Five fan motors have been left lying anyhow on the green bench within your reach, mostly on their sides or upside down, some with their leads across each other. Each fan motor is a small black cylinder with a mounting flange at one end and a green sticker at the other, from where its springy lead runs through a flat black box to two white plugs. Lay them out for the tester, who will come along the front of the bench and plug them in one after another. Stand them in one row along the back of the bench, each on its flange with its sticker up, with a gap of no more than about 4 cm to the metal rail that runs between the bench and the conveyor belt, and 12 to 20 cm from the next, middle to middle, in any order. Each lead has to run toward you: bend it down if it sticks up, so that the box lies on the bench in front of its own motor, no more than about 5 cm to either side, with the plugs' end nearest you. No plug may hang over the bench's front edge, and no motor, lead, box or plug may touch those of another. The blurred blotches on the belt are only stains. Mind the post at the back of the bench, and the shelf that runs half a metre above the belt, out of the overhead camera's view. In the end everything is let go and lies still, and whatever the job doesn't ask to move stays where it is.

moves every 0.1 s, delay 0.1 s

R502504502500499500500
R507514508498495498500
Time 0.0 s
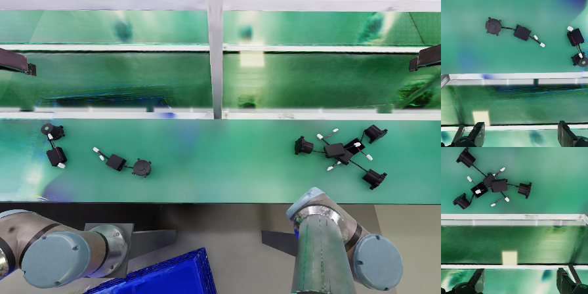C568 R608582330500587549400500501087 L392586329500589545400499501087

R514530517496490497500
R521551527494483495500
R526574536492476493500
R527597541490469491500
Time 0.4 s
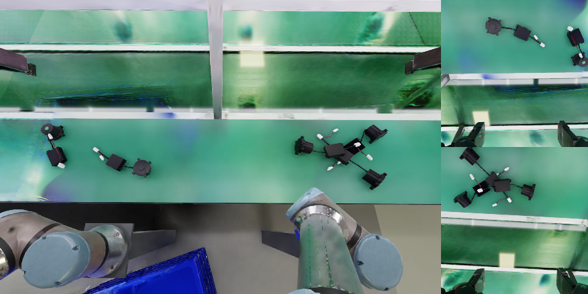C568 R611588333499588547400502493087 L392586329500589545400499501087

R525619543488463490500
R517598533491470492500
R511611530490466492500
R503624524489462493500
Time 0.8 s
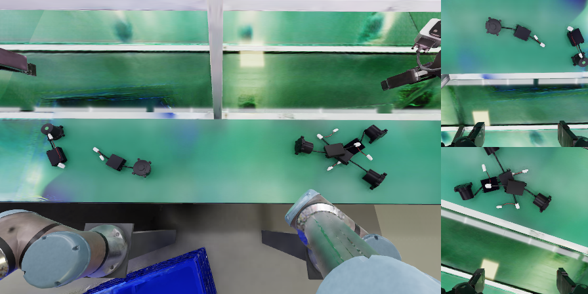C568 R617612343494592538406508467087 L392586329500589545400499501087

R500601517491469494500
R494616512490465494500
R486625504490461494500
R487601501492469496500
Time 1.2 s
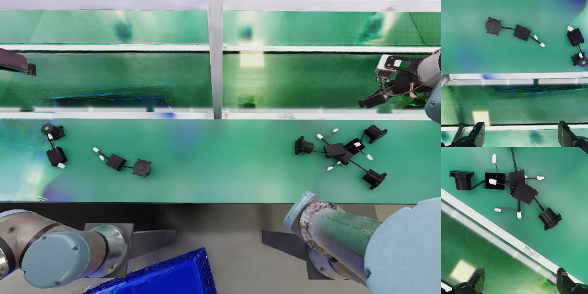C568 R617639348490595528419509442087 L392586329500589545400499501087

R479610493492465496500
R473612485491463497500
R468617477491461497500
R464613470491460497500
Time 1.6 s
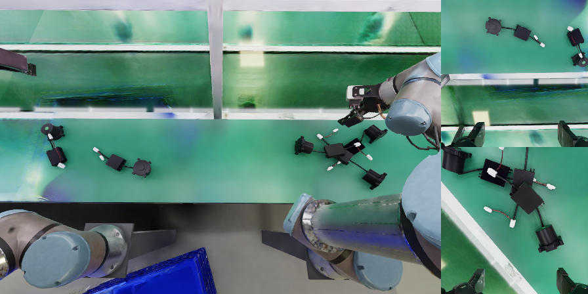C568 R613665348487598518440507420087 L392586329500589545400499501087

R465601467492463498500
R469583468493469499500
R476560474495477499500
R484538482497485500500
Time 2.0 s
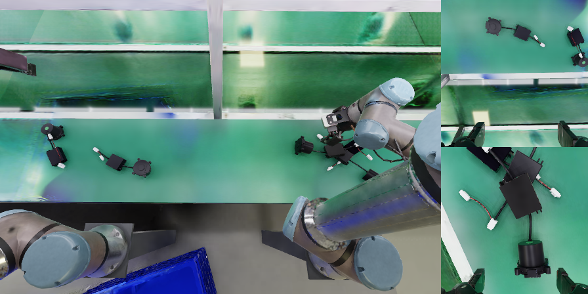C568 R605690340485599507467502405087 L392586329500589545400499501087

R490522489498491500500
R495511494499495500500
R497506497
R499503498
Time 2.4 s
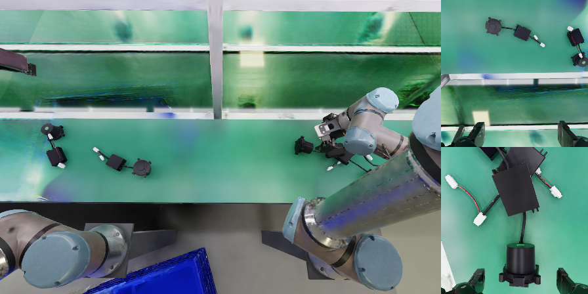C568 R602697337485599504477500403087 L392586329500589545400499501087

R499501499
hold
hold
hold
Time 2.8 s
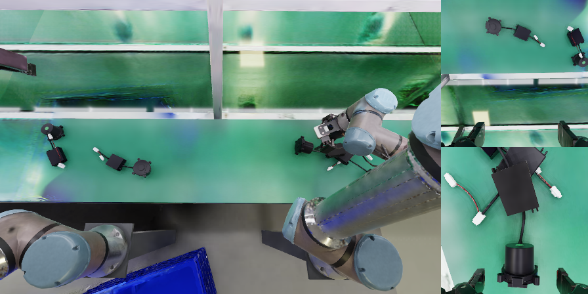C568 R602698337485599503478500403087 L392586329500589545400499501087

hold
R501506500501501504489
R502512499502501507489
R502517499503501511489
R503521499503500513490
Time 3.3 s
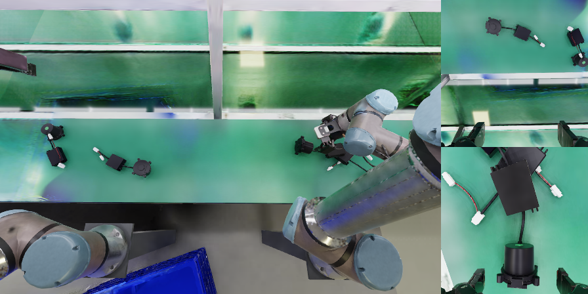C568 R602699337482598504478500403084 L392586329500589545400499501087

R502518500503500512495
R501519500503500513500
R501519500504500514500
R500521500504500516500
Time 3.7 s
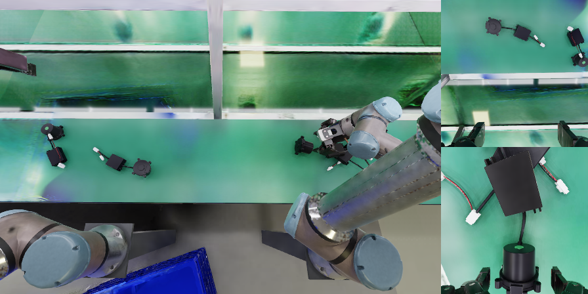C568 R602704336472596506478499403076 L392586329500589545400499501087

R500520501504500515500
R499520501505500517500
R498521502505500518500
R497521502505500519500
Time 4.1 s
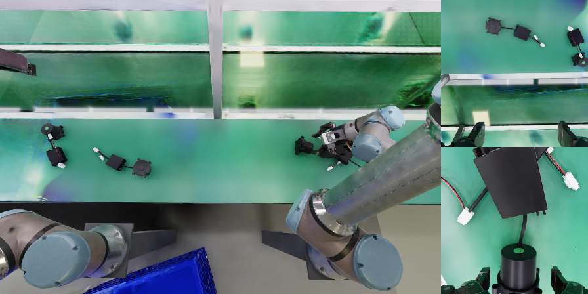C568 R602709336460591508478499402076 L392586329500589545400499501087

R498517503504500515500
R496517503504501515500
R494517504504501514500
R491518504504501515500
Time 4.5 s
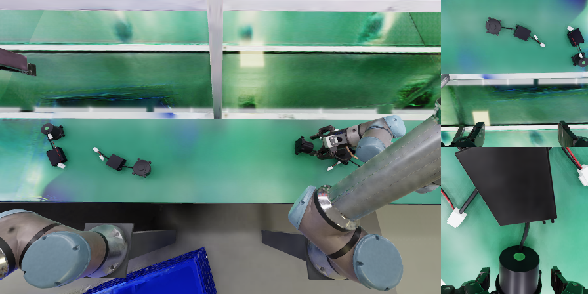C568 R601713336447584511478499402076 L392586329500589545400499501087

R492516504504500513500
R492514503503500509500
R493512503502500506500
R494509503501500503500
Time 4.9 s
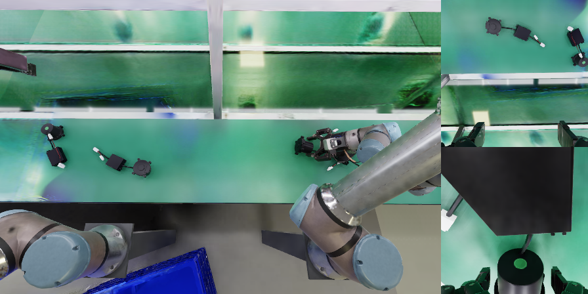C568 R599717337439578513478499402076 L392586329500589545400499501087

R496507503
R497505503
R499503502
R500501502500500500460
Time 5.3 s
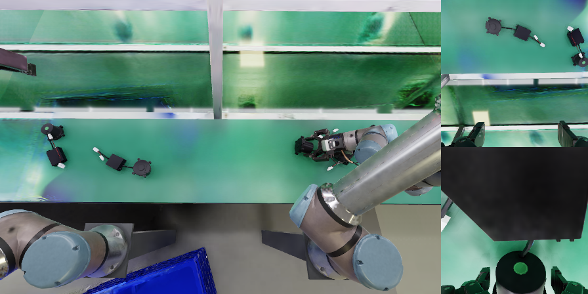C568 R597719337437577514478499402076 L392586329500589545400499501087

R501499502500500500460
R501499502500500500460
hold
R501499501500501500460
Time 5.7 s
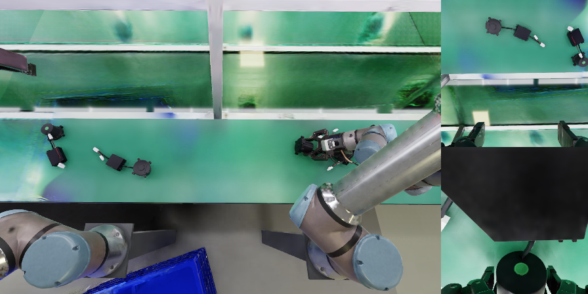C568 R597719337437577513478499402062 L392586329500589545400499501087

R501499501500501500460
R500493501500501498460
R500487501500500497460
R499482500500500495490
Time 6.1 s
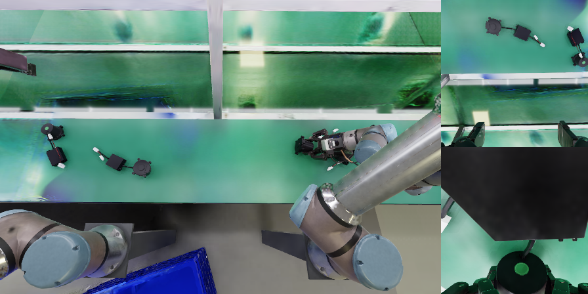C568 R597719338438577514478499403057 L392586329500589545400499501087

R498479499499500494490
R498479499499500494490
R497478499497500490490
R496478498496500486490
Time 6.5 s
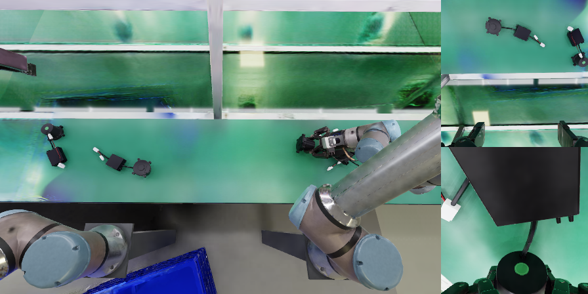C568 R597714338441580514477500403057 L392586329500589545400499501087

R496478498495500483490
R495478498495500480490
R494478499495500478490
R494479499495500478490
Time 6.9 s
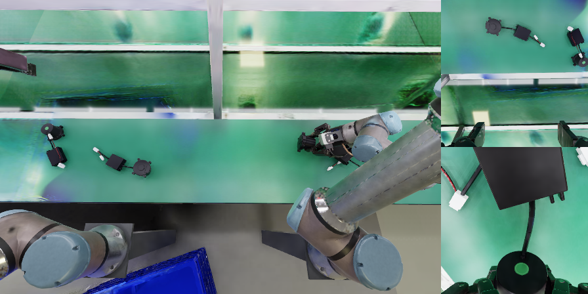C568 R596709338452587510478499403057 L392586329500589545400499501087

R493479499495501477490
R493479499494502476490
R493482499495502479490
R492482499494506478490
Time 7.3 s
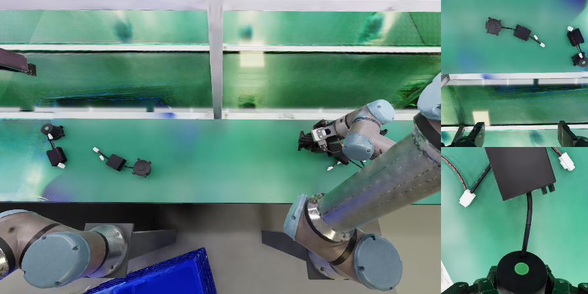C568 R595704337470595507477499403057 L392586329500589545400499501087

R492481499494510477490
R493485499495509482490
R493484500494512480490
R492484501493514479490
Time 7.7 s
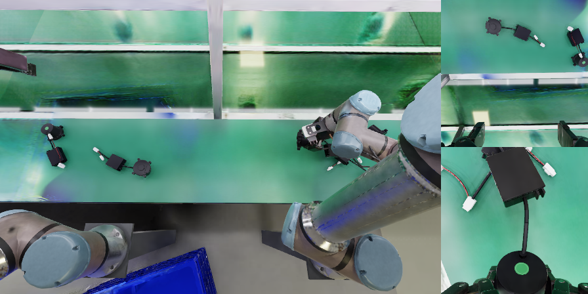C568 R593700337487599503471499404057 L392586329500589545400499501087

R490483500491516477490
R489482500490517475490
R489481500489518475490
R488481500488518475490
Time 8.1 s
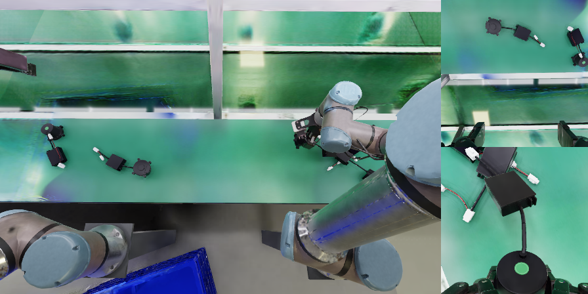C568 R590696337505600496459499409057 L392586329500589545400499501087

R488481499486519475490
R488482499485519475490
R488482499484519476490
R488482499483519476490
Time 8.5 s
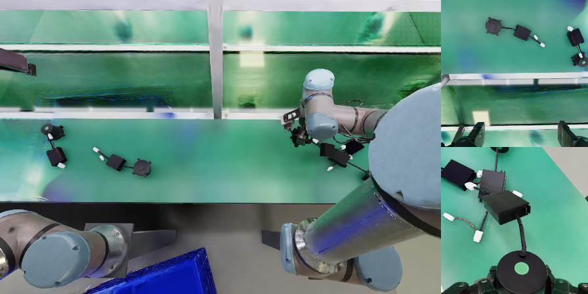C568 R588692337524596483444499417057 L392586329500589545400499501087

R488483498482518477490
R488483498481518478490
R489483498480518479490
R489483498479518479490
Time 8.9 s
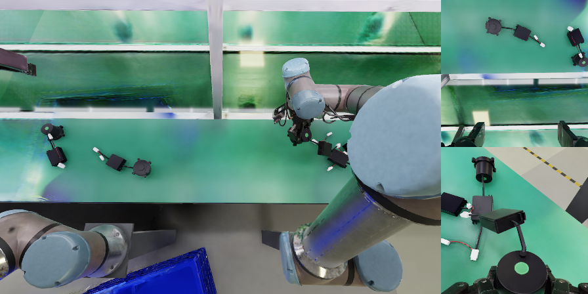C568 R585688336537586464432499427057 L392586329500589545400499501087

R490483498478518480490
R490483498478519481490
R491484498477519482490
R492484498476519483490
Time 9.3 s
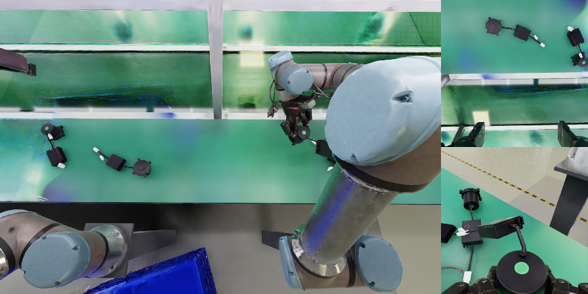C568 R582684336543571444421499439057 L392586329500589545400499501087

R493482498479522487490
R493480499483524491490
R495483499489520494490
R497488499494514497490
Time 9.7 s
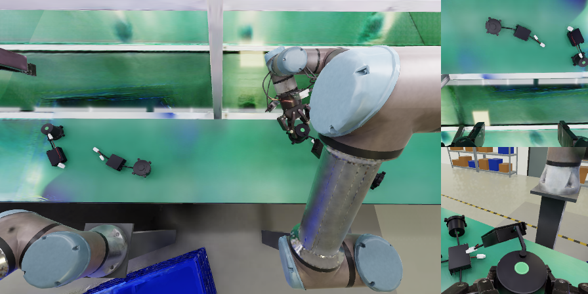C568 R580680335538555426411500454057 L392586329500589545400499501087

R499493500497508498490
R500497500498504499490
hold
hold
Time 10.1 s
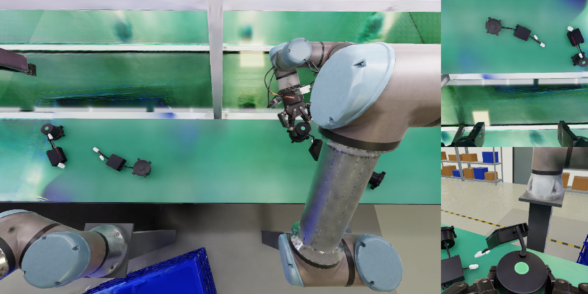C568 R580677335533551421407500462057 L392586329500589545400499501087

hold
hold
hold
hold
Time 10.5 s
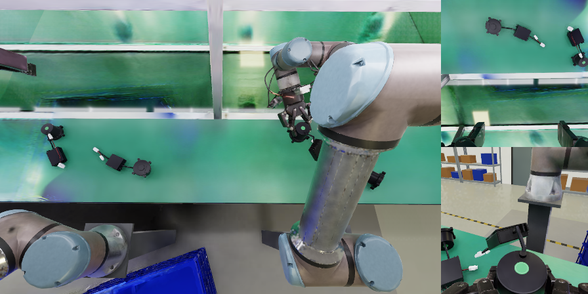C568 R580677335532551420407500463057 L392586329500589545400499501087

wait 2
R494501499501502501490
R477503497502507501490
R452505495503515501490
R424507494503524501490
R399506495503532500490
R381504497501538500490
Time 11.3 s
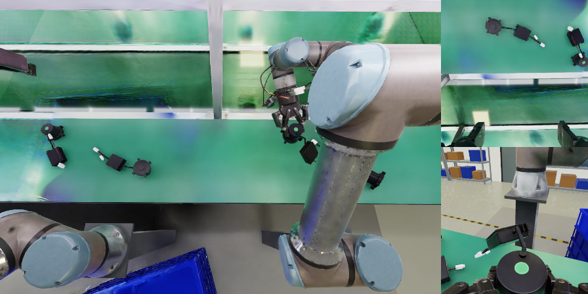C568 R570679334523553418404500473057 L392586329500589545400499501087

R373501500500541500490
R375497503498540500490
R388494506497536500490
R413493506497528501490
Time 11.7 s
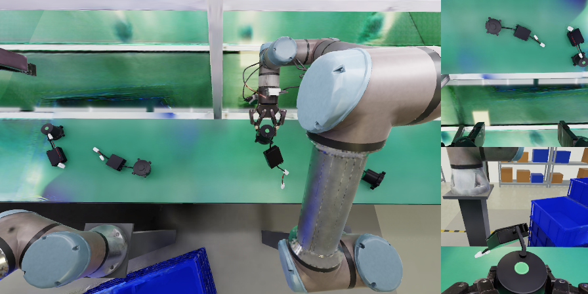C568 R541679334496553415400500505057 L392586329500589545400499501087

R442494505497519501490
R466496503498511500490
R482498502499506500490
R491499501
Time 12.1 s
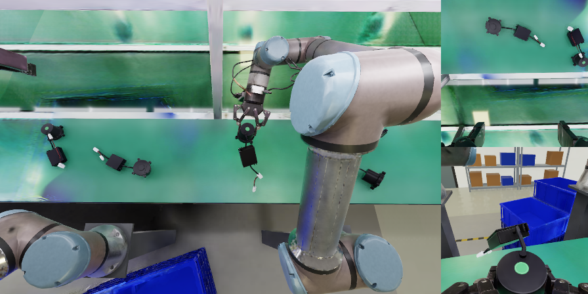C568 R525678335480551417403500523057 L392586329500589545400499501087

R495499500
R497500500
hold
hold
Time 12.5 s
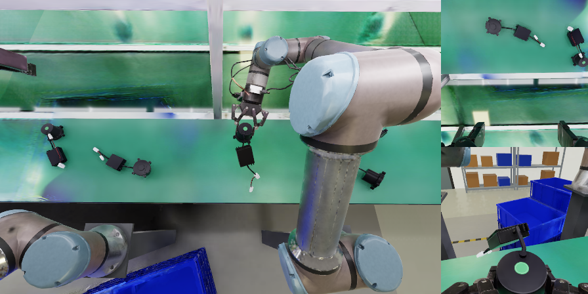C568 R523678335478551417403500525057 L392586329500589545400499501087

hold
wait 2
R501501505493500500490
R501503510485500500490
R501503511485501500490
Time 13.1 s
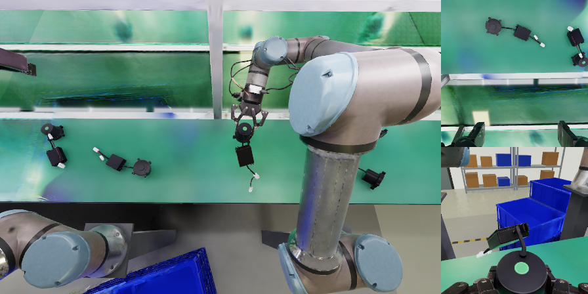C568 R523678335478550416403500525057 L392586329500589545400499501087

R501505515480501500490
R501506517477502500490
R501505514481501500490
R501506516478502500490
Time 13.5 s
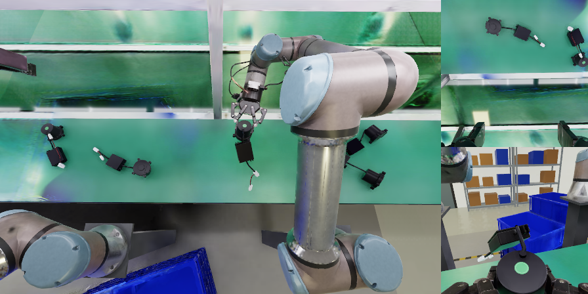C568 R523679338478536409403505525057 L392586329500589545400499501087

R501507517476502500490
R501508518473502500490
R501509520470502500490
R500510520477502500490
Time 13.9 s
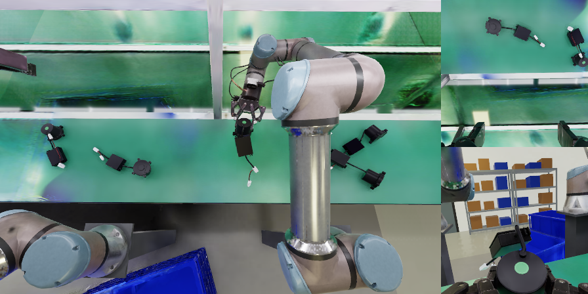C568 R523681342477518404404510525057 L392586329500589545400499501087

R500512520485502500490
R500513520493502499490
R501514520498502499490
R501512518
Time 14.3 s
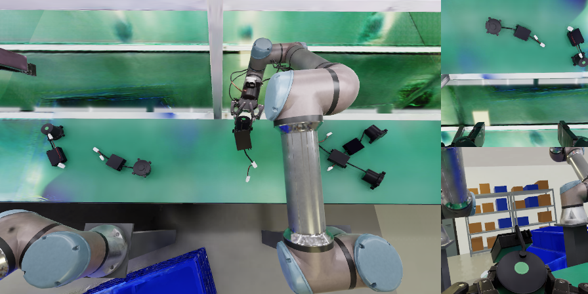C568 R523683347475504403404514525057 L392586329500589545400499501087

R501513517506502499490
R501514517510502499490
R501516517515502499490
R500514515514502499490
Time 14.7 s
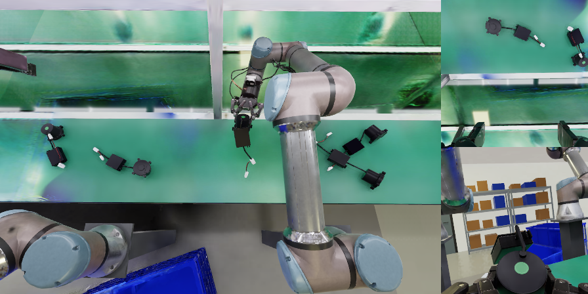C568 R523687351474507404405514527057 L392586329500589545400499501087

R500513515516501500490
R500515515517501500490
R501517515518500500490
R501513512515500500490
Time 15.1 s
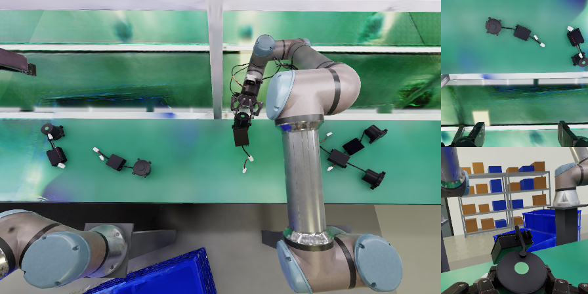C568 R523691355473520406405510529057 L392586329500589545400499501087

R501515512516500500490
R501516512517500499490
R501517512518500499490
R501519511518500499490
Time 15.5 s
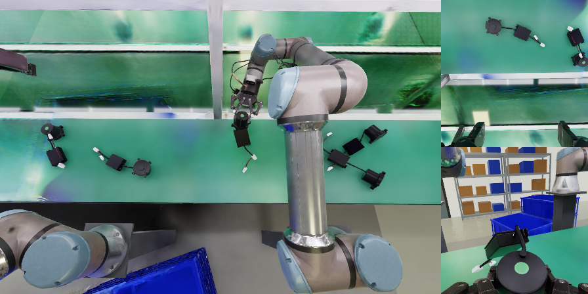C568 R523695358473533410405506531057 L392586329500589545400499501087

R501521510516500500490
R501522510515500500490
R501520508513500500490
R501521506509500500490
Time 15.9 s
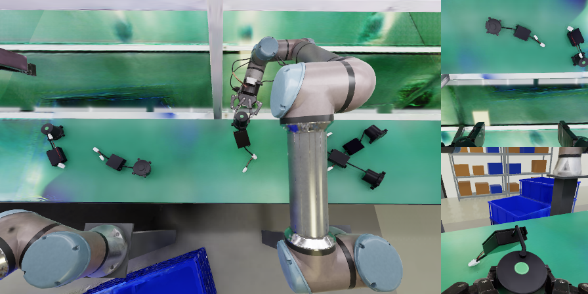C568 R523700360473545415405502531057 L392586329500589545400499501087

R501521504506500500490
R501522503503500500490
R501523502
R501525501
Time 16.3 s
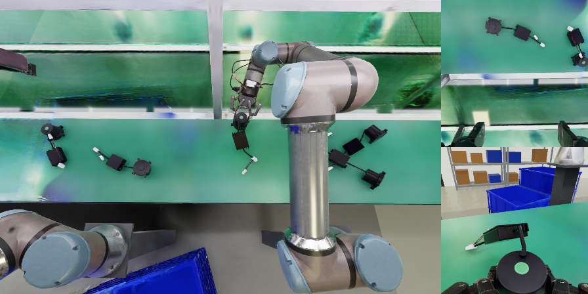C568 R523705362473551418405500531057 L392586329500589545400499501087

R501523501
R501520500
R501517499
R501514497
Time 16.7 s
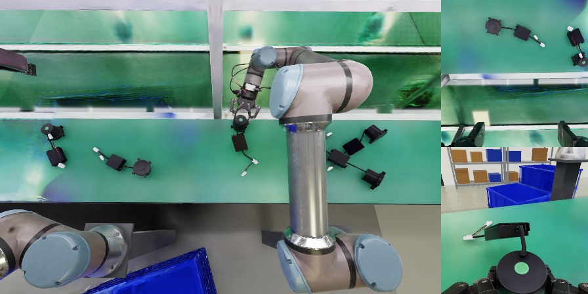C568 R523710362473551418405500531057 L392586329500589545400499501087

R501512497
R501509497
R501507497
R501504498
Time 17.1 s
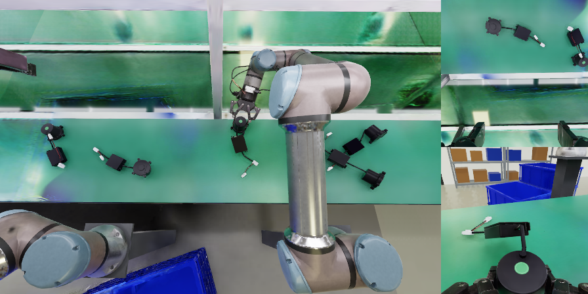C568 R523713361473551418405500531057 L392586329500589545400499501087

R501503498
R500502498500500500520
R500503499500500500520
R500502499500500500520
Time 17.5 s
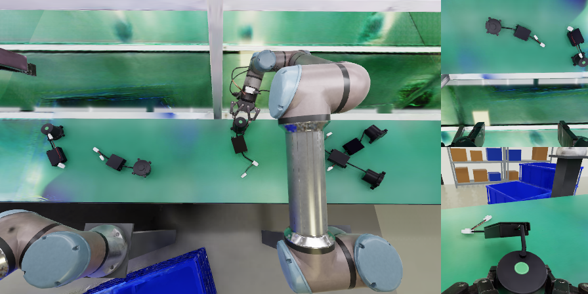C568 R523714361473551418405500531057 L392586329500589545400499501087

R500502499500500500520
R502497503500500500519
R503492508500500500505
R505488512
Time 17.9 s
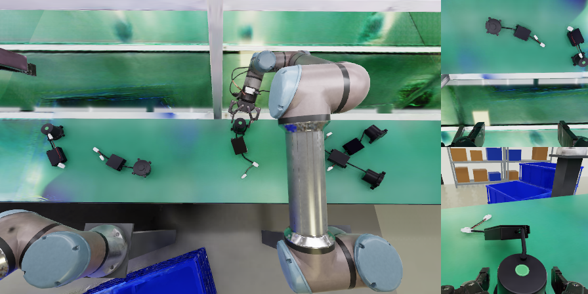C568 R523714361473551418405500531077 L392586329500589545400499501087

R506485516
R505486514
R505484513
R504483512
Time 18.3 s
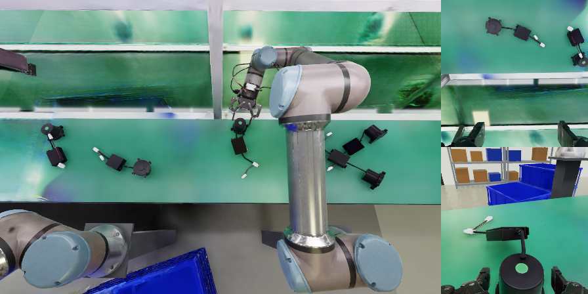C568 R524711364473551418405500532076 L392586329500589545400499501087

R504480512
R504479512
R503481511
R503479509501500500511
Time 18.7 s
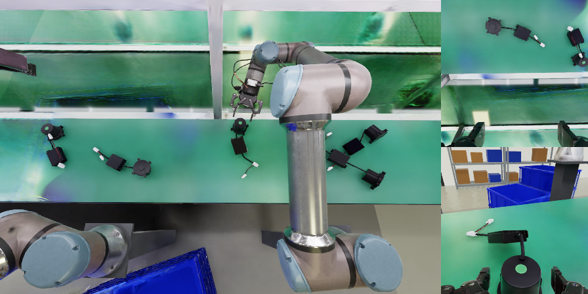C568 R525707366473550418405500532076 L392586329500589545400499501087

R502477508501500500511
R502475507501500500511
R502474506500500500511
R502478505500500500505
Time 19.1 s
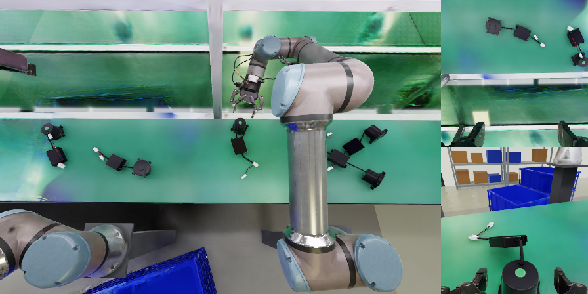C568 R525703368473551418405500532085 L392586329500589545400499501087

R501483504
R501489503
R501492503
R501495503
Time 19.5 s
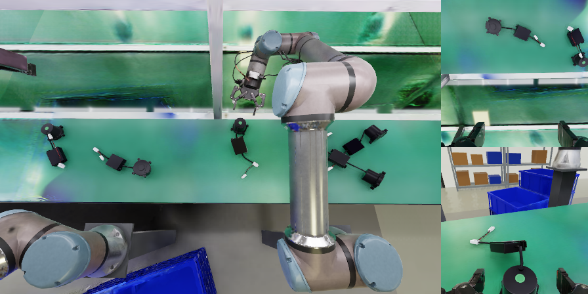C568 R526699368473550418405500532087 L392586329500589545400499501087

R501496502
R500497502
R500498501
hold
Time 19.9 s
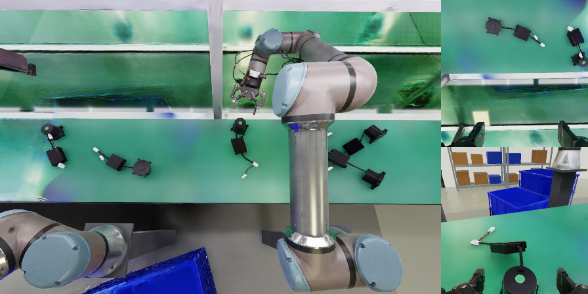C568 R526698369473550418405500532087 L392586329500589545400499501087

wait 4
R503501501501500499500
R511503503502502498500
R525505506503505495500
R542507509504508492500
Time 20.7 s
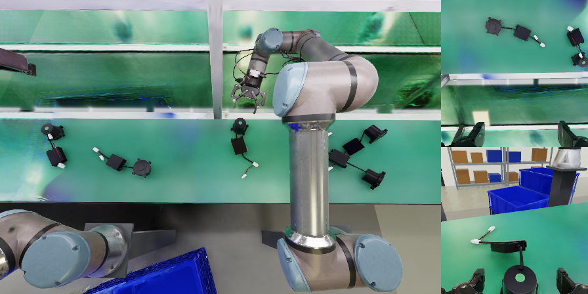C568 R527698370473552419405500532087 L392586329500589545400499501087

R560510511506512488500
R577512512508516485500
R594514511509520481500
R609515508511524478500
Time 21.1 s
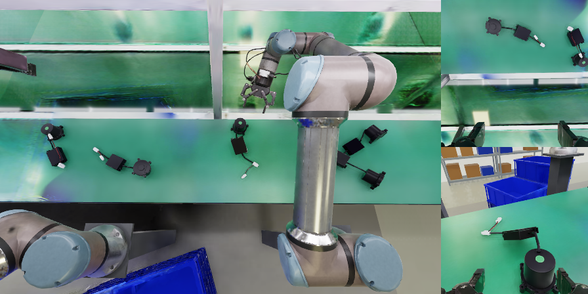C568 R539700372470558424409507540087 L392586329500589545400499501087

R622515503511528475500
R632515495512532472500
R604511493509526478500
R609510485509528476500
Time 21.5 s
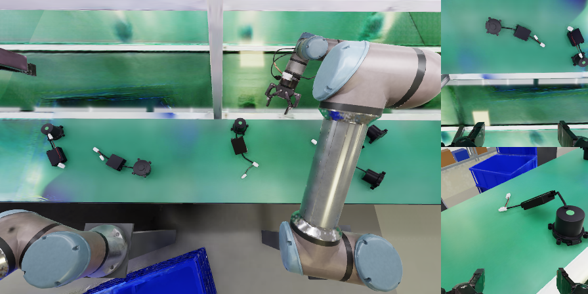C568 R567704374468571437422518560087 L392586329500589545400499501087

R614509476509532474500
R626508464510537471500
R600505468508530477500
R604504458508534475500
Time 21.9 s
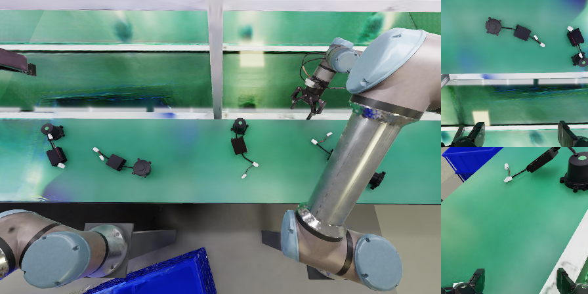C568 R595706370470582451445527579087 L392586329500589545400499501087

R605501448507537473500
R612499435508542470500
R588498445506534476500
R586496436506537475500
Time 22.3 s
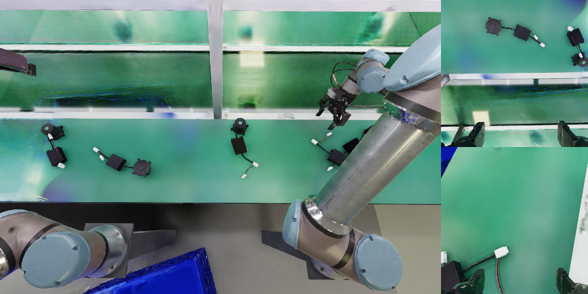C568 R620706359477591466477529593087 L392586329500589545400499501087

R581494428506539475500
R581491418506542473500
R577489409507545472500
R569486406506545472500
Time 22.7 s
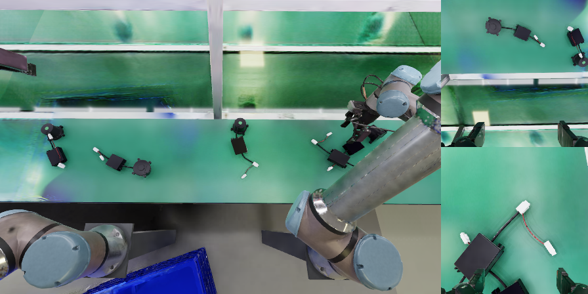C568 R641705343488596477514525596087 L392586329500589545400499501087

R558485407506543473500
R547484412505540475500
R536485420505536478500
R527486431504531482500
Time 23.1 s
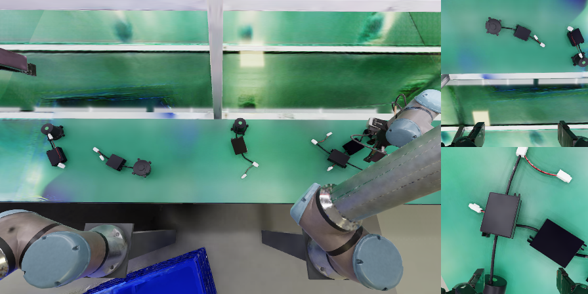C568 R657701322503599484551512585087 L392586329500589545400499501087

R518489444503525486500
R512492459502518490500
R506495473501511493500
R503497484501506496500
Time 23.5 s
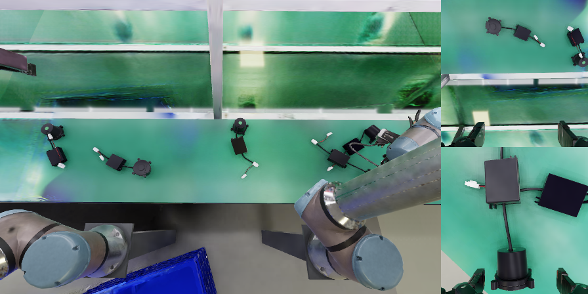C568 R663698308512598485570502572087 L392586329500589545400499501087

R501499492500503498500
R500500496
R499501498
hold
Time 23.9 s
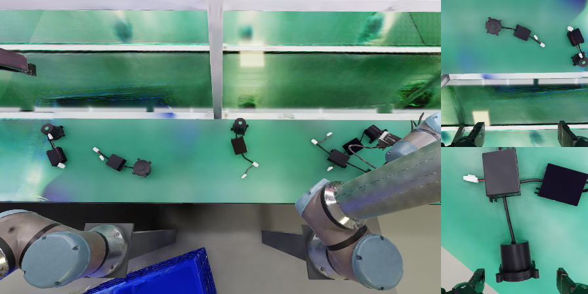C568 R663698305515598485572500569087 L392586329500589545400499501087

hold
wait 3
R499506500497499497489
R497511501495498494489
R496516501492497491489
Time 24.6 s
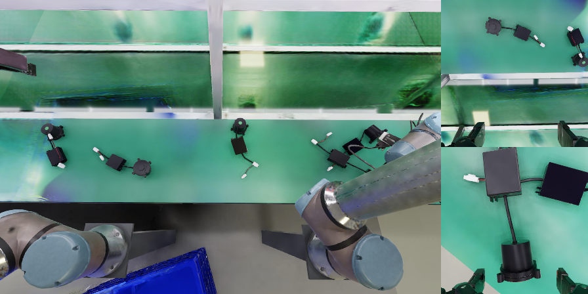C568 R663698305515598484573500569087 L392586329500589545400499501087

R496517502491497491490
R496519501490497489495
R496520501489497488500
R497521501488496487500
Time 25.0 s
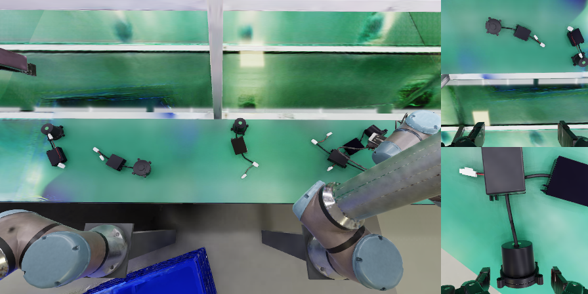C568 R662702305523595478571500571076 L392586329500589545400499501087

R498517501490497489500
R499517500489496488500
R500518500488496487500
R501517500488496487500
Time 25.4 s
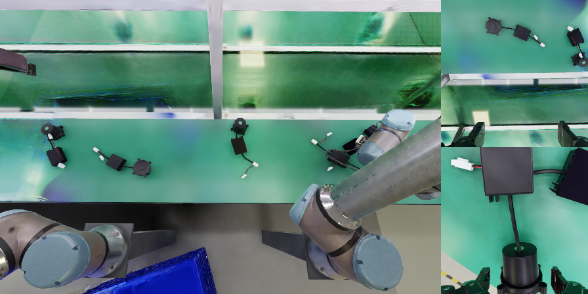C568 R661707305533590470569499573076 L392586329500589545400499501087

R502519499487496485500
R504519498485495483500
R504516498487496485500
R506516496488496486500
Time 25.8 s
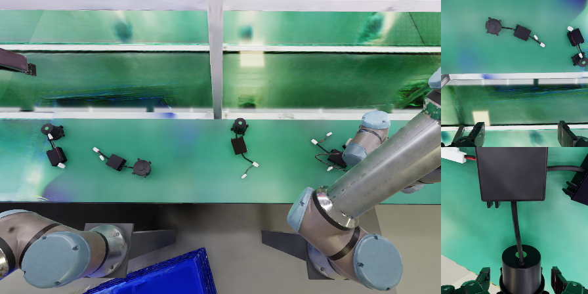C568 R661712304544581462566500575076 L392586329500589545400499501087

R508516495488496486500
R509516494489496487500
R510514494492497490500
R510512494494498494500
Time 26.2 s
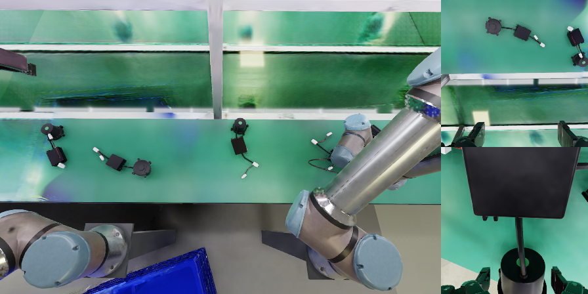C568 R663716302554571455564500577076 L392586329500589545400499501087

R508509495497499497500
R506507497
R504504498
R503503499
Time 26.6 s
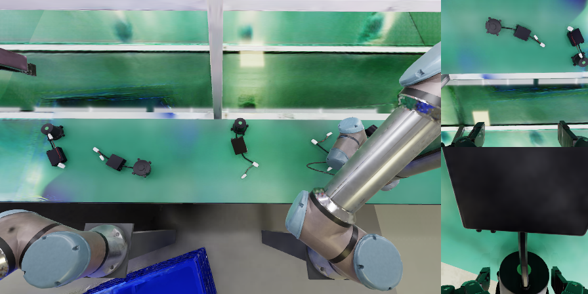C568 R665718301558567454563500578076 L392586329500589545400499501087

R502501500500500499460
R502499501500500499460
R502499501500500499460
R501499501
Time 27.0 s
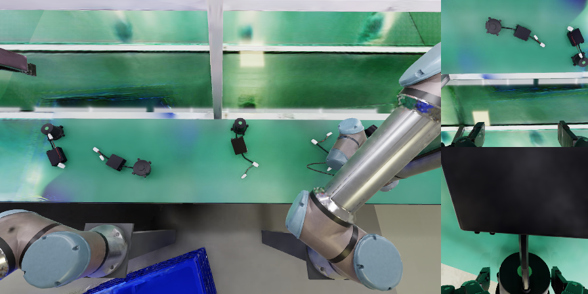C568 R665719301558567453563500578071 L392586329500589545400499501087

R501499501500500500460
R500499501500500500460
R500494501501500502460
R500488501502500503460
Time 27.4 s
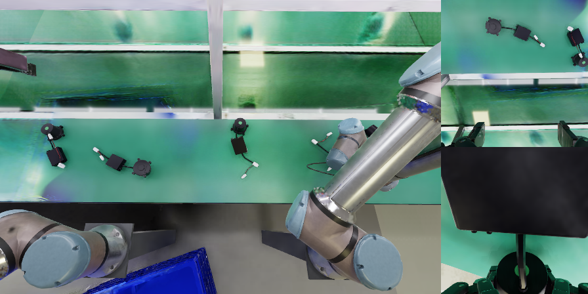C568 R665719301558567453563500578057 L392586329500589545400499501087

R499482502504500504490
R498478501504500504490
R498478501504500504490
R497477501507500508490
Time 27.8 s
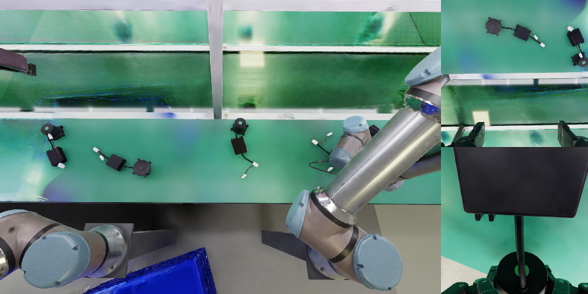C568 R665715301556569455563500578057 L392586329500589545400499501087

R496477502509500511490
R496478502511500514490
R494478503513500517490
R494478504515500518490
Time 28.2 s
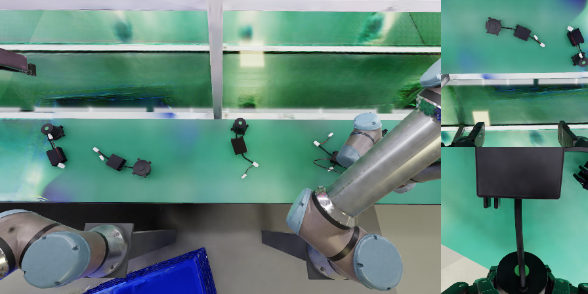C568 R664710302550576460563500578057 L392586329500589545400499501087

R493479504515500518490
R492479505515500518490
R491479506516499519490
R492481506514499517490
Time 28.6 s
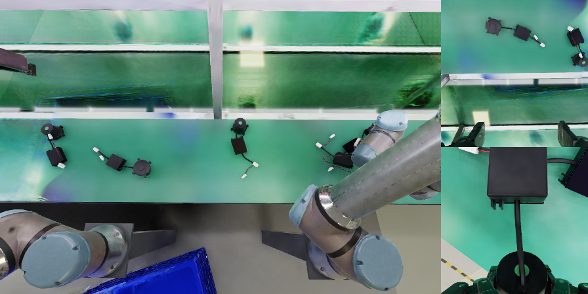C568 R663705303538587469563500578057 L392586329500589545400499501087

R491481506515497518490
R490480507516495520490
R491483506513495517490
R490483507514493518490
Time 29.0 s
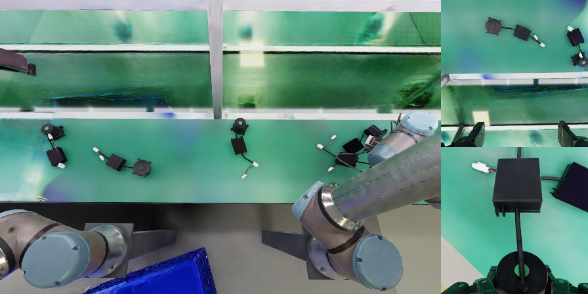C568 R661700305524595481561500579057 L392586329500589545400499501087

R490482507515492519490
R491485506512493516490
R490484507513492518490
R490483508514491520490
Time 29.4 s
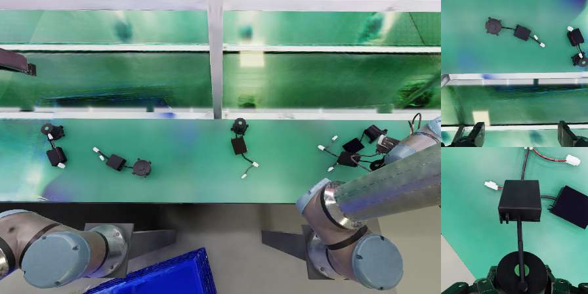C568 R659696306510599493556501583057 L392586329500589545400499501087

R492486507512493517490
R491485508513492519490
R490484509513492521490
R489482510514491524490
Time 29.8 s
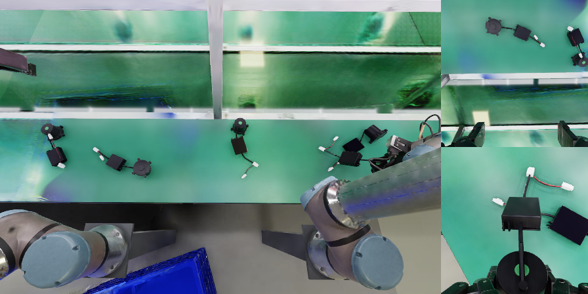C568 R656693308494600503551501586057 L392586329500589545400499501087

R488481510515490526490
R488480510515490527490
R488480510515489528490
R488480510514489529490
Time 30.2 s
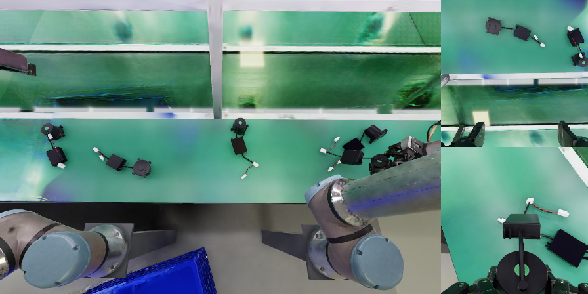C568 R653689310473595512543501590057 L392586329500589545400499501087

R488480509513489530490
R489480509513489530490
R489481508512489531490
R490481507511490531490
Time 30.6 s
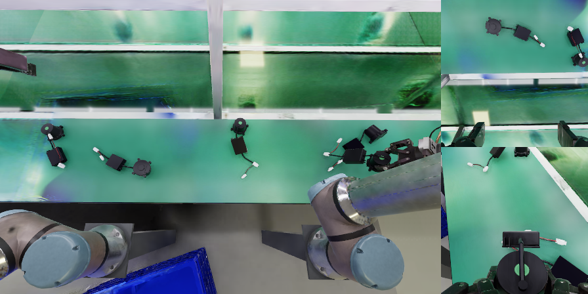C568 R650685312449584518534501594057 L392586329500589545400499501087

R491481506511490531490
R493479505508488528490
R494477504507487524490
R496479503505487518490
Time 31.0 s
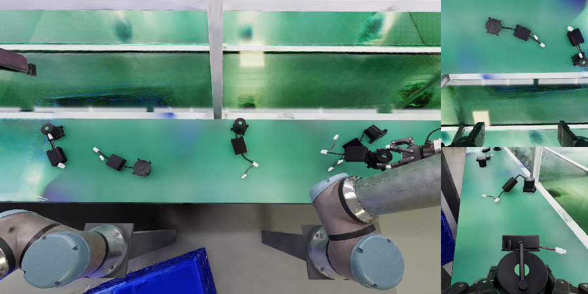C568 R648680313428567518525501597057 L392586329500589545400499501087

R497484503503490512490
R498490501502494507490
R499494501501497504490
R499497501
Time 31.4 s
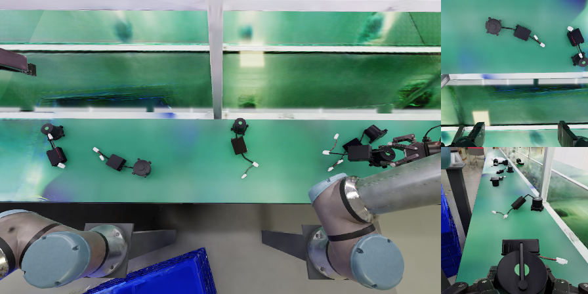C568 R647676314419557513516500599057 L392586329500589545400499501087

hold
hold
hold
hold
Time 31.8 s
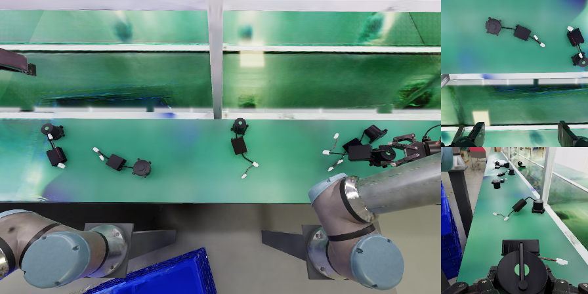C568 R647676314418556513516500599057 L392586329500589545400499501087

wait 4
R498501501500498500490
R491501504500492499490
R480503509500484499490
R467504514500474498490
R453505519500464498490
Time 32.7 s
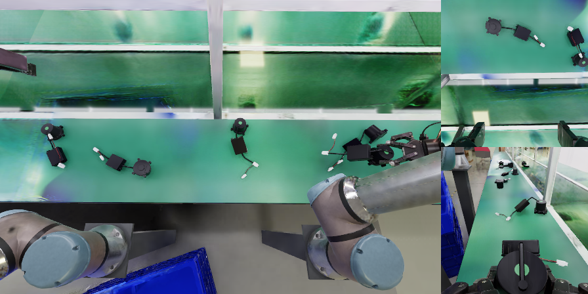C568 R645676315418556508510500599057 L392586329500589545400499501087

R441506522500454498490
R431507524500445498490
R423507525500437498490
R418506525500431498490
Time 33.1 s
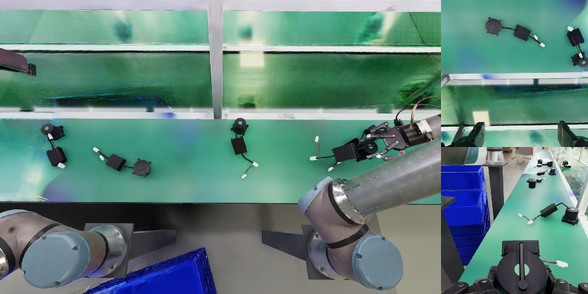C568 R631677320421558480475500597057 L392586329500589545400499501087

R414506525500427499490
R412504524500425499490
R411503523500425500490
R411502521499426500490
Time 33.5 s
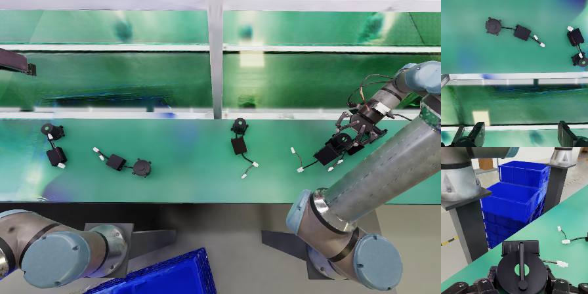C568 R611679326446559439425500566057 L392586329500589545400499501087

R413501520498429501490
R417500517497434500490
R423499515497440500490
R431498512497448500490
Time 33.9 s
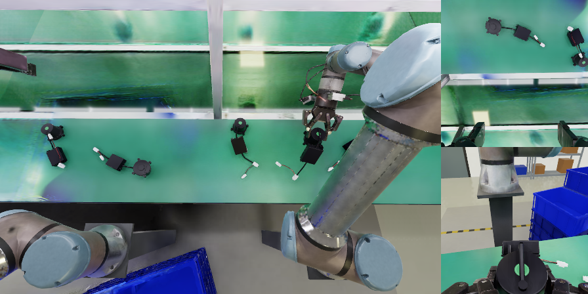C568 R590679331490558419401500513057 L392586329500589545400499501087

R443498510498457500490
R457498507498469500490
R473499504499480500490
R484499502499488500490
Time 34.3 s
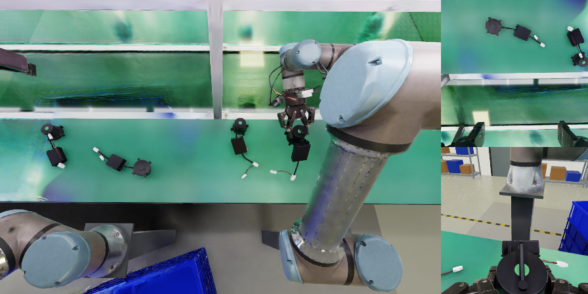C568 R576679333520556420403500476057 L392586329500589545400499501087

R492499501499494500490
R497499501500497500490
hold
hold
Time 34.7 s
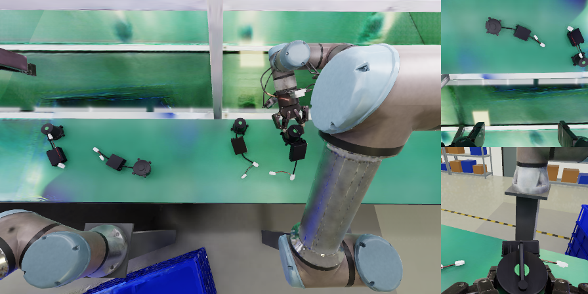C568 R573679333526556421405500469057 L392586329500589545400499501087

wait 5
R500502505496500500490
R500504510492500500490
R500506515488500500490
R500508516487500500490
R500509518485500500490
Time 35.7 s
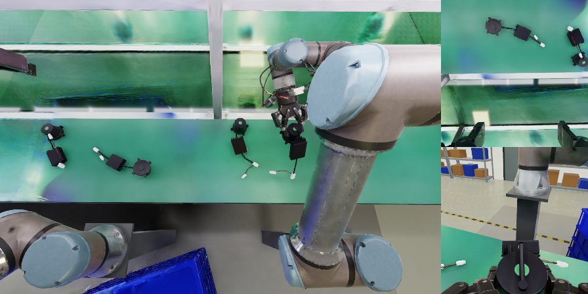C568 R573679336527552419405498468057 L392586329500589545400499501087

R500510519484500500490
R501510520483500500490
R501509517485500500490
R501510517487500500490
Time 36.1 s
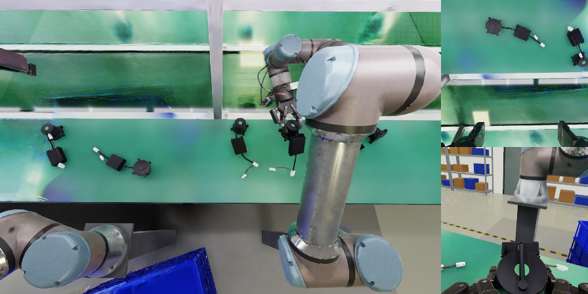C568 R573681340527541413405495468057 L392586329500589545400499501087

R500511517489500500490
R500512518491500500490
R500513519491500500490
R500511516493500500490
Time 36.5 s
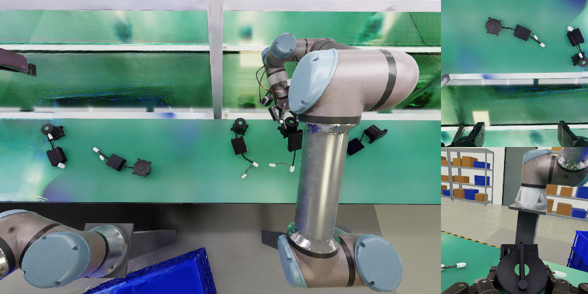C568 R573683345527533410405492469057 L392586329500589545400499501087

R500512516498500500490
R500513516502500500490
R501515517505500500490
R501517518508500500490
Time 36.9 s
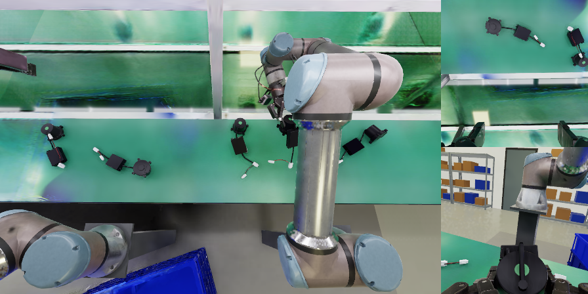C568 R573686349527531409405491469057 L392586329500589545400499501087

R501518518509500500490
R501515515507500500490
R500516514508500500490
R500517513508500500490
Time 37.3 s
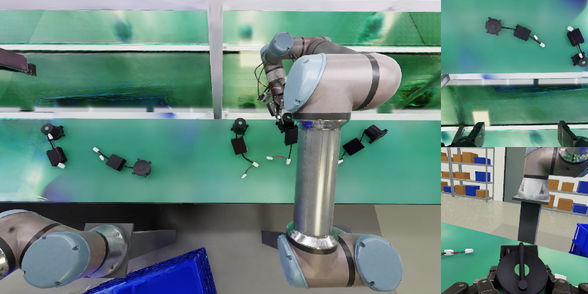C568 R573689353527537411405493468057 L392586329500589545400499501087

R500519514510500500490
R500521514511500500490
R500521513511500500490
R500521512510500500490
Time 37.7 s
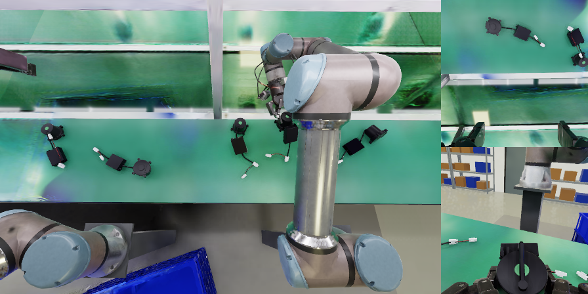C568 R573694357527544414405496468057 L392586329500589545400499501087

R500522511509500500490
R500523510508500500490
R500523509508500500490
R500523508507500500490
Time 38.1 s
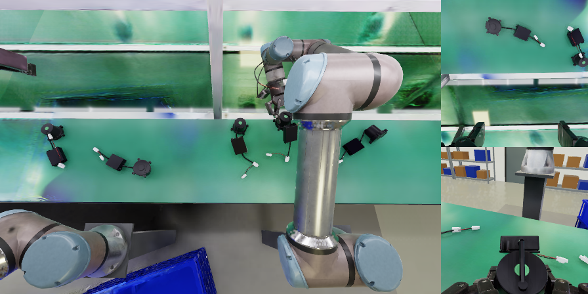C568 R573699360527551418405498468057 L392586329500589545400499501087

R500524506505501500490
R500525504503501500490
R500526501
R500527500
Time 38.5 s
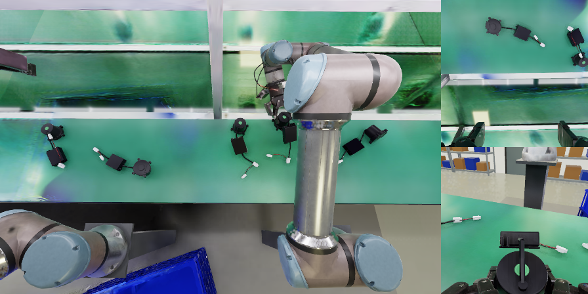C568 R573704362527555421405500468057 L392586329500589545400499501087

R500527499
R500522499
R500519498
R500516497
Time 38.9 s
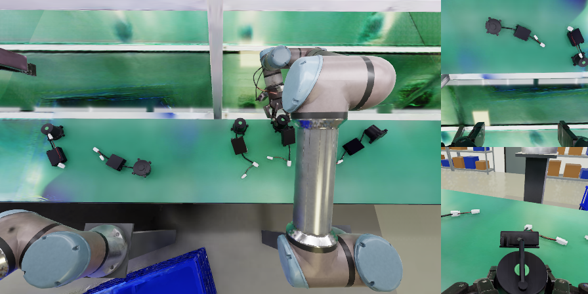C568 R573710362526556421405500468057 L392586329500589545400499501087

R500514496
R500512495
R500510495
R500508496
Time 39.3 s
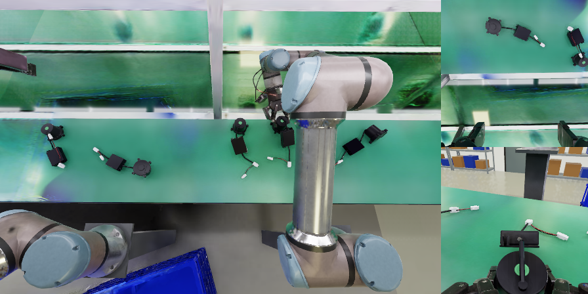C568 R573712362526556421405500468057 L392586329500589545400499501087

R500506496
R500505497
R500504497500500500519
R500504497500500500519
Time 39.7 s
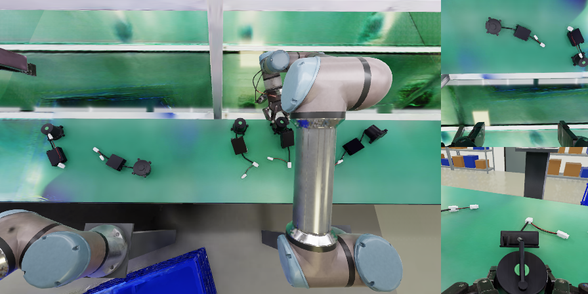C568 R573713362526556421405500468057 L392586329500589545400499501087

R500504498500500500519
R500503498500500500519
R498497503500500500519
R497492507500500500505
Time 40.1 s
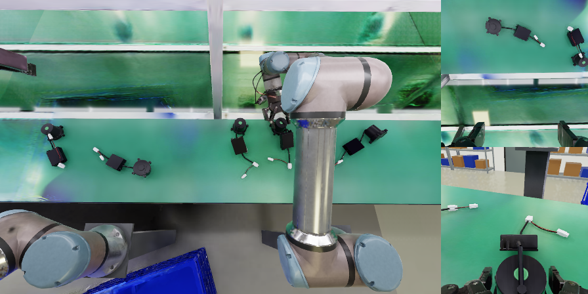C568 R573714361526556421405500468074 L392586329500589545400499501087

R496487512
R495484516
R495485515
R495483514
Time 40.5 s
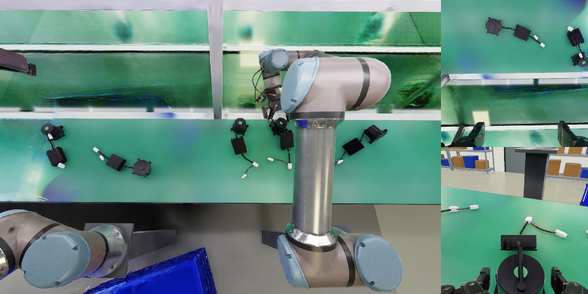C568 R572712363526556421405500468076 L392586329500589545400499501087

R495481513
R496479512
R496477512
R497480510
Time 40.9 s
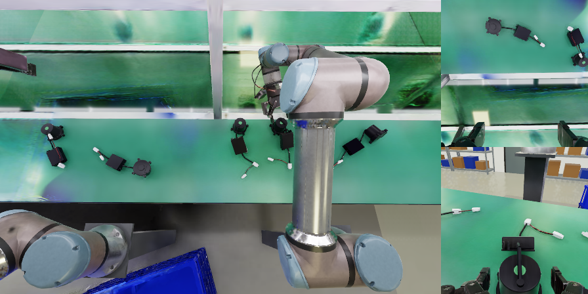C568 R571709365526555421405500468076 L392586329500589545400499501087

R497478509500500500511
R497476508500500500511
R498475507500500500511
R498473507501500500511
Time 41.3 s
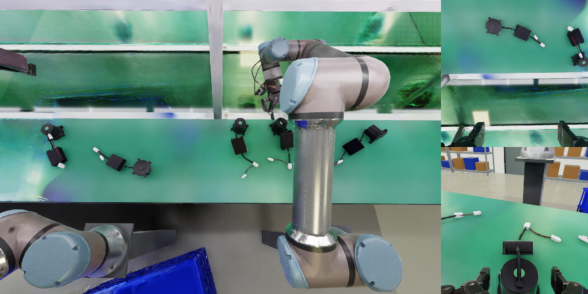C568 R571704367526555421405500468079 L392586329500589545400499501087

R498476506501500500505
R498482505
R499487504
R499491503
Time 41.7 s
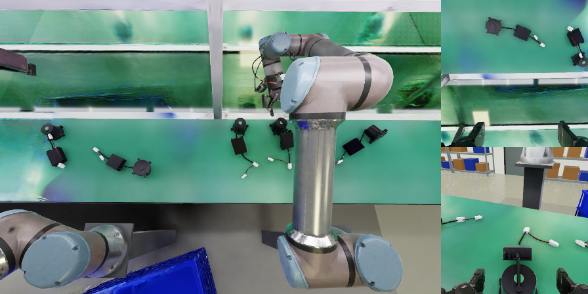C568 R570699368526555421405500468087 L392586329500589545400499501087

R499494503
R499496502
R499498502
hold
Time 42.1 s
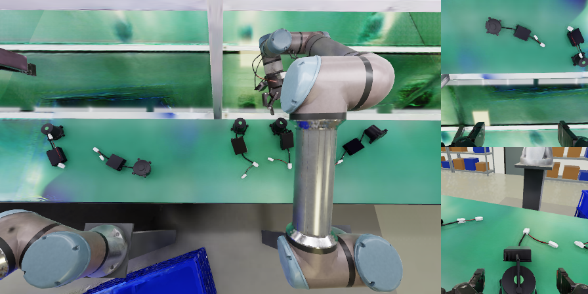C568 R570698369526555421405500468087 L392586329500589545400499501087

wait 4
R502501499
R506502501502503498500
R512503502504506495500
R520504504507510492500
R529505507510515488500
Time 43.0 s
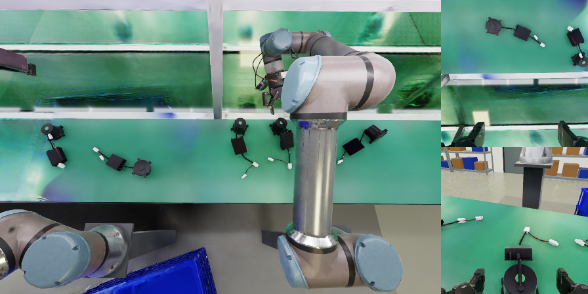C568 R571698369526557422405502470087 L392586329500589545400499501087

R537506509513520484500
R546507511515525481500
R554508512517530478500
R561509512519534475500
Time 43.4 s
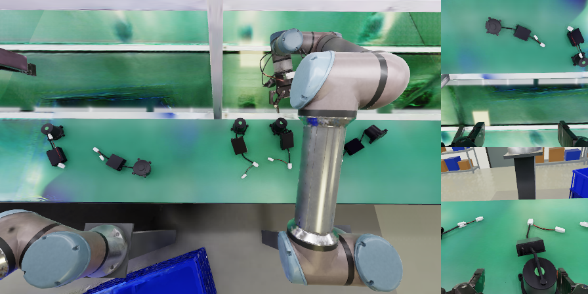C568 R579699372521562424402516486087 L392586329500589545400499501087

R568509511520539473500
R574508510521543471500
R580507508521546469500
R584506506521550468500
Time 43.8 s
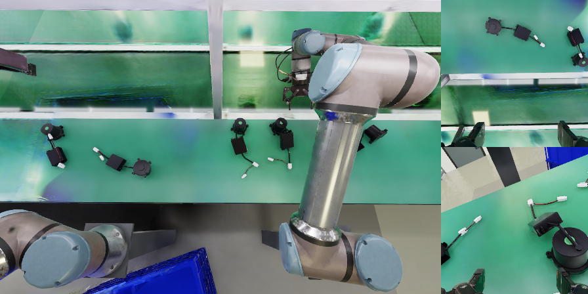C568 R595701375513570430409536520087 L392586329500589545400499501087

R588505503521552468500
R591504500521555467500
R593502496520557468500
R594500492520558468500
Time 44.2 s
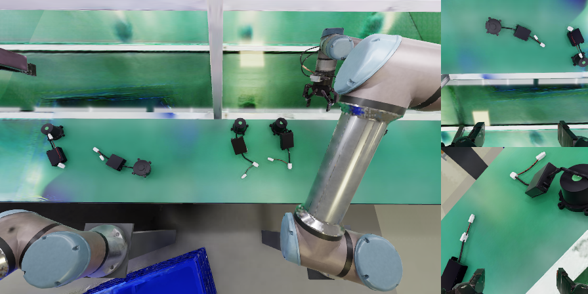C568 R615703377505580440439550561087 L392586329500589545400499501087

R594499488519559469500
R593497484518559470500
R591496481517559472500
R588494478516558473500
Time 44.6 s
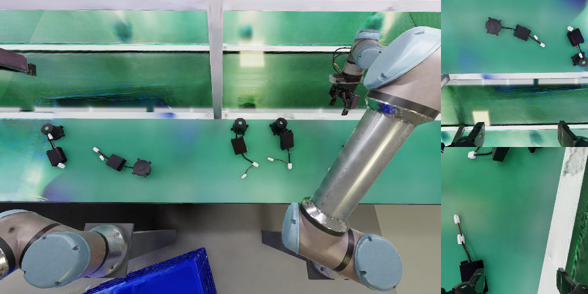C568 R638703375501588453489547588087 L392586329500589545400499501087

R583493475516556475500
R578492473515554477500
R572491472514550479500
R566491472513547482500
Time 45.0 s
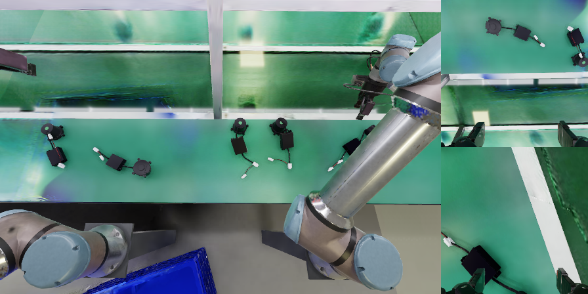C568 R658701370501594465540532586087 L392586329500589545400499501087

R559491473511542484500
R551492475510537486500
R542493478508531489500
R533494481507525491500
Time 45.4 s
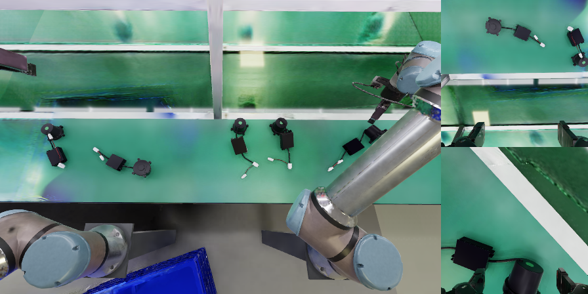C568 R673699364504596474572516568087 L392586329500589545400499501087

R524496486505518494500
R515497490503512496500
R508499494502507498500
R504499496501503499500
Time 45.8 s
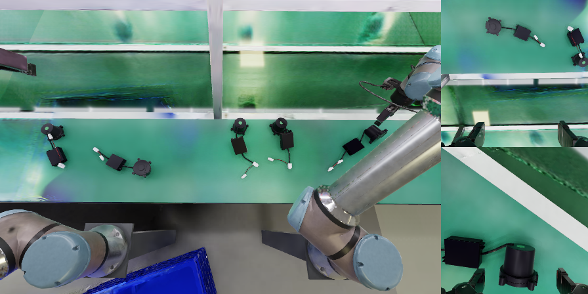C568 R680698361506597478583508555087 L392586329500589545400499501087

R502500498
hold
hold
hold
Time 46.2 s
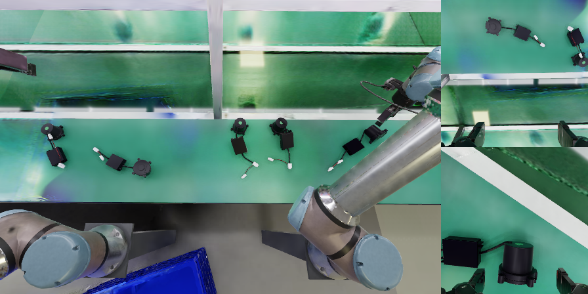C568 R680698360506597478584507554087 L392586329500589545400499501087

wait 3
R499506501495500499500
R499511502491500498500
R499517503486501497500
R499519503485501496500
R499521502483501496500
R499522502482500495500
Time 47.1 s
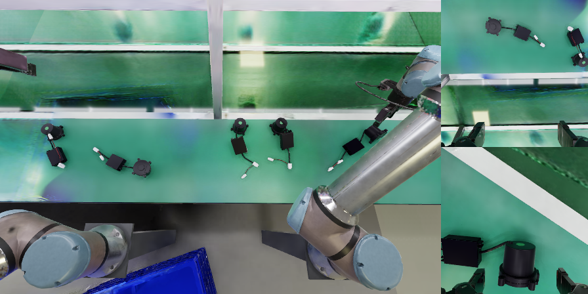C568 R680701360508595469584510553087 L392586329500589545400499501087

R499523501480500495500
R499518501484500496500
R500518500483500496500
R500519499481500495500
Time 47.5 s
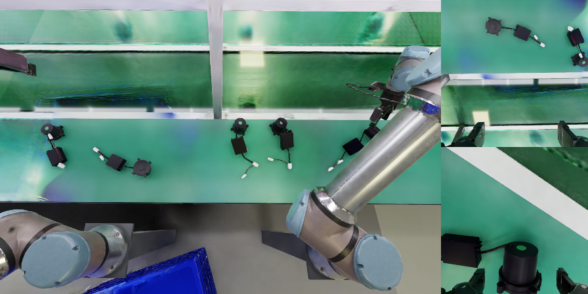C568 R680706360511589456585515551087 L392586329500589545400499501087

R500519498481500495500
R501520496478501494500
R501521495476501494500
R501517495479501495500
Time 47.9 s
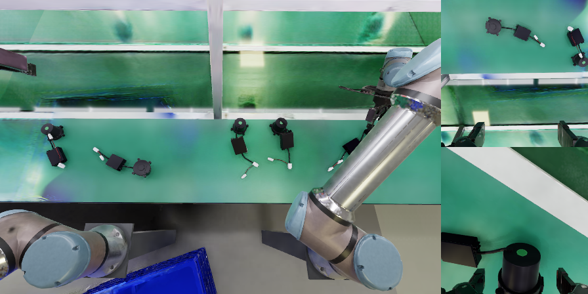C568 R680710360514580442586519548087 L392586329500589545400499501087

R502517492480500495500
R502516490481500495500
R503516488482500495500
R503515488486500496500
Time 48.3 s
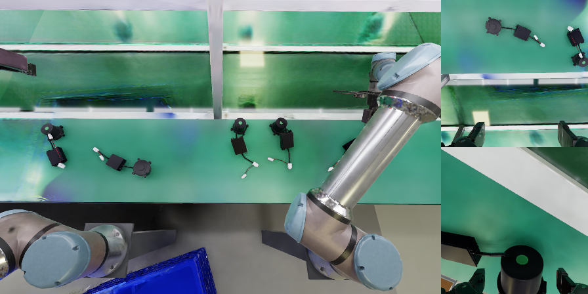C568 R680714358517568429587523543087 L392586329500589545400499501087

R503513488491500498500
R502510491495500499500
R502508493
R502505495
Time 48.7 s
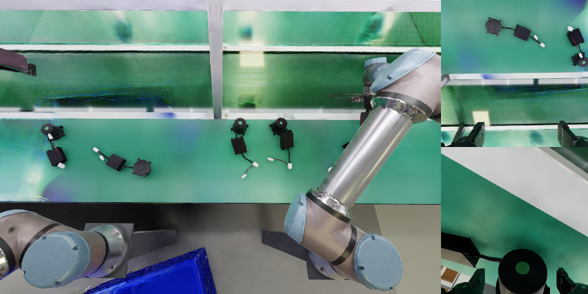C568 R681717355519561423588525541087 L392586329500589545400499501087

R501504497
R500503497499500500460
R500502498499500500460
R500501499499500500460
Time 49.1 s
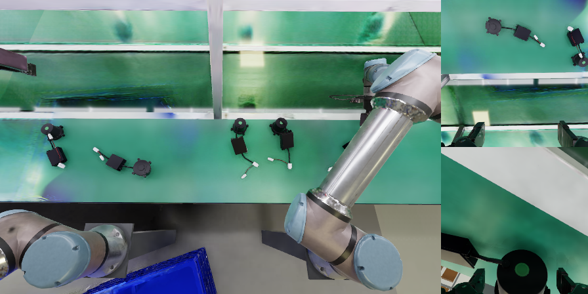C568 R681718354519561423588525541087 L392586329500589545400499501087

hold
R500500500500500500460
R501500501500500500460
R500494501501500500460
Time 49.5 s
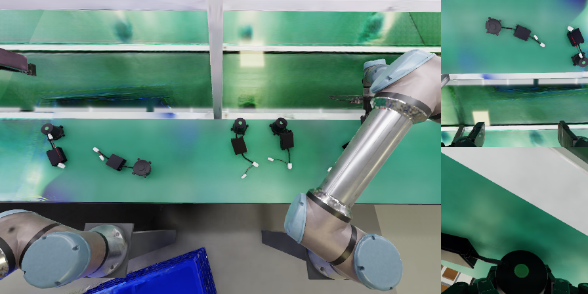C568 R681718354518560422588526541057 L392586329500589545400499501087

R500488501502500500460
R500482500503500501460
R500477500503500501490
R499474500503500501490
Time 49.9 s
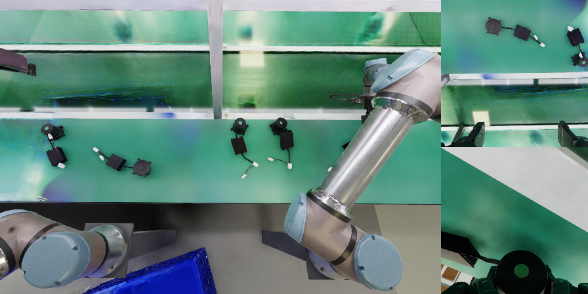C568 R681716354518561423588525541057 L392586329500589545400499501087

R499476500503500501490
R499476500506500503490
R499476499510500505490
R498476499513500507490
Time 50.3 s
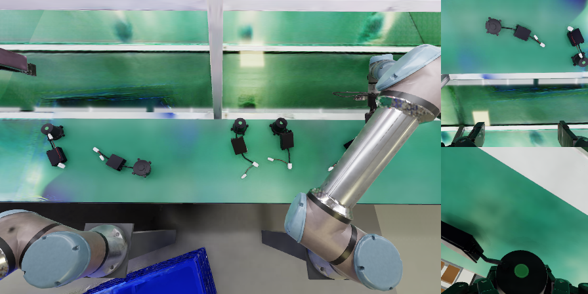C568 R681711354518563425587525542057 L392586329500589545400499501087

R498476499514500507490
R498476499515500508490
R497475499516500508490
R497475499517500509490
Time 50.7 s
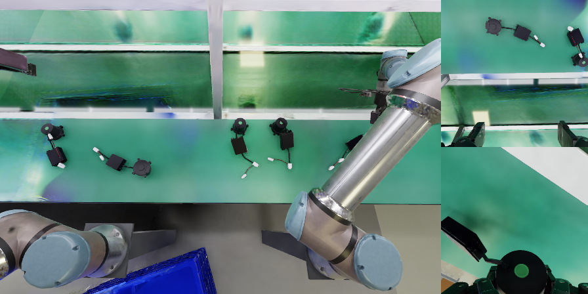C568 R681706354513572432586526544057 L392586329500589545400499501087

R497478499516500508490
R497478499516500508490
R497477499517500508490
R496476499518500509490
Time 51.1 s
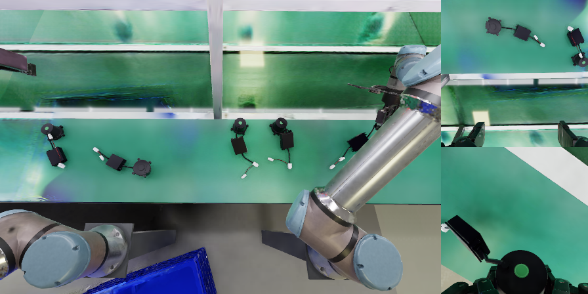C568 R680701353508581442584526548057 L392586329500589545400499501087

R497480499515499507490
R496480498516497508490
R496479498517496509490
R496480498517495509490
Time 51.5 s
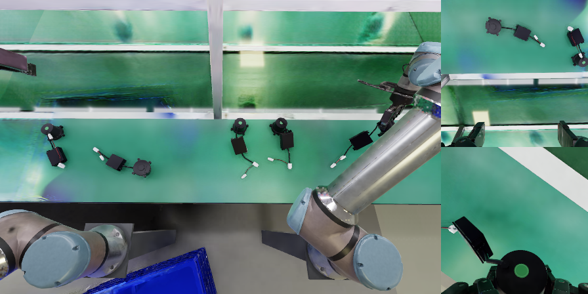C568 R679696353502588453582525552057 L392586329500589545400499501087

R495478497519493511490
R495477497520492512490
R495479497519492511490
R495478497520492512490
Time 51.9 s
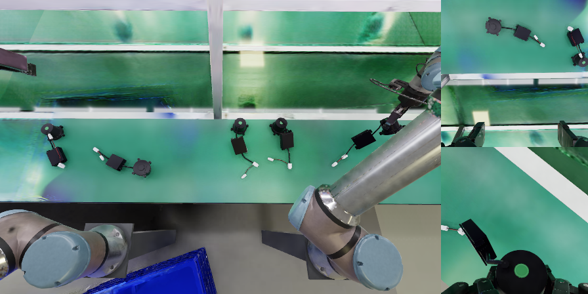C568 R678691352496594467577524559057 L392586329500589545400499501087

R494477497521492512490
R495480497518493511490
R494479497519492512490
R494479496520491514490
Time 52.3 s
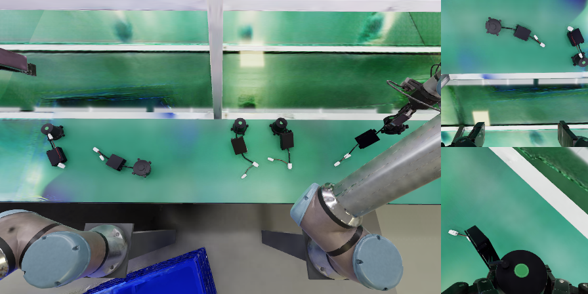C568 R677687351487597482570522568057 L392586329500589545400499501087

R495482497517493512490
R494481497519492514490
R493480496520491515490
R494483497516493512490
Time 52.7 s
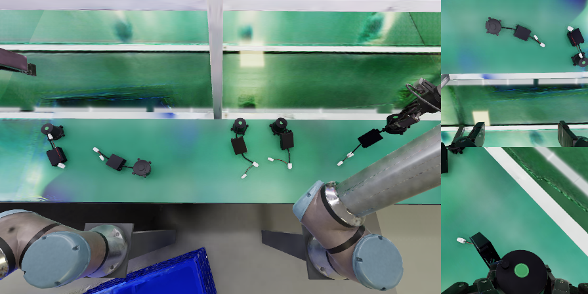C568 R676683350477597495563519575057 L392586329500589545400499501087

R494482497517492514490
R494480497519491516490
R493479496520490519490
R493477496522490521490
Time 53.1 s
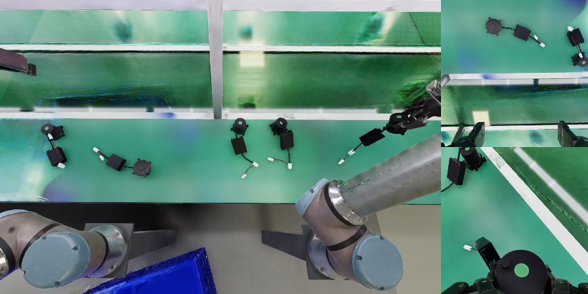C568 R675679349465593506556515582057 L392586329500589545400499501087

R494475497523489522490
R494474497523489523490
R494475497523489524490
R495475497522489524490
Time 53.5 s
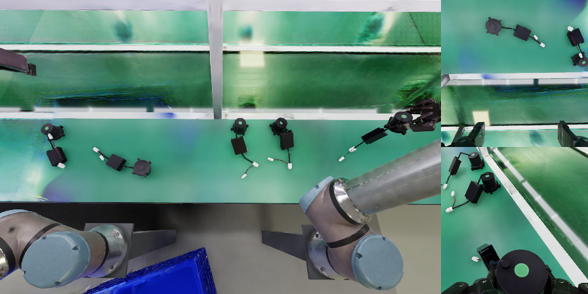C568 R673673348447583518546510588057 L392586329500589545400499501087

R496475498518489521490
R497474498515489518490
R498473498512488514490
R498478499508490510490
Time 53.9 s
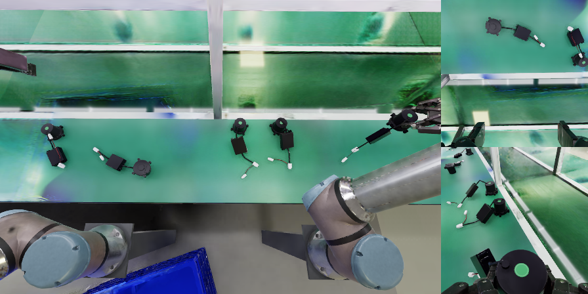C568 R672668347431568524536503593057 L392586329500589545400499501087

R499484500506493506490
R499490500503496504490
R500495500502498502490
R500497500
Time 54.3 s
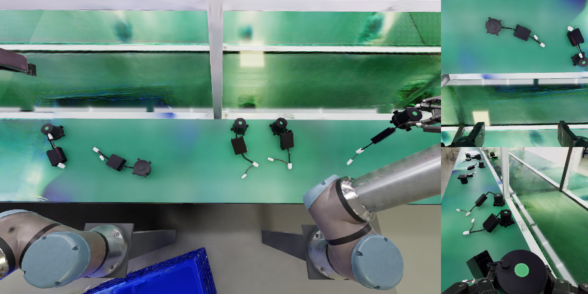C568 R671664347425562522529501596057 L392586329500589545400499501087

hold
hold
hold
hold
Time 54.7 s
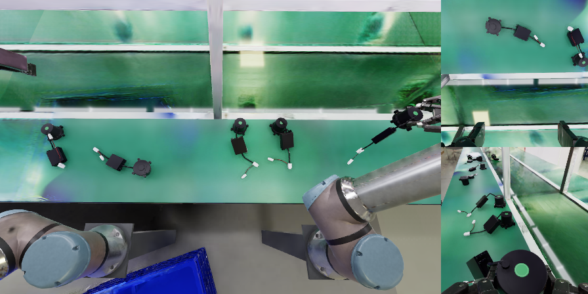C568 R671663347424561522528500596057 L392586329500589545400499501087

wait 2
R484501500500495499490
R445504495499480498490
R395506483499459498490
R353506465499439498490
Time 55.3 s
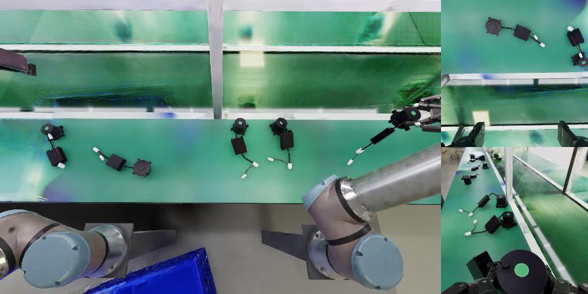C568 R667663347424562518523500597057 L392586329500589545400499501087

R374505467499446499490
R368502451499438500490
R407501460500455501490
R410499452500452502490
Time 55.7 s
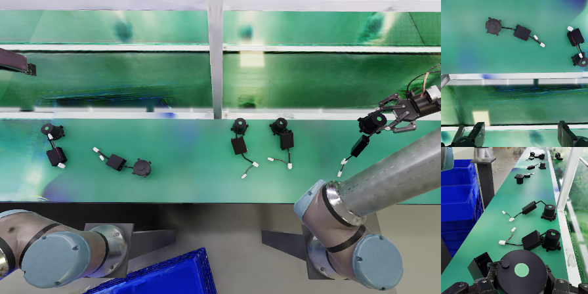C568 R635665339425563482477500597057 L392586329500589545400499501087

R429498456499460502490
R448498465499470502490
R467499476499480501490
R482499486499489501490
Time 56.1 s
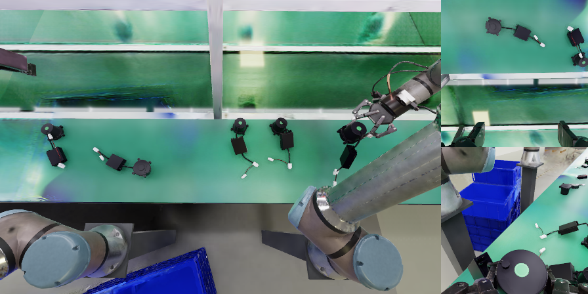C568 R618665329434562458446500584057 L392586329500589545400499501087

R491500492500494501490
R496500496
R498500497
hold
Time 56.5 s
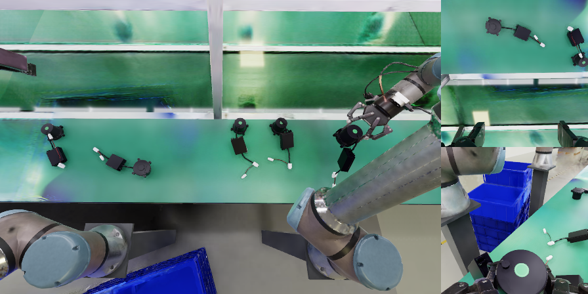C568 R615664327437562453441500580057 L392586329500589545400499501087

hold
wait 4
R501503506
R501507511
R501510516
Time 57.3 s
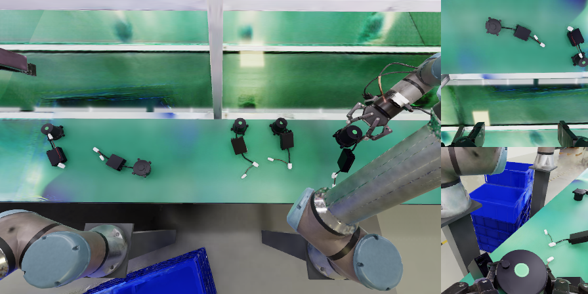C568 R614665327437561453440500580057 L392586329500589545400499501087

R500513519
R500514521
R500514521
R500515521
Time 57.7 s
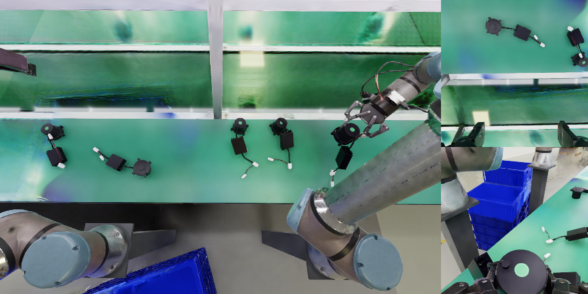C568 R614667330437561453440500580057 L392586329500589545400499501087

R501515521
R501515521
R501516521
R500516521
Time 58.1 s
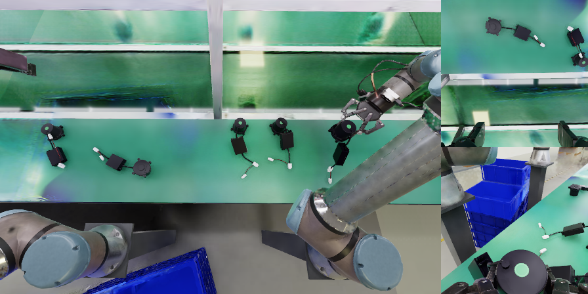C568 R614670335437561453440500580057 L392586329500589545400499501087

R500516521
R500516520
R500516520
R500517520
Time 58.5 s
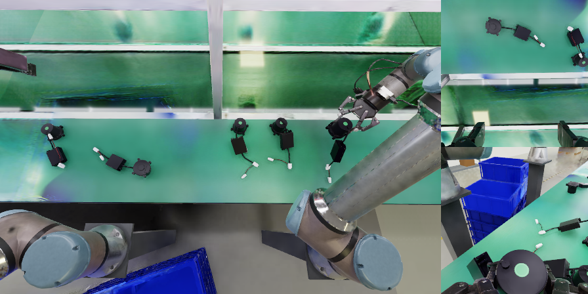C568 R614674340437561453440500580057 L392586329500589545400499501087

R500517520
R500518520
R500517520
R500518519
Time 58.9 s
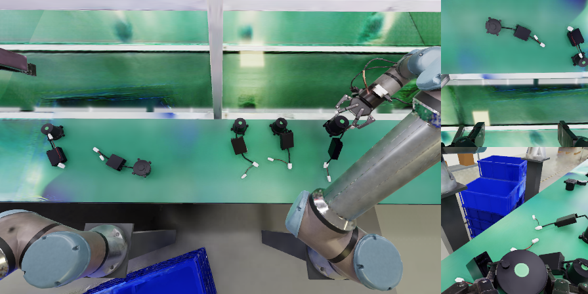C568 R614678344437561453440500580057 L392586329500589545400499501087

R500518519
R500519518
R500519518
R500519518
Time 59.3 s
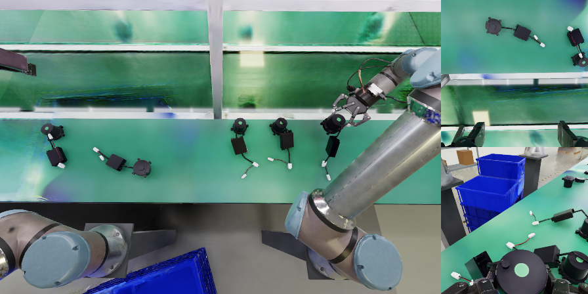C568 R614682349437561453440500580057 L392586329500589545400499501087

R500519518
R501519517
R500520516
R500521516
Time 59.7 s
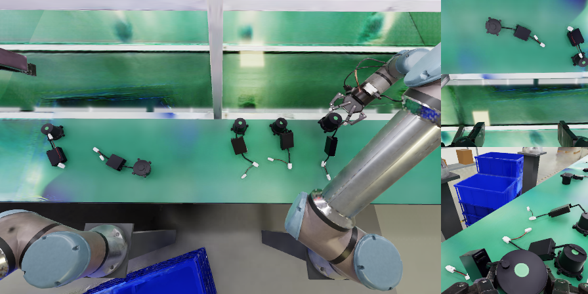C568 R614686353437561453440500580057 L392586329500589545400499501087

R500521516
R500522516
R500521515
R500522514
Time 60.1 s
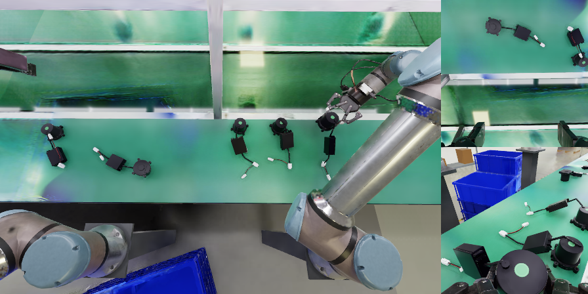C568 R614691356437561453440500580057 L392586329500589545400499501087

R500523512
R500523512
R500524511
R500524511
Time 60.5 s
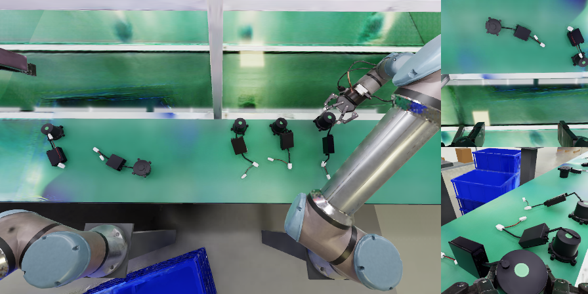C568 R614696359437561453440500580057 L392586329500589545400499501087

R500524510
R500524508
R500525507
R500525505
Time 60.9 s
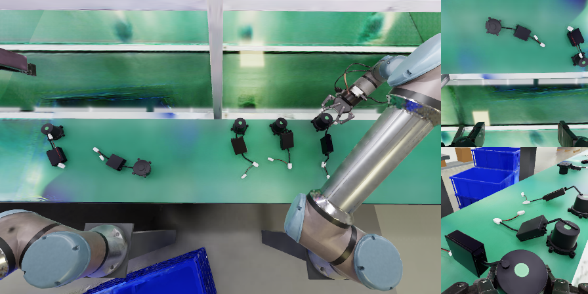C568 R615702361437561453440500580057 L392586329500589545400499501087

R500526504
R500526504
R499525503
R499522502
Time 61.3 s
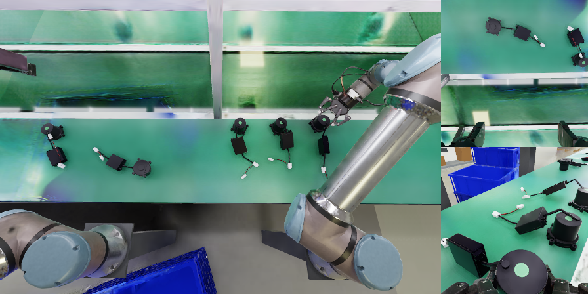C568 R615708362437561453440500580057 L392586329500589545400499501087

R499519500
R499516499
R500513498
R500510498
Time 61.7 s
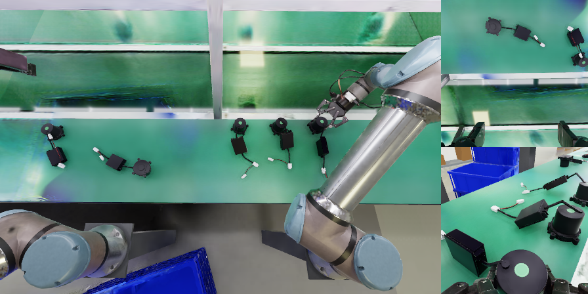C568 R615712362437562453440500580057 L392586329500589545400499501087

R499508497
R500505498
R499504498
R500503499500500500519
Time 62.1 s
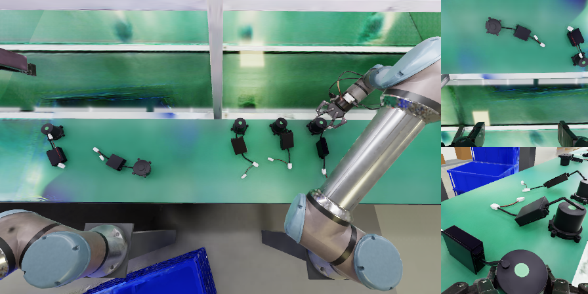C568 R614714362437562453440500580057 L392586329500589545400499501087

R500504499500500500519
R500503499500500500520
R500502499500500500519
R503497502500500500519
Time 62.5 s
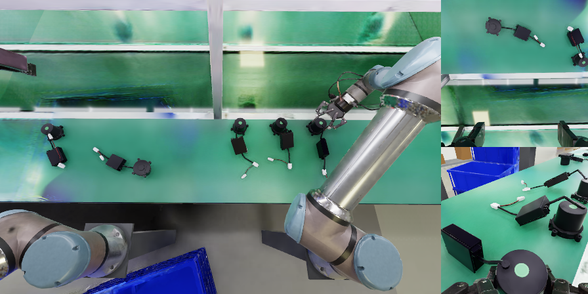C568 R614714362437562453440500580064 L392586329500589545400499501087

R506492504500500500505
R509487507
R512483509
R511484509
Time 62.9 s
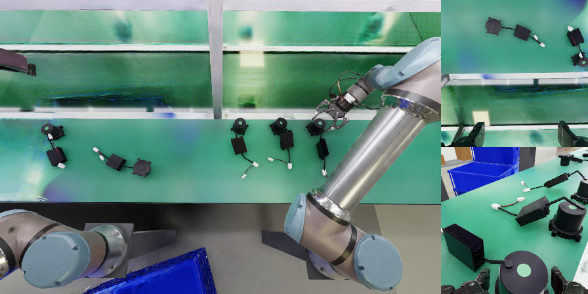C568 R615713362436561453440500580076 L392586329500589545400499501087

R511481509
R510479509
R510477508
R509476508
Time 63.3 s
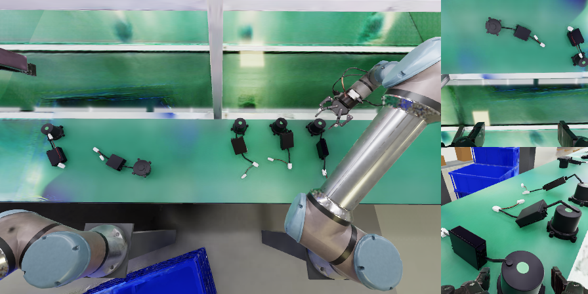C568 R618709364436561453440500580076 L392586329500589545400499501087

R508479507
R507478506500500500511
R506477505500500500511
R505476504500500499511
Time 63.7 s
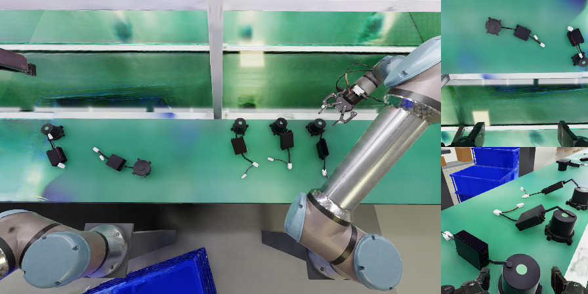C568 R619705365436561453440500580076 L392586329500589545400499501087

R504474504500500499511
R504477504500500499505
R503483503
R502488503
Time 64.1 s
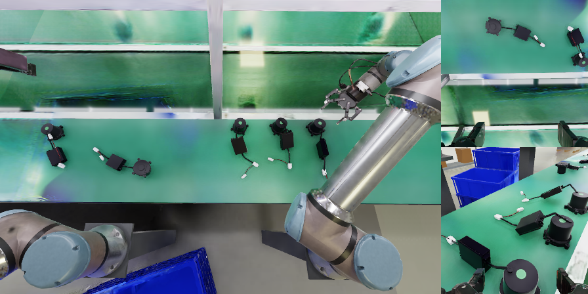C568 R620699366437561453440500580087 L392586329500589545400499501087

R502493502
R501495502
R501496502
R501497502
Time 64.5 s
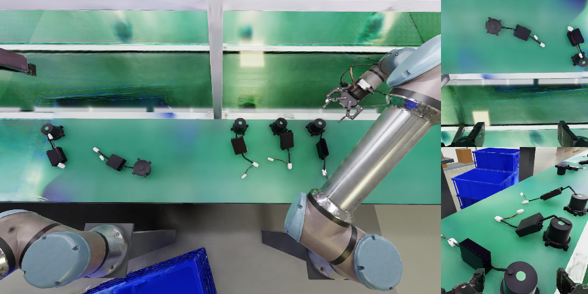C568 R620698366437561452440500580087 L392586329500589545400499501087

R501497501
R501498501
hold
hold
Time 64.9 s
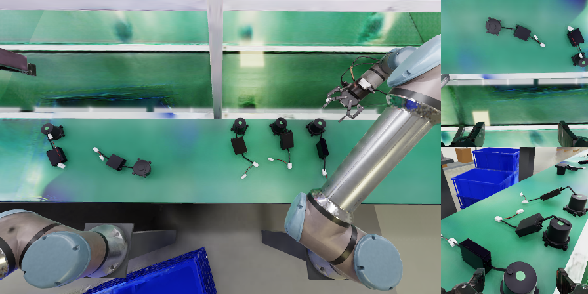C568 R621697366437561453440500580087 L392586329500589545400499501087

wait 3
L500500501
L499502503500501501500
L497504507499503503500
L495507512499505504500
L492510518498508506500
L490513523498510508500
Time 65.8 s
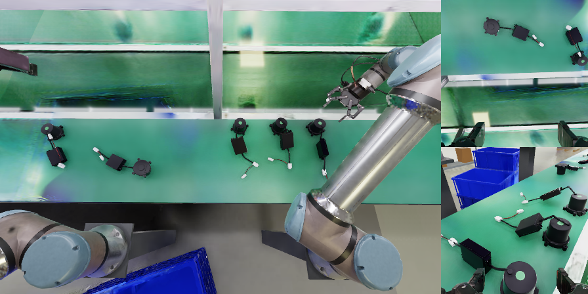C568 R621697366437562453440500580087 L391587330499590544400497503087

L487517528497513510500
L484520532497515511500
L480525536496517513500
L476529539495519514500
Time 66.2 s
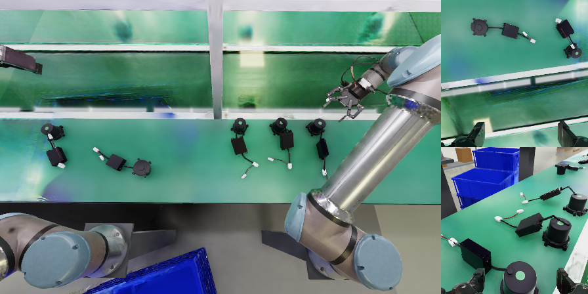C568 R621697366437562453440500580087 L388591337496591542401490514087

L472534541494521515500
L467538543493523515500
L463543544492524516500
L458548544491526516500
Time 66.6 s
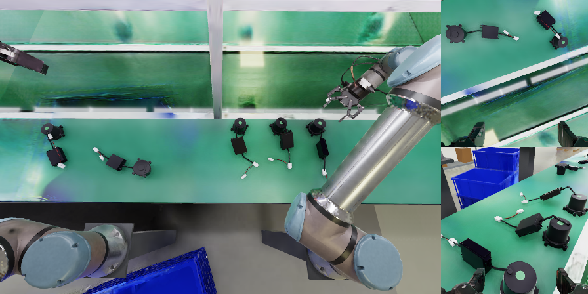C568 R621697366437562453440500580087 L382599346492592539407479531087

L454553543490527516500
L449558541490528516500
L444562538489529515500
L440566535488529515500
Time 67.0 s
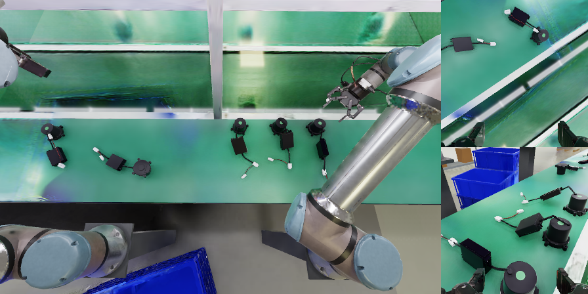C568 R621697366437561453440500580087 L371611356488593533420471552087

L437570531487530514500
L434574526487530514500
L432577521486531513500
L431579516486531512500
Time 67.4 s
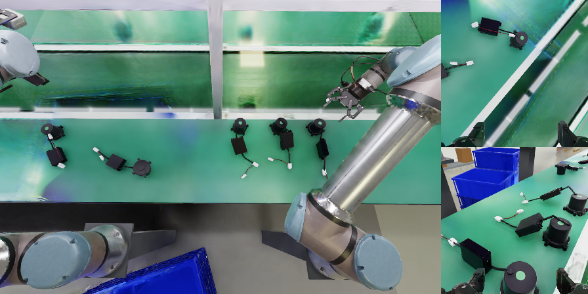C568 R621697366437561453440500580087 L357628364484595527439469573087

L430580510486531510500
L431581505486530509500
L432581500486530508500
L434581495486529507500
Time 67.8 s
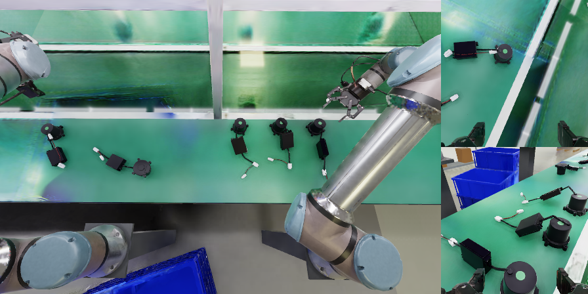C568 R621697366437561453440500580087 L340647367481596520463474589087

L436580490486528506500
L439577486487527505500
L442574483488526504500
L447570480489524504500
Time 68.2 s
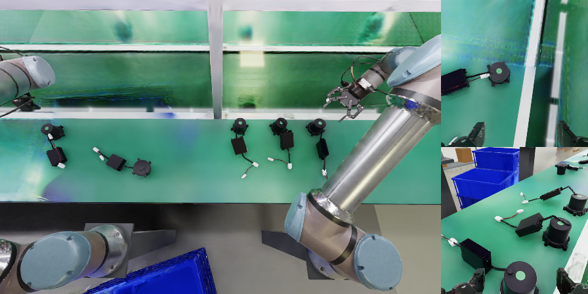C568 R621697366437561453440500580087 L325666365480597513486484598087

L452566479489522503500
L457560478490520502500
L462554479491518502500
L467547480492516501500
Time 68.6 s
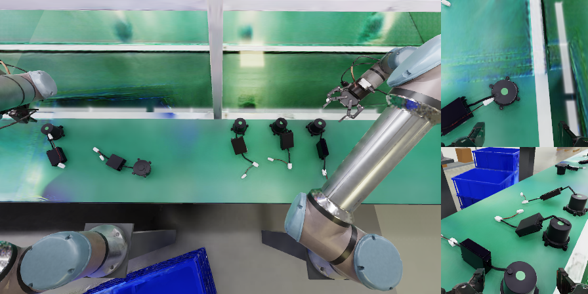C568 R621697366437561453440500580087 L313682360480598508506493600087

L473539483494513501500
L479531486495510501500
L485522489497507500500
L490514493498505500500
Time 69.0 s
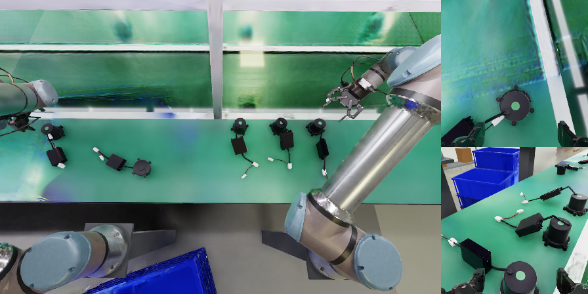C568 R621697366437561453440500580087 L307692356480598505517499599087

L494508496499503500500
L497504498
L498502499
hold
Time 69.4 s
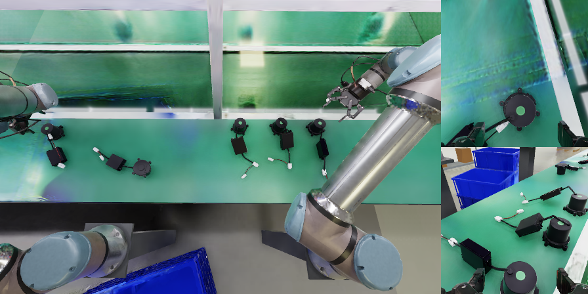C568 R621697366437561453440500580087 L305695354480598504520500598087

hold
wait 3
L497505501499500494500
L495510502497500488500
L493512503497500485500
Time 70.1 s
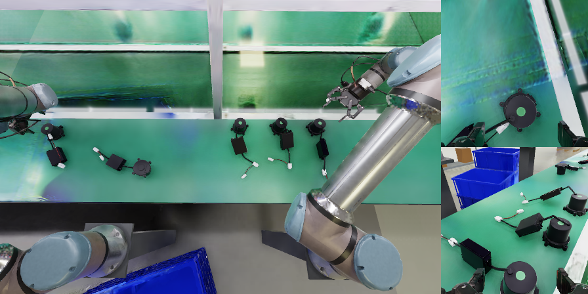C568 R621697366437561453440500580087 L304695354481598504521500598087

L492515503496500481500
L491517503495500478500
L493515502496500481500
L493516502495500478500
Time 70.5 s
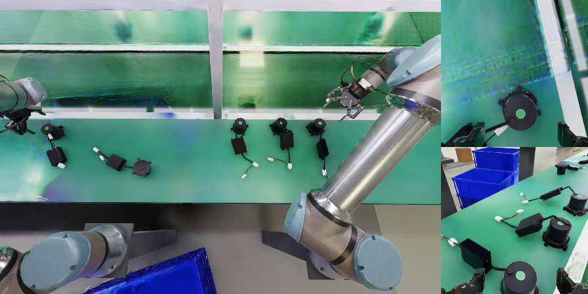C568 R621697366437561453440500580087 L302699355496600501521500598087

L493517502495500476500
L494518502494500473500
L494519502494500471500
L496518501493500470500
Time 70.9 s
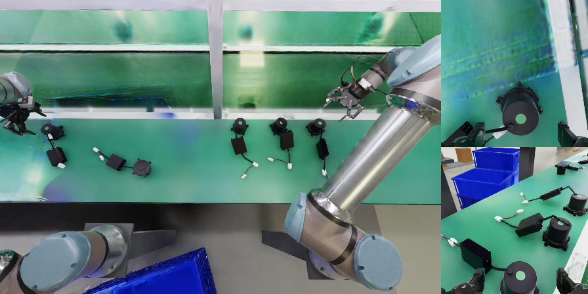C568 R621697366437561453440500580087 L301703355516599497521500598087

L497517501493500469500
L499516501493500469500
L500515500493500469500
L502514500493500469500
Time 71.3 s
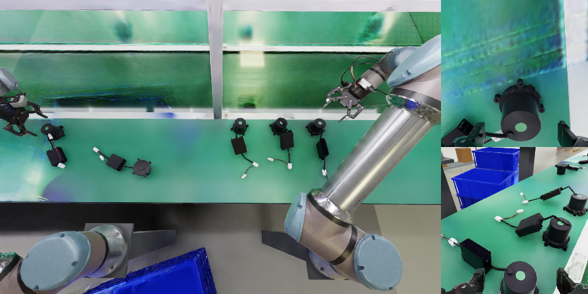C568 R621697366437561453440500580087 L300707356540591491521500598087

L504514499493499469500
L507514499494499470500
L510515498494499472500
L509512498496500479500
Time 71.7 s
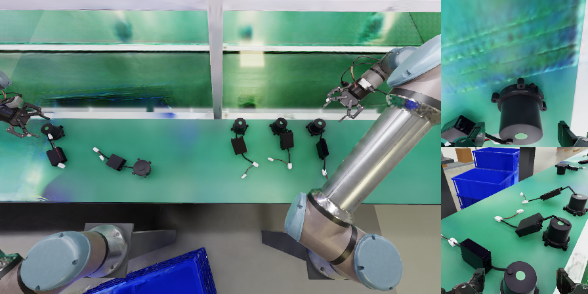C568 R621697366437561453440500580087 L301711356562577487521500598087

L510511498497500486500
L510509498498500492500
L508507498499500496500
L507506498
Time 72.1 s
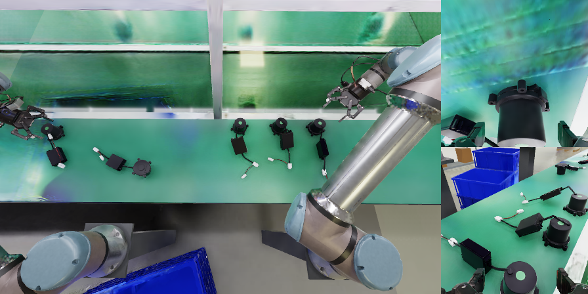C568 R621697366437561453440500580087 L303714355572568485521500598087

L505504499
L504503499
L503501500500500499460
L502500500500500500460
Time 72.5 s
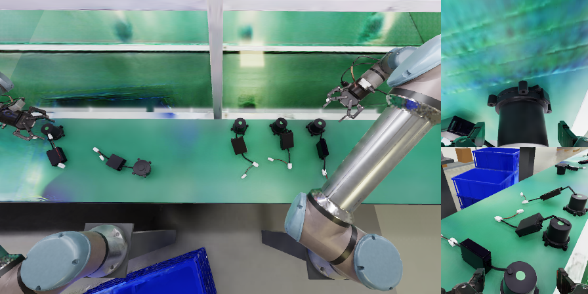C568 R621697366437561453440500580087 L304715355573567485520500598087

L502499500500500500460
hold
L501499500500500500460
L500498501500500500460
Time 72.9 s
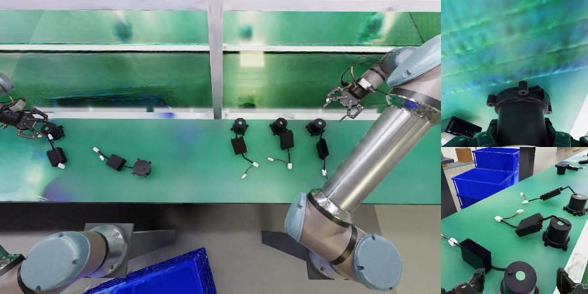C568 R621697366437561453440500580087 L304715355573567485520499598057

L500492500500500500460
L500486500500500500460
L501480500
L501477499
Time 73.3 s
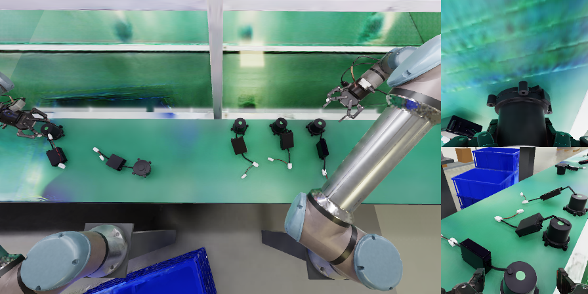C568 R621697366437561453440500580087 L305714355573567485520500598057

L501475499
L501475499
L502474498
L503475497
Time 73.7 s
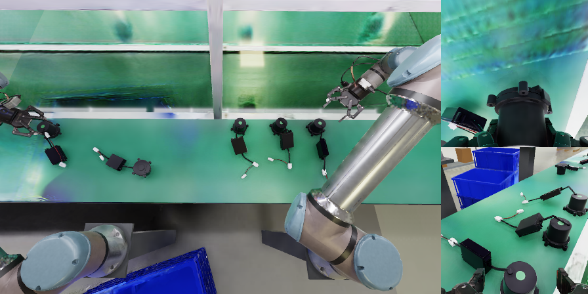C568 R621697366437561453440500580087 L305709354573567485520500598057

L504475496
L505475496
L505475495
L505475495
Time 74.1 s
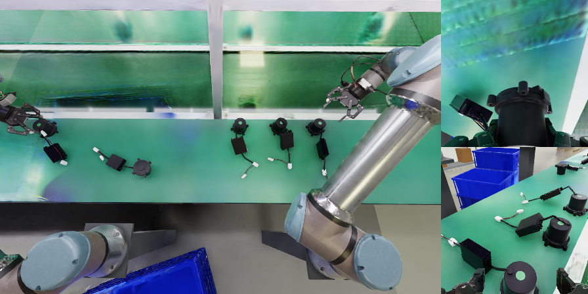C568 R621697366437561453440500580087 L306703354573567485521500598057

L506475494
L506476494
L507476493
L508477492
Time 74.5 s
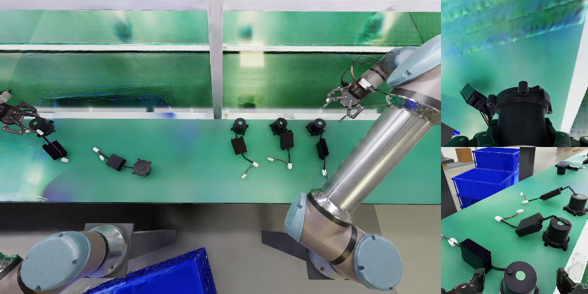C568 R621697366437561453440500580087 L307697352573567485521500598057

L508477492
L508477492
L507476493
L507476493
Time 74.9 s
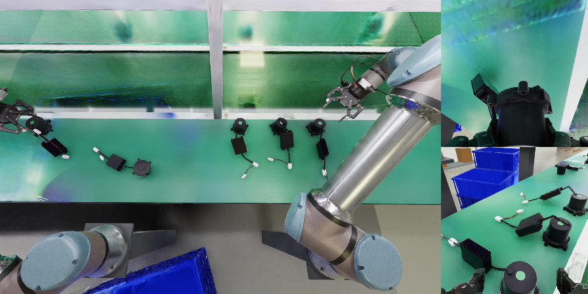C568 R621697366437561453440500580087 L309692350573567485521500598057

L507476494
L506475494
L506475494
L506476494
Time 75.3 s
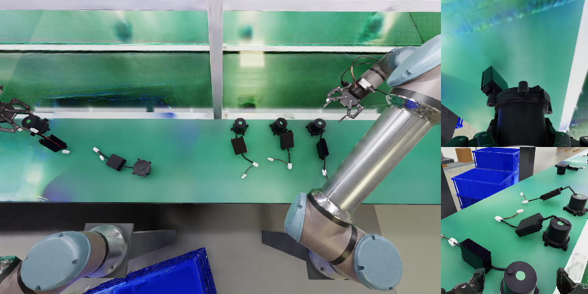C568 R621697366437561453440500580087 L311686349573567485521500598057

L504481496
L503487497
L502492498
L501496499
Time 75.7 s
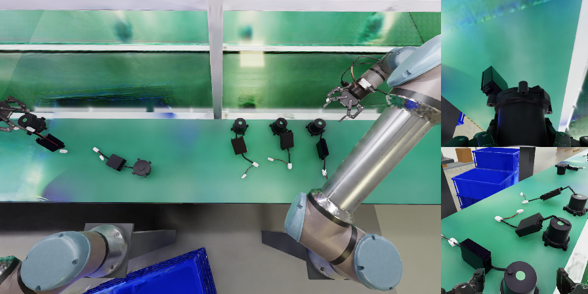C568 R621697366437561453440500580087 L312682348573567485521500598057

L500497500
hold
hold
hold
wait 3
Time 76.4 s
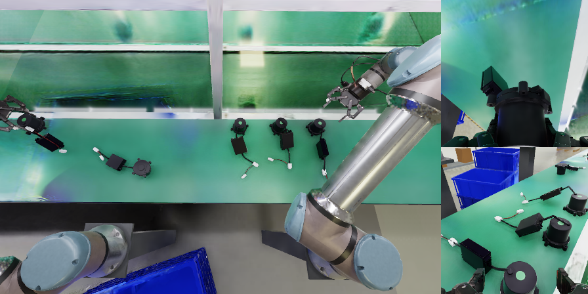C568 R621697366437561453440500580087 L312681347573567485520500598057

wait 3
L506501504499501500490
L521503515499502501490
L546504531499504502490
L578506549500506503490
L613507563500508504490
L597506552500507503490
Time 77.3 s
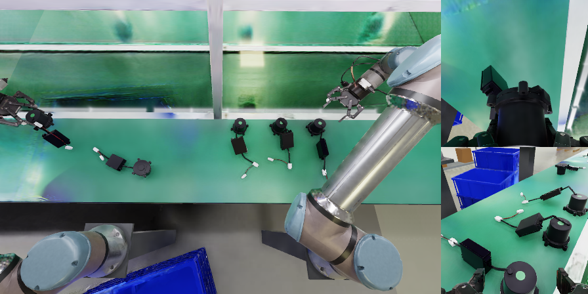C568 R621697366437561453440500580087 L321682354572568483523500597057

L623506555500509503490
L594505538500507502490
L625505540501509502490
L598504528501507501490
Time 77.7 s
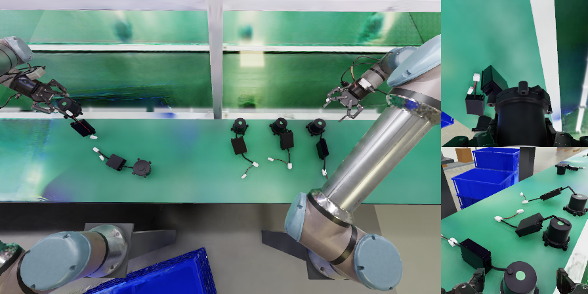C568 R621697366437561453440500580087 L347683368568569478530501596057

L633503527501509501490
L605502518501507501490
L640502512501510501490
L609501506500508500490
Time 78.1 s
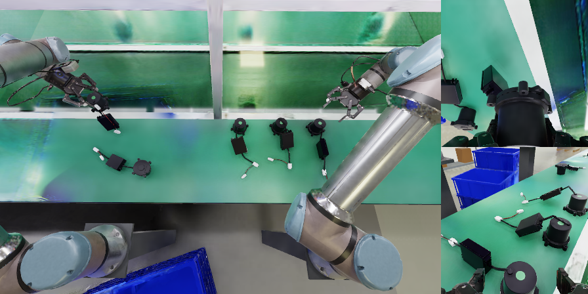C568 R621697366437561453440500580087 L375684375566570474536501593057

L642500496500511500490
L610500493500508500490
L639499480500511499490
L607499481500508499490
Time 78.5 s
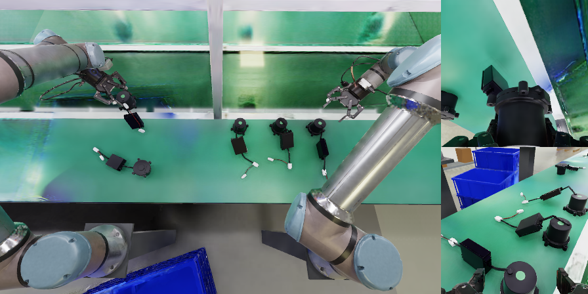C568 R621697366437561453440500580087 L405684376564571469543501590057

L631497465500511498490
L599497470500508499490
L618496454499510498490
L626494439499512498490
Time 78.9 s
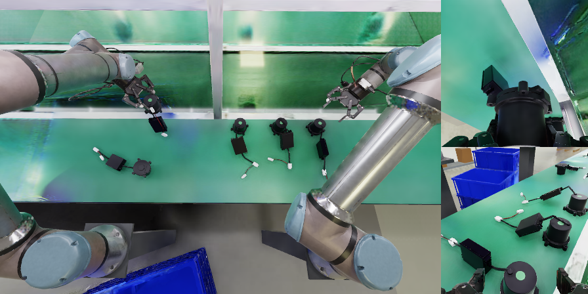C568 R621697366437561453440500580087 L433683370562570464550500587057

L602495448499510498490
L603494438498510498490
L593494435498510498490
L583494436498509498490
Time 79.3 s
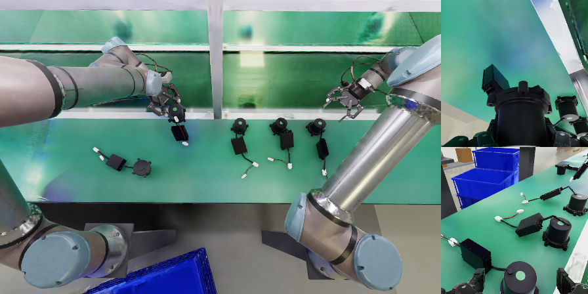C568 R621697366437561453440500580087 L460682358560569459557500582057

L565495446498508498490
L543496462499505498490
L525498477499503499490
L512499487
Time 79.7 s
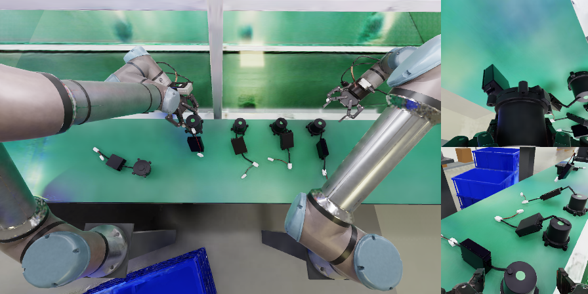C568 R621697366437561453440500580087 L477681345558567454562500578057

L506500493
L502500496
L501500498
hold
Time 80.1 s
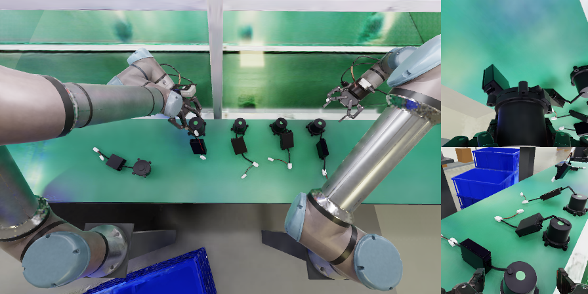C568 R621697366437561453440500580087 L479680343558567453563500578057

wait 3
L500506500
L500512500500501500490
L500518499
L499523499
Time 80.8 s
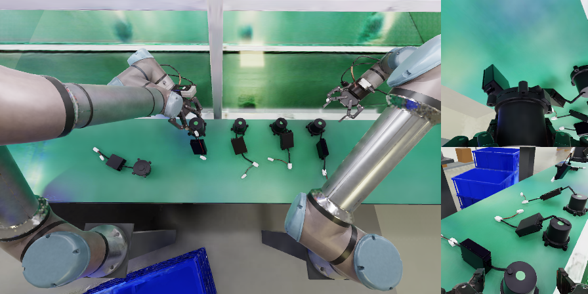C568 R621697366437561453440500580087 L479681343558567453563500577057

L500522499500502500490
L499522502
L500522505500503500490
L500522509
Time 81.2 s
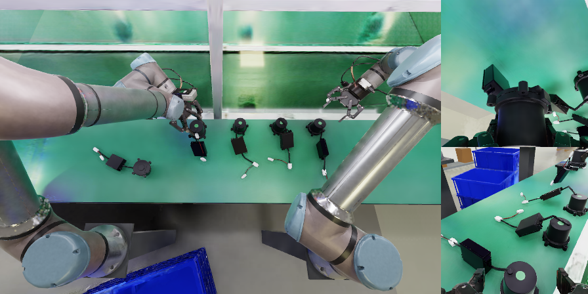C568 R621697366437561453440500580087 L479686343557567452564500577057

L500523511
L500520510500502500490
L499519513
L499517515
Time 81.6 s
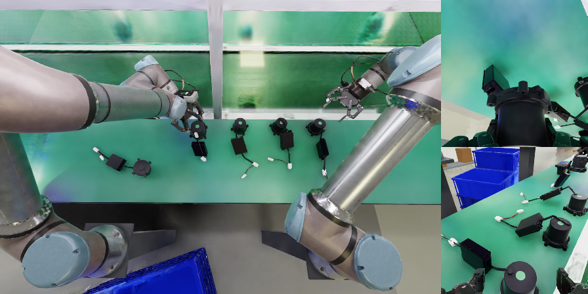C568 R621697366437561453440500580087 L480691345556567451566500575057

L499516518500502500490
L499516520
L499514519
L499514519
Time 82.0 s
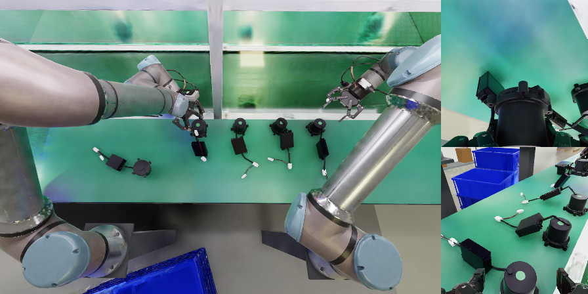C568 R621697366437561453440500580087 L480694349556567450567500574057

L500513520
L500513521
L500514521
L499513520
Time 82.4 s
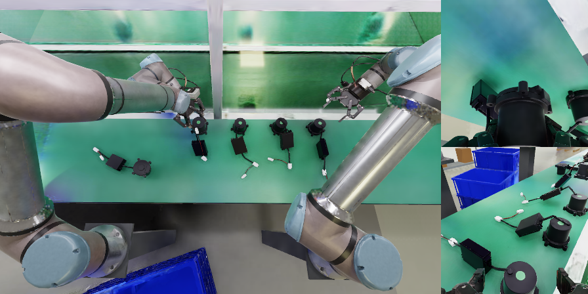C568 R621697366437561453440500580087 L480697353556567450567499574057

L499514519
L499516518
L499517517
L499519517
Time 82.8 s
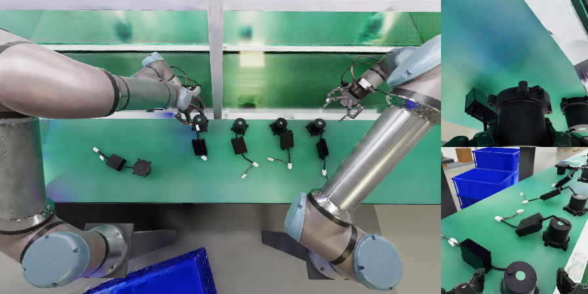C568 R621697366437561453440500580087 L480700358556567450567499574057

L499517515
L499519512
L499521508
L499524505
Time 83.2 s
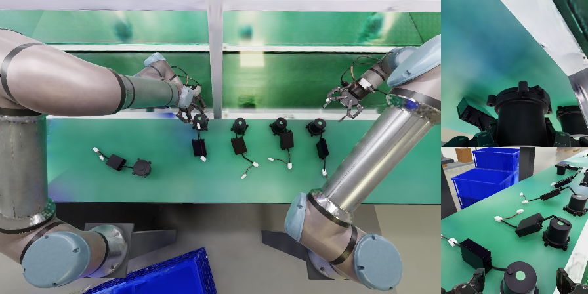C568 R621697366437561453440500580087 L480704361555567450567500574057

L499525504
L499523503
L499520501
L499518499
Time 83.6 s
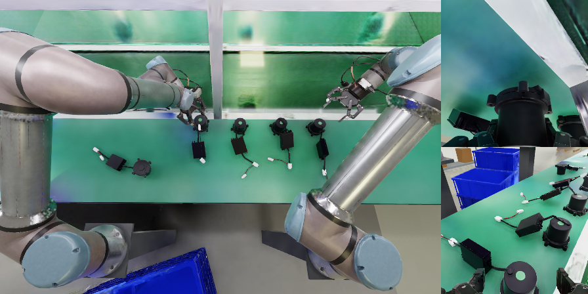C568 R621697366437561453440500580087 L480709362555567450567500574057

L499515498
L499513497
L499510497
L499508498
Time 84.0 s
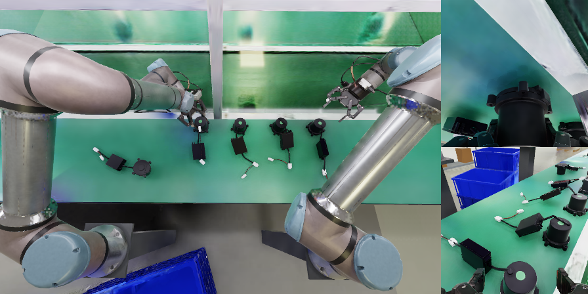C568 R621697366437561453440500580087 L480713362556567450567499574057

L499505498
L499504499
L499504499500500501520
L499504499500500501520
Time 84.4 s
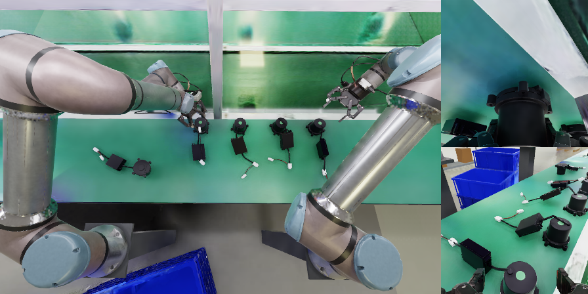C568 R621697366437561453440500580087 L480714362556567450567499574057

L500503499500500501520
L500502499500500500520
L497497502500500500515
L494491505
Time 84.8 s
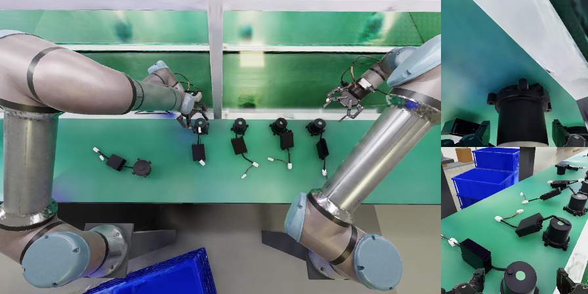C568 R621697366437561453440500580087 L480715361555567450567500574076

L492486508
L490481510
L491480511
L492479510
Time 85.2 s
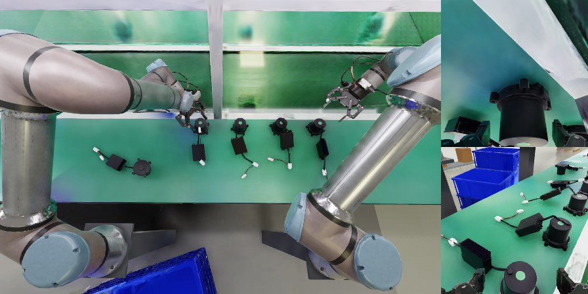C568 R621697366437561453440500580087 L478713362555567450567500574077

L492478509
L493476509
L493475509
L494477508
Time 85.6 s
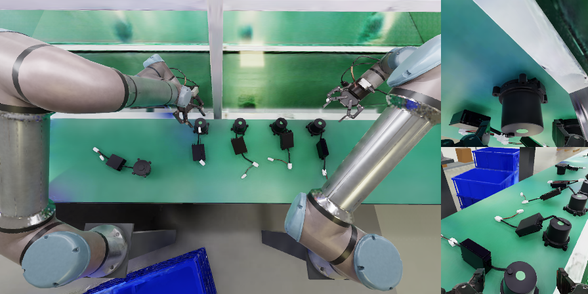C568 R621697366437561453440500580087 L476708364555567450567500574077

L495476506500500500510
L496475505500500500510
L496474505500500500510
L497473504500500499510
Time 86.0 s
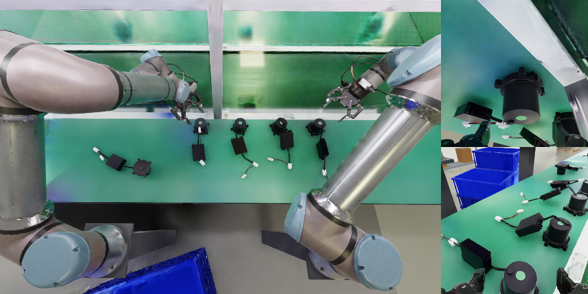C568 R621697366437561453440500580087 L475703365555567450567501574081

L497476504
L498482503
L499487503
L499491503
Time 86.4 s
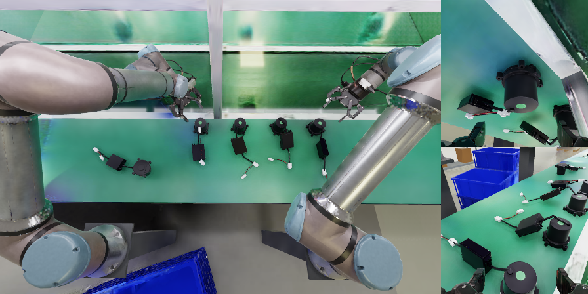C568 R621697366437561453440500580087 L474699366555567450567501574087

L500494502
L500495502
L500495502
L500496502
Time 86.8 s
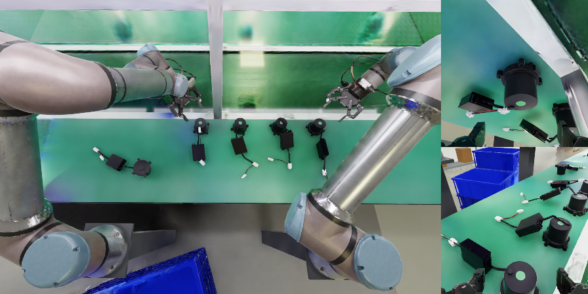C568 R621697366437561453440500580087 L474698366555567450567500574087

L500497501
hold
hold
hold
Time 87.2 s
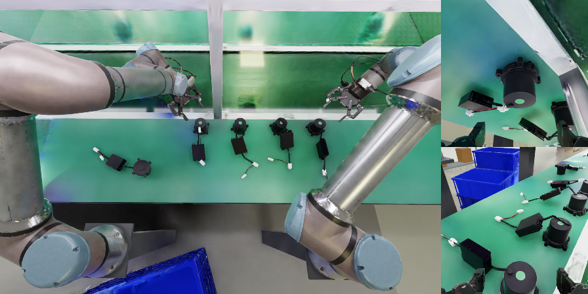C568 R621697366437561453440500580087 L474697366555566450567500574087

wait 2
R497501500
R491501501500500497500
R481503502499499494500
R468504504498499489500
R455505504498498484500
R442506504497499480500
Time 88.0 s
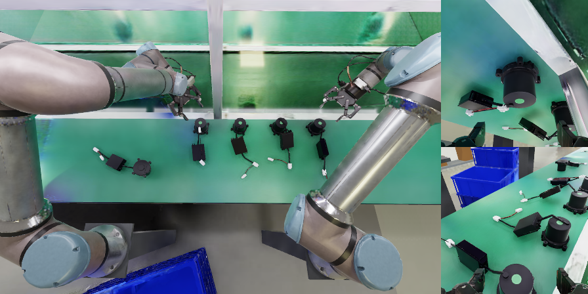C568 R617698367440564452440504580087 L474696366555566450567500574087

R430506503498499476500
R419506500499500473500
R410506497502501470500
R403505492504503468500
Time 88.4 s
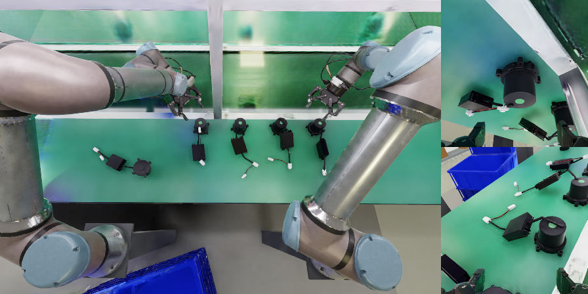C568 R601699368453573450441516579087 L474697366555567450567500574087

R398503487507504468500
R395501481510506468500
R394498475513508469500
R395496469516510472500
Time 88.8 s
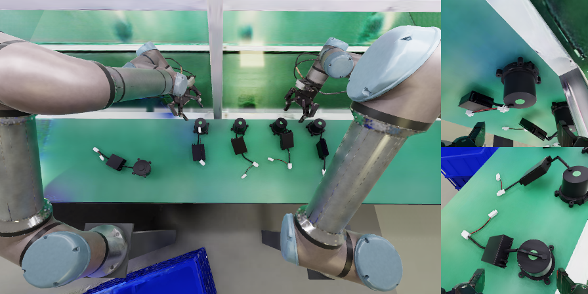C568 R577700365473585455449527582087 L474697366555566450567500574087

R398493463518511475500
R402491458520512478500
R408489454521513482500
R415488451521513485500
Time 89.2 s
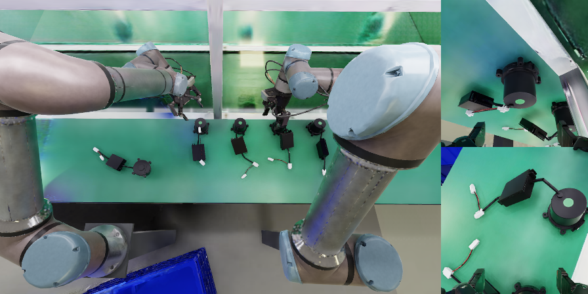C568 R552699357490595469463525589087 L474697366555566450567500574087

R423487450521513489500
R432486451519512492500
R442487454518511495500
R452488459515510497500
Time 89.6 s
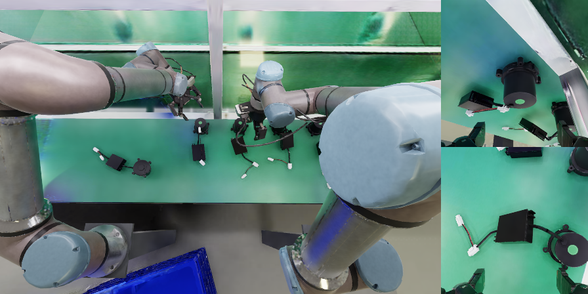C568 R533696345498599487475512596087 L474697366555566450567500574087

R463490466512508498500
R474492475509506499500
R484495483506504500500
R491497490504502500500
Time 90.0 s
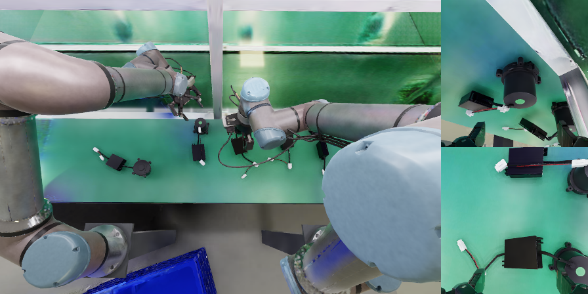C568 R524694336500600498482502598087 L474697366555566450567500574087

R495498495
R498499497
hold
hold
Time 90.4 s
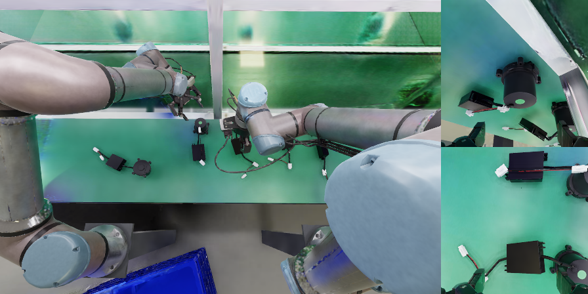C568 R522693335500600500483500599087 L474697366555566450567500574087

hold
hold
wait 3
R500506502499500500460
R500512502499500500460
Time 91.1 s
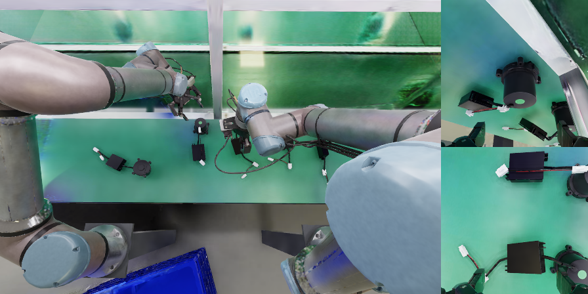C568 R522693334500600501483499599087 L474697366555566450567500574087

R500514503499500500460
R500517504
R500520504500500500460
R500522505500500500460
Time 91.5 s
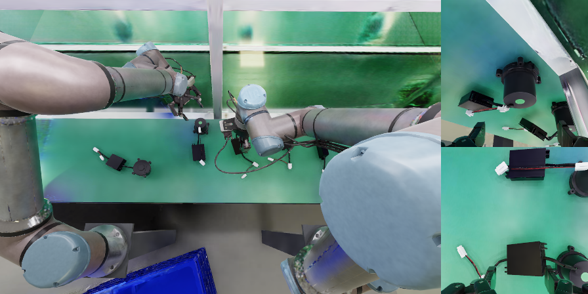C568 R522696335500600500483500599055 L474697366555566450567500574087

R500517504500500500460
R500518504500500500460
R501519504500500500460
R501520504500500500470
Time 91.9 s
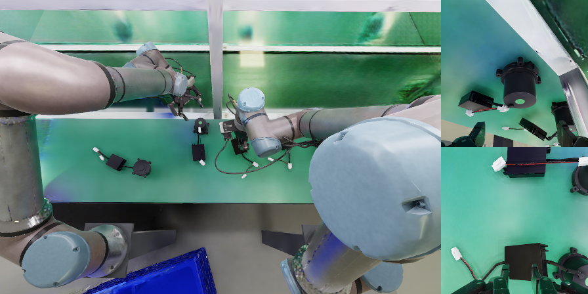C568 R522701335500600500483500599022 L474697366555566450567500574087

R501522504500500500485
R501523504500500500492
R501523504500500500495
R501523504
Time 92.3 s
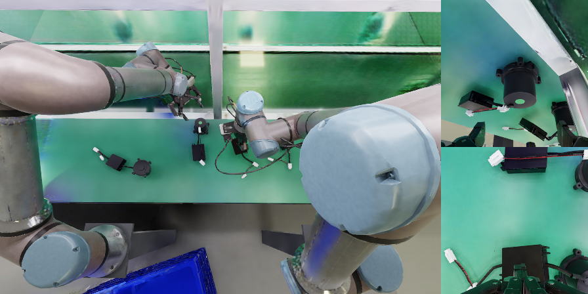C568 R522705336500600500483500599000 L474697366555566450567500574087

R500522504
R500521504
R500518504
R500515504
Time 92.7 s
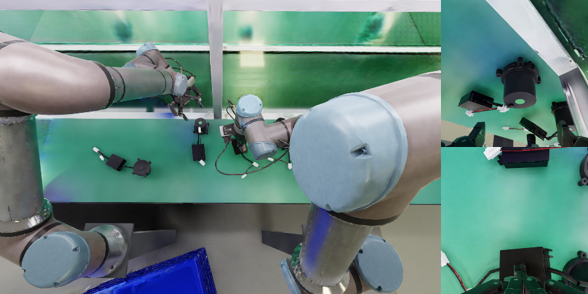C568 R522711337500600500483500599000 L474697366555566450567500574087

R500511503
R500500500
hold
hold
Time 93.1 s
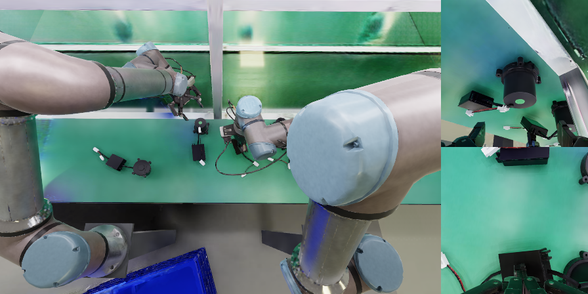C568 R522712337500600500483500599000 L474697366555566450567500574087

hold
hold
hold
hold
hold
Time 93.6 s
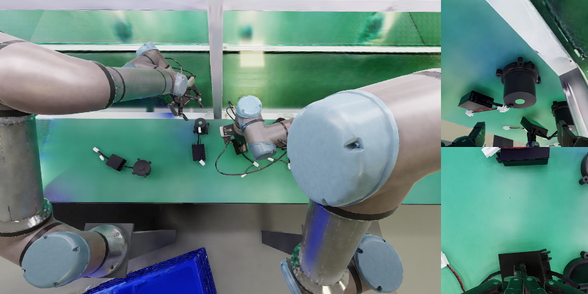C568 R522712337500600500483500599000 L474697366555566450567500574087

hold
R500494499
R500488498
R500483497
R500485498
R499483497
R499482497
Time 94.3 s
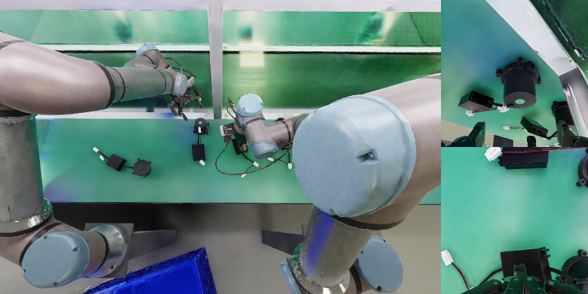C568 R522708337500600500483500599000 L474697366555566450567500574087

R499480497
R499478496
R499476496
R499482497
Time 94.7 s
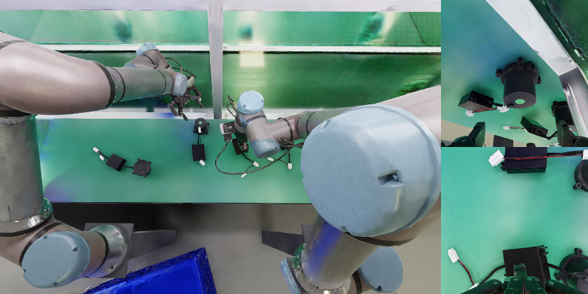C568 R522704336500600500483500599000 L474697366555566450567500574087

R499481497500500500540
R499481497500500500540
R499479497500500500540
R499477497500500500540
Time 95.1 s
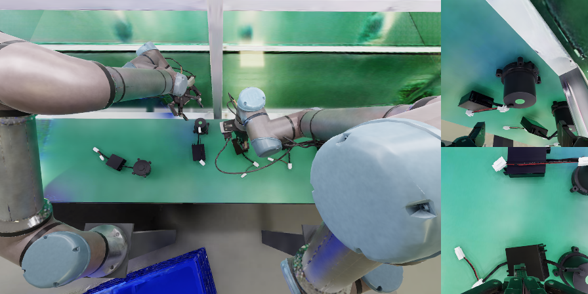C568 R522699335500600500483500599004 L474697366555566450567500574087

R499476497500500500540
R499477497500500500540
R498483498500500500540
R499489499500500500540
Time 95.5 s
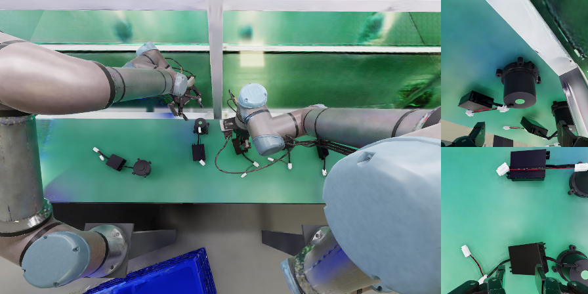C568 R522694334500600499483501599042 L474697366555566450567500574087

R499493500501500500540
R499496501501500500530
R499498501501500500515
R499499501500500500508
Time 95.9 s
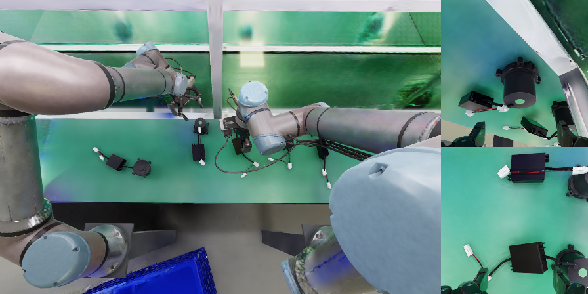C568 R522691334500600500483500599081 L474697366555566450567500574087

hold
hold
hold
hold
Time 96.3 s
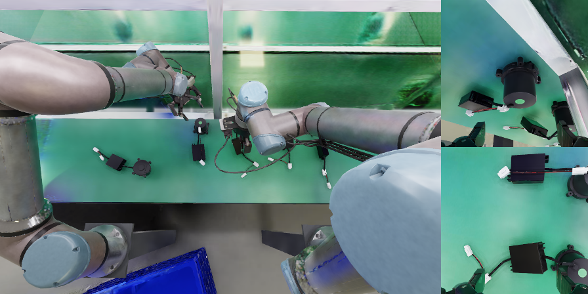C568 R522691334500600500483500599087 L474697366555566450567500574087

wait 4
L498499497501501501500
L493498488505505502500
L484495475510511503500
L473492458515518504500
L460490443521526506500
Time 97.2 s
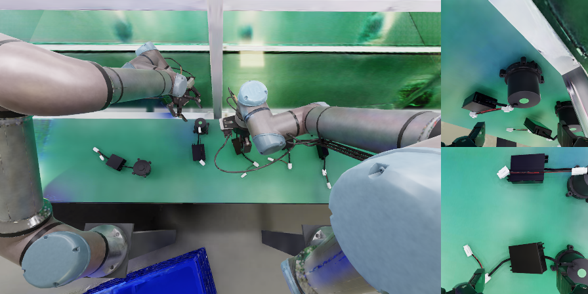C568 R522691334500600500483500599087 L473696364553569450570498571087

L447489429525532507500
L434489420528538508500
L422490414529542510500
L412491412530545511500
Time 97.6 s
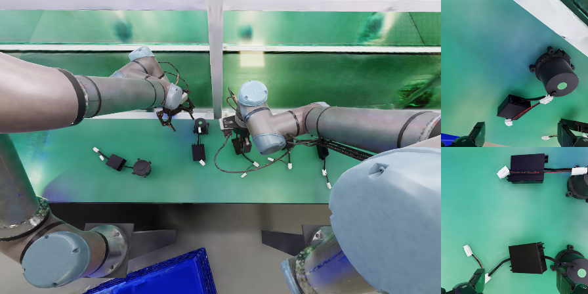C568 R522691334500600500483500599087 L461693348536581454585491551087

L406494414529545512500
L404496420527545512500
L407499428524542512500
L415500438520537512500
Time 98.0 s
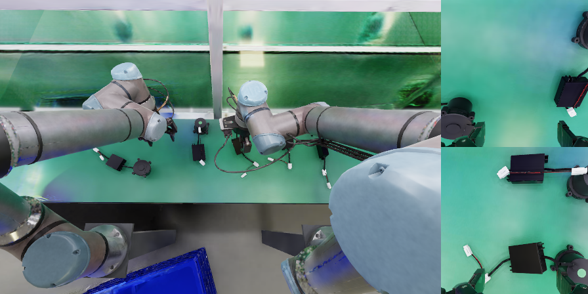C568 R522691334500600500483500599087 L440691327513593466599491514087

L427502450516531511500
L445502464512523508500
L464502477508515506500
L479501487504509503500
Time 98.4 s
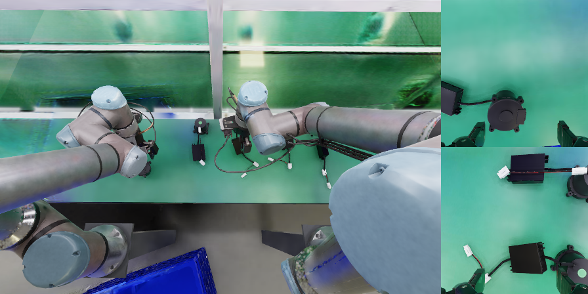C568 R522691334500600500483500599087 L422692314497598479599500486087

L490501493502504502500
L495501497
L498501498
hold
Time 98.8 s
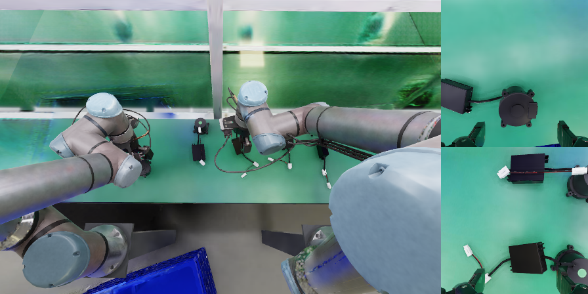C568 R522691334500600500483500599087 L418692312494598482598503481087

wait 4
L501505502496500501500
L501511503492500502500
L501516504489500504500
L501517503489500504500
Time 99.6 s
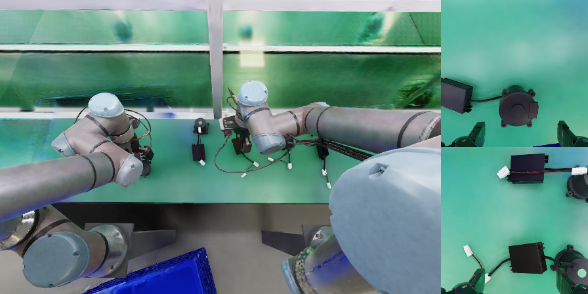C568 R522691334500600500483500599087 L418693312492598480598504481087

L500519503487500505500
L500520502485500505500
L500521502484500506500
L499522501482500506500
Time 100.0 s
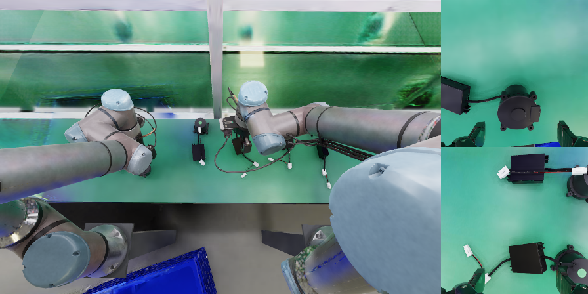C568 R522691334500600500483500599087 L418697313489595470598505480087

L499523500481500507500
L499521499482500506500
L498521497481500507500
L498521495479500507500
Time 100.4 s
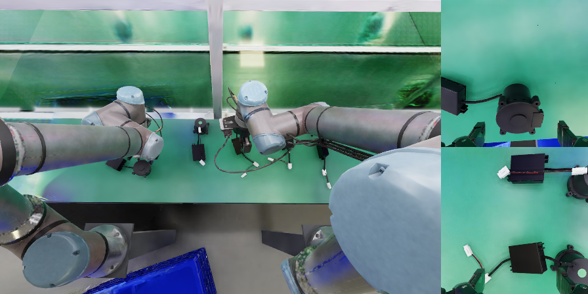C568 R522691334500600500483500599087 L418703313484588456598507479087

L498517496482500506500
L497517493483500506500
L496517491484500505500
L496517490485500505500
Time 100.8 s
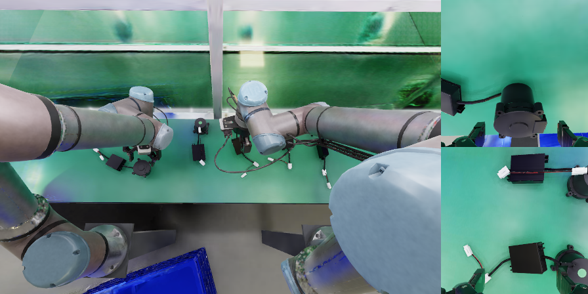C568 R522691334500600500483500599087 L418707312479579443597509478087

L496516490489500504500
L496514490493500503500
L497511492496499502500
L497508494
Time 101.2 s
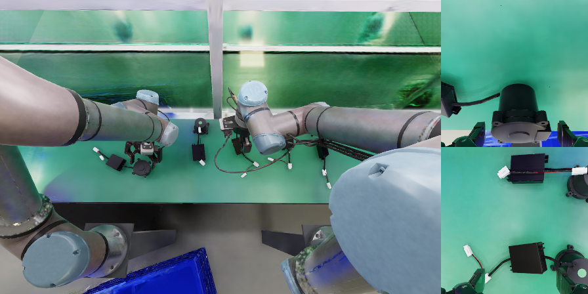C568 R522691334500600500483500599087 L417711309477573435597510477087

L499505496
L499503497
L499501498500500500460
L499500499500500500460
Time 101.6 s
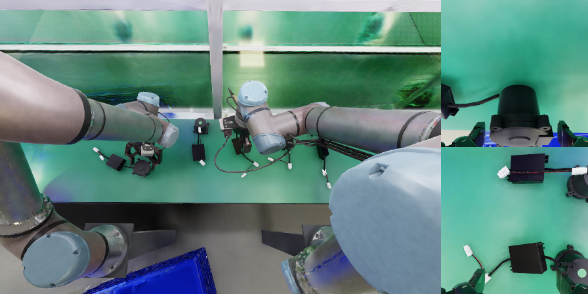C568 R522691334500600500483500599087 L416712308476572434597511477087

L500499499500500500460
hold
L500499500500500500460
L500499500500500499460
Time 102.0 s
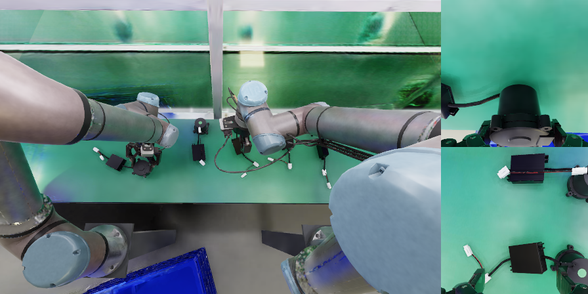C568 R522691334500600500483500599087 L416712308476572434597511477073

L501496505505501498460
L501492510511501496490
L501492512512501496490
L501493515518501495490
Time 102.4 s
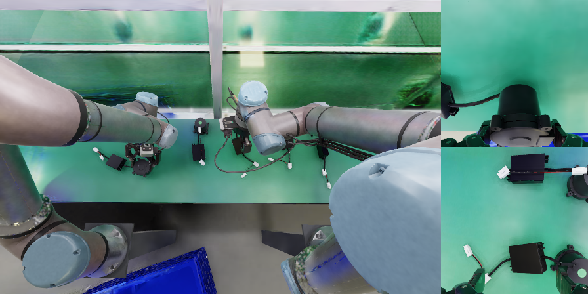C568 R522691334500600500483500599087 L416712309477574437597510477073

L501494518522502494490
L502496520526502492490
L502497522529502491490
L502498523531502491490
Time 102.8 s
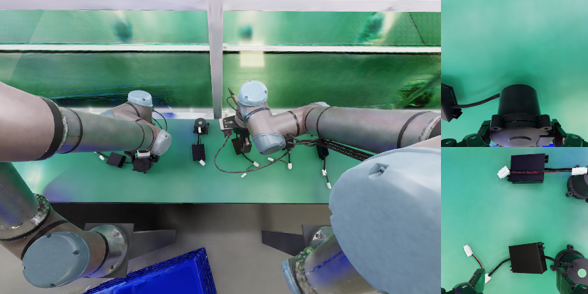C568 R522691334500600500483500599087 L417710312480585451597509477073

L502498524531502491490
L502499524532503491490
L502500524532503491490
L502501524532503490490
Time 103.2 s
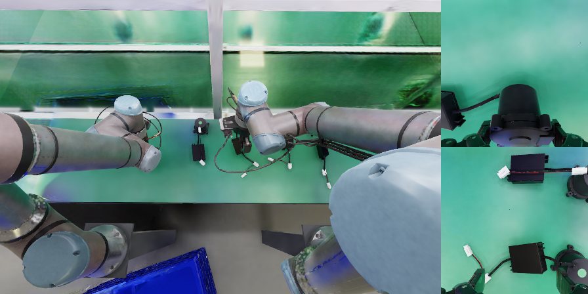C568 R522691334500600500483500599087 L417710318486596475597508478073

L502501524532503490490
L502502524532502490490
L502503524531502491490
L502504523531502491490
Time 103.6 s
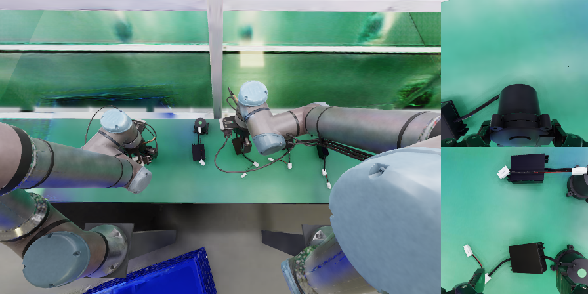C568 R522691334500600500483500599087 L418711324494600501597506477073

L502504523531502491490
L502506523531502491490
L502507523531502490490
L501506517524502493490
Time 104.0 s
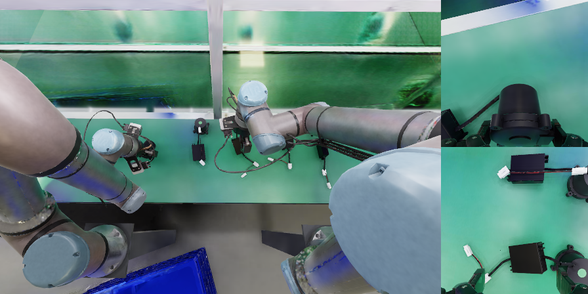C568 R522691334500600500483500599087 L418713330501596527597505477073

L501507516524502493490
L501509515523502493490
L500508513519502494490
L500506509514501496490
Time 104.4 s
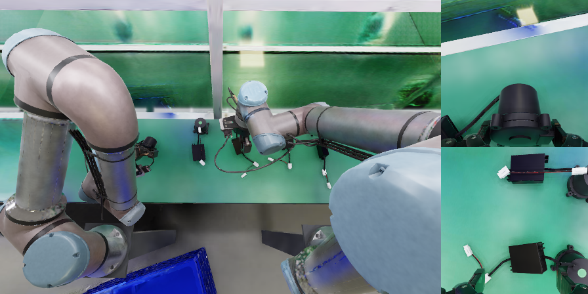C568 R522691334500600500483500599087 L419715334508588546597504476073

L500504506509501498490
L500502503505500499490
L500501502
L500500501501500500514
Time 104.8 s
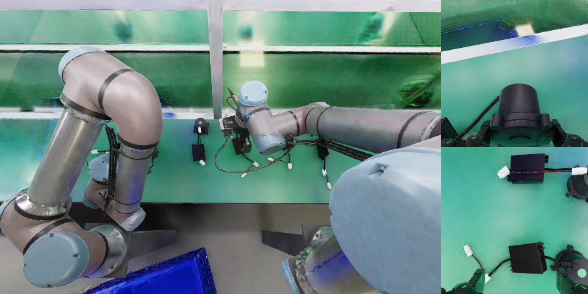C568 R522691334500600500483500599087 L419716336510583554597504476073

L500499501501500500514
L500494500494499501514
L500488499488498503514
L500487498486498503511
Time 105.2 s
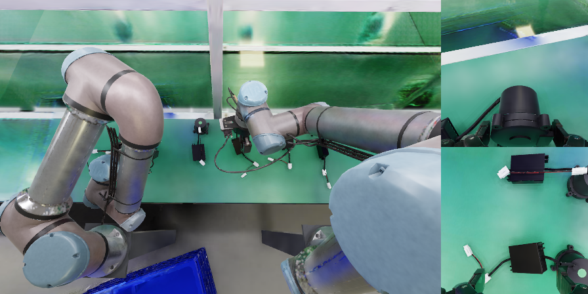C568 R522691334500600500483500599087 L419715336510584554597504476082

L499484500480497505500
L499483502476496506500
L500483507472495507500
L501483510469495508500
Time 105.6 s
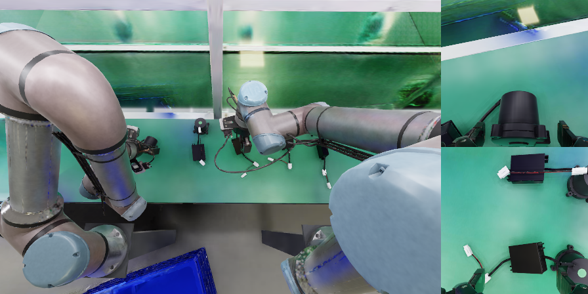C568 R522691334500600500483500599087 L419713337506591541597504478087

L501485509475496506500
L501486509477496506500
L500487508480497505500
L500489508482497504500
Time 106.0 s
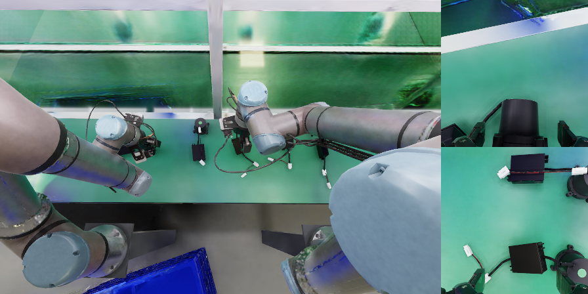C568 R522691334500600500483500599087 L419710339500598521598505480087

L500491507484497504500
L500492506487497503500
L501491507483497504500
L502489509478496505500
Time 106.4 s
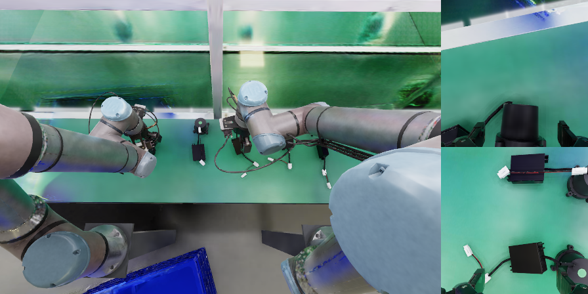C568 R522691334500600500483500599087 L420708341496600508598505482087

L501485508473496507500
L501482507469495508500
L500484504475496506500
L499488501482497504500
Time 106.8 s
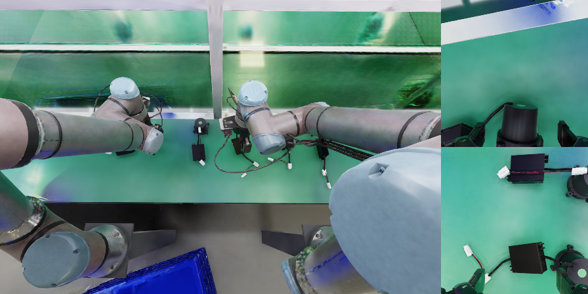C568 R522691334500600500483500599087 L420706343491599488598507484087

L499492500490498502500
L499495499495499501500
L499497498
L499498498
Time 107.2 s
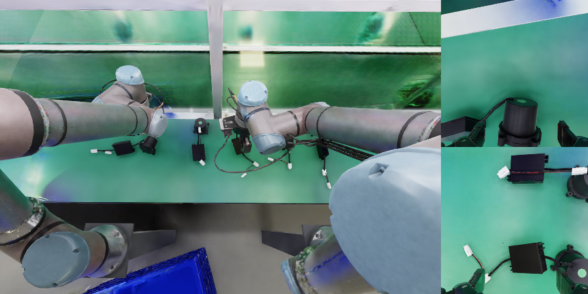C568 R522691334500600500483500599087 L420703344489597477599508485087

L499499498
hold
hold
hold
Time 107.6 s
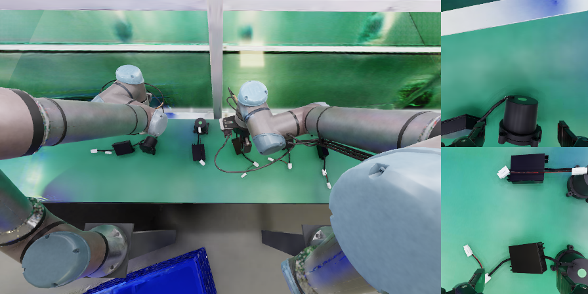C568 R522691334500600500483500599087 L420703343489596476599508485087

hold
hold
hold
hold
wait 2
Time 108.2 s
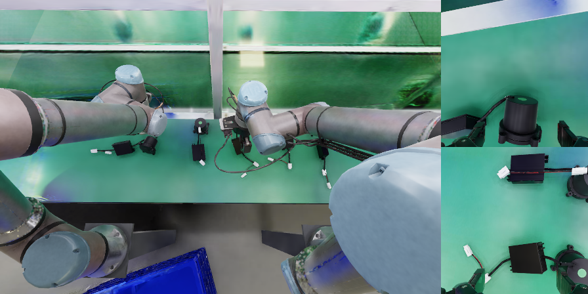C568 R522691334500600500483500599087 L420703343489596476599508485087

L501505502494500503500
L502511503487500506500
L502512503486500507500
L502516503481500509500
L502518503478500510500
L502515502482500509500
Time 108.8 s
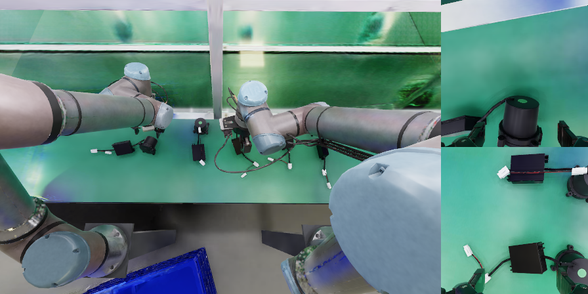C568 R522691334500600500483500599087 L420706344484592465598511484087

L501515501479500510500
L501516500477500511500
L500516498475500512500
L499517497472500513500
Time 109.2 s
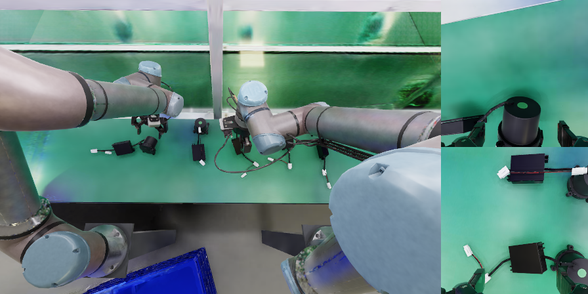C568 R522691334500600500483500599087 L421710344477583450597516482087

L498516495471500513500
L498515493471500514500
L496514490472500513500
L494514487473500513500
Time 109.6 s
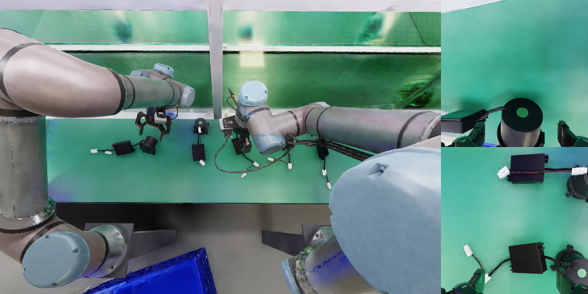C568 R522691334500600500483500599087 L420713343469567432595521477087

L495511488479500510500
L495509488486500507500
L495508489492500504500
L496506491496500502500
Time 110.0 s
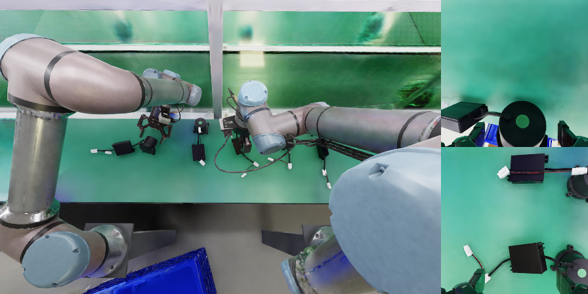C568 R522691334500600500483500599087 L419716341464550422593525473087

L497505493
L498503495
L499502496
L499501498499500500460
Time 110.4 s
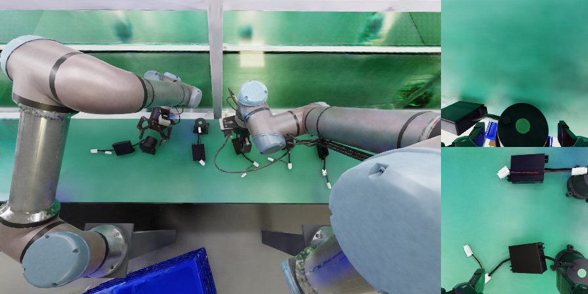C568 R522691334500600500483500599087 L418717339463548420593525472087

L500500498499500500460
L500500499499500500460
hold
L500499500500500500460
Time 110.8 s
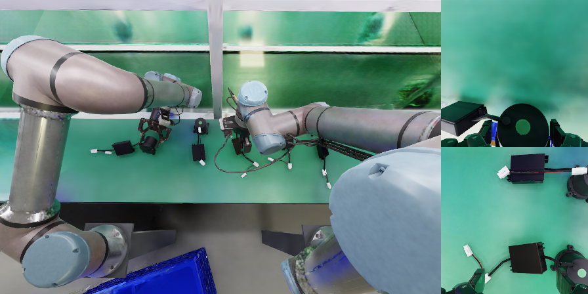C568 R522691334500600500483500599087 L418718338463548420593525472064

L500499500500500500460
L501493500501499501460
L501488500502498502460
L501482500503498503490
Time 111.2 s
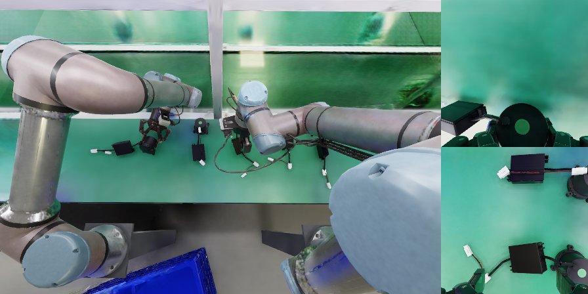C568 R522691334500600500483500599087 L418717338463547420593525472057

L501478500503497503490
L501477500503497503490
L501476500507494506490
L501475499510491510490
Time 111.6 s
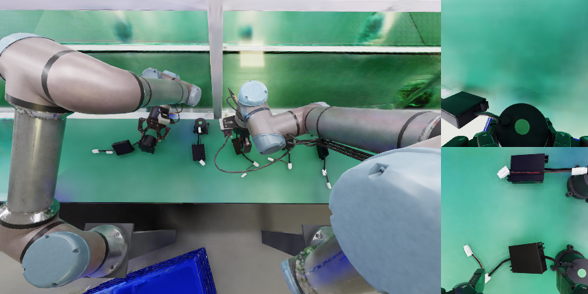C568 R522691334500600500483500599087 L418713338464548420593528475057

L501478499511490511490
L501478499513487513490
L502478499514486514490
L502482499513487513490
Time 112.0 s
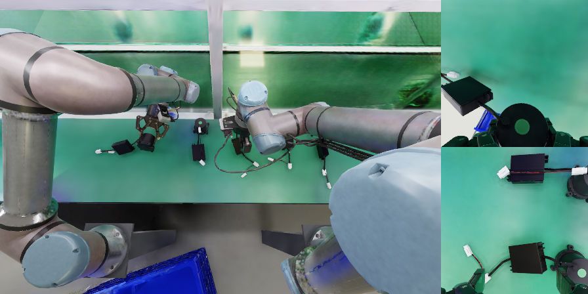C568 R522691334500600500483500599087 L419707338465551422591538485057

L502481499514486514490
L502480498515485515490
L502483499513488513490
L502482498514486514490
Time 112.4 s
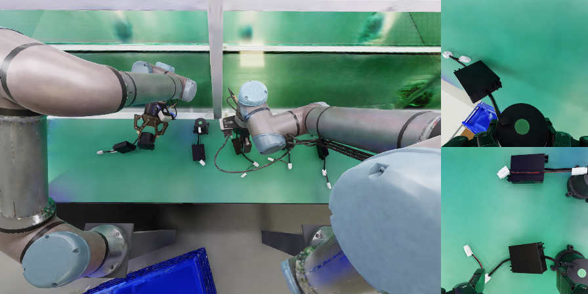C568 R522691334500600500483500599087 L419703338468556424587549500057

L503481498516485516490
L504480497518483517490
L504479497519482519490
L505479496520481520490
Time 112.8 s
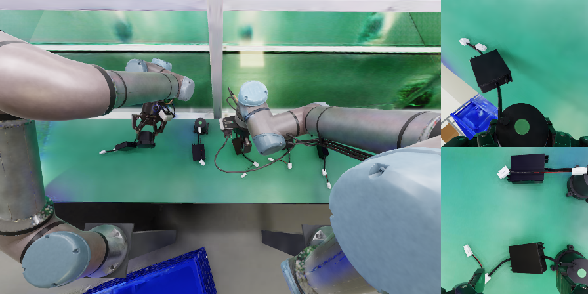C568 R522691334500600500483500599087 L420699337469561427579559517057

L505479496520480520490
L505479496520480521490
L505480496520480521490
L505480496521480521490
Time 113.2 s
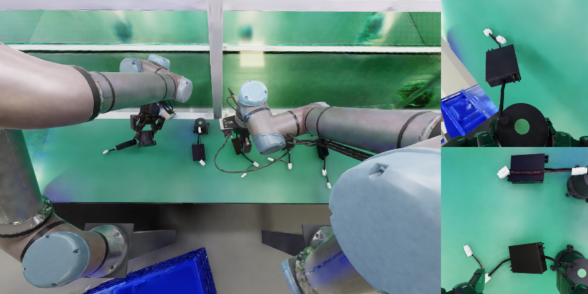C568 R522691334500600500483500599087 L421694336470567433563567538057

L505481496521480521490
L505482496521480520490
L505482496521480520490
L505483496521480520490
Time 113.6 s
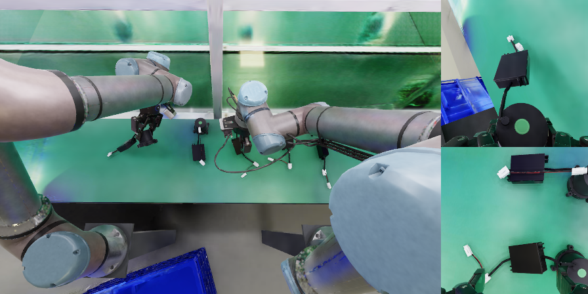C568 R522691334500600500483500599087 L423689335468573439543568559057

L505483496520480520490
L505483496520480521490
L505484496520480521490
L505484496521480521490
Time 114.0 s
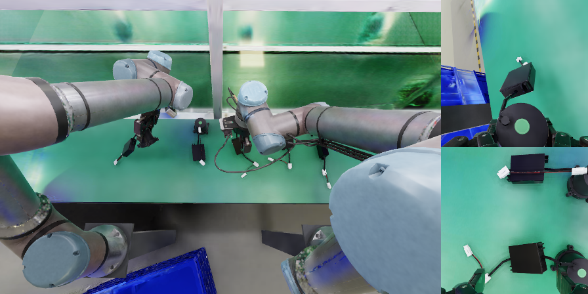C568 R522691334500600500483500599087 L424685334464576446520563575057

L504485496521481521490
L504485496521481521490
L504485496521481520490
L504485497521480520490
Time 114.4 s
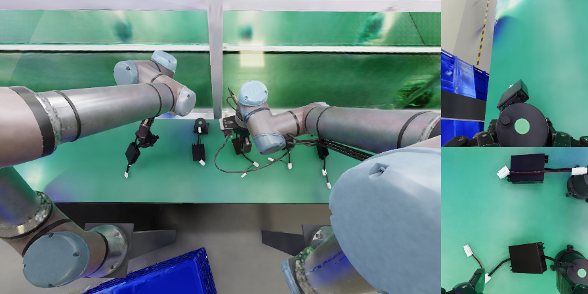C568 R522691334500600500483500599087 L425682333459578453497551586057

L503485496520480520490
L503485497520480521490
L503485497520480521490
L502485497521480521490
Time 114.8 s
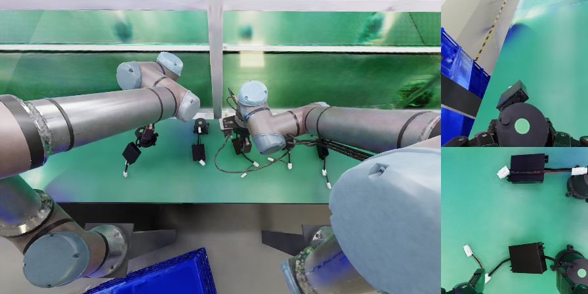C568 R522691334500600500483500599087 L426678332453577458475534591057

L502485498521480521490
L502482498519483518490
L502480498516485516490
L502479499513488513490
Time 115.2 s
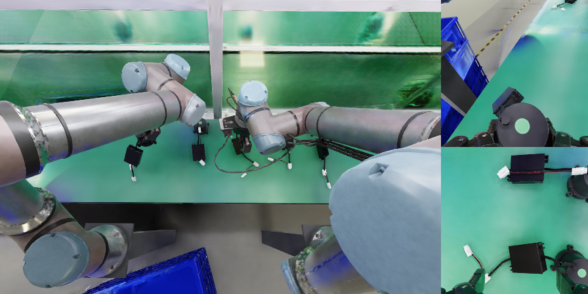C568 R522691334500600500483500599087 L426675331446575462456513589057

L502483500509492509490
L501489500506495505490
L500493500504497503490
L500496501
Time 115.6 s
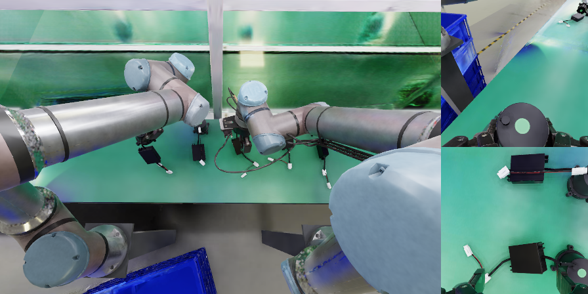C568 R522691334500600500483500599087 L427671331442573464449502586057

L500498501
hold
hold
hold
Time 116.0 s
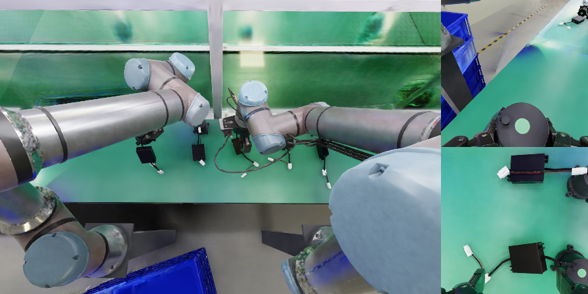C568 R522691334500600500483500599087 L427670331442573464448500585057

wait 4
R505499498 L500506502
R511498497 L500511504
R516497495 L500517506
R519496495 L500520507
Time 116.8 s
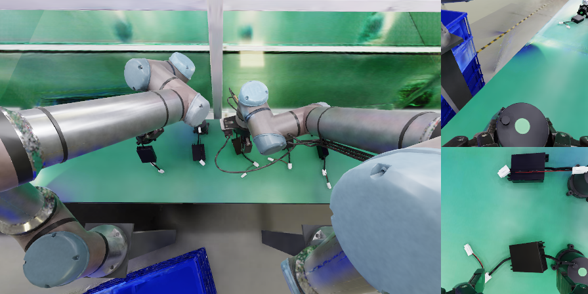C568 R523691334500600499483501599087 L427671332442573465448499585057

R518496495 L499520507
R519496495 L500520509
R519495495 L499520510
R520495494 L500521511
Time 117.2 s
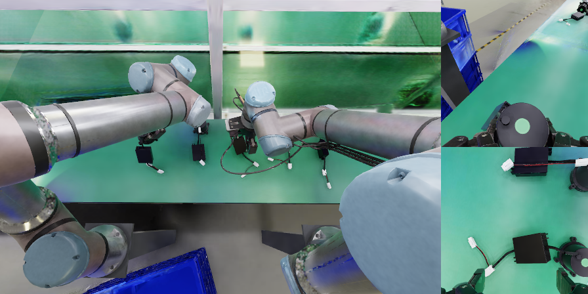C568 R527690333500600499483501599087 L427676334442573465448500585057

R521495494 L500521512
R519496494 L500519511
R519496494 L500519512
R520496494 L499519513
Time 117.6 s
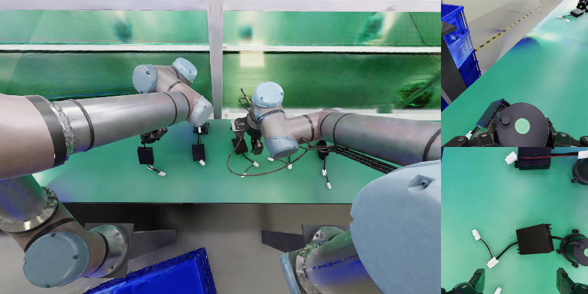C568 R532689331500600500483500599087 L427680336442573465448500585057

R520496494 L499520514
R521495494 L499520514
R519496494 L500518513
R519496494 L500518513
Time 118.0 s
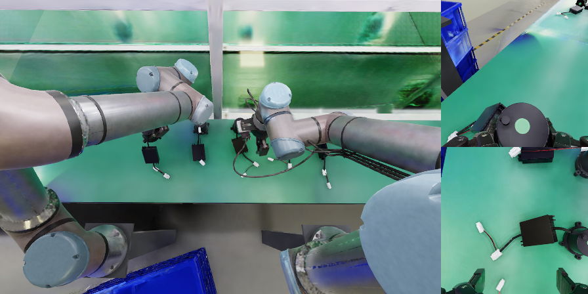C568 R537688330500600500483500599087 L427685340442573465448500585057

R520496494 L500517514
R521496494 L500518515
R521495494 L500518516
R519496494 L500517515
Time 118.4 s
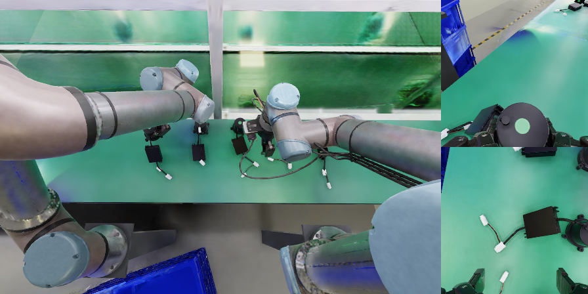C568 R541687329500600500483500599087 L428689343442573465448500585057

R514497496 L500516515
R509498497 L500516516
R505499498 L500517517
R503500499 L500517517
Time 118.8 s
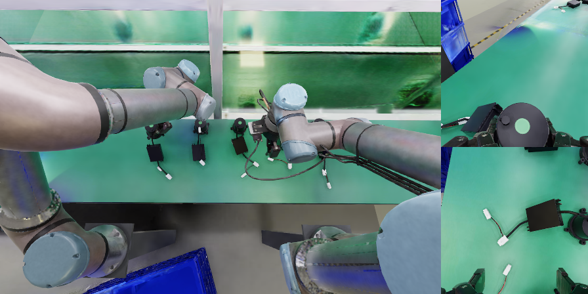C568 R545686328500600500483500599087 L428693347442573465448500585057

R501500499 L499516516
L499516516
L499516516
L500516517
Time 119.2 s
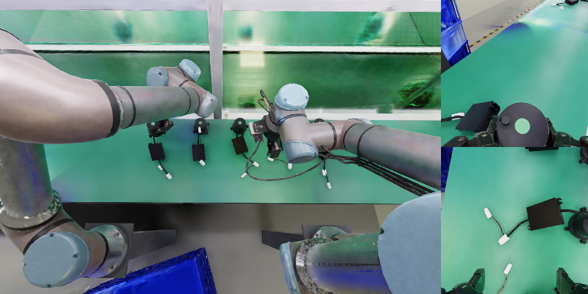C568 R546686328500600500483500599087 L428696351442573465448500585057

L500517518
L500515516
L500515516
L500516516
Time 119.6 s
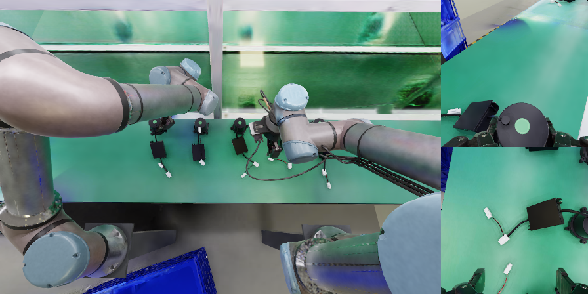C568 R546686328500600500483500599087 L428700355442573465448500585057

L500517516
L500518517
L500516515
L500518513
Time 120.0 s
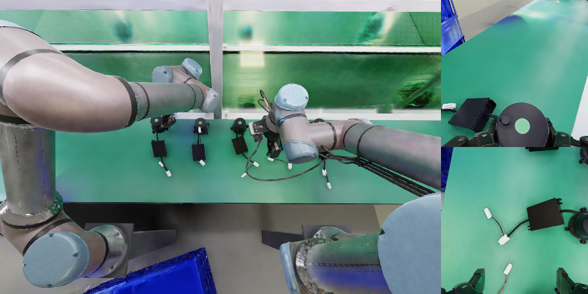C568 R545686328500600500483500599087 L428703359442573465448500585057

L500519511
L500522510
L499523509
L499520507
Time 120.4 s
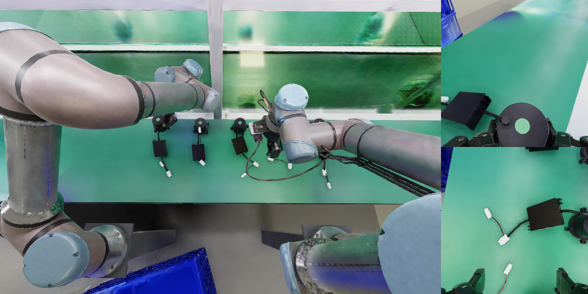C568 R545686328500600500483500599087 L429708362442573465448500585057

L499518503
L499516500
L499513498
L499511496
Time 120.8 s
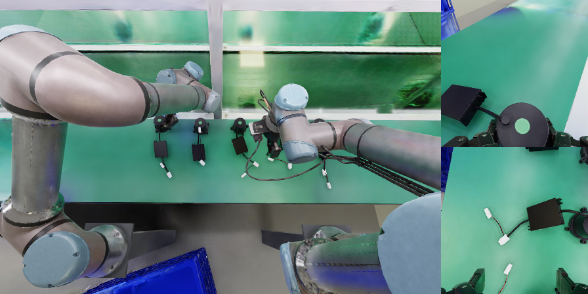C568 R545686328500600499483500599087 L429712363442573465448500585057

L499509496
L498507496
L499505497
L499504498
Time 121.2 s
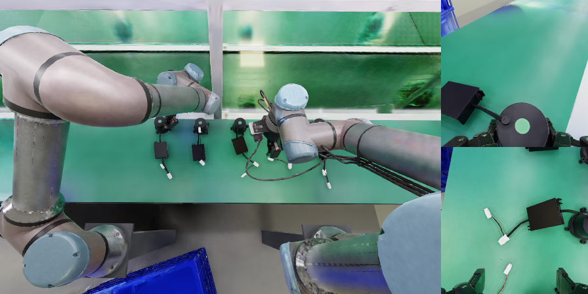C568 R545686328500600500483500599087 L429714363442573465448499585057

L499503498499499500520
L499503498499499500520
L499503498499500500520
L499501499500500500520
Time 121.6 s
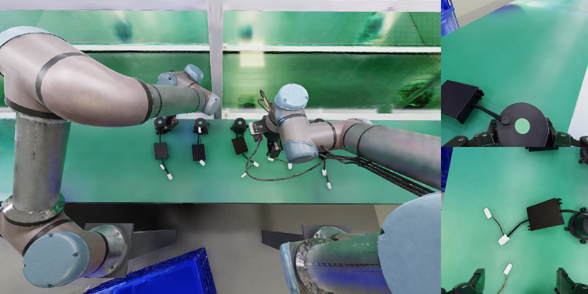C568 R545686328500600500483500599087 L429715362442573464447500585059

L501495502500500500515
L504489503
L506483504
L508478506
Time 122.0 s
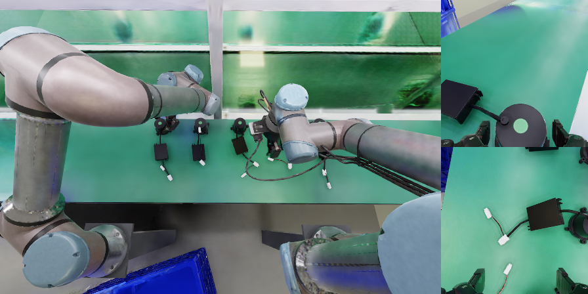C568 R545686328500600500483500599087 L428714362442573464447500585077

L508479506
L506479504
L504479503
L502479502
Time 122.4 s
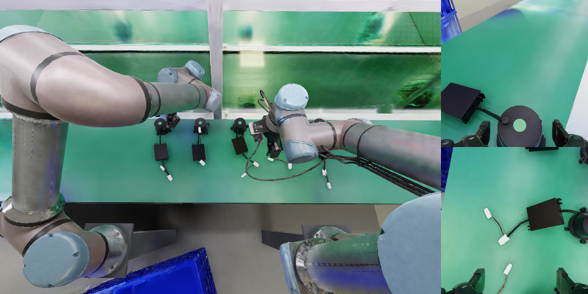C568 R545686328500600500483500599087 L430710363442573464447500585077

L501480502
L501481502
L501482501
L501484501
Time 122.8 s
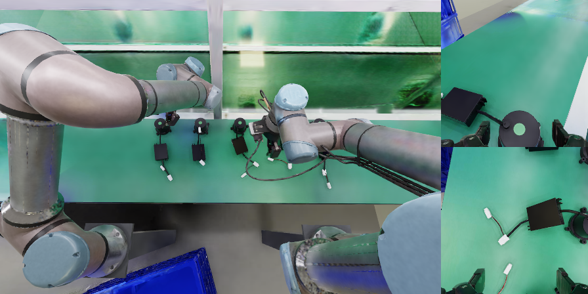C568 R545686328500600500483500599087 L430706363442573464447500585077

L500486501500500500510
L500487501500500500510
L499488501500500500510
L499488501501500499510
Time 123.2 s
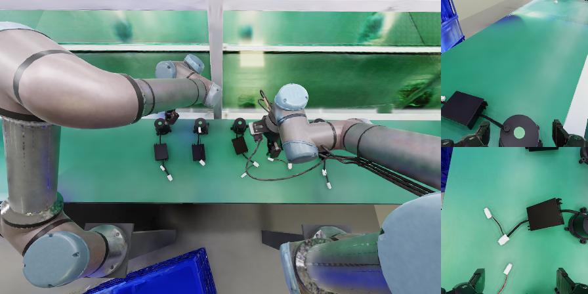C568 R545686328500600500483500599087 L430703363442573463447500585081

L499489501
L499490500
L498491500
L499492500
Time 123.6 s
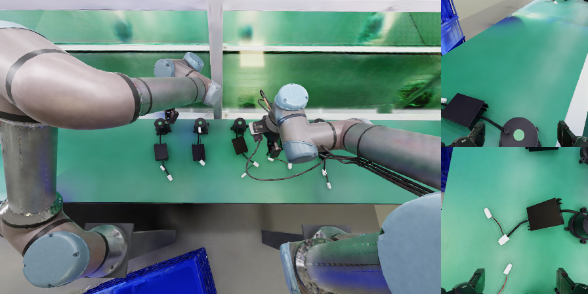C568 R545686328500600500483500599087 L430701363442573464447500585087

L499492500
L499493500
L499493500
L499493500
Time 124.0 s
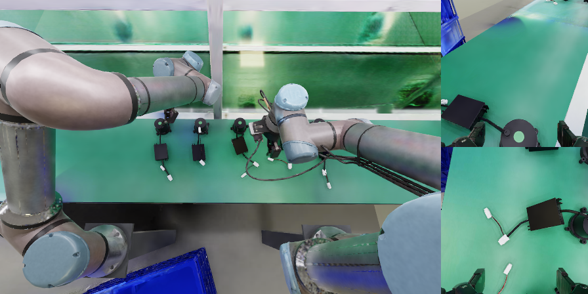C568 R545686328500600500483500599087 L430699363442573464447500585087

L499493500
L499494500
L498494500
L498494500
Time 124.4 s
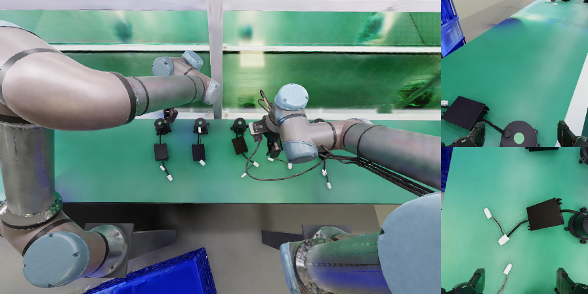C568 R545686328500600500483500599087 L430698363442573464447500585087

L498494500
L499494500
L499494501
L499494501
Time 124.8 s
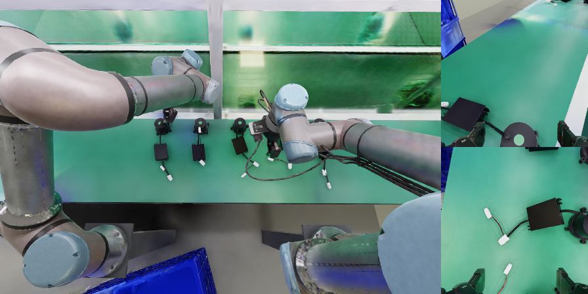C568 R545686328500600500483500599087 L429697363442573464447500585087

L499495501
L499496501
L500497501
L500497501
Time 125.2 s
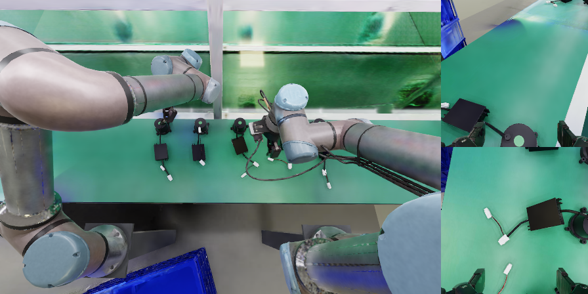C568 R545686328500600500483500599087 L429697363442573464447500585087

L500498501
hold
hold
hold
hold
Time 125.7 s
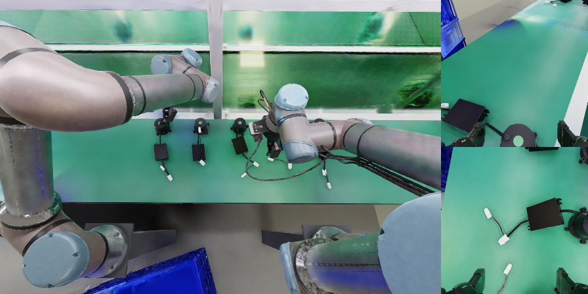C568 R545686328500600500483500599087 L429696363442573464447500585087

hold
hold
hold
hold
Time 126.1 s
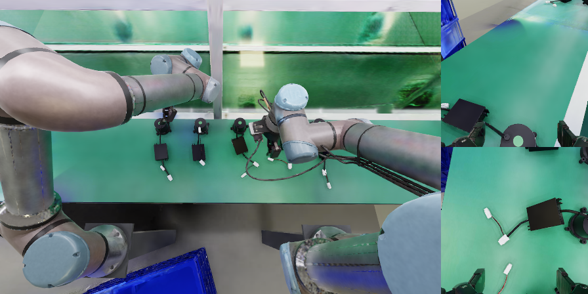C568 R545686328500600500483500599087 L429696363442573464447500585087

hold
hold
hold
hold
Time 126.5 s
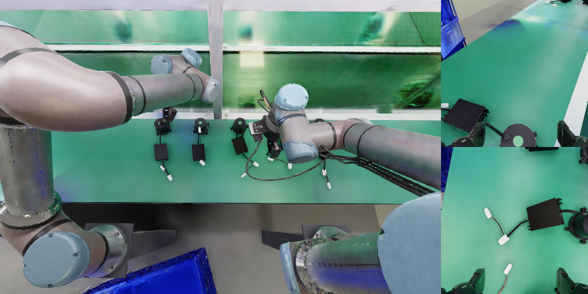C568 R545686328500600500483500599087 L429696363442573464447500585087

hold
hold
hold
hold
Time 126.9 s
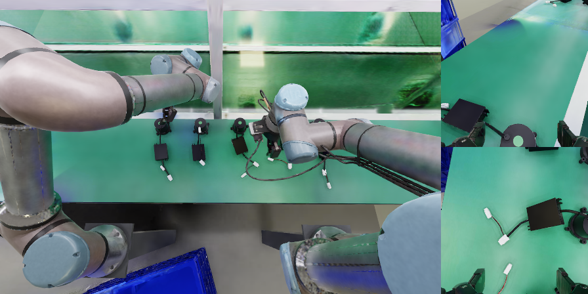C568 R545686328500600500483500599087 L429696363442573464447500585087

done
